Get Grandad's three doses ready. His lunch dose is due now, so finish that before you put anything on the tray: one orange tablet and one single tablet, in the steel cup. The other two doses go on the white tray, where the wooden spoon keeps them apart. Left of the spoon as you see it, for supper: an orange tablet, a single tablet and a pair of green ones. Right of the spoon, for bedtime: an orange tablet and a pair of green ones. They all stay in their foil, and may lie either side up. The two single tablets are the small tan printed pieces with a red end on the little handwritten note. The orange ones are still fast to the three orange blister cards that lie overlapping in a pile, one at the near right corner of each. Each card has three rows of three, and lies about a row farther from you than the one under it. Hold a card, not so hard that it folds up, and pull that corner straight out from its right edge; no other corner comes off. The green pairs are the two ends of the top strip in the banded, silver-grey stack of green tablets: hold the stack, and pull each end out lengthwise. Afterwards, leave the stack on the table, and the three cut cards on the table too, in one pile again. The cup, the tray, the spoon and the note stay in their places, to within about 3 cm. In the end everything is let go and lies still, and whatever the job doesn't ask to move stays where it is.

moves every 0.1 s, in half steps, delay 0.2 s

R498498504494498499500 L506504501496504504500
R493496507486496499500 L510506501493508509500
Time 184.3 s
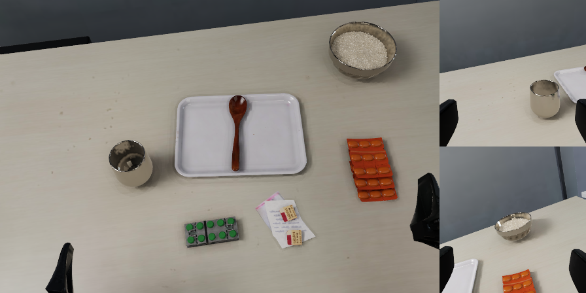C560 R574628308508506600593535491097 L431629292509514599599512490098

R488490515472492499500 L522514502486516519500
R484484522462490496500 L532516505479522526500
R483484530456488495500 L536516506477526530500
R484490536452486495500 L536516506478526534500
R485496543452486495500 L534516504480528536494
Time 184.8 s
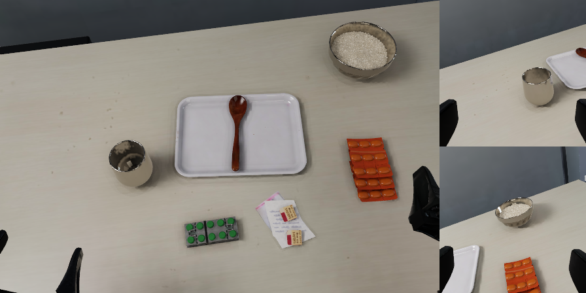C560 R572626310504522598594534489097 L434632293515524596596521480098

R485500547452484493500 L532516503480528538494
R486506553452484493495 L532514505482528538489
R488512555452486495495 L530514505484528538492
R488520559452488493495 L529512507486528539489
R488526559452488493500 L529510507488528539492
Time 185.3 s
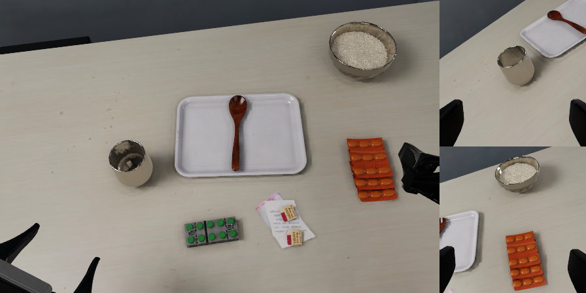C560 R570626318497551586595527488095 L441636293523541588584537460088

R489536561452488493500 L529508507492530541489
R491542563451488491500 L531506507494530542492
R491552561453486491500 L533506510496528542489
R492556559453488491500 L533504512497528542492
R490564555455488491495 L533500514500526540488
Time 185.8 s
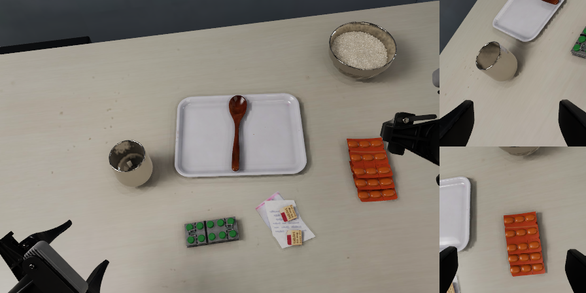C560 R567631329492577563597519488091 L446639294527556579561553441070

R490566551457488491495 L535498516502526538492
R493570546459490492500 L539496514504526539489
R494574542459490490500 L543496515506526539492
R494578536461490490500 L545494515510526537488
R495580532461490490500 L549490515512526536492
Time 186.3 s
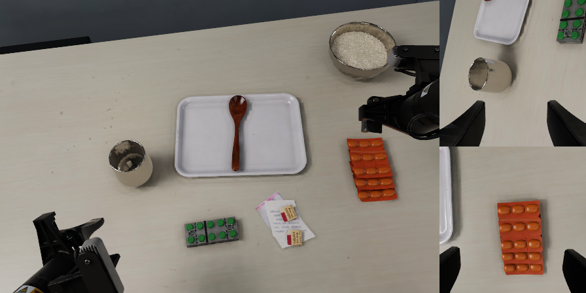C560 R565645341493594534599511491086 L454640297525564573529567431051

R495580526463492490500 L553488514514528536489
R496580522465492490500 L557486512516528534492
R496566516471494493500 L563486511519528532493
R499550510479494494500 L568484507521528532500
R500526504487496495500 L574482504523528531500
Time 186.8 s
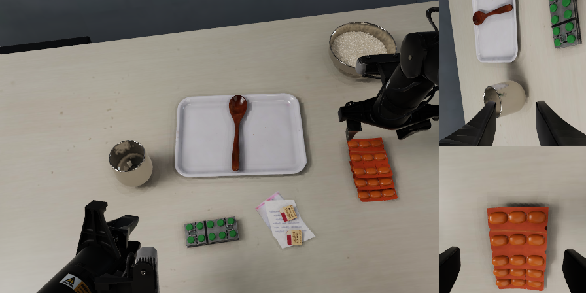C560 R564661348497600508600503496086 L464639299523565573495575435033

R502510502492498497500 L576480500525530529500
L579480494527528525500
L575482492526526521500
L555484494519518514500
L545484495515514510500
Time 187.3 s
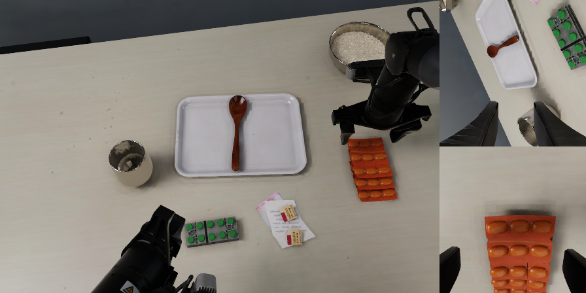C560 R563667349499600499600501498086 L479638299526559576463579451029

L541486492515512508500
L539488492513512507500
L533488493512510505500
L527488495510508503500
L521490496508504503500
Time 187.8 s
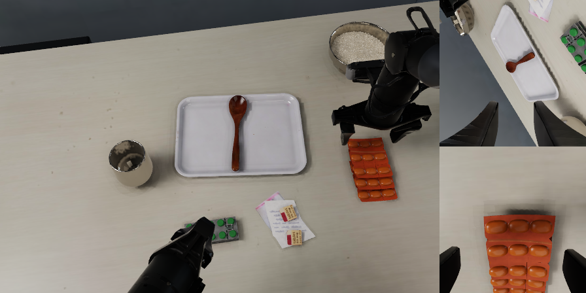C560 R564667349500600498600500498086 L490636297531553578450580466029

L518490498508504503500
L518492498508504503500
L519492496508504503500
L521490496508504503500
L516490498506502501500
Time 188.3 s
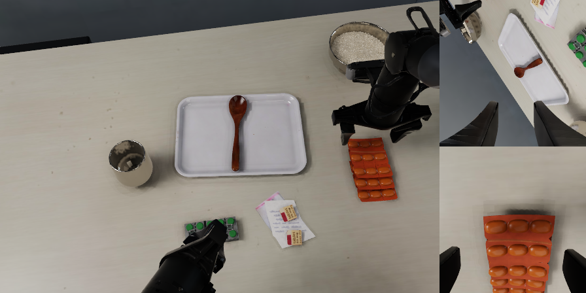C560 R564667349500600498600500498086 L494635295534551579446580472029

L510492499
L506494501
L504494500
L504494500
L504494500
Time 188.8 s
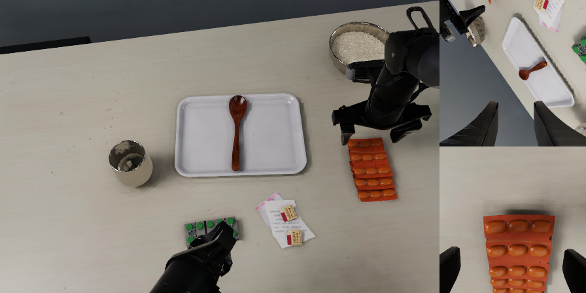C560 R564667349500600498600500498086 L496635295535550579445579475029

L502494502
L502496500
hold
hold
hold
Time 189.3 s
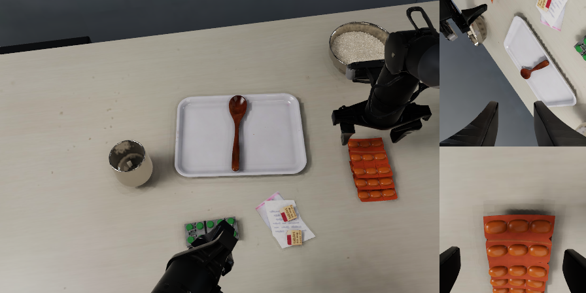C560 R564667349500600498600500498086 L496634295535549580445580475029

hold
R501504506
R504510515502498500500
R508520521
R511530525502496500500
R508538519
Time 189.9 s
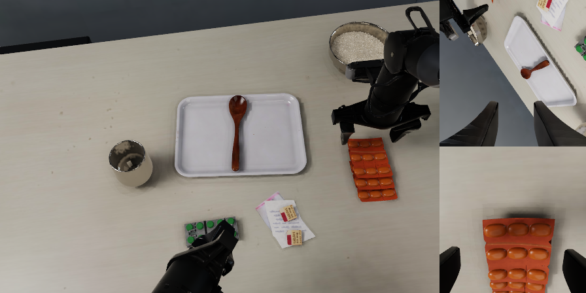C560 R564668350500600497600500498086 L496634295535549580445580475029

R504540515502494500500
R501536510
R501532506
R500524504
R500518500
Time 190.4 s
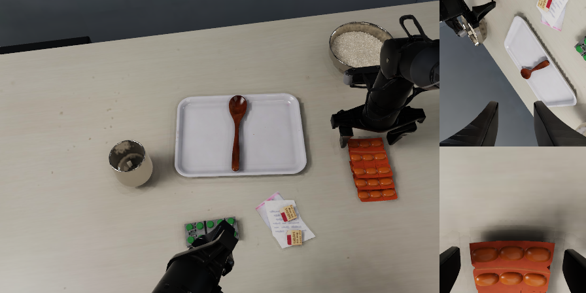C560 R565675352500600496600500500086 L496634295535549580445580475029

R500512498
R500510496
R500508496502498500495
R500506496502498500495
R500506496500498500492
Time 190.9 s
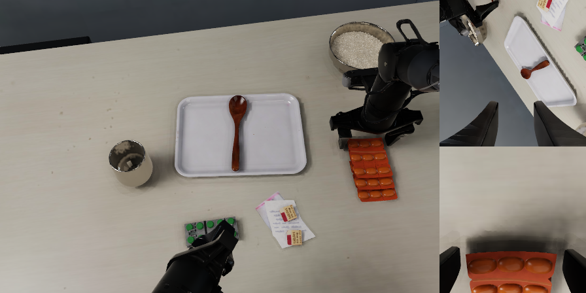C560 R565678353500600497600500500085 L496634295535549580445580475029

R500504498500498500492
R500502498500500500492
R500502498500500500492
R500502498500500500492
R500500500500500500492
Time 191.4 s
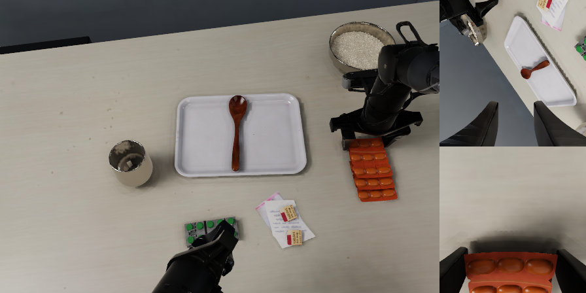C560 R565678352500600497600500501071 L496634295535549580445580475029

R500500500500500500492
R500500500500500500495
R500500500500500500495
R498490500500500500506
R498480500
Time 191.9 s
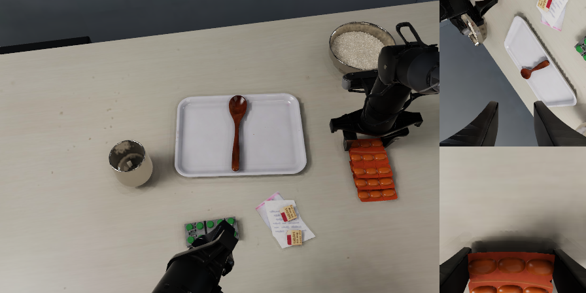C560 R565678352500600497600500501067 L496634295535549580445580475029

R481468490498504504500
R466456482495508508500
R445452472493514513500
R429454464490518519500
R420456461490520521500
R418458457488522521500
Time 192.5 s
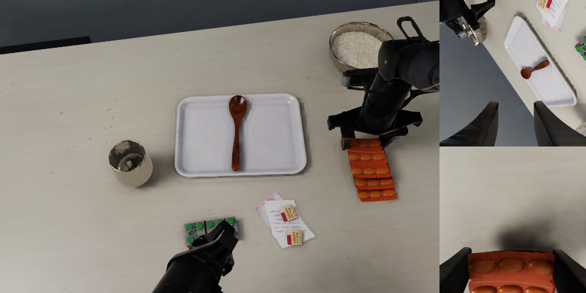C560 R561674350497600495600503497067 L496634295535549580445580475029

R421460453486522521500
R421460453486522523500
R421460453486520523500
R419460453486520523500
R419460453486520521500
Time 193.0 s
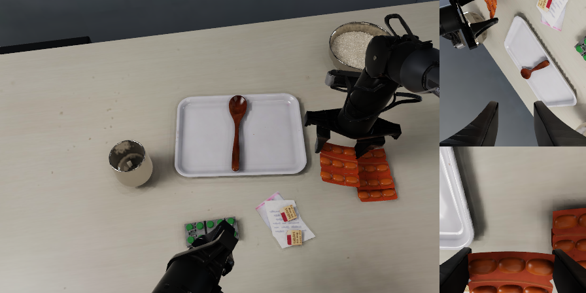C560 R546666342483598489597515483067 L496634295535549580445580475029

R419460453486520521500
R421460453486520523500
R421458451486520523500
R421458453486520523500
R419458453486520523500
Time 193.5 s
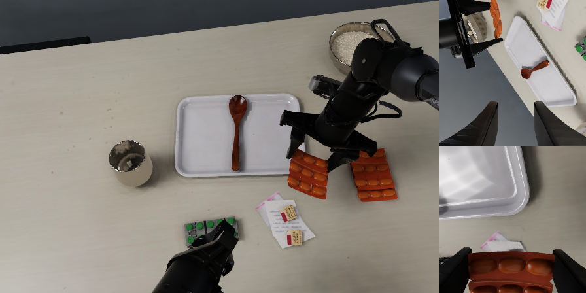C560 R531660335468594485591526469067 L496634295535549580445580475029

R419458453486520523500
R421458453486520523500
R422458457488520521500
R428460462488520521500
R443468472492516515500
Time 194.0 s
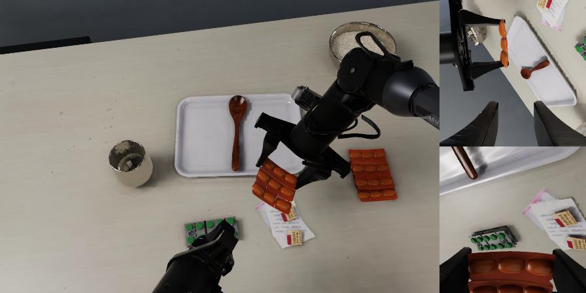C560 R516653326454587482582534454067 L496634295535549580445580475029

R452470477493514513500
R458474481495512513500
R462474482495510512500
R466476482495508512500
R469478485495508510500
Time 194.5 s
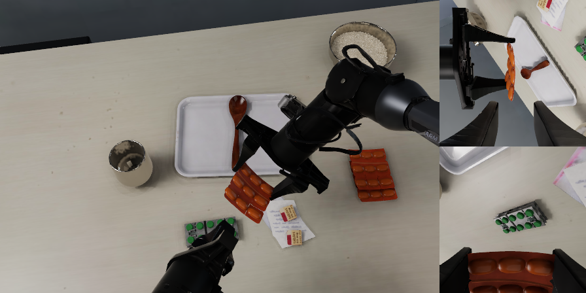C560 R506649321446582482575538445067 L496634295535549580445580475029

R477482489497506508500
R479484490497506508500
R479482490497506508500
R477482489497506508500
R477480489497506508500
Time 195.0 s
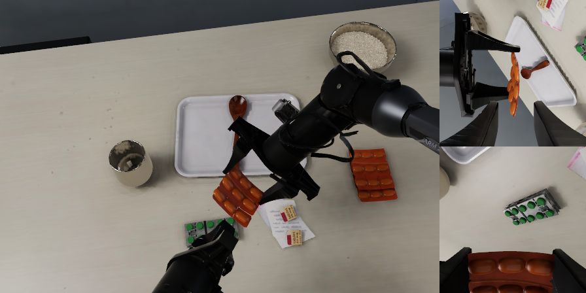C560 R502647319442580483571539441067 L496634295535549580445580475029

R481484492497504506500
R487486495
R490488495
R490488497
R490488497
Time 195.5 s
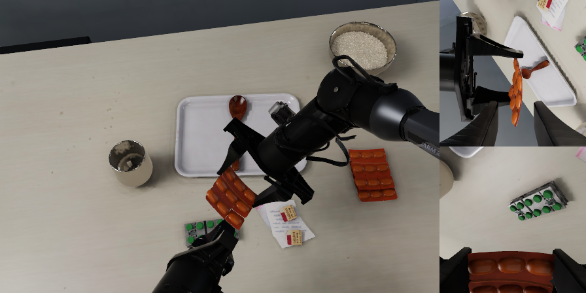C560 R500646318440578483569539439067 L496634295535549580445580475029

R492490497
R496492500
R498494500
hold
hold
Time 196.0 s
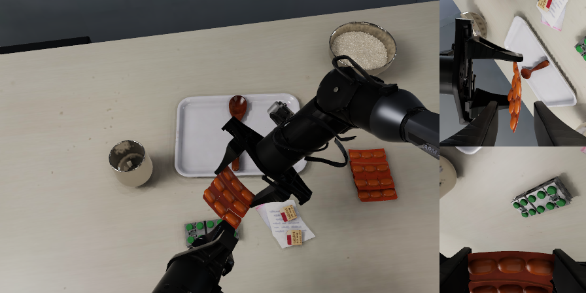C560 R499645318439578483568540439067 L496634295535549580445580475029

hold
L501504506
L505508513
L510516523
L515522530
L517522532
L517520532
L515516528
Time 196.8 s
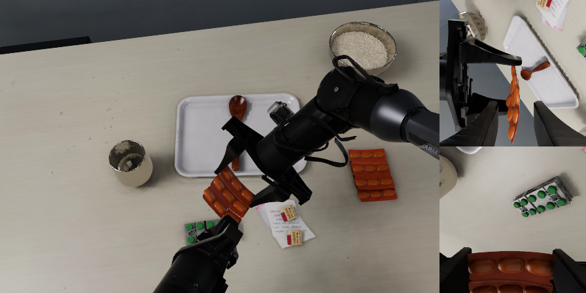C560 R499645318439577483568540438067 L497636298535549580444580476029

L513514526
L510510519
L507506513
L503504508
L501502506
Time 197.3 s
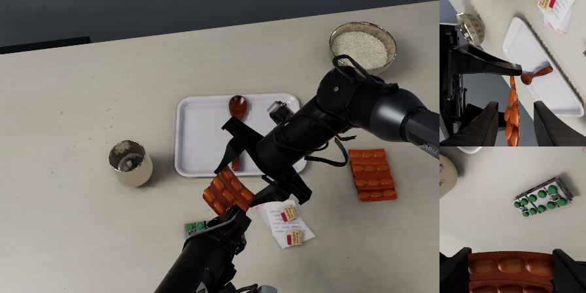C560 R499645318439577483568540439067 L500640303535549580444580476029

L500502504498500498495
L500500502498500498495
L500500502498500498492
L500500502498500498492
L500500502500500498492
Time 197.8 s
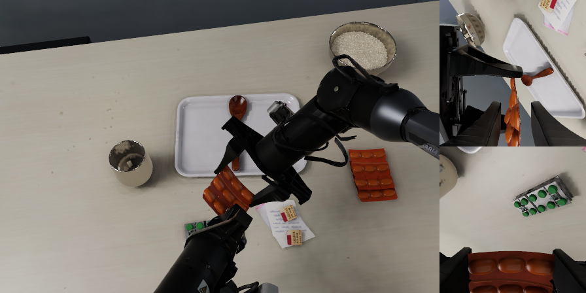C560 R499645318439577483568540439067 L501640304535549580444580476023

L500500500500500500492
L498500500500500500494
L498502500500500500495
L498502500500500500495
L498502500500500500495
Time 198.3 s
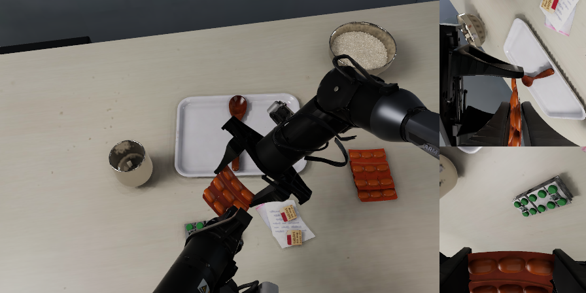C560 R499645318439577483568540439067 L501640304536549580445580476008

hold
hold
hold
L502502498500500502506
L504504496
L511506491
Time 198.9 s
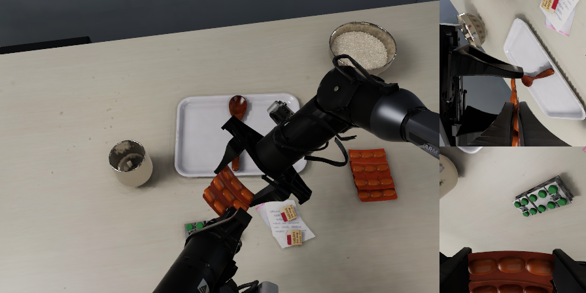C560 R499645318439577483568540439067 L501640304536548580445580476004

L513508489
L515506490
L520506486
L522508484
L524508482
L526510481
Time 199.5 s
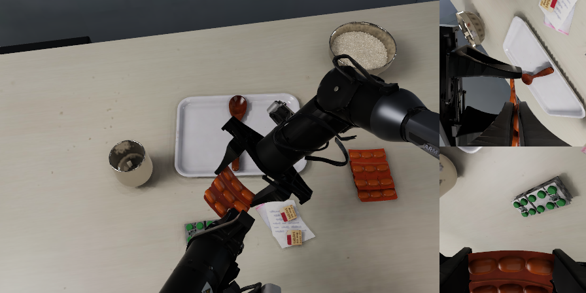C560 R499645318439578483569541440066 L501641304534548581445580476004

L528510479496504498500
L526508481494504497500
L524508482494506497500
L524508482494506497500
L522508482494506497500
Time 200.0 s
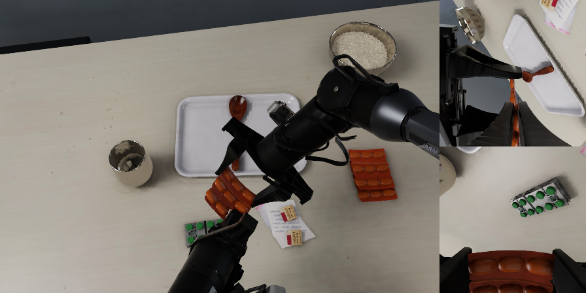C560 R500645317440578483569540440066 L502641303532546583445580476004

L522506482494506497500
L518504486496504500500
R504504500504496498500 L506498497
R506506501504496498500
R504504500504496498500 L496498502
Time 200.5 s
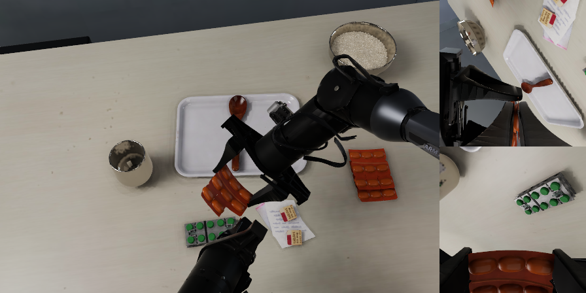C560 R499644318438577483566540437066 L505643301536549580445580476004

R504504500 L496498504
R504504500 L496498504
R504504500
R502502500
R502502498
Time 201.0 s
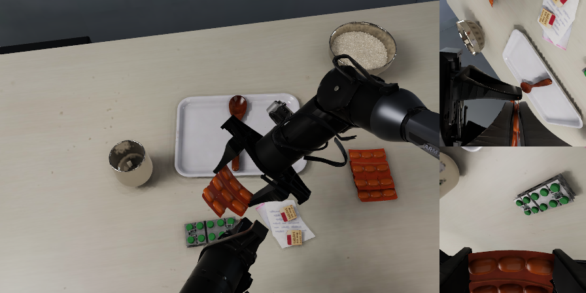C560 R499644318438577483567541438066 L505643301535549580445580475004

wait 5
R509502509 L495500493
R516502518500500498500 L489502487
R534510536507496495500 L475504491492496497500
R549518548509494493500 L458510499484490496500
R559526553513490489500 L442514520474482497500
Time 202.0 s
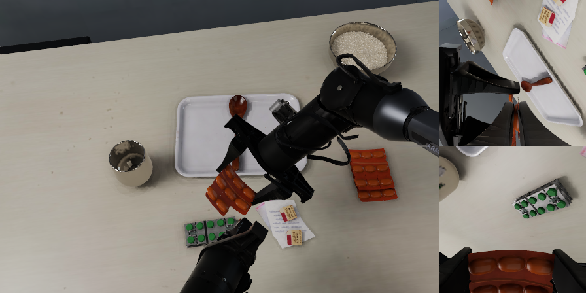C560 R500645318439577484567541439066 L505642300535549580444580476004

R565530551515490488500 L434518537468478499500
R567530549516488486500 L431520545464478496500
R569530550516488486500 L437516547464478494500
R571530548514488483500 L441512548465480492500
R572530546514488483500 L443510548465480492500
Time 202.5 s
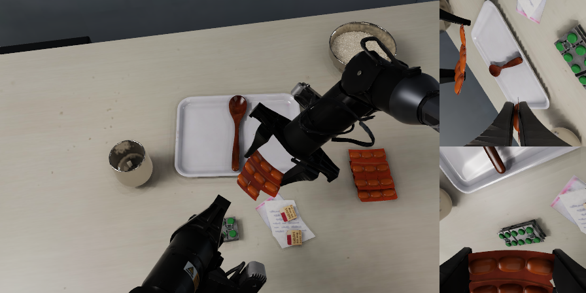C560 R513650328446584490574542448066 L492645307522563574451573453004

R574530544514488483500 L445508546467480490500
R576530544514488483500 L447508549467480490500
R578528545514488483500 L447510549467478490500
R580528543512488483500 L446514551467478492500
R580528541512488483500 L442518550464478494500
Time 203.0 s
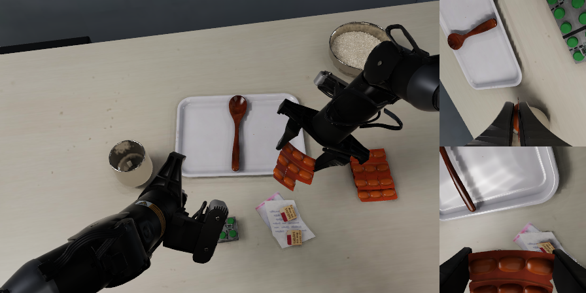C560 R528655336456590494583538458066 L477648318512579560465560428004

R582528539510486483500 L440518552464478494500
R583526535510486483500 L438518552464478494500
R585524533510486483500 L438518552466476494500
R585524529508486483500 L438516550466476494500
R587524530508486483500 L438516550466476494500
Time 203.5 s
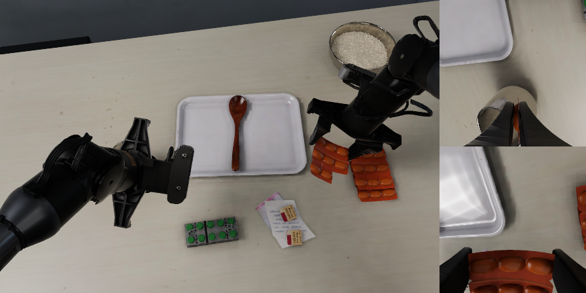C560 R544660342467594497590531469066 L464651329506592540482540410004

R588524528508486483500 L452514539472482495500
R590524524506486483500 L463512528478486498500
R590522522506486483500 L480508514488492499500
R591522518504484482500 L491506507494496499500
R591522516504484482500 L498504504
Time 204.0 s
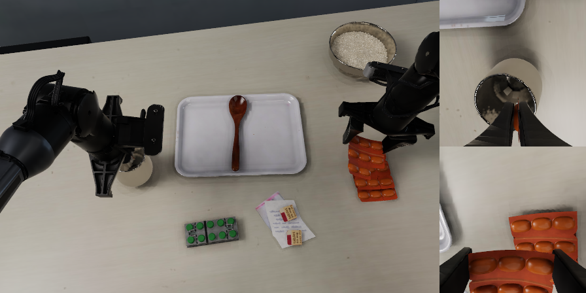C560 R562665345478597499596522480066 L454653338504598522496522402004

R591522514502484482500 L500502504
R589520512502484482500
R584518509502486484500
R564514507501490488500
R554512506499492490500
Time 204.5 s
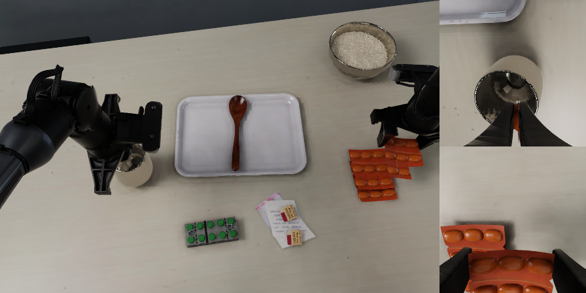C560 R579669347489599499599511491066 L453653338503598520497520402004

R548510505499492492500
R544510505499494492500
R540510504499494494500
R532508505501496494500
R523506507
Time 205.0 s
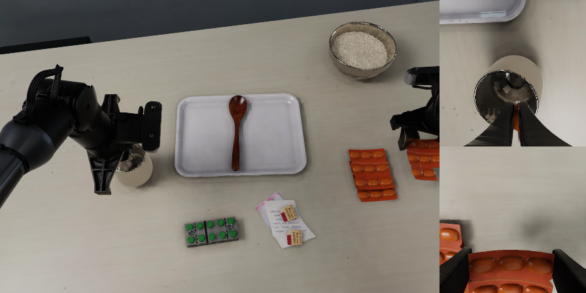C560 R589670346495600498600505497066 L453654338504598520498520402004

R521506506500498496500
R522508504
R524508505498498496500
R526508505
R521506506500498496500
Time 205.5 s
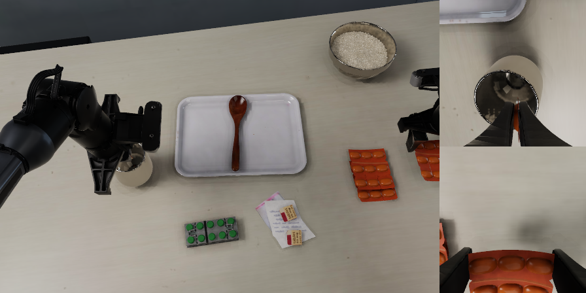C560 R593671346498600498600502500066 L453654338504598520498520402004

R515506506
R509506507
R507504507
R508504505
R508506505
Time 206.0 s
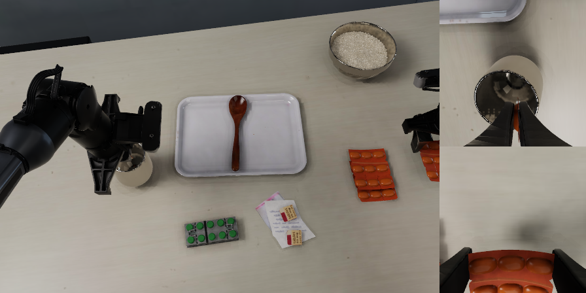C560 R595671346499600498600501501066 L453654338504598520498520402004

R506504505
R504502504
hold
hold
hold
hold
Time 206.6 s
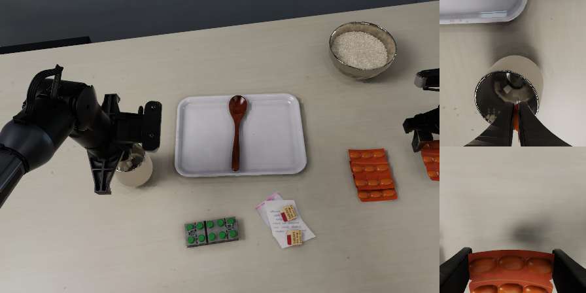C560 R596672347499600498600501501066 L453654338504598520498520402004

R500508500 L493500505498500500500
R500518500 L489502511
R500530500 L484510516492500501500
R498540496 L484520516488500503500
R497536492 L489536511485502504500
R497530490 L496546504483502504500
R497518492 L500550500483502504500
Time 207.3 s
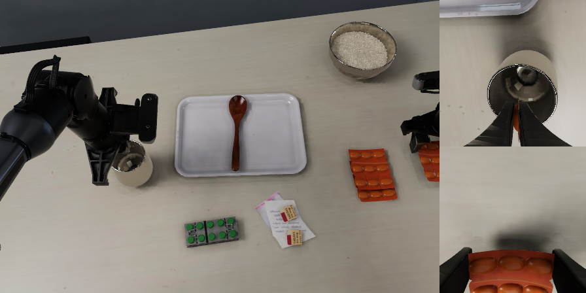C560 R596675348500600499600500501066 L451655342504598519498519402004

R497510492 L500550500485500504500
R497506490 L502546498487500505500
R497506490 L502542496490502503500
R497506490 L502530496492502503500
R497506490 L502520496
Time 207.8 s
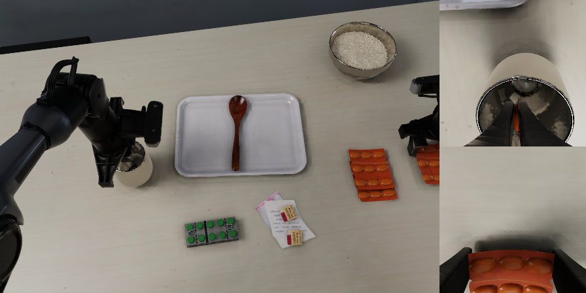C560 R596678348500600499600500501066 L450665344501600510498510400004

R497504492 L504510496
R499502494 L504504496
R498502496498500502514 L504502496500502502514
R498500498500500502514 L504502496500502502509
R500500500500500500508 L502502498
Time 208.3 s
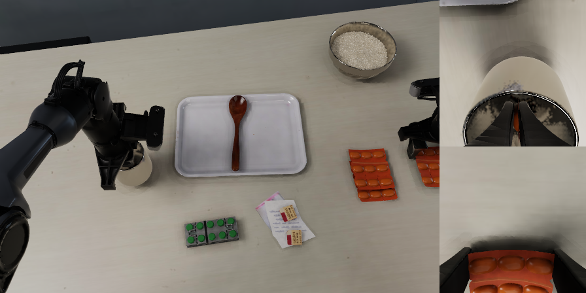C560 R596679347500600498600500501069 L450669344501600506498506400007

L502502496
hold
hold
hold
R498490500 L498492498
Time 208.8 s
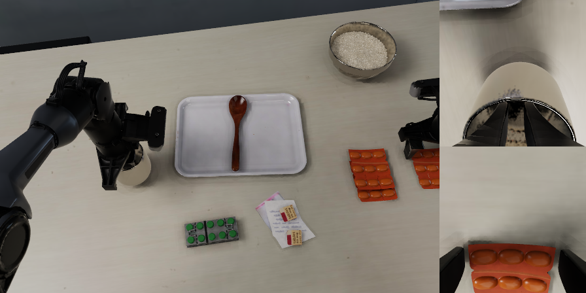C560 R596679347500600498600501501079 L450669344501600506498506400013

R498480500 L498482496
R485464494500498500500 L498462496502500498500
R471450491 L498444496506500499500
R450448483502494500500 L501426494515500496500
R433456473500492500500 L501420492523500492500
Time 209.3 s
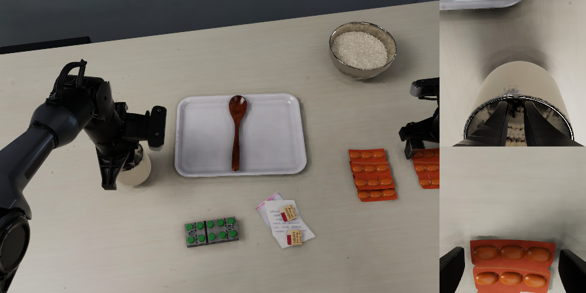C560 R596677346500600498600501501079 L451667343500600506497506400013

R421466465500492502495 L510430479519498488500
R419470465500492502495 L520446464512496483500
R417476467500492500492 L535462452502496480513
R417480467500494500493 L547472441496496477513
R415486465500494502492 L553482433493494475518
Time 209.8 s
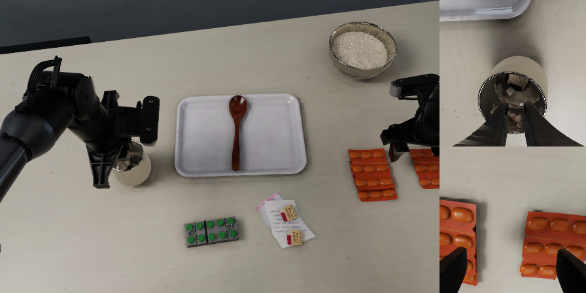C560 R583670341500600498600500508074 L452654340506598517499517401016

R417488467502494502492 L560490428489494475512
R417490469502494502492 L560496428489494475517
R417492469502494500492 L560500430489494475512
R415492471504494500492 L555512436491494475513
R415494471504494502492 L553522439491494475508
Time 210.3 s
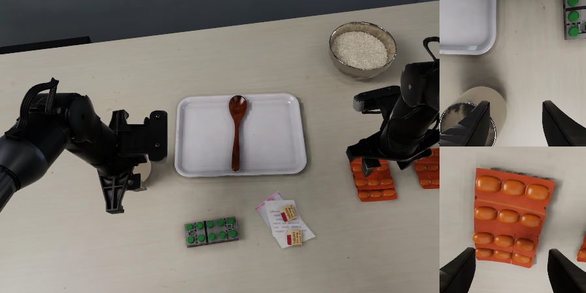C560 R568668334501600496599500514061 L461652328518598512503512401043

R417494471504494502492 L548536445491494475500
R417496471504494502492 L546544451491494475500
R415498469504496502492 L543550456493494475500
R415500469504496502492 L540552460493494475500
R417500469504496502495 L531544469496496479500
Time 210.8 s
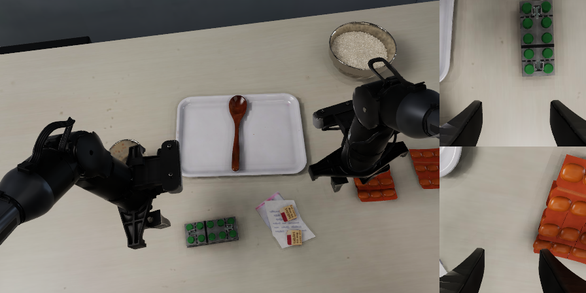C560 R550668326502600496598499521044 L471660315533594505509502400056

R423500472504494502500 L522532478496498483500
R442500480 L516522486497498490500
R451500485 L511512493499498494500
R457502487502498502500 L507506495
R459502488 L505504494
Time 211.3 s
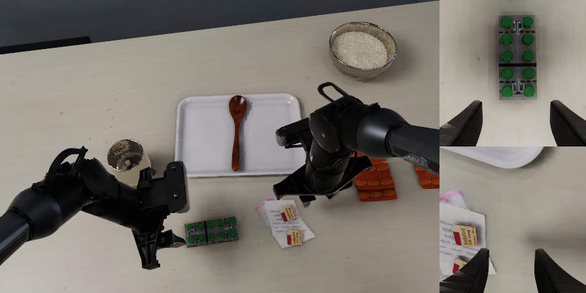C560 R536669320503600498597498526038 L476667310543590504512499401056

R463502492 L503502494
R466500496 L503502494
R474498501 L503502494
R476498501502500504500 L502502496
R474500499
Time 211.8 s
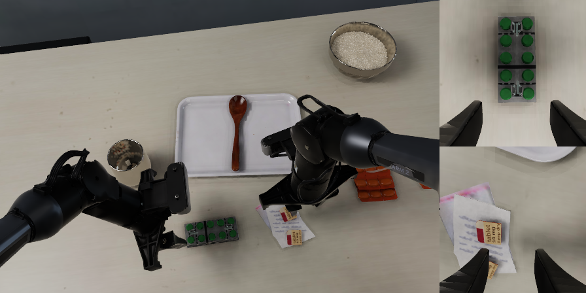C560 R530670317503600497596497527038 L476667310543590504512499401056

R472500499
R472500499502498502500
R476498501
R481496504
R487496505
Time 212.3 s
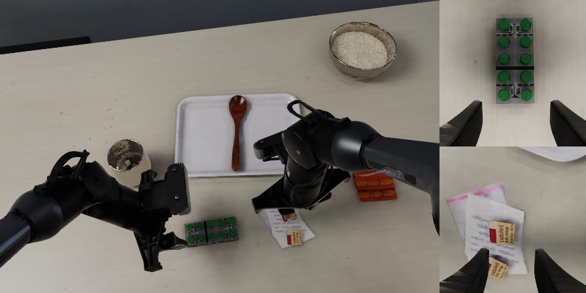C560 R527671316503600497596498528038 L477667310544590504512498401056

R489496505
R491496505
R491496505
R492498503
R494498501
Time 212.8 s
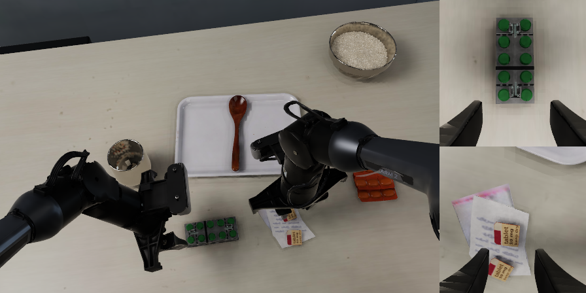C560 R526671316503600498596498528038 L477668310544590504512498401056

hold
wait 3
R500508500500502500500
R500516500
R498530502500506500500
R498542500500508500500
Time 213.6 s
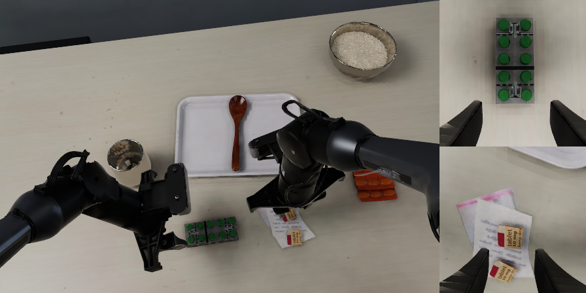C560 R525671317502600498596498528038 L477668310544590504512498401056

R500544498500508500500
R503542494
R503530494
R505522494
R505512494
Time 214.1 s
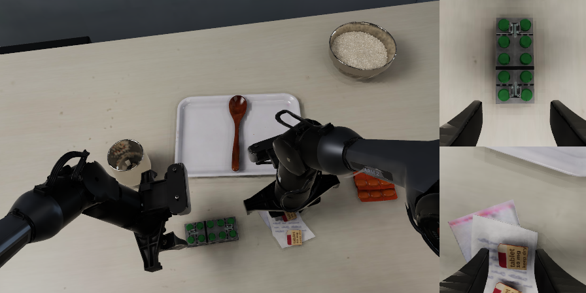C560 R524678317502600499597499524038 L477668310544590504512498401056

R507508493
R507506493498500500495
R507506493498500500495
R507506493498500500492
R507504495500500498492
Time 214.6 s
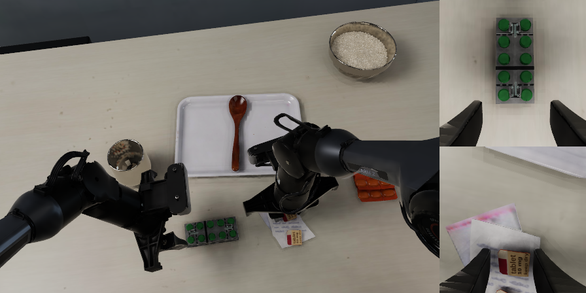C560 R524679317501600499597499523035 L477668310544590504512498401056

R507504495500500498492
R507504495498500498492
R507504495498500498492
R507504495498500498492
R507504495498500498492
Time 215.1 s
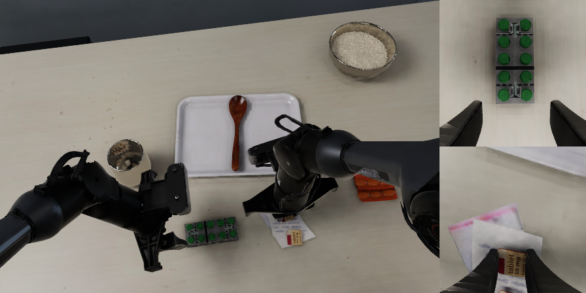C560 R523679317500600499597500522022 L477668310544590504512498401056

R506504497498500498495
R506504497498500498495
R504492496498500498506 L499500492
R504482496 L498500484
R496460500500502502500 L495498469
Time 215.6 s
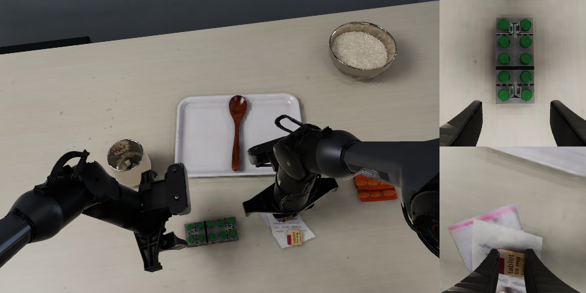C560 R523679317500600499597500522021 L477668309544590504512498401056

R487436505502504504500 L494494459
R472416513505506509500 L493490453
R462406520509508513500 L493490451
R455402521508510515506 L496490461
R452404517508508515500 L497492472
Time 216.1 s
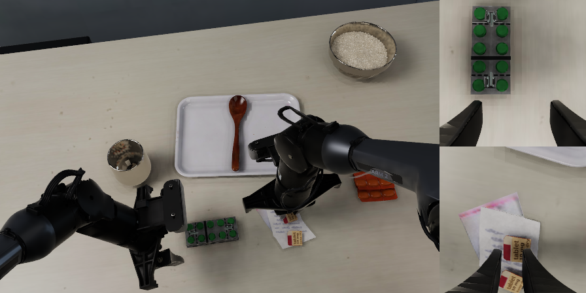C560 R523674316501600498598500521017 L475669303543590503513497401056

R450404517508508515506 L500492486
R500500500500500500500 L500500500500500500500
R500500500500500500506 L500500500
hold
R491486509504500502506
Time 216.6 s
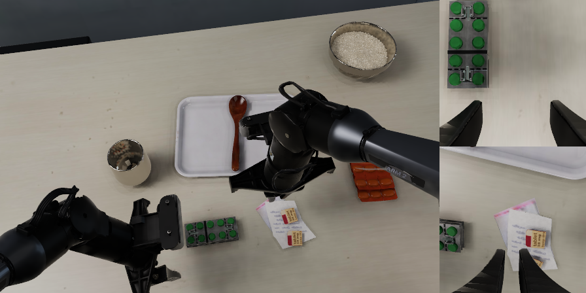C560 R518661318495600501599504516011 L474669297543590502512497401056

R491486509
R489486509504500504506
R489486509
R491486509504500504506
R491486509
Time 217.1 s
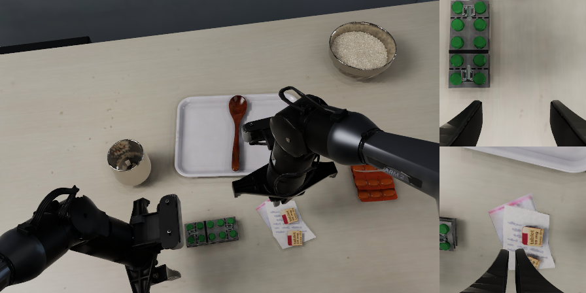C560 R519663317496600500599504516005 L474669297543590503512497401056

R493490507502500502506
R495492506
R498496502502500500506
hold
hold
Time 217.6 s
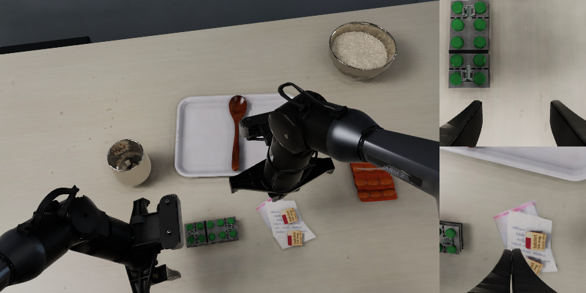C560 R517661319495600502599505517000 L474669297543590503512497401056

hold
R506508497498498498522
R513516493498498498522
R519526492498498496528
R523534490499496494517
R521532496499496494508
R520528498500496496500
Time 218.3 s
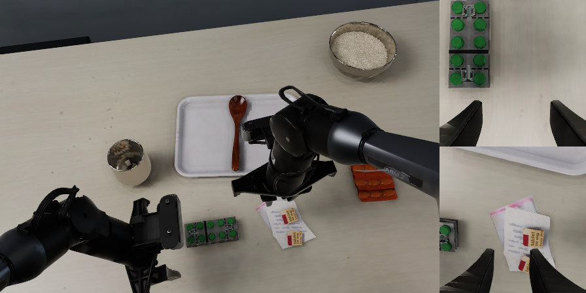C560 R519663318496600500599504517033 L474669297543590503512497401056

R518526500498498496500
R516524500
R516524500498498496500
R516526498499496494500
R518528498499496494500
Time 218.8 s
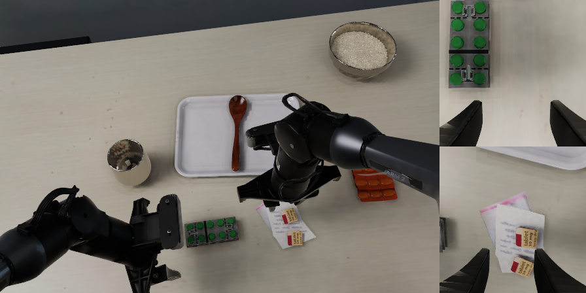C560 R521665317497600500598503518037 L474669297543590503512497401056

R516526498499498494500
R512522499
R510518501
R508516501
R508514499
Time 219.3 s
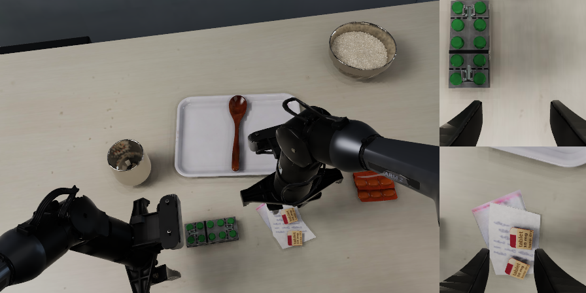C560 R522667316499600500598501519037 L474669297543590503512497401056

R508514501
R508512501
R506508501
R502504500
hold
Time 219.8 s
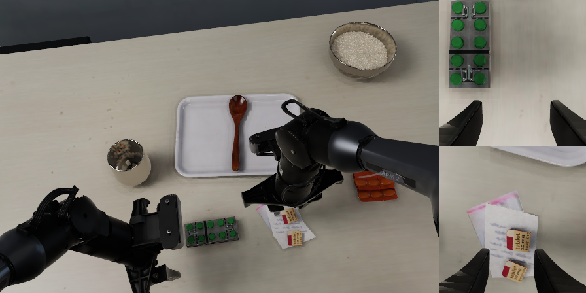C560 R523669316500600500598500519037 L474669297543590503512497401056

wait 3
R500504498
R502510496
R504512496
R504514496498502500500
R502516498
R502514498498504500500
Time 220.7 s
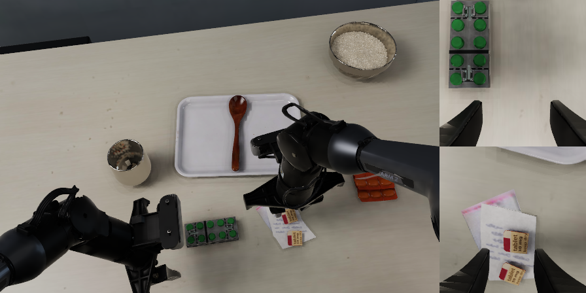C560 R524671316500600500598500519037 L474669297543590503512497401056

R502516496
R502516496
R502514496498504500500
R502514496
R502516498
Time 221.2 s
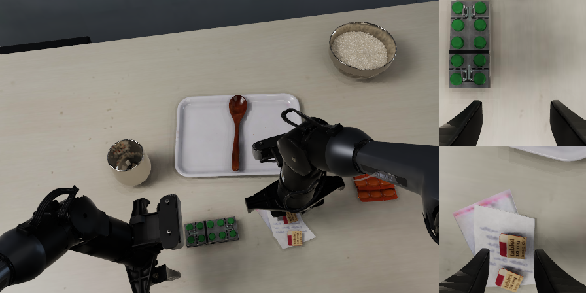C560 R525674316501600499598499518037 L474669297543590503512497401056

R500514498
R500516498
R498516498
R498512498
R498508498
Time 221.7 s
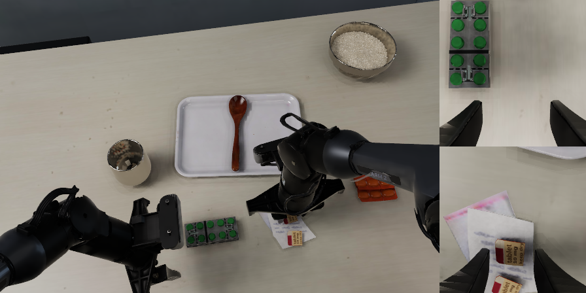C560 R525677316501600499598499518037 L474669297543590503512497401056

R498506498
R498506498
R498506498
R498506498
R498506498
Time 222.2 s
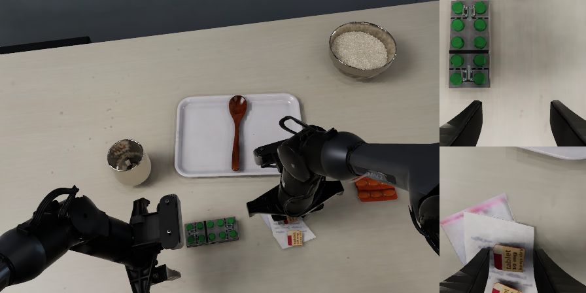C560 R525679316502600499598499518037 L474669297543590503512497401056

R498506496
R498506496
R498506496
R498508496
R498508496
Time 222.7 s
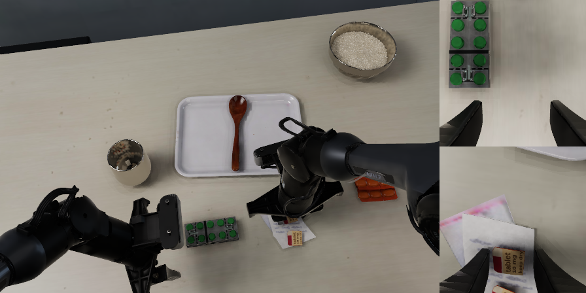C560 R525679316502600499598499518037 L474669297543590503512497401056

R500500500500500500500
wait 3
R498502498500500500495
R498500500500500500495
R500500500500502500492
R502502498498502500492
R502502498498500500492
R502502498498500500492
R502502498498500500492
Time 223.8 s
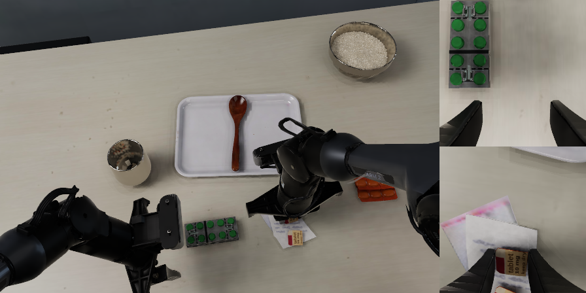C560 R525679316501600500598499518026 L474669297543590503512497401056

R502502498498500500492
R502502498498500500492
R502500498500500500495
R500500498500500500495
R500500498500500500506
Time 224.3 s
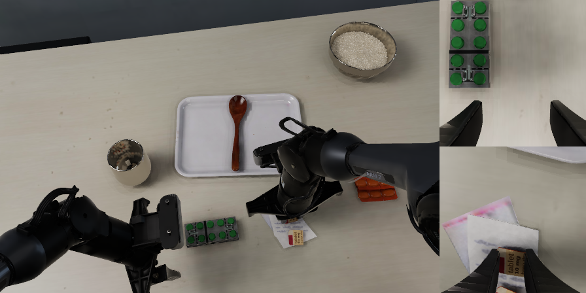C560 R525679316501600499598500518020 L474669297543590503512497401056

hold
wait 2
R500490500
R498480500
R490456503502504502500
R481434506504504504500
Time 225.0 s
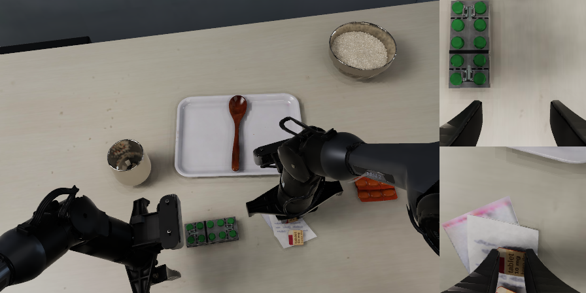C560 R525679316501600499598500518021 L474669297543590503512497401056

R468412515507506511500
R458404520511506513500
R454402519508508515500
R450402517508508515500
R448404517508508515500
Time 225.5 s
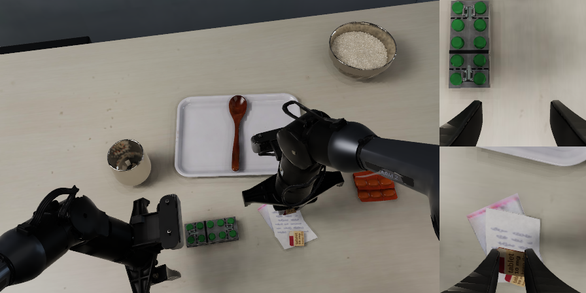C560 R522669317499600500599501515021 L474669297543590503512497401056

R446404514508508515500
R442408516508508515500
R440410516508506515500
R432422519510506515500
R423432520508508515500
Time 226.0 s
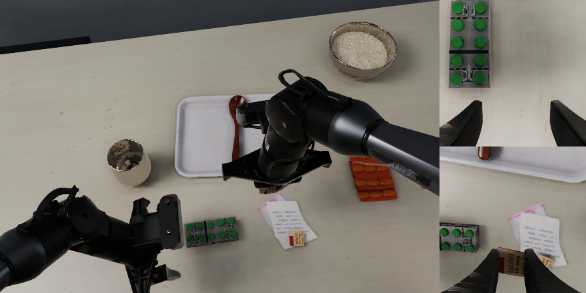C560 R513653321492600504599508510021 L474669297543590503512497401056

R415452521508508515500
R413468523506508515500
R411480523506508515500
R407482524506508515500
R405484526508508515500
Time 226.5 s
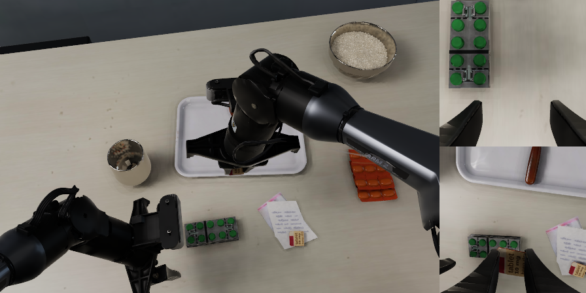C560 R499645325485598509599515505021 L474669297543590503512497401056

R402484528508506515500
R402486530510506517500
R404488530510508517500
R404492530510508517500
R406496530510508517500
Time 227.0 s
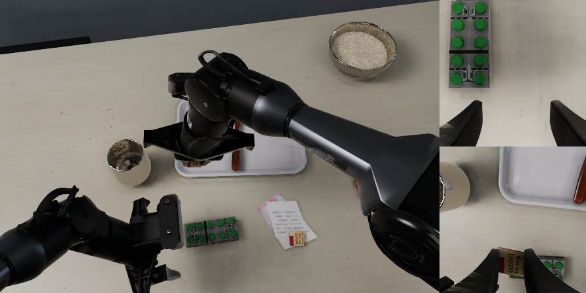C560 R481647330479597512598521500021 L474669297543590503512497401056

R408500528510506517500
R417500527510506515500
R435494521511504513500
R444492518511504511500
R450488517511504511500
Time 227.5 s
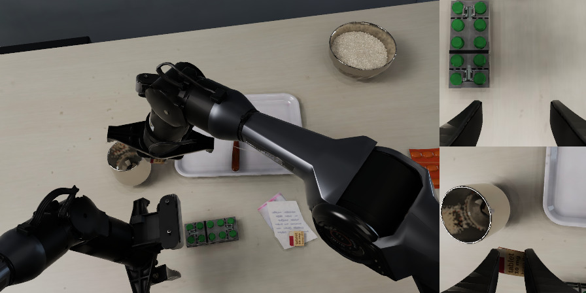C560 R465652335473595516596528496021 L474669297543590503512497401056

R452486515509502511500
R456484513509502511500
R462484512509502509500
R471480509507502509500
R473478509507500509500
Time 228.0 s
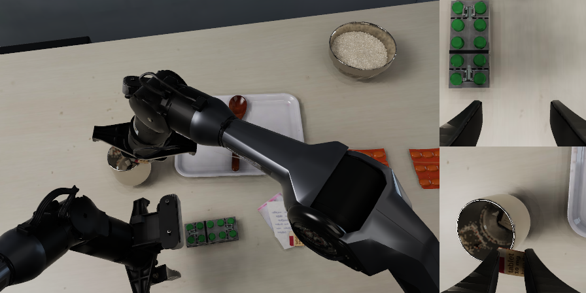C560 R458655337471594518595531494021 L474669297543590503512497401056

R471478509507500509500
R469480509507500509500
R469480507507500509500
R475478505507500507500
R481476504507500507500
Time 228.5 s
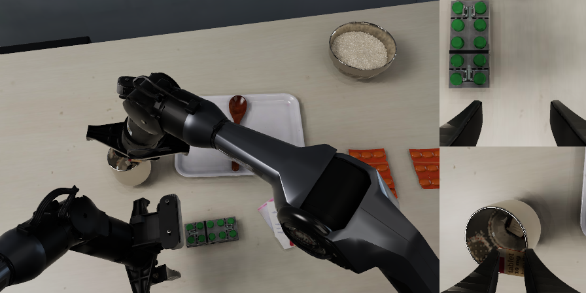C560 R455657339469593520594533493021 L474669297543590503512497401056

R486474502507500507500
R486474502505500507500
R488474503505498507500
R488474501506498505500
R488478501506498505500
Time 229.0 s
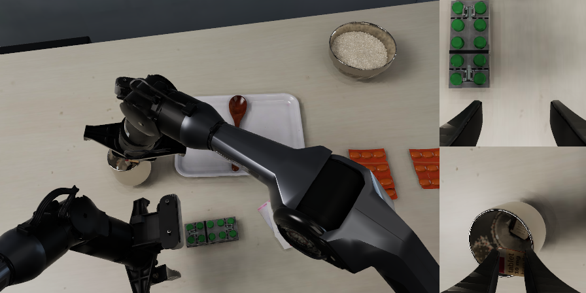C560 R453657339469593521594533492021 L474669297543590503512497401056

R492480501506498505500
R496488502
R498490502
R500492500
hold
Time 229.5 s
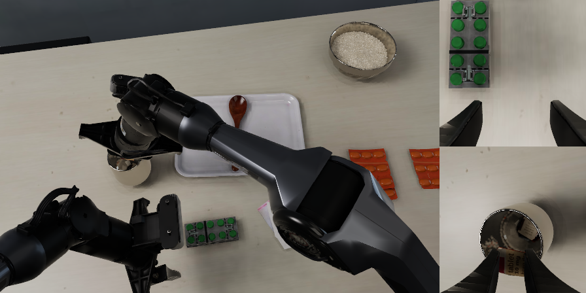C560 R452655339467592522593536494021 L474669297543590503512497401056

hold
hold
hold
hold
hold
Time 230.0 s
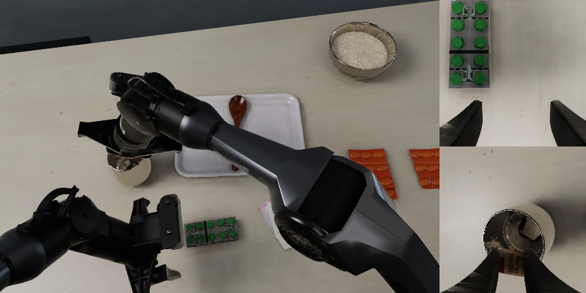C560 R452654339466591523593536494021 L474669297543590503512497401056

R498508502
R496514502
R489524505
R483536506
R479544508
R479546510
R483542510
R485536510
R487528509
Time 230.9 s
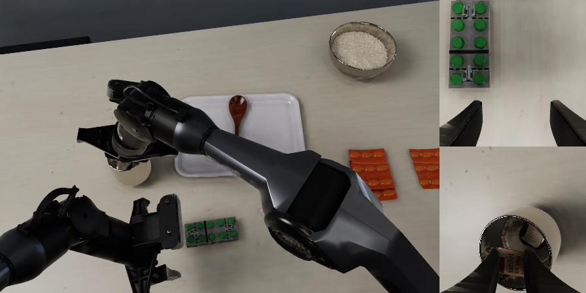C560 R449660340466591523593536495021 L474669297543590503512497401056

R489520507
R493514505
R496510504
R496508502498502500514
R496508502498502500510
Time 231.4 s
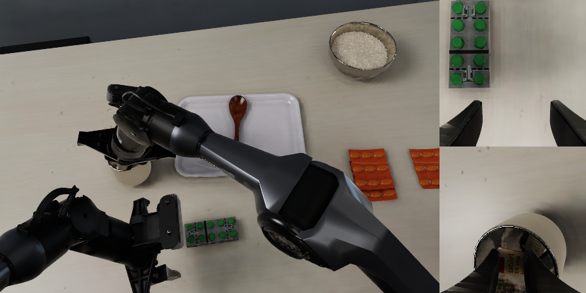C560 R448664341466591523593536495021 L474669297543590503512497401056

R498510502
R502512498
R502512496
R504510498
R506500497
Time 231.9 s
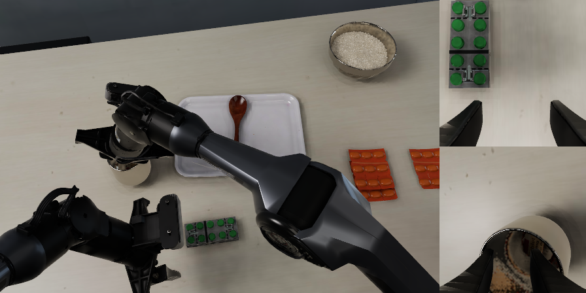C560 R447663342465591523593537495031 L474669297543590503512497401056

R509490495
R513470491
R515446490498502500500
R526436483494512501500
R537432478489520505500
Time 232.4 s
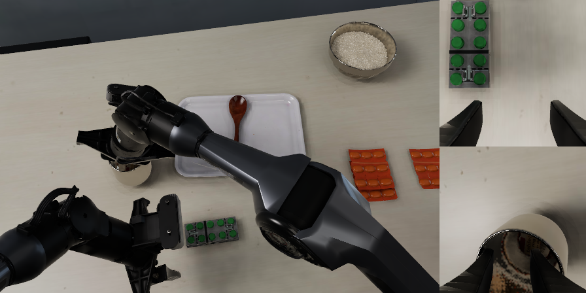C560 R448663341467592522594535494031 L474669297543590503512497401056

R549442471483532506500
R558456468479538508500
R560466466477542510507
R558470466477544512507
R558472466476546514508
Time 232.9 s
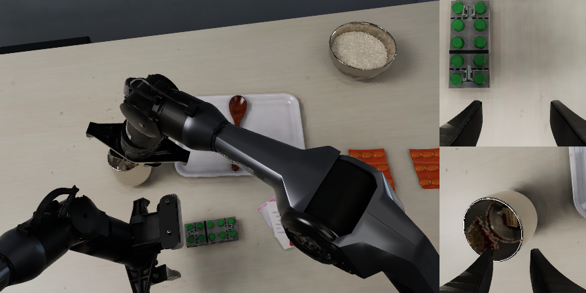C560 R457655335472594518591532475032 L474669297543590503512497401056

R558476466476546514505
R558478466479546512508
R558480464479544512506
R558486464477544512507
R558490466477544512505
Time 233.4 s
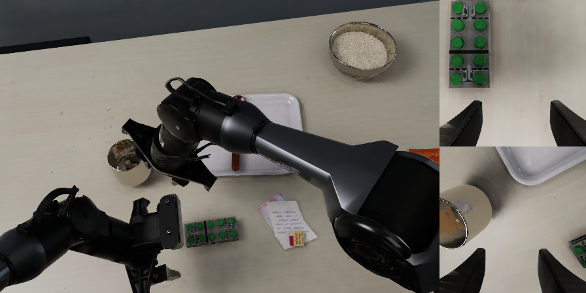C560 R470652328474596510577527443045 L474669297543590503512497401056

R554502468477546512506
R552510467477546512505
R550520469477546512500 L503500512
R547526471477546512500 L503498525
R541532474479546510500 L507498545
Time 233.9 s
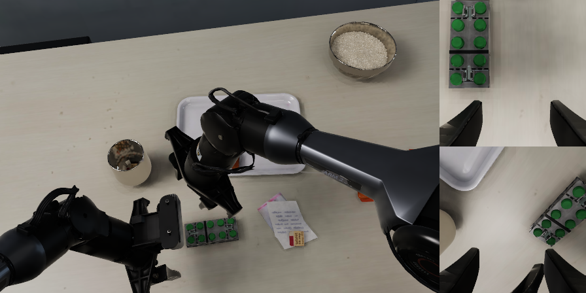C560 R482655320473596502555517418055 L474668297543590503512498401056

R534530480481542510500 L506502553498500500500
R526520487487534509500 L503504545
R521516490489528509500 L501506530
R517512492491524509500 L498508520
R515510494491522507500 L497508514
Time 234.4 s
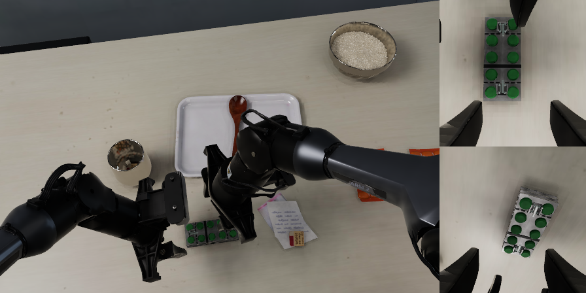C560 R490662315471595496532506405055 L477667306545589505513499401056

R513508495493520507500 L495508510
R510504497495518508500 L495508508
R508500499497514506500 L496510504
R506498501497512506500 L494510501
R508500501497512506500 L494510499
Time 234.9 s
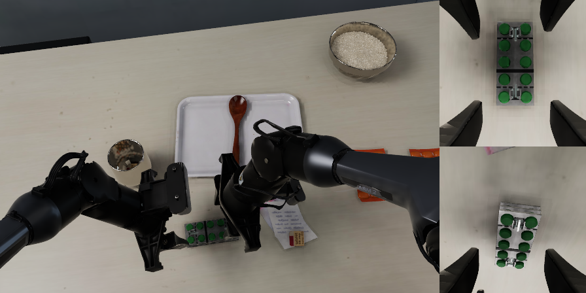C560 R494667313468594493520500402055 L477667310545589505513499401056

R510502499495514506500 L494510497
R508502499498514504500 L494510497
R506498501500510504500 L494510497
R502494502502506504500 L494508497
R502492502502504504500 L496504500
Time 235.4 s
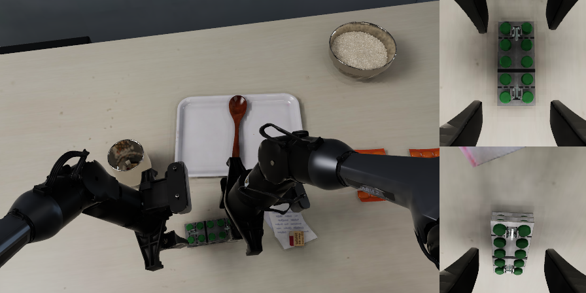C560 R495668312467594492514496401055 L477667310545589504513499401056

R502490504
R502490502
R502490502
R500492502
R500496502
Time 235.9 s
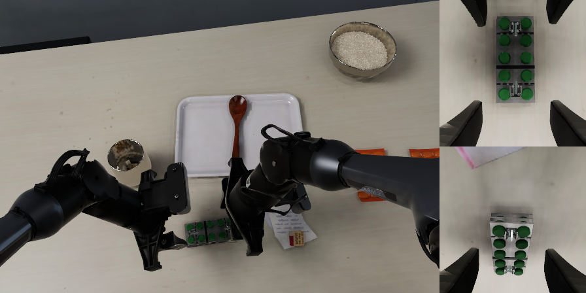C560 R495668312466594492512496401055 L477668310544590503512497401056

hold
hold
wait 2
R498508500 L502506500
R496516500 L504514500
R492532499 L508528501
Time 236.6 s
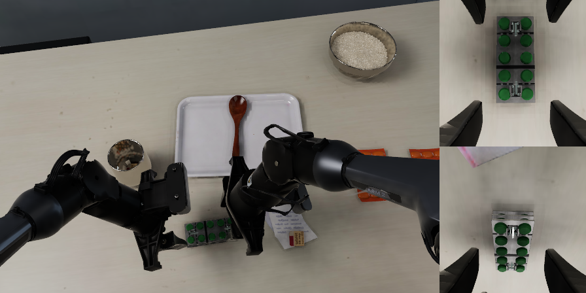C560 R495668313465593493511497401055 L477668310544590503512497401056

R488546497 L512538503
R487552493 L514538501
R487550493 L516536498
R489538493 L513526495
R493528493 L511520493
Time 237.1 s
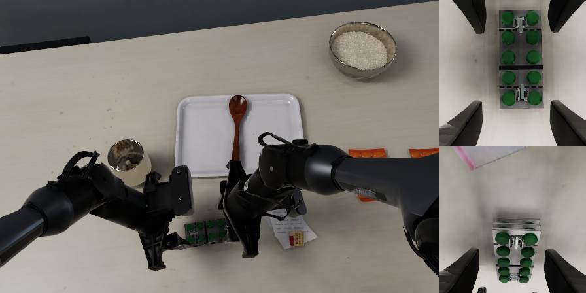C560 R494672313464593495510498401055 L477673311543590503512498401056

R497520494 L507512493
R499516494 L505510492
R499514494 L503506492
R499512492 L503506492
R499512492496498498495 L503506492500498498495
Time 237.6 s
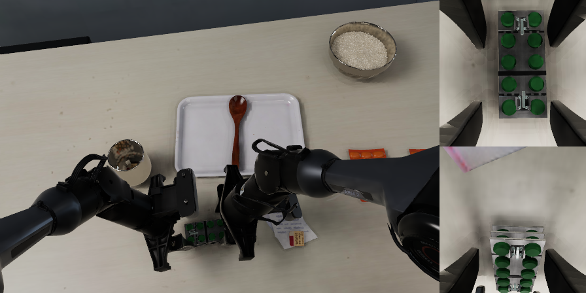C560 R492676313464593495510499401055 L479675311544590504511498401056

R501508494498498498495 L503506492500498498495
R500504498498500498490 L501504494500498500490
R500502498500500500490 L500502496500498500490
R500502500500500500490 L500500498500498500490
R500500500500498500490 L500500500500500500490
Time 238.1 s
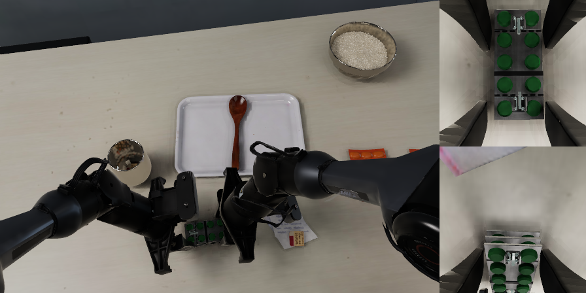C560 R492677312465593494511497401045 L479676310544590504512498401045

R500500500500500500490 L500498502500500500490
R500500500500500500495 L500498502500500500490
R500500500500500500495 L500498502500500500495
R500500500500500500495 L500498502500500500495
R500500500500500500505 L496498502500500500495
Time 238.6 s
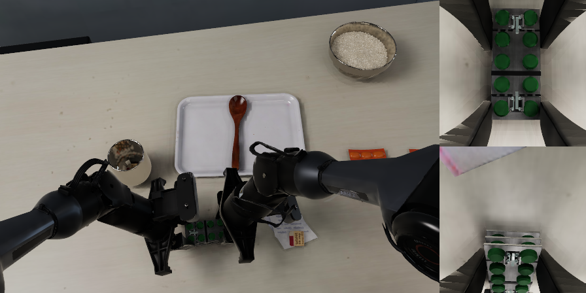C560 R492677312465593494511497401041 L479677310544590503512498401040

L492498499500500500505
L484498498
L478498498
L478498496
L474500497
R504500504 L472500497
R506502503 L468502497
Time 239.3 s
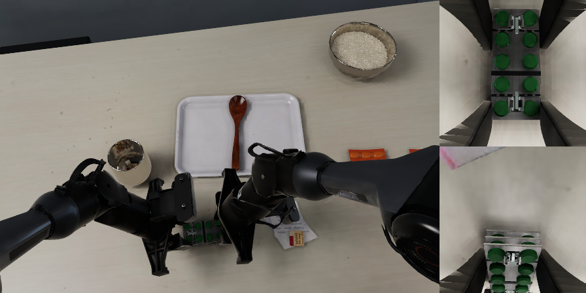C560 R491677312464593494511498401041 L478676310545589503511498401040

R508504503 L470502497
R506502501 L477502493
L483498494
L489498493
L492498495
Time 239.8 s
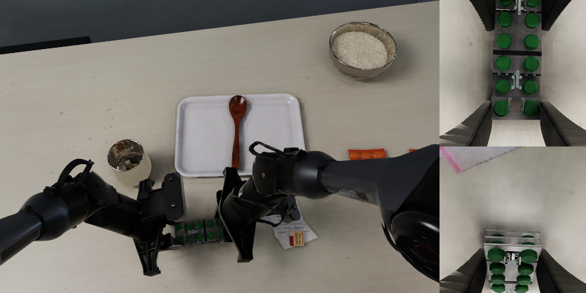C560 R492677313464593494510498401041 L474677310544590504514498401040

L495498493
L495498493
L495498493
L495498493
L496498496
hold
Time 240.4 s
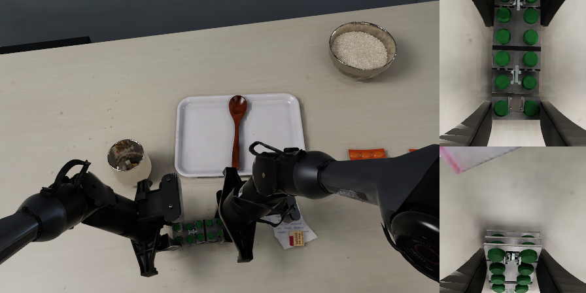C560 R492677313464593494510498401041 L473676310544590504513498401040

hold
hold
hold
R500500498500500500515 L500490500
R500500498500500500515 L500482502
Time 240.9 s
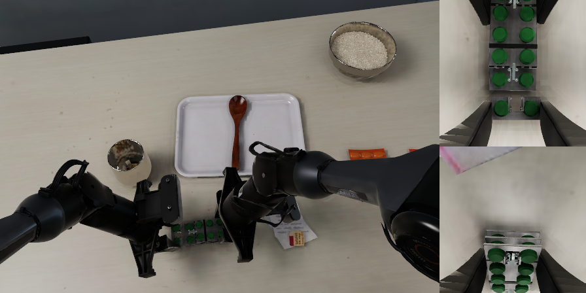C560 R492677313464593494510498401041 L473676309544590503512498401040

R504490500500500500509 L502468514500498500500
R504478504 L507458529
R515464508500496500500 L512456554502492498500
R529454513502492500500 L515460570502490498500
R548462525504480498500 L518472580500488500500
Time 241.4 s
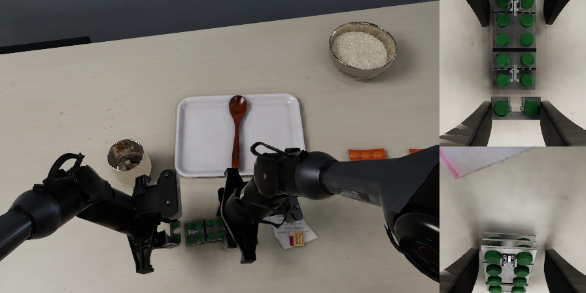C560 R494676312466594494512498401055 L473672311544590503511498401040

R559474534508468497500 L517484582498488500500
R568486538511456495500 L517496582498490500500
R572488542511452495500 L517500584498490500500
R572488546513450495509 L517502586498490500500
R571488548513450495509 L517502586498488500500
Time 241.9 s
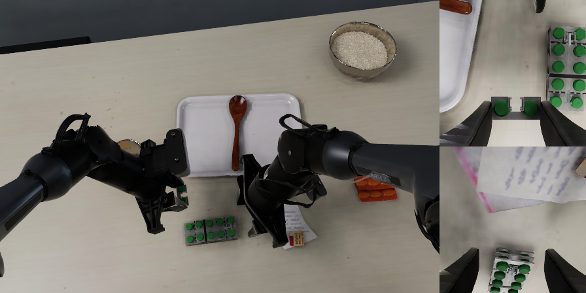C560 R505672316470595490529499404055 L476667326544590506517499401040

R572490546513450493509 L517504584498488500500
R573492546513450493505 L517506584498488500500
R575496546511450493507 L517506584500490500500
R575498546511450493505 L517508584500490500500
R575498546511452493508 L515510584500490500500
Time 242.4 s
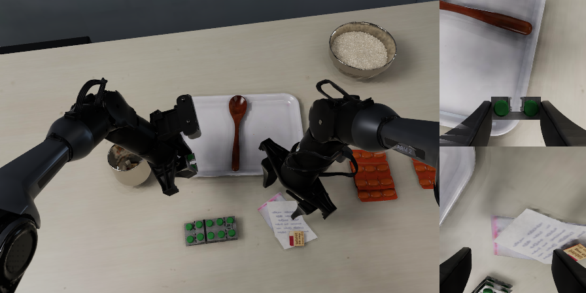C560 R519671323477597488557504418068 L479667341543590508522498402040

R575498546511452493506 L515512584498488500500
R577498547511450491507 L513510568498490500500
R577498547511450491505 L511508551498492500500
R577498547511450493506 L507504531
R577498549511450493500 L504502519
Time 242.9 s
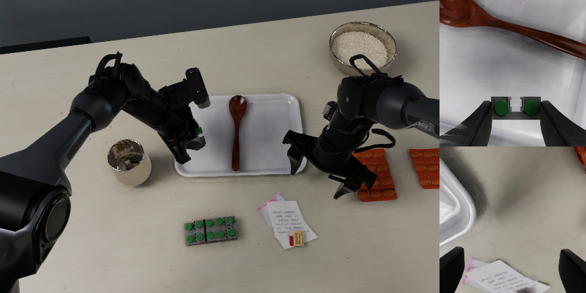C560 R538671331488599489584505445081 L483670358542590510527498404040

R575498548511452493500 L503502510
R570498544511456493500 L503502510
R553498534509466495500 L503502510
R543498531506472497500 L501502508
R537498530506476497500 L502500504
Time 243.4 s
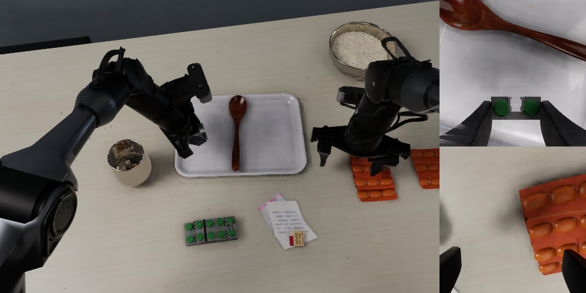C560 R552671337495600492596503473085 L483670360542590510528497404040

R535496530506478497500
R529498527506482499500
R523498525506486499500
R516498520504490498500
R514498522504492498500
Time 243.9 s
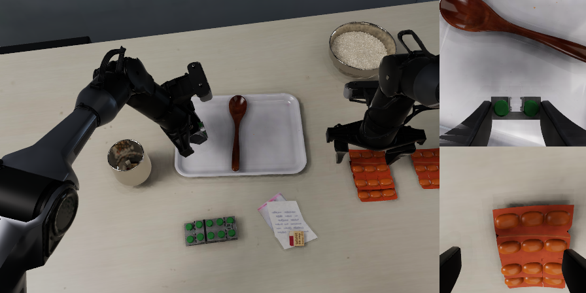C560 R561672341499600495600501491085 L483670361542590510529497404040

R516496522506490501500
R518496522506490501500
R518498522506490501500
R512498521504494500500
R506498519
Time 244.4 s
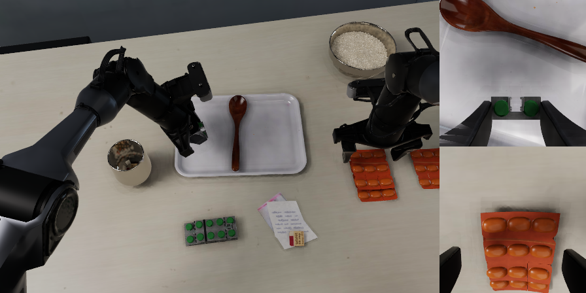C560 R564672342500600495600500498085 L483670361542590510529497404040

R504496517
R502496516
R502496514
R502498514
R501498510
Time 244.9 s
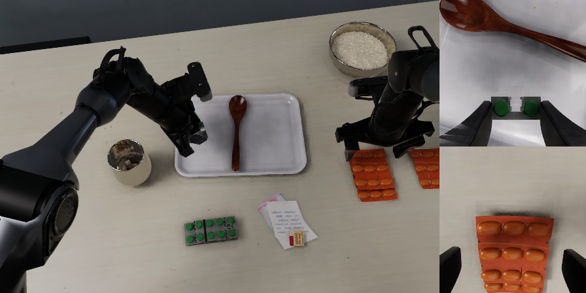C560 R565672343500600496600500500085 L483670361542590510529497404040

R499500506
hold
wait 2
R499506506 L498510500
R499512508 L498518502
R500524514 L498530502
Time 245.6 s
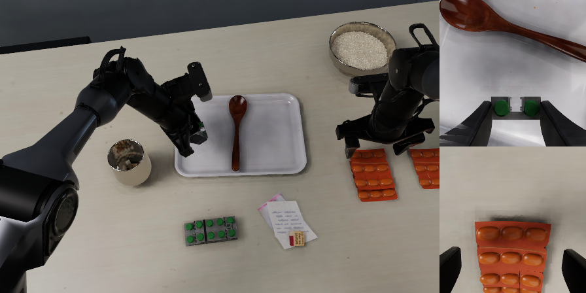C560 R566671344500600497600500501085 L483670361542590510529497404040

R500534518502502500500 L496540504
R498536516 L498536502
R499532512 L498528500
R499522506 L500516498
R498516502 L500508498
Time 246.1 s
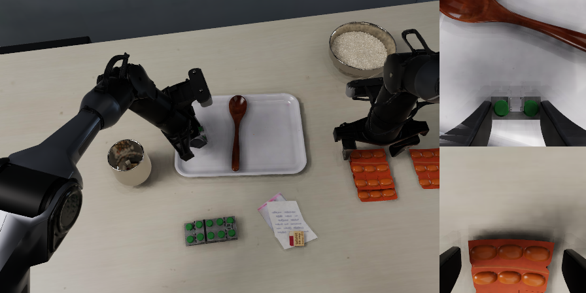C560 R566677346500600496600500500085 L483675361542590510529497404040

R498510500 L500506498
R498508496 L500506498
R498506496500502500495 L500506498500500498514
R498504496500502500495 L500506498500500498511
R499504494498502500492 L500504498500500498505
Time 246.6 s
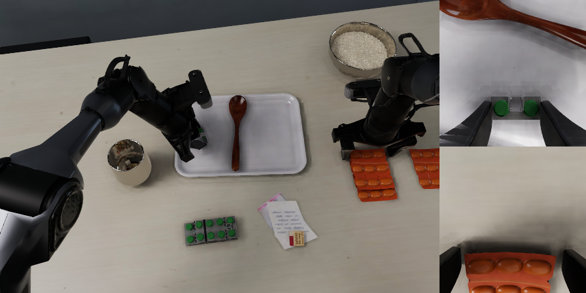C560 R566679347500600498600500500084 L483676361542590510529497404042

R499504494498502500492
R499504494498502500492
R499504494498502500492
R498502496500500500492
R498502498500500500492
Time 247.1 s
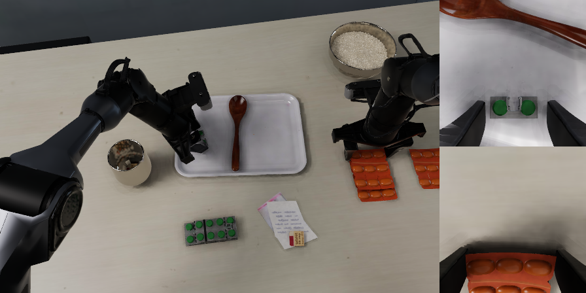C560 R566679347500600497600500500071 L483677361543590510529497404051

R498502500500500500492
R498500500500500500495
R500500500500500500495
R498492498500500500506 L500488500
R498482498 L500480498
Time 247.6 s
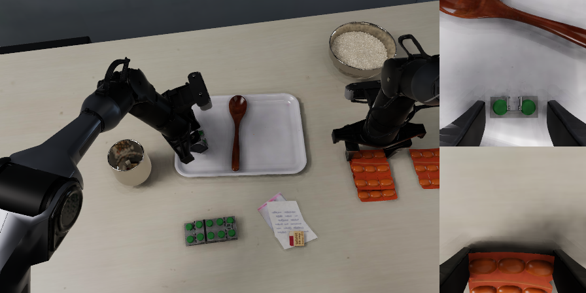C560 R566680347500600497600500500067 L483677361543590510529497404051

R483466492498504504500 L502464484508504505500
R469452485495508510500 L505448470517508508500
R450446477493512513500 L509444451529516513500
R437444473490516519500 L515448437536522518500
R427448472490518519500 L518454429540526520500
R425452472490520521500 L516454429542526521500
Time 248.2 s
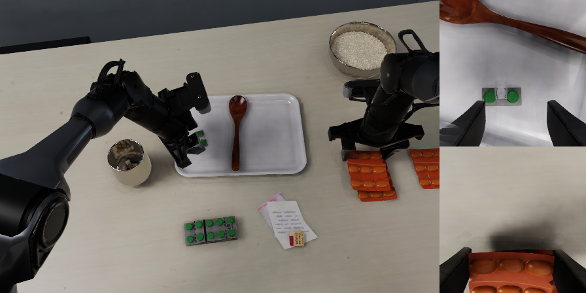C560 R561675344496600494600504495067 L482670356540590516526506404051

R423454472492520521500 L511454431542526521495
R423456470492520521500 L511452431542526521495
R423456466490518521500 L509452431542526521494
R423456464488518521500 L509450431542526519500
R423454464488518521500 L509450433542524519495
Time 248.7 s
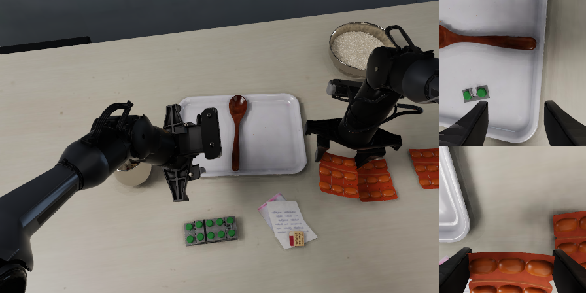C560 R546668338482598489597516481067 L485661340532588534505534406045

R424454462488518521500 L509450433542524517500
R426454462488518521500 L509450433542524517500
R426454462487518523500 L509450433542524517500
R426454462487518523500 L511450431540522516495
R424452462487518523500 L513448431540522516495
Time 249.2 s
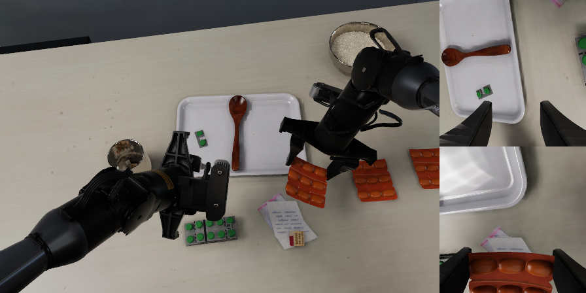C560 R530661332468594485591525467067 L486652325528581552483557420040

R424452462488518521500 L513448431542522517493
R424452462488518521500 L511450431542522517495
R425452464488518521500 L513452435540520516500
R431456468490516521500 L514454441539518514500
R448464478494512517500 L510462459529512511500
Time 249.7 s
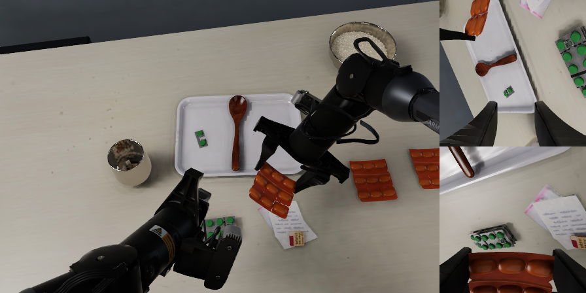C560 R515654325454587482581533452067 L488643309530567568462573443031

R458468483496510516500 L513468469525510509500
R461470488497510514500 L515472473523508507500
R463470488497508512500 L517474474521508506500
R469472489499508510500 L514476479520508504500
R475474491499506510500 L512478485518506504500
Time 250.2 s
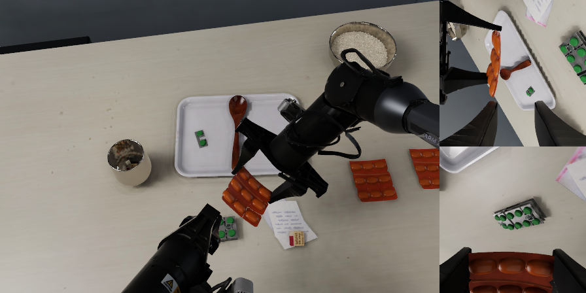C560 R506649320445582482574537443067 L492638300533558575451578461031

R483478494501504508500 L509482491514504501500
R482478496499502506500 L509484493512502501500
R482478496499502506500 L511486493512504503500
R480478496499504508500 L513486491512504503500
R478476496501504508500 L515486492512504503500
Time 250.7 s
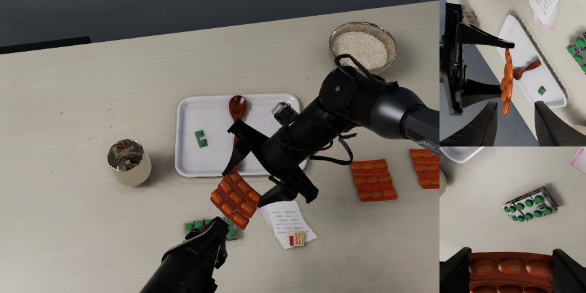C560 R502648318442580482571538440067 L494636297534553578448579469031

R484476498503502508500 L515488494510502503500
R490480499501502506500 L510490499508502501500
R494482499 L510488501506500499500
R494484499 L510488501506500497500
R496484500 L508488503506500497500
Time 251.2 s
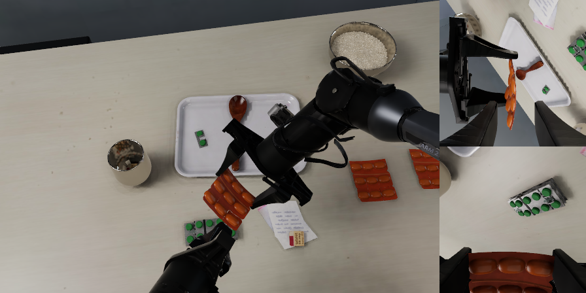C560 R500646318440578482568538438067 L495636295535551579444579473031

R496484500 L508488503506500499500
R496488500 L506490503
R498492500 L506492501
R498496500 L504494500
hold
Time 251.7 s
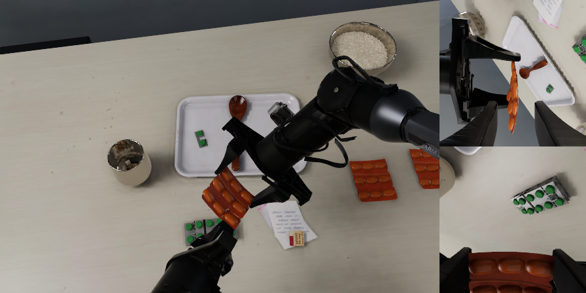C560 R499645318439577483567540438067 L496635295535549580445580475031

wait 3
L503504506
L505508511
L508516521
L513522530
L515524532
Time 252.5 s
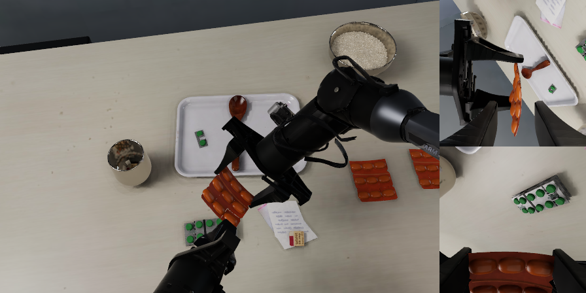C560 R499645318439577483567540438067 L497635296535548580445580476031

L515522530
L513518526
L514516524
L510512517
L507508513
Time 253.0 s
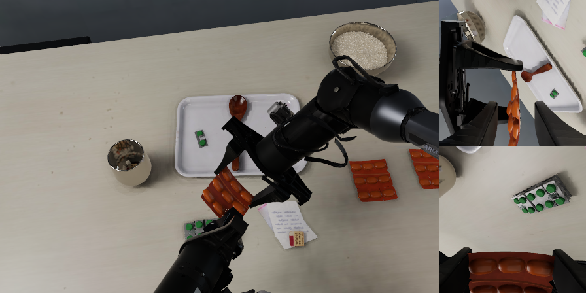C560 R499645318439577483567540438067 L499639302535548580444580476031

L503504506
L502502504
L500502502498500498495
L500502502498500498495
L500502502498500500492
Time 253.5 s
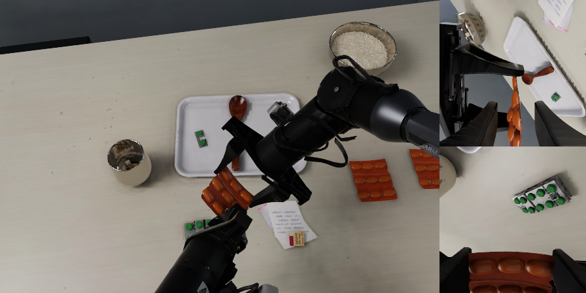C560 R499645318439577483567540438067 L500640303535548580445580476029

L500504502498500500492
L498502502498500500492
L498502500500500500492
L500502500500500500493
L498500500500500500495
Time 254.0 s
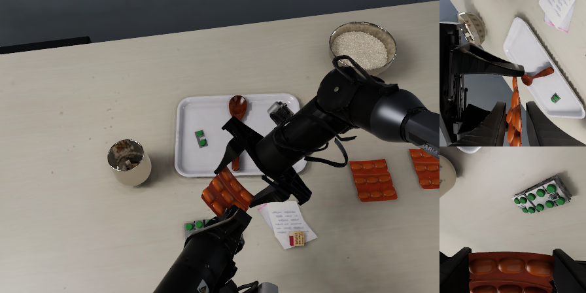C560 R499645318439577483567540438067 L501640304535548580445580476015

L498500500500500500495
L498500500500500500495
hold
hold
hold
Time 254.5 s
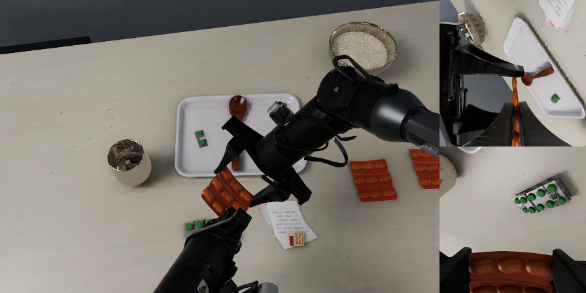C560 R499645318439577483567540438067 L501640304535548580445580476004

hold
L502502498500500500506
L505504494
L511506491
L515508490
L515506488
L520506486
L524508484
L526508483
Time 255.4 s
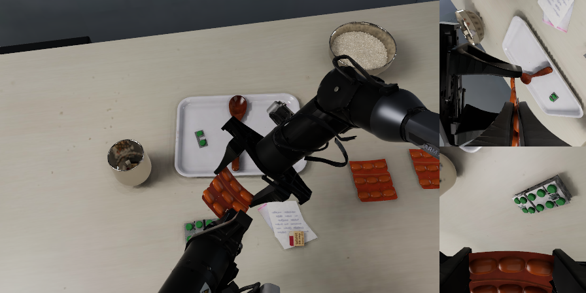C560 R499645318439577483568541439067 L501641303534548581446580475004

L528508481
L528508479496506500500
L526508481496508500500
L526506481496508498500
L524506480496508498500
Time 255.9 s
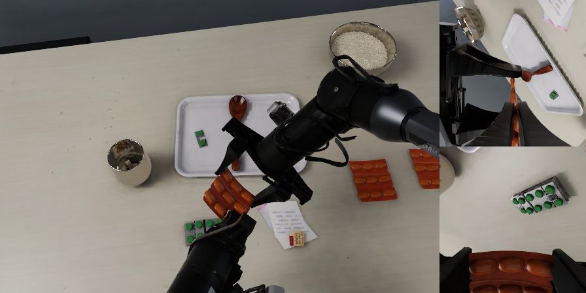C560 R499645317439578483569540440067 L501641303532547583445580475004

L524506482496508498500
L524506482496508500500
L524506482496508500500
L520504486496508500500
R504502500504496498500
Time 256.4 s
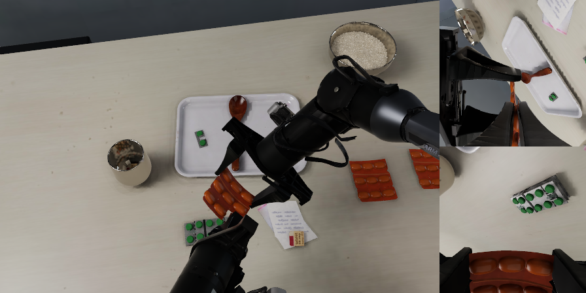C560 R499645317439577483567540437066 L503642301534548581445580475004

R506504501506494497500 L491496507
R506504501506494497500 L491496507
R506504501504496498500 L493496507
R504502500 L493496507
L493496505
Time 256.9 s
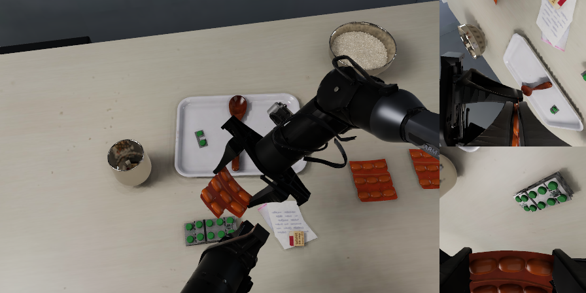C560 R499644317438577483567540437066 L506643299537549579444580476004

L496498504
L498498502
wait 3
R509502509500500498500 L497500494
R518504520 L493500487
R534510536507496495500 L492504499497492506500
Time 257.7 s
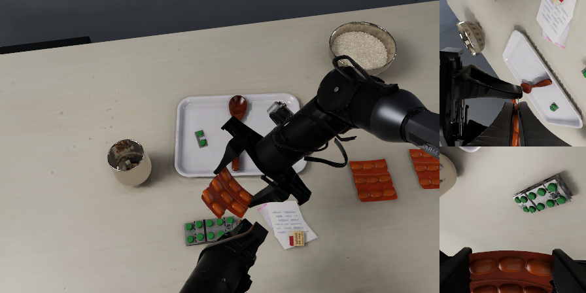C560 R499644317438577483567540438066 L505642300536549580444580476004

R547516547511492493500 L493510509495488512500
R557528550513490489500 L500518534490482521500
R563534549514488485500 L510528557485478527500
R565534547514486485500 L512534572481478530500
R567534547514486485500 L512540574477480530500
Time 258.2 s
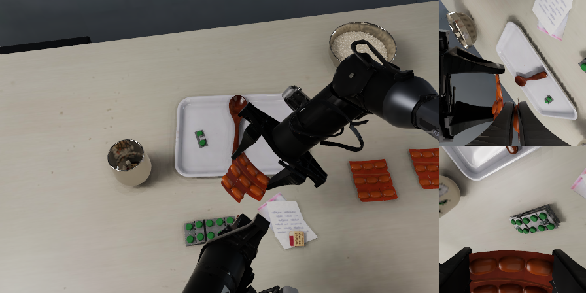C560 R507647326442581489570543443066 L505642303526553581442576469004

R570534544512486483500 L510544574475484525500
R570534542512486483500 L510546572473488523500
R572532540510486483500 L513548570472492519500
R574532540510486483500 L515548568470494515500
R577532536510486483500 L517548568471498511500
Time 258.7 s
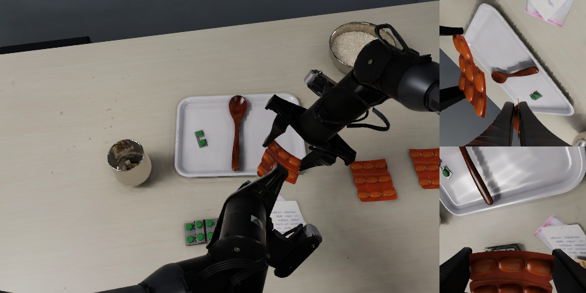C560 R522653336452588494579540455066 L508649320505568573437559450004

R577532534508486483500 L515548568471502509500
R577530532508486483500 L515546570473506505500
R579530533508486483500 L515546570474508501500
R581528531506486483500 L515544570476510497500
R581528529506486483500 L514542572477510493500
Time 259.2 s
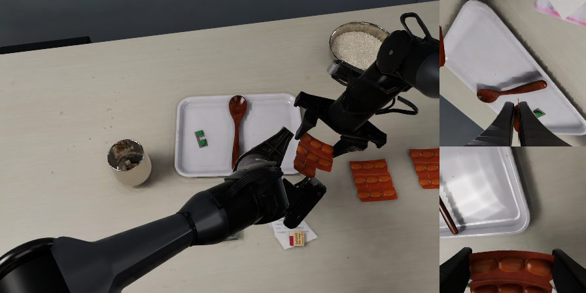C560 R536658343462592497587535464066 L510657334499580560435545439004

R584528527506484483500 L514540572481512492500
R584528523504484482500 L512536574483514490500
R584528521504484482500 L510532576487518489500
R586528519504486484500 L506530575489518487500
R587526517502486484500 L504524561491516487500
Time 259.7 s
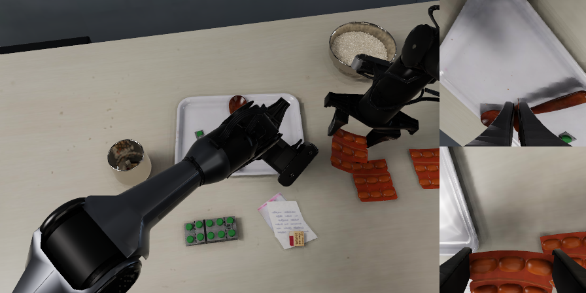C560 R554663348474596500594525476066 L512665351506588546433538436004

R587526515502484482500 L503520545493512489500
R587524513500484482500 L506514523497508494500
R587524511500484482500 L507510509
R588524507500486484500 L506508501
R582522505500486486500 L506506499
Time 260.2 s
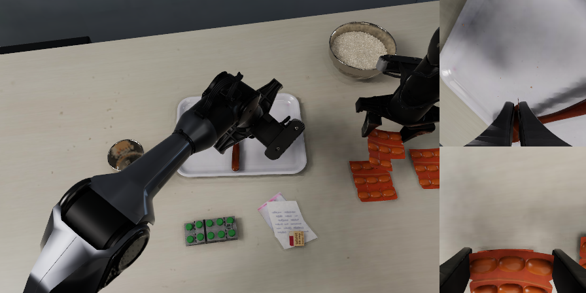C560 R572667351485599499598515487066 L512668362516590541431540440004

R562518505499490488500 L504506498
R550516505499490490500 L504506498
R544514505499492492500 L504506500
R540514502499492492500 L504506500
R536514502497494494500 L504504500
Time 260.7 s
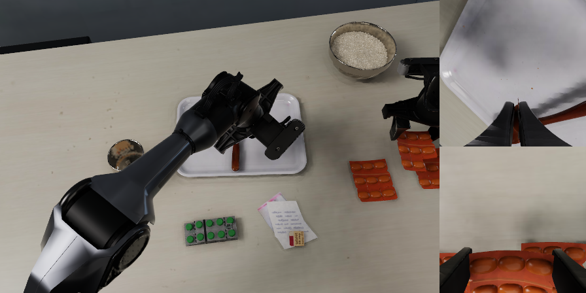C560 R585670351493600499600507494066 L512668362517590541431540440004

R530512503499496494500
R520510502
R518510502498498498500
R518510502498498498500
R520510502498496496500
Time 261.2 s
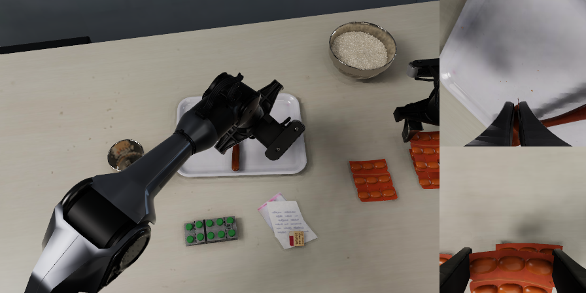C560 R592671351497600498600503499066 L513669362517590541431540440004

R522510500
R518510502
R512510503
R506508503
R504508504
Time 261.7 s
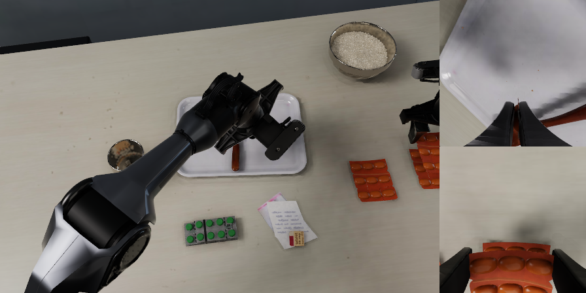C560 R595671351498600498600502500066 L513669362517590541431540440004

R504508504
R502506502
R502504500
hold
hold
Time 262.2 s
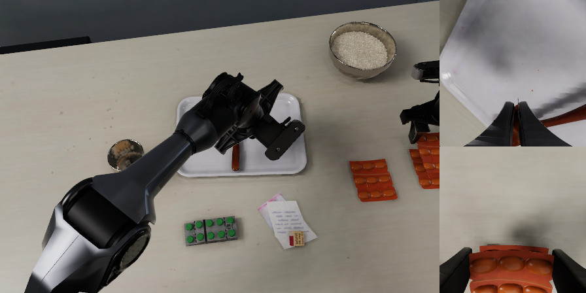C560 R595672352499600498600501501066 L513669362517590541431540440004

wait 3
R500508500 L500508500
R500518500 L500516500
R500530500 L500530500
R498540498 L496542498
R497536494 L494542495
R497528492 L494532497
R497518490 L496518498
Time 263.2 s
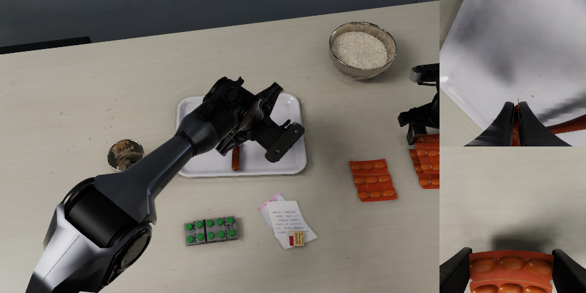C560 R596676353499600499600501501066 L513672363518589541431541441004

R497510490 L496510498
R497508490496500500514 L496510498498498502517
R497506490496500500514 L496510498498498502517
R495506489496500502508 L496508496498498502509
R495506491 L496506498
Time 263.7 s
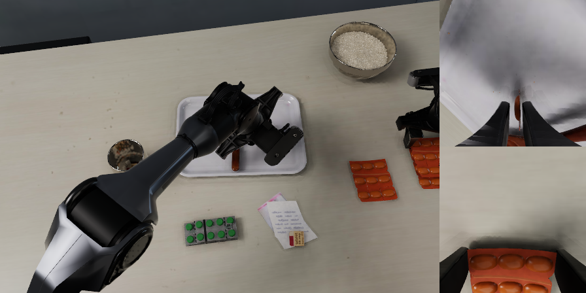C560 R596679353499600499600501501075 L513674363518589541431541440015

R495504491 L496504498
R495504493 L496504498
R496494496 L495496493
R496482498 L495486491
R489464493 L492466483500500500505
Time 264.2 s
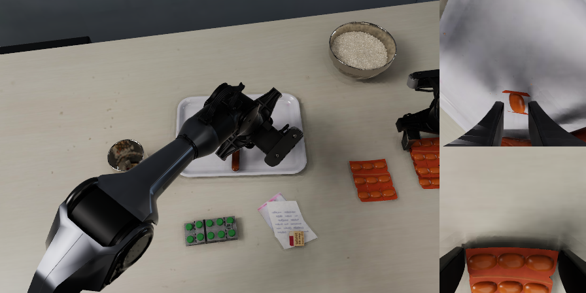C560 R596679352499600498600501501079 L512675362517590540431540439020

R481448490 L493442475502500498505
R466440482 L492430465502500498506
R452442475 L492428461
R439458465 L492440465
R436470463 L493454473
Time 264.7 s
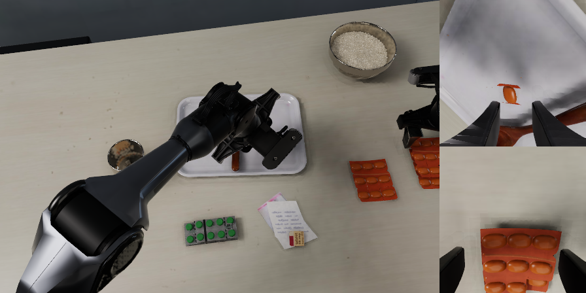C560 R594674350499600497600501501079 L511671358517590540432540439027

R432480460502502500505 L494470483
R432488462504504500505 L497482494
R433494467504504500500 L496486498
R439500473506504501500 L498486500
R454498483506504501500 L498488500
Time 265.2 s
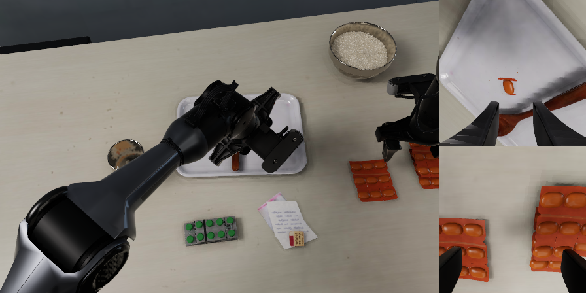C560 R581669340500600495600500501084 L510663353517590540432540439028

R461500488506502501500 L498488500
R467502492506502501500 L498488500
R469502493 L500490500
R474502495 L500496500
R476500497
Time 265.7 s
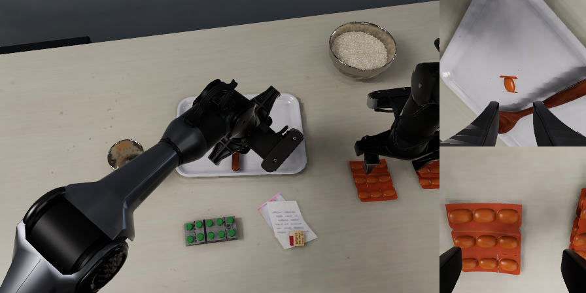C560 R573671335501600495600499501084 L510662353517590540432540439028

R484496500
R484496500
R484496500
R482498498
R482498500
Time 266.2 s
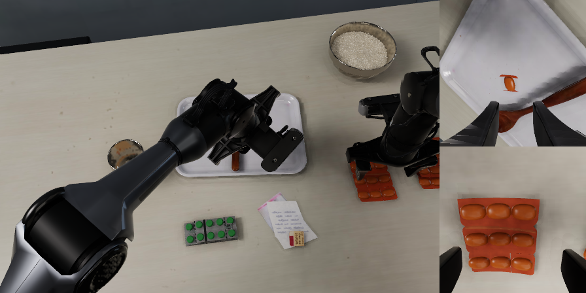C560 R569673333501600495600499501084 L510662353517590540431540439028

R486496502
R491492505
R493492505
R495490506
R495490506
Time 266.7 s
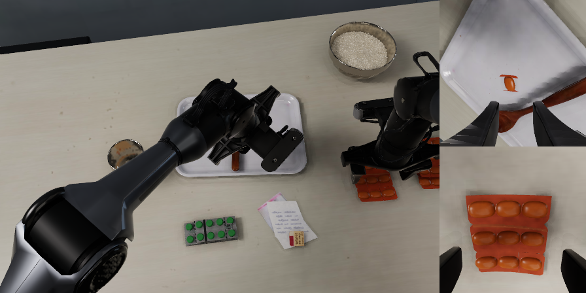C560 R567674332501600495600499501084 L510662353517590540431540439028

R495490508
R495494506
R498496504
R498498502
hold
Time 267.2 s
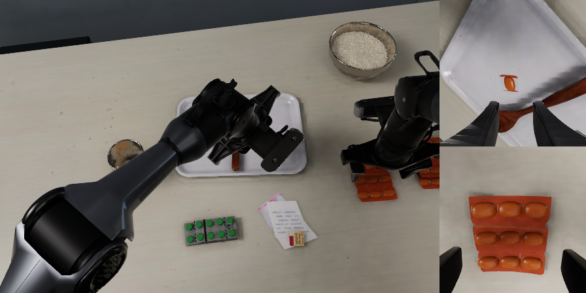C560 R566673332501600497600499500084 L510662353517590540431540439028

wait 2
R500506500
R498514500
R498524500500498500500
R496536500498496500500
R496540498
R498538496
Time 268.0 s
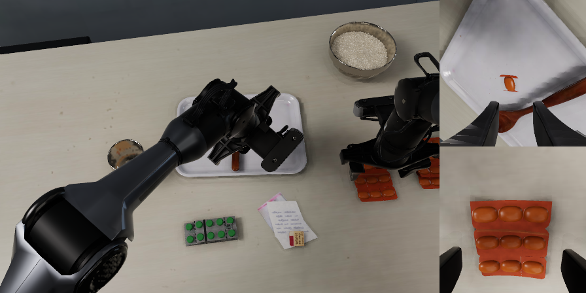C560 R566674333501600499600499500084 L510662353517590540431540439028

R500530496
R500524496
R500516496
R500512496
R500510496496498500495
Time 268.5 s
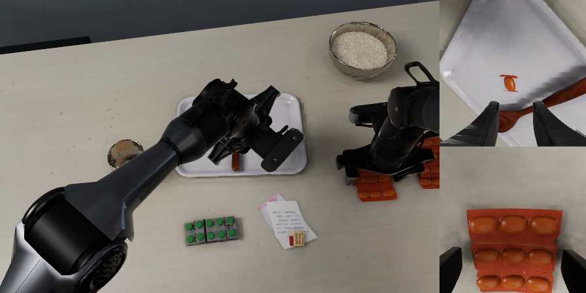C560 R565679333501600499600499501084 L510662353517590540431540439028

R501510494496498500495
R501510494496498500492
R500508496498498500492
R500506498498498500492
R500502498500500500492
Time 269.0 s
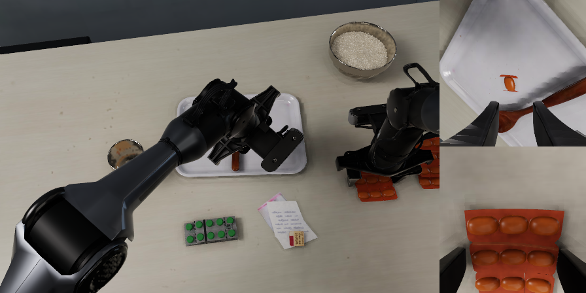C560 R566679333501600498600499501077 L510662353517590540431540439028

R500502500500500500492
R500502500500500500492
R500502500500500500492
R500502500500500500495
R500500500500500500506
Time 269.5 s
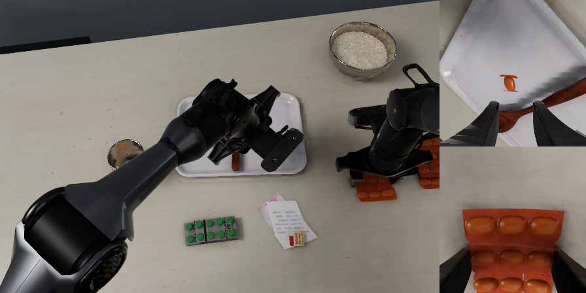C560 R566680333501600498600499501067 L510662353517590540431540439028

R500492500 L499496488502500502500
R498482498 L498494478504498504500
R483466492497504506500 L499488454505496507500
R467450488495508510500 L499482438507494509500
R448442482492514515500 L496478429509492509500
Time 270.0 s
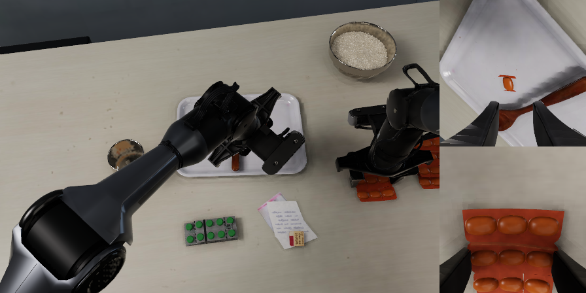C560 R565680333500600498600500501067 L510661351515590541431540439028

R433440483492518517500 L492476427511492509500
R426442482490520519500 L486474426513492509500
R422446482490522519500 L484474428515492508500
R422446480490522519500 L479474429517492506500
R422446480492522519500 L477472429518494504500
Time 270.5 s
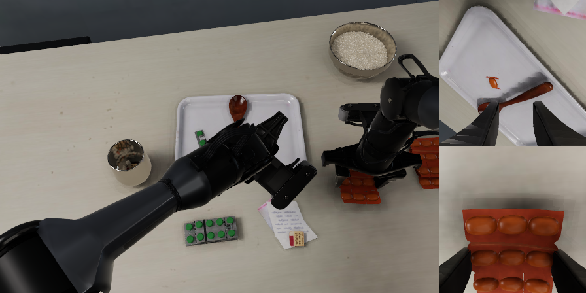C560 R554672328490599491599509492067 L509655336507587549431540439028

R422444480492520521500 L473472431520494502500
R422444480492520521500 L473470433522496500500
R422442478490520521500 L471468435523498496500
R422442478490520521500 L469468434525500495500
R422442478490520521500 L469468434525502491500
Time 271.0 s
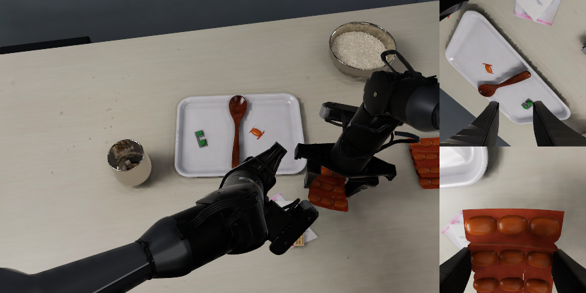C560 R540665324478596486596519479067 L506649323505580560432547443028

R420442477490520521500 L469468436528504487500
R420440477490520521500 L469468436528508483500
R420440477490520521500 L469468436528510479500
R422440478490520521500 L473470437525516475500
R422440478490520521500 L475472437523518470500
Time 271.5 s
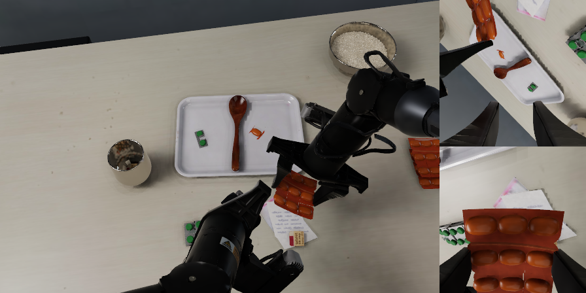C560 R524657319464591482589528463067 L501640308513567573435562456028

R422440476492520521500 L479480449519516476500
R428442478492518521500 L488488464514512481500
R445450486496514518500 L492496481507508491500
R455458491497512514500 L491500493504502496500
R460460494499510512500 L492502497
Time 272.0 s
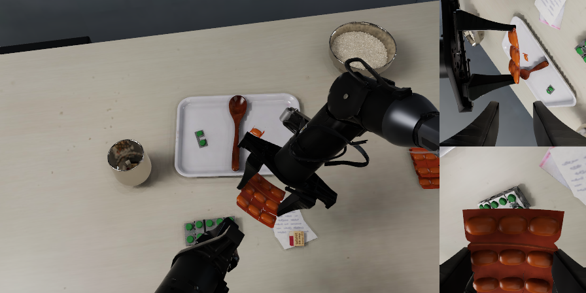C560 R509649314451585481579534449067 L497634296533551580444579474028

R462462494499510512500 L494506499
R466464496499508512500 L492506501
R472466497501508510500 L492506503
R480470500501506508500 L492506503
R482470500503504506500 L492504501
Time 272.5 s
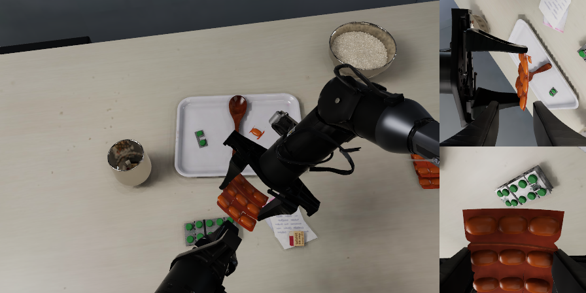C560 R501645311444580481572537442067 L497633295536549580446581475028

R482470500501504506500 L496502502
R480470500501504508500
R478468500501506508500
R482470502503504508500
R488472503503502506500
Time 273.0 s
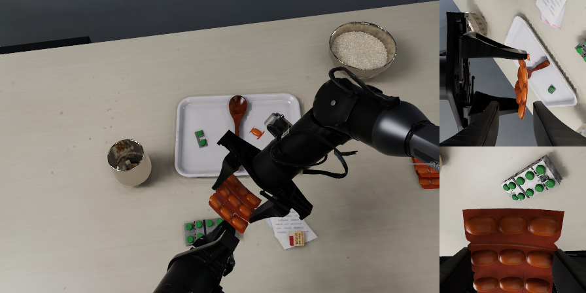C560 R498644311442579481570537439067 L497634295535549580445580476028

R492474503506502505500
R494476503506500505500
R494476503506500505500
R494476503504500504500
R496480504
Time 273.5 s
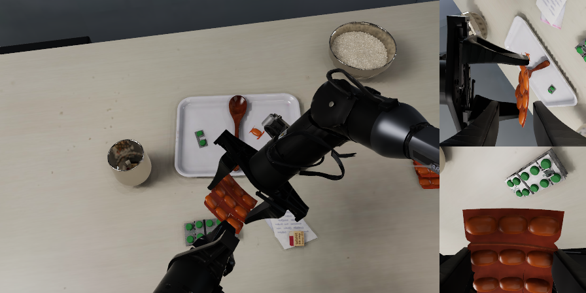C560 R497643310440578482569538438067 L497634295535548580445580476028

R498488502
R498494500
hold
hold
hold
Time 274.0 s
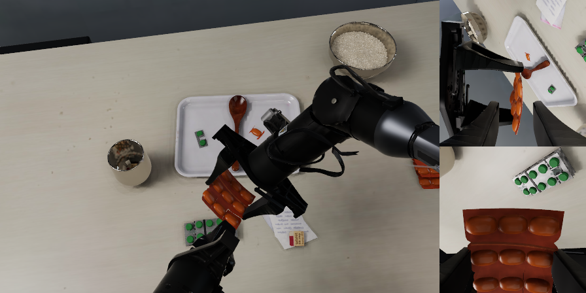C560 R496640311439578484568540438067 L497634295535548580445580476028

hold
L501504506
L503508512
L508516521
L513526528
L517532530
L519532528
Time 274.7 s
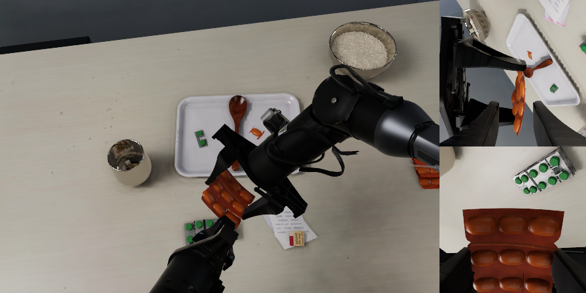C560 R496640311439577483568540438067 L497634297535547581446581476028

L518528524
L516524522
L514518516
L513514511
L511508507
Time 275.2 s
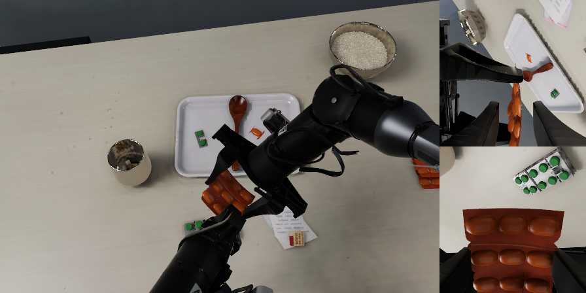C560 R496640311439577483568540438067 L499638302535548581445580476028

L510506503
L510504501498502500495
L508502501498502500495
L508502501498502500492
L508502501498502500492
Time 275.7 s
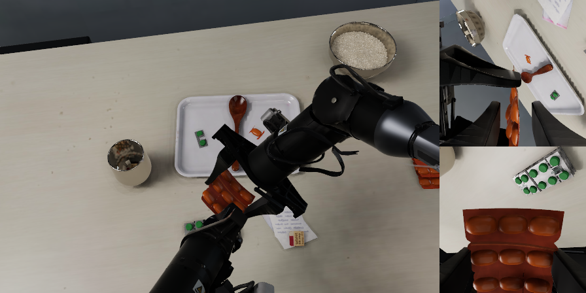C560 R496640311439577483568540438067 L499640304535548580445580476025

L508502501500500500492
L504502500500500500493
L502500500500500500494
L500498500500500500495
L500498500500500500495
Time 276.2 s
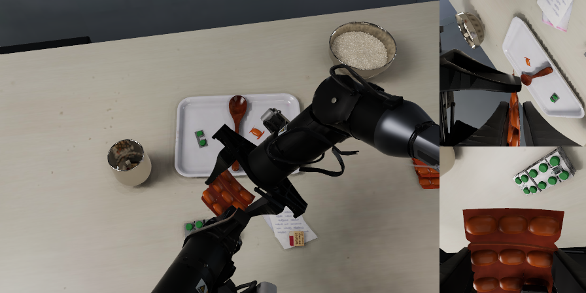C560 R496640311439577483568540438067 L500640304535549580445580476010

L500500500500500500495
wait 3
L504500498500500500506
L506502497
L511504493
L515506490
L515506488
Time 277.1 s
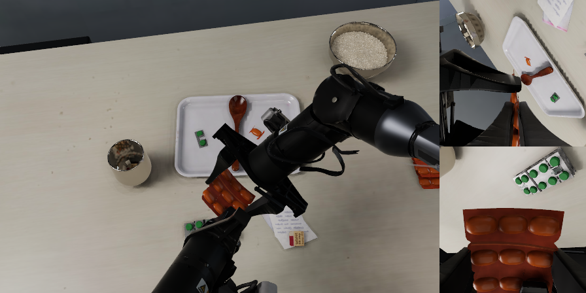C560 R496640311439577483568540438067 L500640304535549580445580476004

L520508484
L522510482
L526510479496504498500
L526510479496506498500
L527510477496506498500
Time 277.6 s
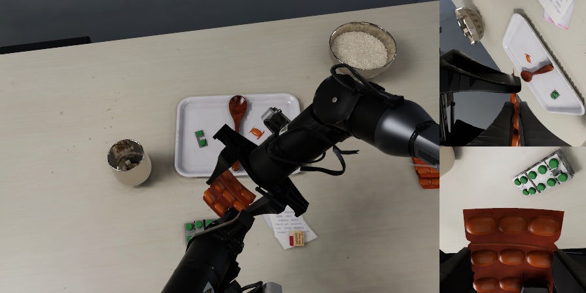C560 R497640311439578483568540439067 L501641304532547582445580476004

L524510478494508497500
L518506484496506498500
R504502500 L505502494
R504504500 L502502496
R504504500 L502502496
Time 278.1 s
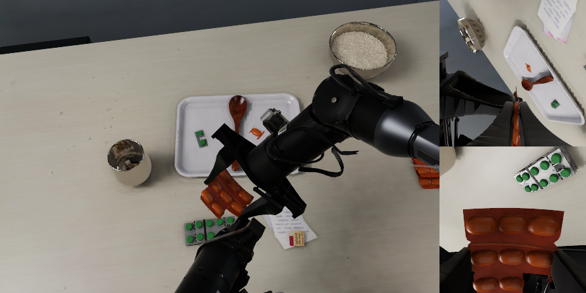C560 R496639311438577483567540438067 L504642301535548580444580476004

R504502500 L502502496
R504502500 L502502496
R504502500 L502502496
hold
hold
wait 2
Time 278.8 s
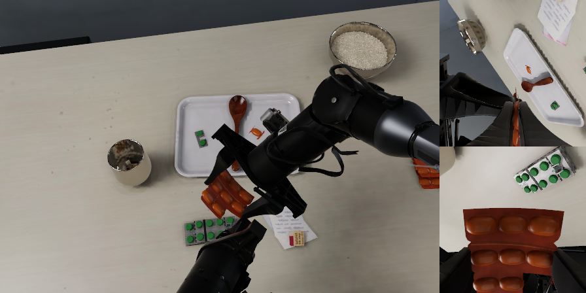C560 R496640311439577483568540438067 L505642301535549580445580476004

R509502509 L495502493
R516504520 L491502487
R532510536506498497500 L486506499497492506500
R545518545509494493500 L478510516497484512500
R555526550513492489500 L477514546492476519500
R557530550515490488500 L483518569489472523500
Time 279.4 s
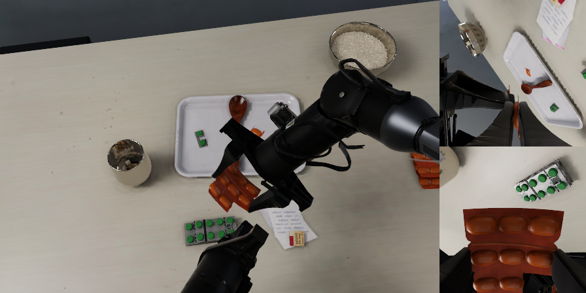C560 R499640314439578485567541439067 L505642299536549579445580476004

R559530551516490486500 L481522582485470527500
R561530551516490486500 L481526584483472526500
R565530551516490486500 L479528582479474524500
R565530549516488486500 L477530580478478522500
R567528547516488486500 L478532578478482520500
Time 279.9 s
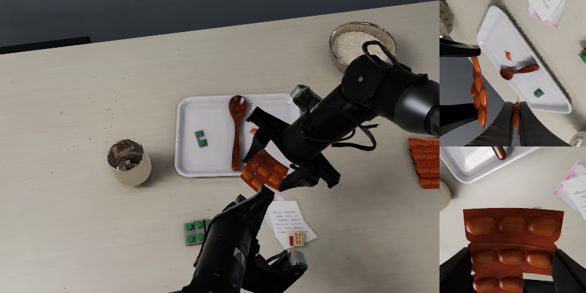C560 R511646324446584491574542447067 L504646311515559579440569460004

R568528545514488483500 L478534578476484518500
R572528544514488483500 L478534576474486513500
R572528542512488483500 L478534576475488511500
R574526540512488485500 L478534574475490507500
R574526540512488485500 L478532574475494505500
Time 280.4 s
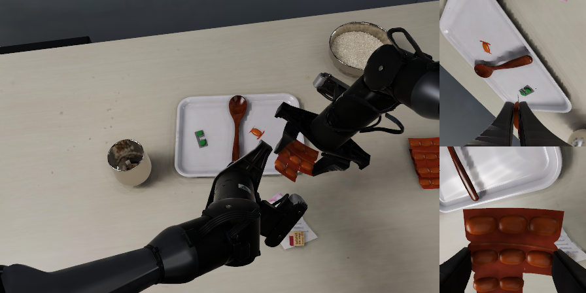C560 R527652332457590496583537458066 L501653330497573569440553441004

R576526538512488483500 L478532574476496501500
R579526537510488483500 L478530574478498500500
R581524533508488483500 L476528574478500496500
R581524531508486483500 L476526574480502496500
R582524527508486483500 L474524574483502492500
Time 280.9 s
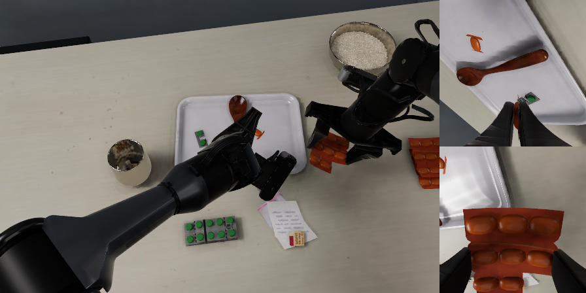C560 R541657338466594499589532467066 L499660344493582557442543431004

R582524525508486483500 L472522573485504490500
R582522521506486483500 L470520575487506489500
R584522521504486484500 L470516575489508489500
R585522517504486484500 L468514575493508487500
R585522515504484484500 L466510571493508487500
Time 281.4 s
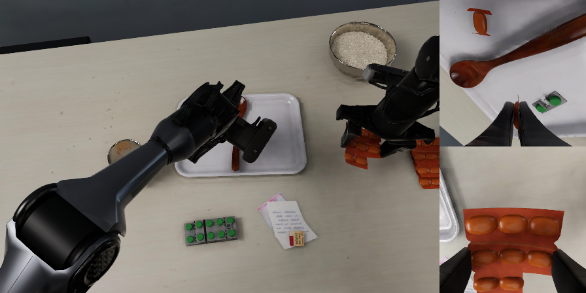C560 R559662342478597500595522478066 L494666361499588547443538427004

R585522511502484484500 L472508557495506489500
R586520509502484484500 L477504544497506490500
R586520507500484484500 L486500523499504494500
R578518504500486484500 L493498509
R558514504499490488500 L496494504
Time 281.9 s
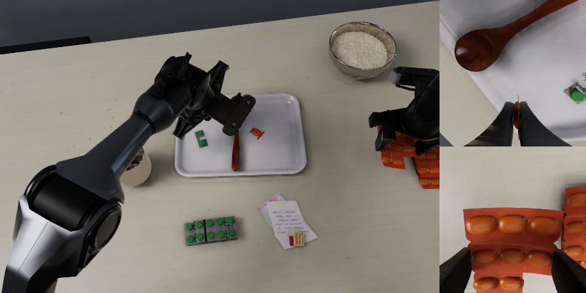C560 R577666343488599499599512488066 L489669374507590543444540427004

R548512503499490490500 L498494504
R544510505501492492500 L496494504
R540508504501492494500 L496494502
R536508506501494494500 L496496502
R530508505500494496500 L496496502
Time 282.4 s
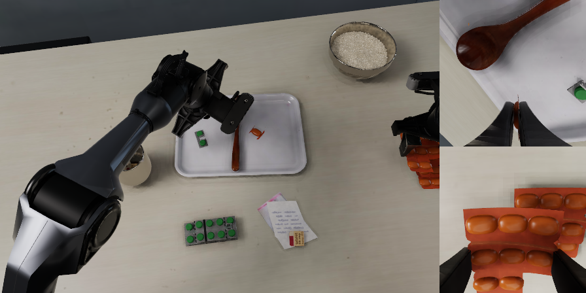C560 R588669342495600498600505496066 L488669375509590543443540428004

R519506506 L498496500
R517506506500498496500
R517506506
R521506506500498496500
R524506505498496496500
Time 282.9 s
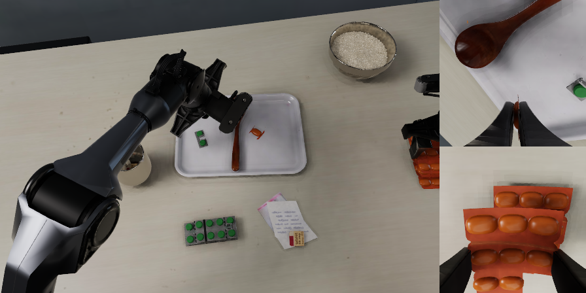C560 R593669342497600498600503499066 L488669375509590543444540428004

R517504506
R509504507
R504504504
R504504504
R504504504
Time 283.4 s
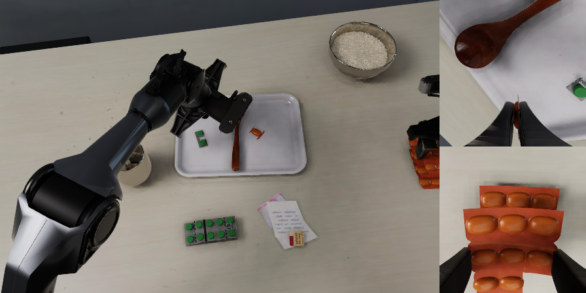C560 R596670342499600497600501501066 L488669375509590543444540428004

R504502504
hold
hold
hold
hold
hold
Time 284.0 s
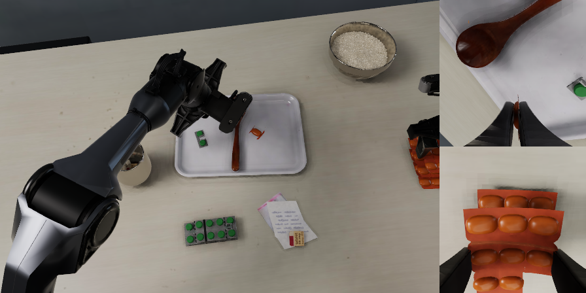C560 R596670342499600497600501501066 L488669375509590543444540428004

R500510500 L500510500
R500518500 L500518500
R500530500 L500530500
R498540498 L500542500
R498536496 L500540500
R497530494 L500538500
R497518494 L500530500
R497510494 L500526498
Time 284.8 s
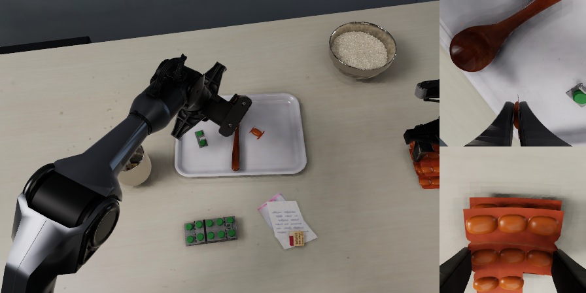C560 R596675343499600497600501501066 L488671375509589544444541428004

R497506494500500500514 L498524498498500502517
R497506492500500500514 L498524498498500502517
R497506492500500500508 L500522498498500502509
R497504494 L500522498
R498502496 L500518498
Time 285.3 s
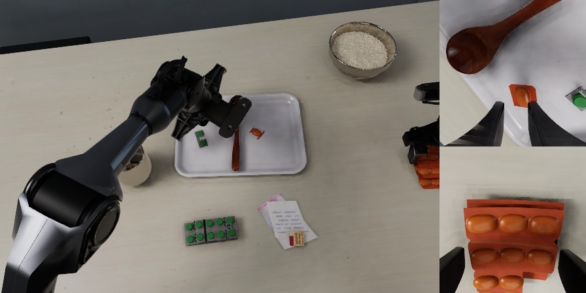C560 R596677343499600498600501501079 L488673375509589544444541428020

L500512498
R498488500 L499496494
R498478500 L499484492
R485470492 L493470475
R469464485500502500500 L486452462500498498500
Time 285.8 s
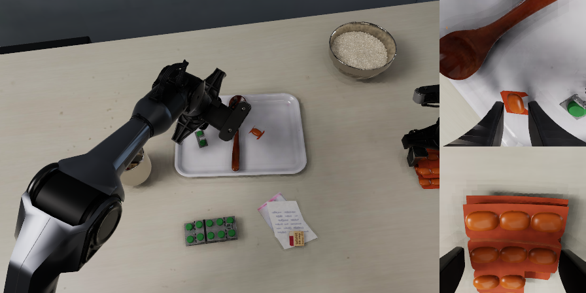C560 R596677342499600498600501501079 L487676374509590542444539427020

R447472472498504500500 L478448447498496498500
R430484462498506502500 L470454440498496498500
R422492457498506502495 L467462434498494498500
R420494457500508502495 L465466432496494496500
R420494461500508500492 L463466432496492496500
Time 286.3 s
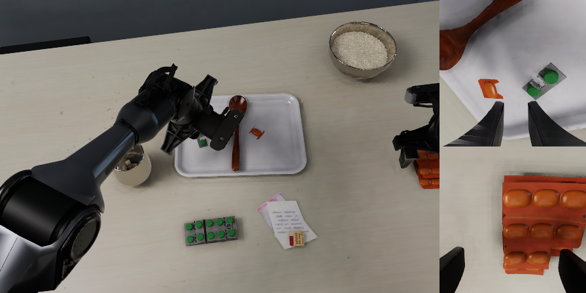C560 R588673337500600497600500500078 L483670364507592540445537425020

R419494465502508500492 L461466433496492496500
R419496465502508502492 L459466433496492496500
R419496463502508502492 L459468433496492496500
R417496463502510502492 L461468431496492496500
R417494463502510502492 L461470431495492493500
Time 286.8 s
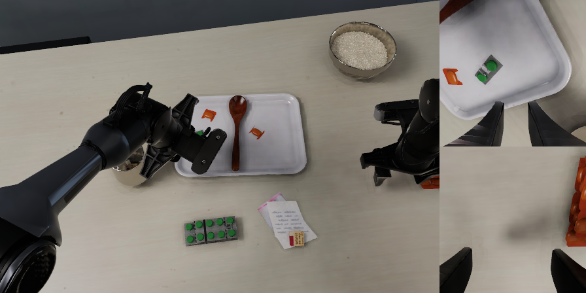C560 R573672329501600496600499498065 L475665349506593536447534422020

R417494463502510502492 L461470431495490493500
R418496461502508502492 L459470431494492495500
R418496461502508502492 L459472429494492497500
R418496461502510502492 L460474425494492497500
R418496461502510502492 L458476423492492497500
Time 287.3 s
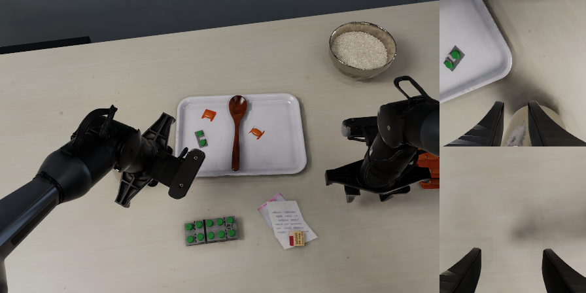C560 R557671321502600497600498495050 L467660335507594533452533418020

R418496459502510502493 L458476423492492497500
R420496459500510502500 L458476425490492497500
R420496457500510502500 L458476423490492497500
R420496457500510502500 L458478423490492497500
R420496459500510504500 L460478421492494497500
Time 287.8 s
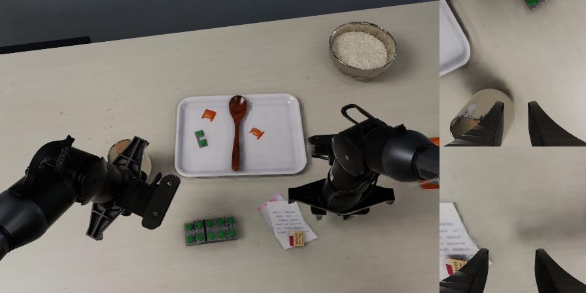C560 R540671312503600498600497491039 L459655320506595530457530415020

R433494469500508504500 L460478421492494497500
R448492480502506504500 L464480428492496499500
R465494490 L474486445492496499500
R478496496 L479488453492498499500
R486496500 L480490458494498497500
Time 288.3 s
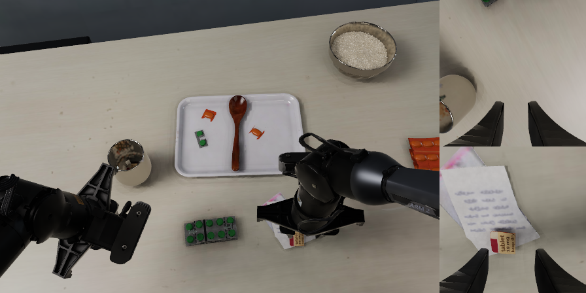C560 R528671305502600498599497488039 L451651305506596527462527412020

R488496503 L482490460
R490496503 L486490466496498498500
R492498503 L489492471
R496500500 L492494479
L492496479496500500500
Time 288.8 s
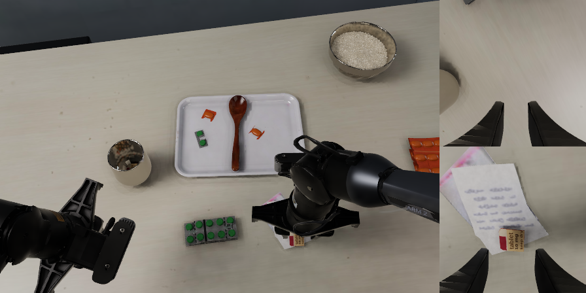C560 R526671305502600499599498487039 L447649299506597525464525410020

L492494479
L492494477494500499500
L492494477
L494496481
L498496486
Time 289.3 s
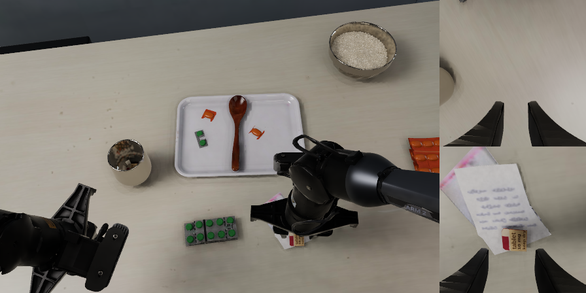C560 R526671305501600499599499487039 L446648297506597525465525410020

L499498490
L501498492
L501498492
L501498492
L501498494
L498498496
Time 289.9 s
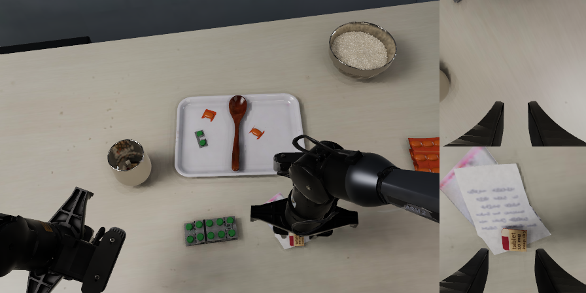C560 R526671305501600499599499487039 L445648295506597523465524410020

hold
hold
hold
hold
R500506500
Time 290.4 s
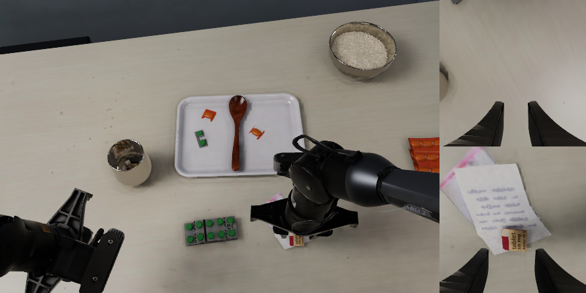C560 R526671305501600499599499487039 L445648294506597522464523409020

R500514498500498500500
R502528496500496500500
R502538496500494500500
R505542494498494500500
R505538492
R505528494
R507520495
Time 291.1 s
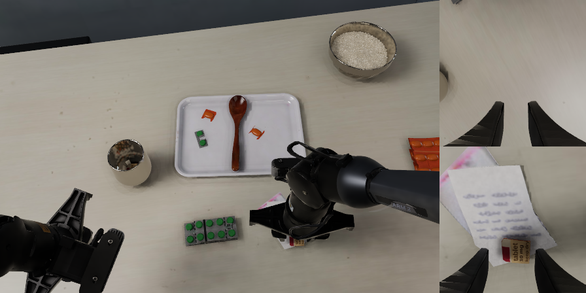C560 R526675305501600499599499488039 L445648294506597522464523409020

R507512495
R507508493
R507506493500498498495
R507506493500498498495
R507506495500498498492
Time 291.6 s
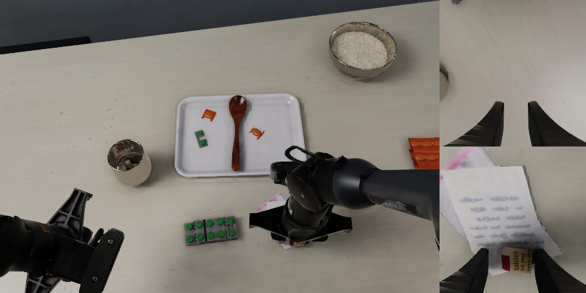C560 R525679305501600499599499489038 L445648294506597522464523409020

R507504495498498498492
R506504497498498498492
R504502496500500498492
R504502498500500500492
R502500498500500500492
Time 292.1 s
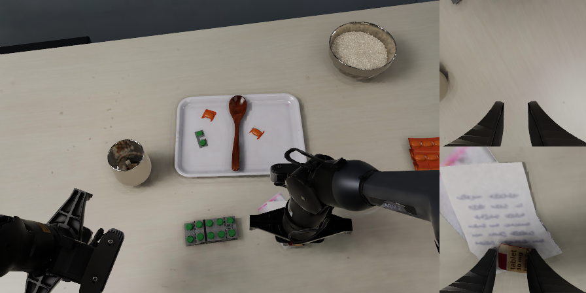C560 R526679305501600498599499489024 L445648294506597522464523409020

R502500500500498500492
R502500500500500500495
R502500500500500500495
R500490502500500500506
R500480504
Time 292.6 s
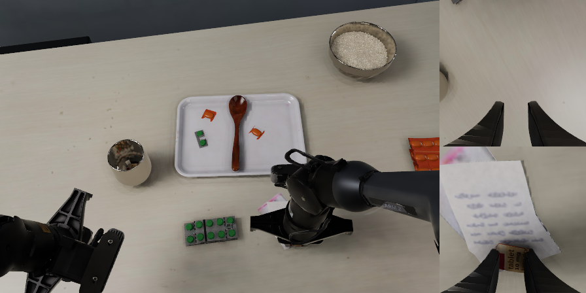C560 R526679304501600498599499489021 L445648294506597522464523409020

R488464517502510502500
R477448530504518504500
R460440550505526507500
R451440559505530507500
R449450565505532509500
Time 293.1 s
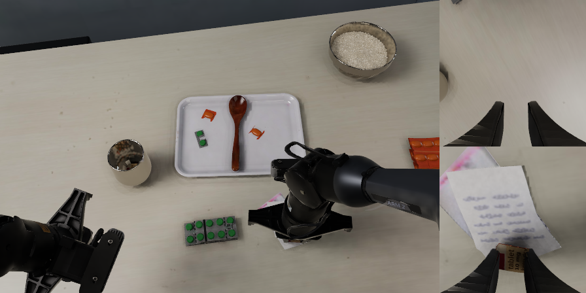C560 R525677305501600498599499486021 L445648294506597522464523409020

R449464567503534506500
R447478567501534506500
R444486568501534506500
R444492568503534506500
R444494568503534506500
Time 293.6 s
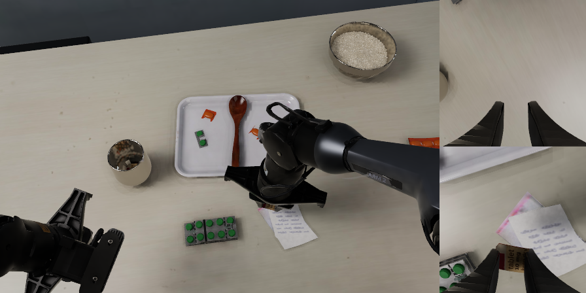C560 R514669318496600502594504466021 L445648294506597522464523409020

R444494570503536506500
R444494570503534506500
R446496571503534506500
R451496565503532506500
R465494548502524504500
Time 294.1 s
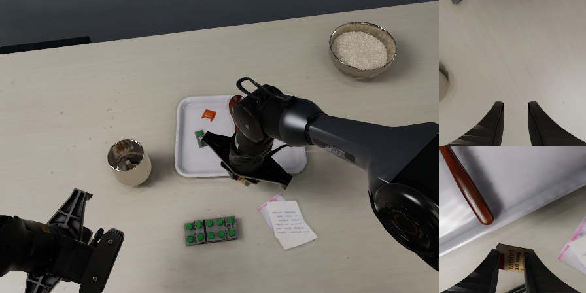C560 R501669334493600506582509443021 L445648294506597522464523409020

R471494541502520504500
R474494537502518504500
R476494536502516502500
R481492530502514502500
R483492524502512502500
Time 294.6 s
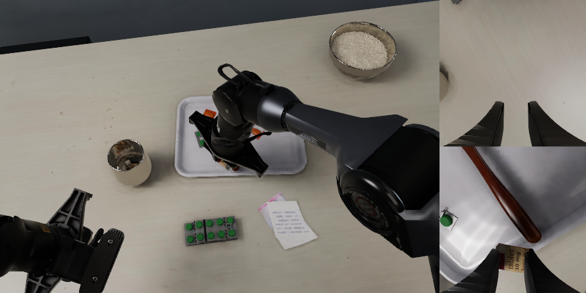C560 R493671343491599508572512432021 L445648294506597522464523409020

R488492519502508502500
R490492519502506502500
R488492519502506500500
R488492519502508500500
R488492519502508502500
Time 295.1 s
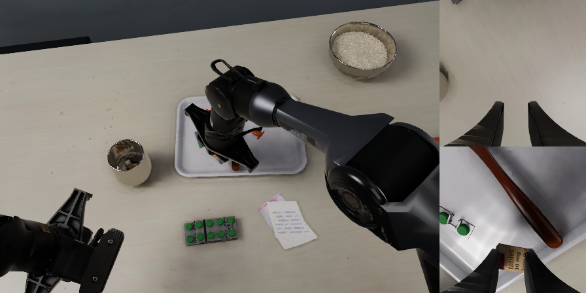C560 R491671346490599509568513428021 L445648294506597522464523409020

R490490515502506502500
R493490511
R495490508
R497490506
R497490506
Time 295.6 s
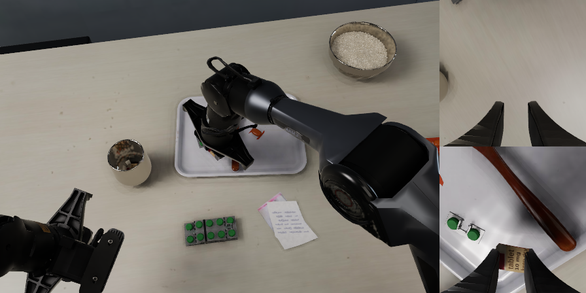C560 R489671349490599510565514425021 L445648294506597522464523409020

R497490506
R498492504
R500494504
hold
hold
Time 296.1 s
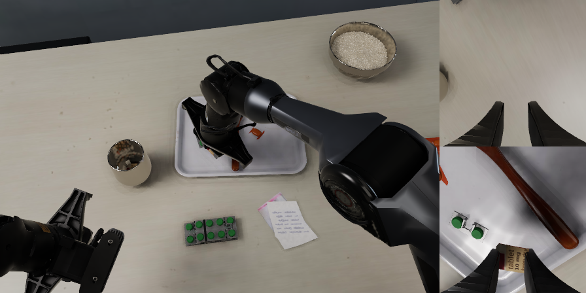C560 R489670349490599510564515425021 L445648294506597522464523409020

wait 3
R500508500
R500516500
R500530500
R500540498
R500536498
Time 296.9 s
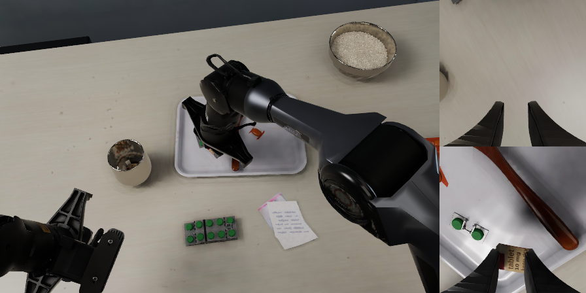C560 R489671350490599510564514425021 L445648294506597522464523409020

R500528498
R498516498
R498510498
R498508496500500500517
R498508496500500500517
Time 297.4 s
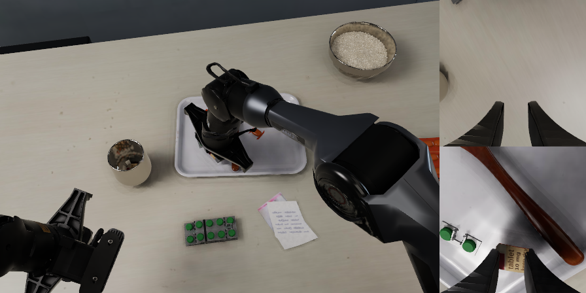C560 R489676350490599510564514425021 L445648294506597522464523409020

R498508496500500500510
R498508496
R498506496
R498504498
R498492498 L510506505498496496500
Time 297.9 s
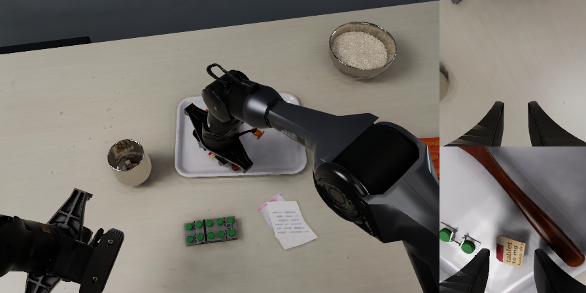C560 R489676350490599510564514424037 L445648294506597522464523409020

R498482498 L519512510495492491500
R501470488498504502500 L538526518490486485509
R505460476495508506500 L555536528484478478509
R507460454489518509505 L567542535483474474515
R507468434484526514505 L570544538481472472511
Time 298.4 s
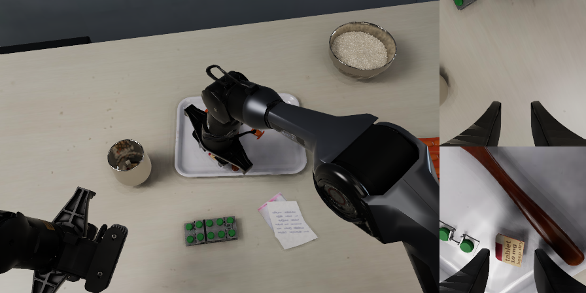C560 R489676349490599510563514424037 L448649295510597520470522407027

R508478422480532518508 L571544536481472472515
R507482418480534520506 L571542536483474472511
R502482422482536522508 L571544536483474472512
R502480424484536522506 L571544536481474472507
R502480426484536520506 L571544536481474472500
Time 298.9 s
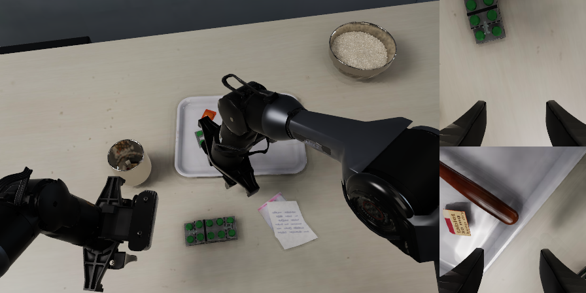C560 R493672336485599501547508412048 L461658302526596509490512401051

R501480432486532521500 L565540533483476474500
R497482449488524517500 L548530523488482483500
R496484459490522515500 L533522516493488489500
R496484463493518513500 L523516511495492493500
R498484466493518511500 L517514508497494494500
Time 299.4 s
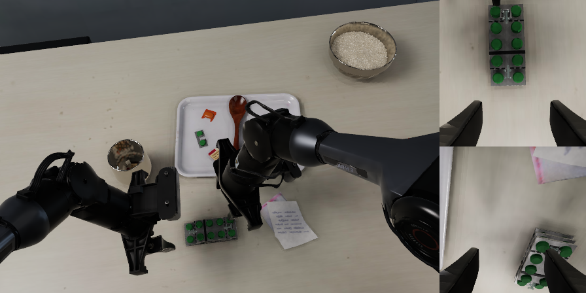C560 R495670322474596495527502404055 L473665308541591504508501400056

R497486472493514509500 L515514506496496496500
R496486477495512510500 L514514503
R496486485497510508500 L510512503
R496486485497508508500 L506510501
R496488485497508508500 L504508500
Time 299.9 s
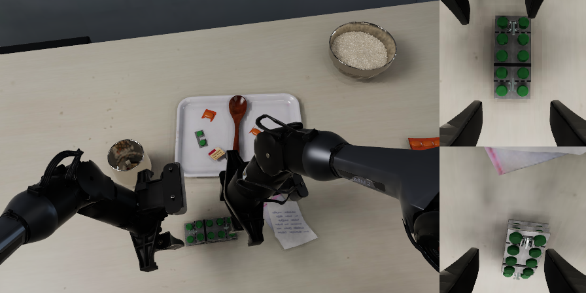C560 R496669316469595494518499402055 L475667310544590504512498401056

R496488483495510508500 L504508500
R496488483495510508500 L504508498
R495488487497506506500 L502506500
R495488493500504504500
R494488497
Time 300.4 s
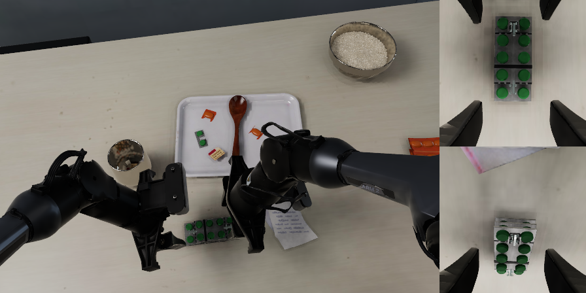C560 R496669313467594493513497401055 L476667310544590504512498401056

R494488499
R496490500
R496488500
R496492500
R498494500
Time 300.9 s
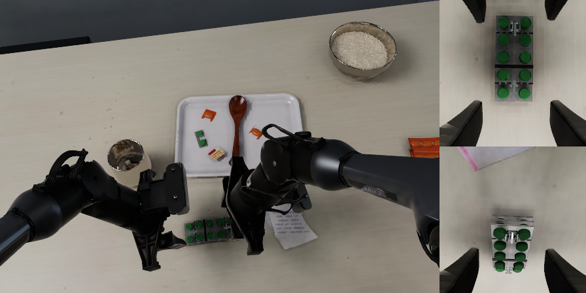C560 R496669313466594493512497401055 L476668310544590504512498401056

R498498498
hold
hold
hold
hold
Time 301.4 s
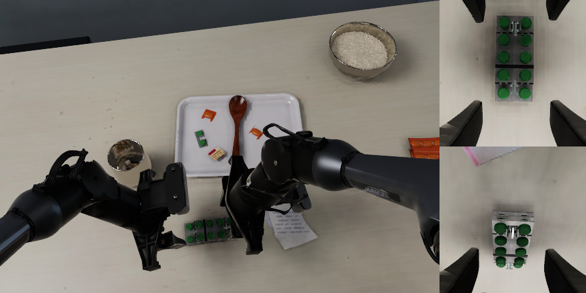C560 R495667313465594494511497401055 L476668310544590504512498401056

R502508500 L506506501
R502514500500502500500 L510512501
R504526502 L518524504500502498500
R506538505500504500500 L521532506500504498500
R502544502 L521534506
R500544502 L521532506
R498532502 L518528504
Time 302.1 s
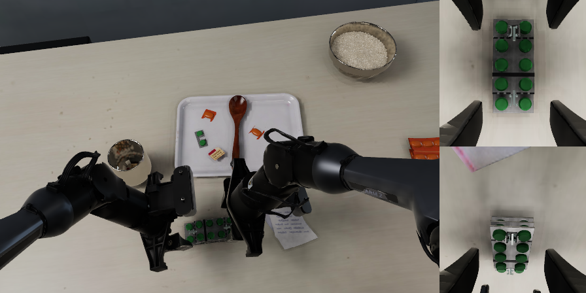C560 R496670313464593494509498400055 L479672310544590503511498401056

R498524500 L516526504
R500518500 L512518503
R502514500 L508514501
R504512498 L504506500
R504512498
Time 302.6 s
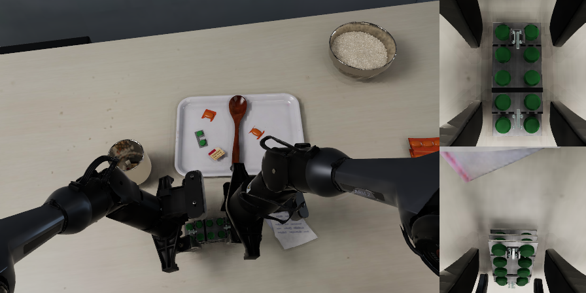C560 R495674313464593495508498400055 L482677311544590503510498401056

R502512498
R502512500
R502508500500498498495 L498500498500500500495
R502504500500500500495 L498500498500500500495
R500502500500500500490 L498502498500500500490
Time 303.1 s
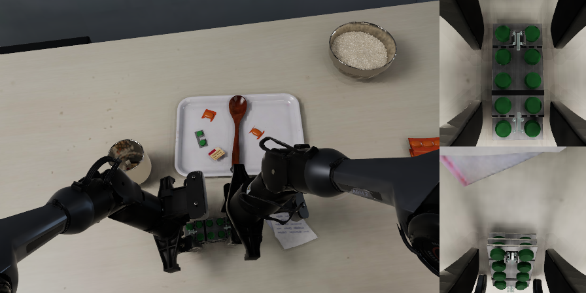C560 R495675313464593495508497400055 L483678311544590503510498401056

R500502500500500500490 L498502498500500500490
R500500500500500500490 L498502498500500502490
R500500500500500500490 L498502498500500502490
R500500500500500500490 L498502498500500502490
R500500500500500500495 L498502498500500502495
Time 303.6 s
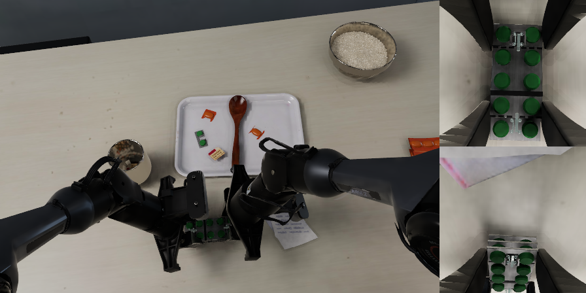C560 R495676313464593495509497400040 L483678312545589503510499401041

R500500500500500500495 L498502498500500500495
R504500500500500500495 L498502498498500500495
R508500501500500500505 L498500498498500500505
R518500502
R524500503
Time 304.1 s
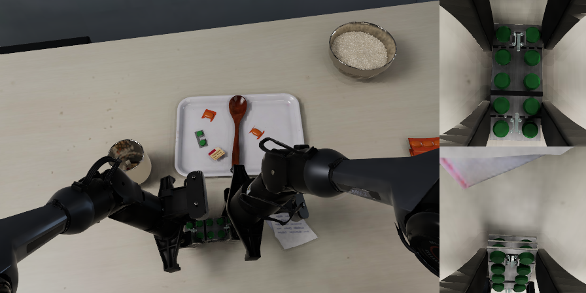C560 R495676313464593495509497400040 L483678312545589503510499401041

R526500503
R528500503
R532500505
R535500508 L496502500
R533500508 L494502501
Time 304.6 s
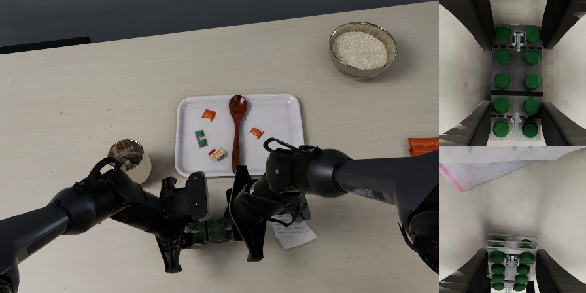C560 R496675312463593494509497400040 L484678311545589503510498401041

R533502508 L492502501
R525500507 L494502499
R520498504 L494502499
R512498503
R506494505
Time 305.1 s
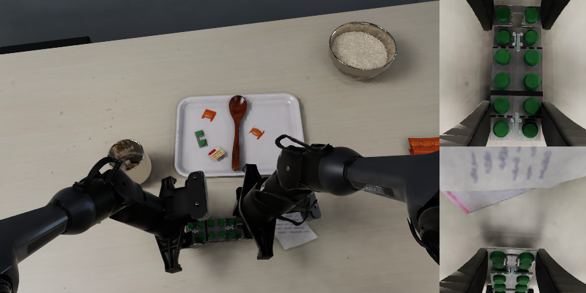C560 R500676313464593494507496400040 L483678311545589503511498401041

R504492504
R504492504
R504494504
R504494504
R502496502
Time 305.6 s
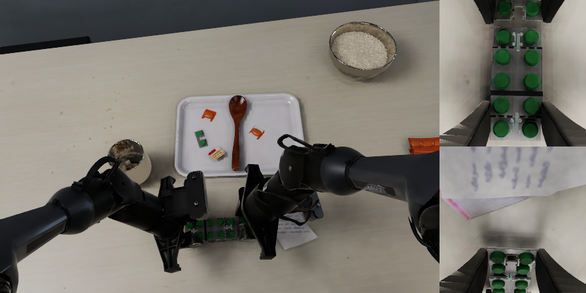C560 R502676313464593494508497400040 L483678311545589503510498401041

hold
hold
hold
hold
R500490500 L500500498500500502516
R500482500 L500500500500500502516
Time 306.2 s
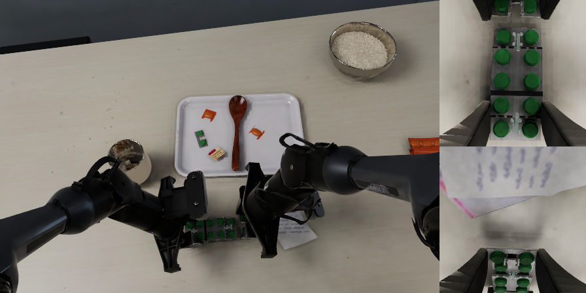C560 R502676314464593495508497400040 L483678311545589503510498401041

R503472506 L498490500502500500509
R505464513 L498478504
R514468536 L486462500
R520478556 L474446499504498500500
R529488571 L459440490505496507500
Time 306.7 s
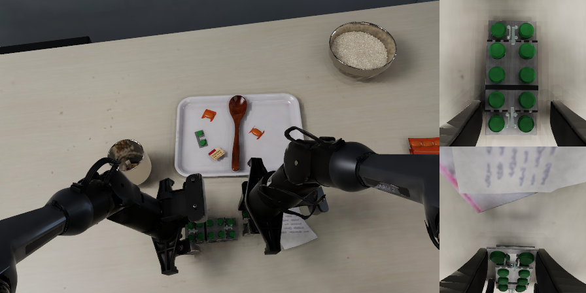C560 R503672315465593495508498400040 L481678310543590502509498400056

R532496574 L450442483509496513500
R534502574 L442446476510494517500
R534504574 L440448475510494519500
R534504574 L438448475510492519500
R534504574 L438448475510492519500
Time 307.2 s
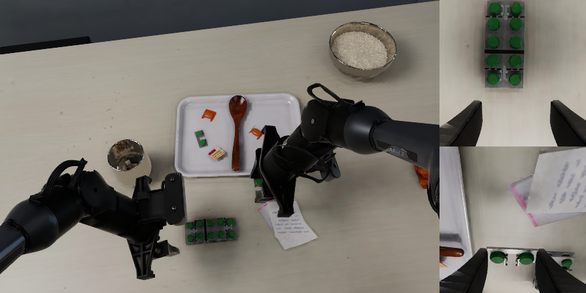C560 R510669330463593496507499400040 L472668306537593506511502401056

R534506574 L436450475512492519500
R534506574 L436450475512492519500
R531510568 L436450475512492519500
R528516561 L436448475512492519500
R518530538 L437448473512492519500
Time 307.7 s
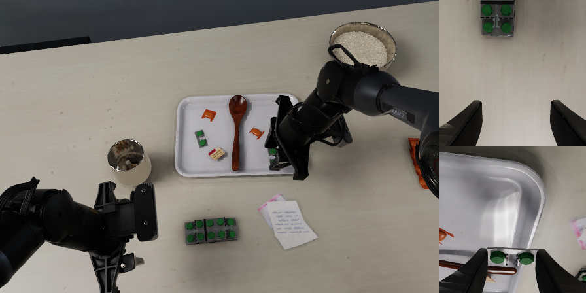C560 R517669345463593496507498400040 L460659301524596512513509401056

R508542521 L439450473512492517500
R501538506 L450458479510492515500
R497528506 L461466486509494511500
R495516508 L478478496508496505500
R495510508 L492484503506498501500
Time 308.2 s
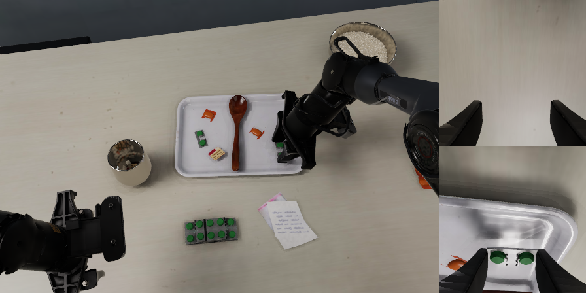C560 R521675352465593493509496400040 L447650294509598518515517403056

R495508506 L499488506
R496506504 L502488504
R496506504498502502514 L501488506
R494506503498502502510 L501488506
R495504506500502502505 L503490506
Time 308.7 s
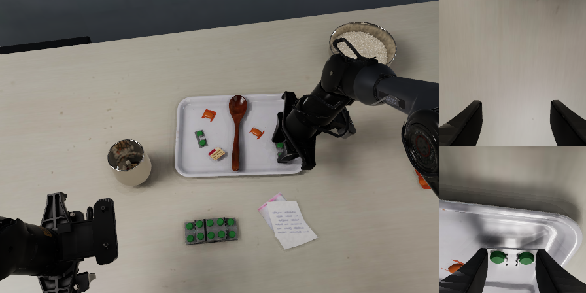C560 R521676352465593493509497401042 L444649293507598519516518403056

R495500506 L503490506
R498498504 L504492504
L502494504
L502496502
hold
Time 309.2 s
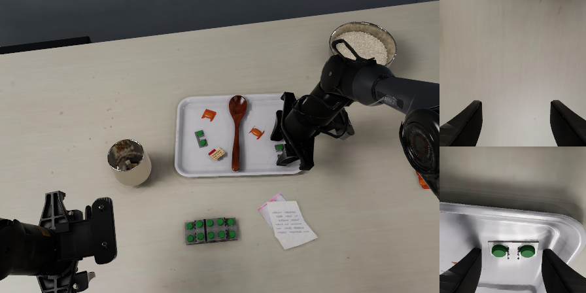C560 R521677352464593493508496400050 L444648294507598521516519403056

R500490502
R500480500
R499466492500498500500
R500454482498496500500
R497450457498488498500
R493456437498482498500
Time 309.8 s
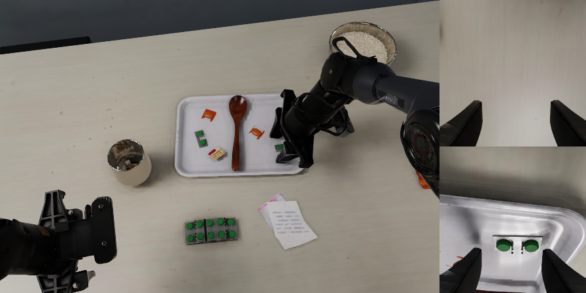C560 R520675353463593494508497400050 L445648294507597521516520403056

R493464419498478498500
R492472409496476498500
R492474407496476498500
R492474409496476498500
R494474409498476498500
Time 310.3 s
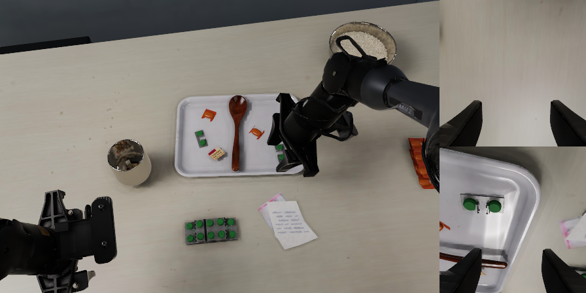C560 R518666342464593491519498402050 L445648294507597521516520403056

R494474409498476498500
R496474409498474498500
R496474409496474498500
R496476407496474498500
R496476407496476498500
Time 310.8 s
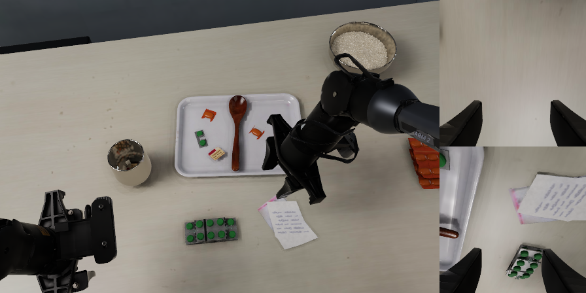C560 R516660326465593487533499406050 L445648294507597521516520403056

R498476407496476496500
R498476407496476496500
R500478409496476496500
R501480416496478496500
R503486434496484496500
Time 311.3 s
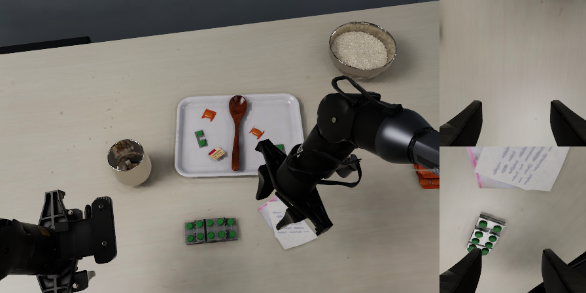C560 R513654310467593481547499412050 L445648294507597521516520403056

R506488444496486496500
R507490451496488496500
R507492452496490496500
R509494457496492496500
R508496461498492496500
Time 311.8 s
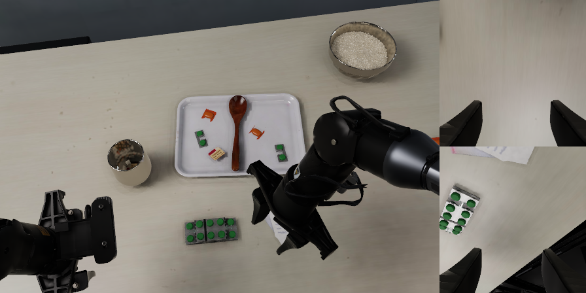C560 R511650299469592478556499417050 L445648294507597521516520403056

R509498469498494496500
R511500473496494496500
R511500473496494496500
R511498469496494496500
R509498469498494496500
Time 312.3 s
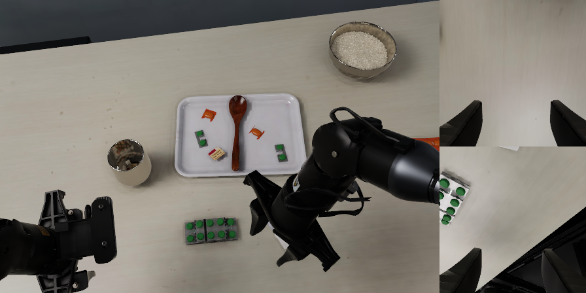C560 R511649295470592477559500419050 L445648294507597521516520403056

R511500475496496496500
R512502481496496496500
R512502485496498496500
R514504485498498496500
R513504487
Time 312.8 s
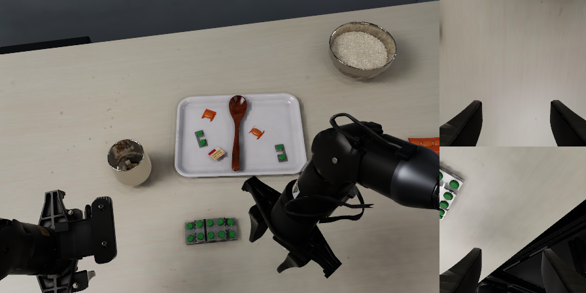C560 R510648292470592476561500421050 L445648294507597521516520403056

R511502487
R509502491
R507502493
R504502496
R500500498
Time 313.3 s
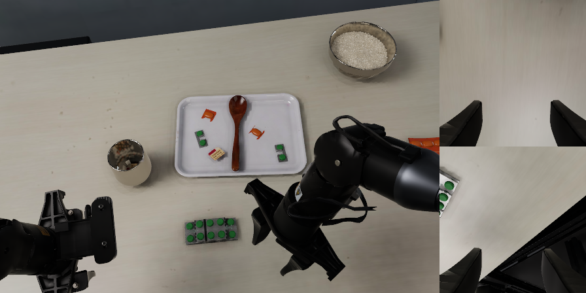C560 R512648291471593476561498421050 L445648294507597521516520403056

hold
hold
hold
hold
hold
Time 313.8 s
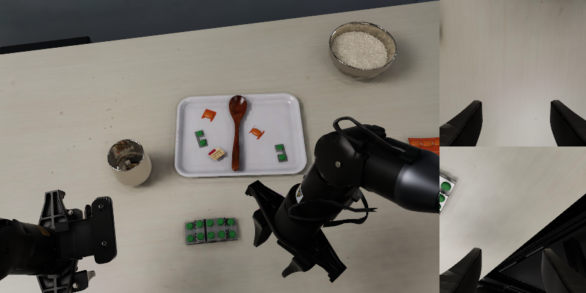C560 R512649291472593475561498421050 L445648294507597521516520403056

hold
hold
hold
hold
hold
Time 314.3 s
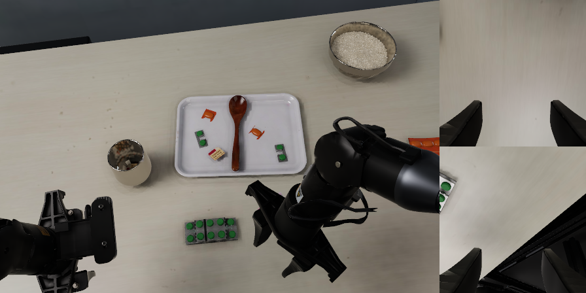C560 R512649291472593475561498421050 L445648294507597521516520403056

hold
hold
hold
hold
hold
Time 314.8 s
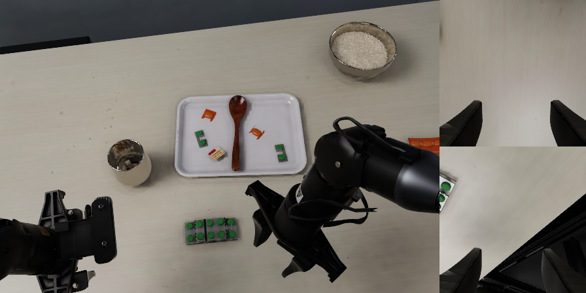C560 R512649291472593475561498421050 L445648294507597521516520403056

done
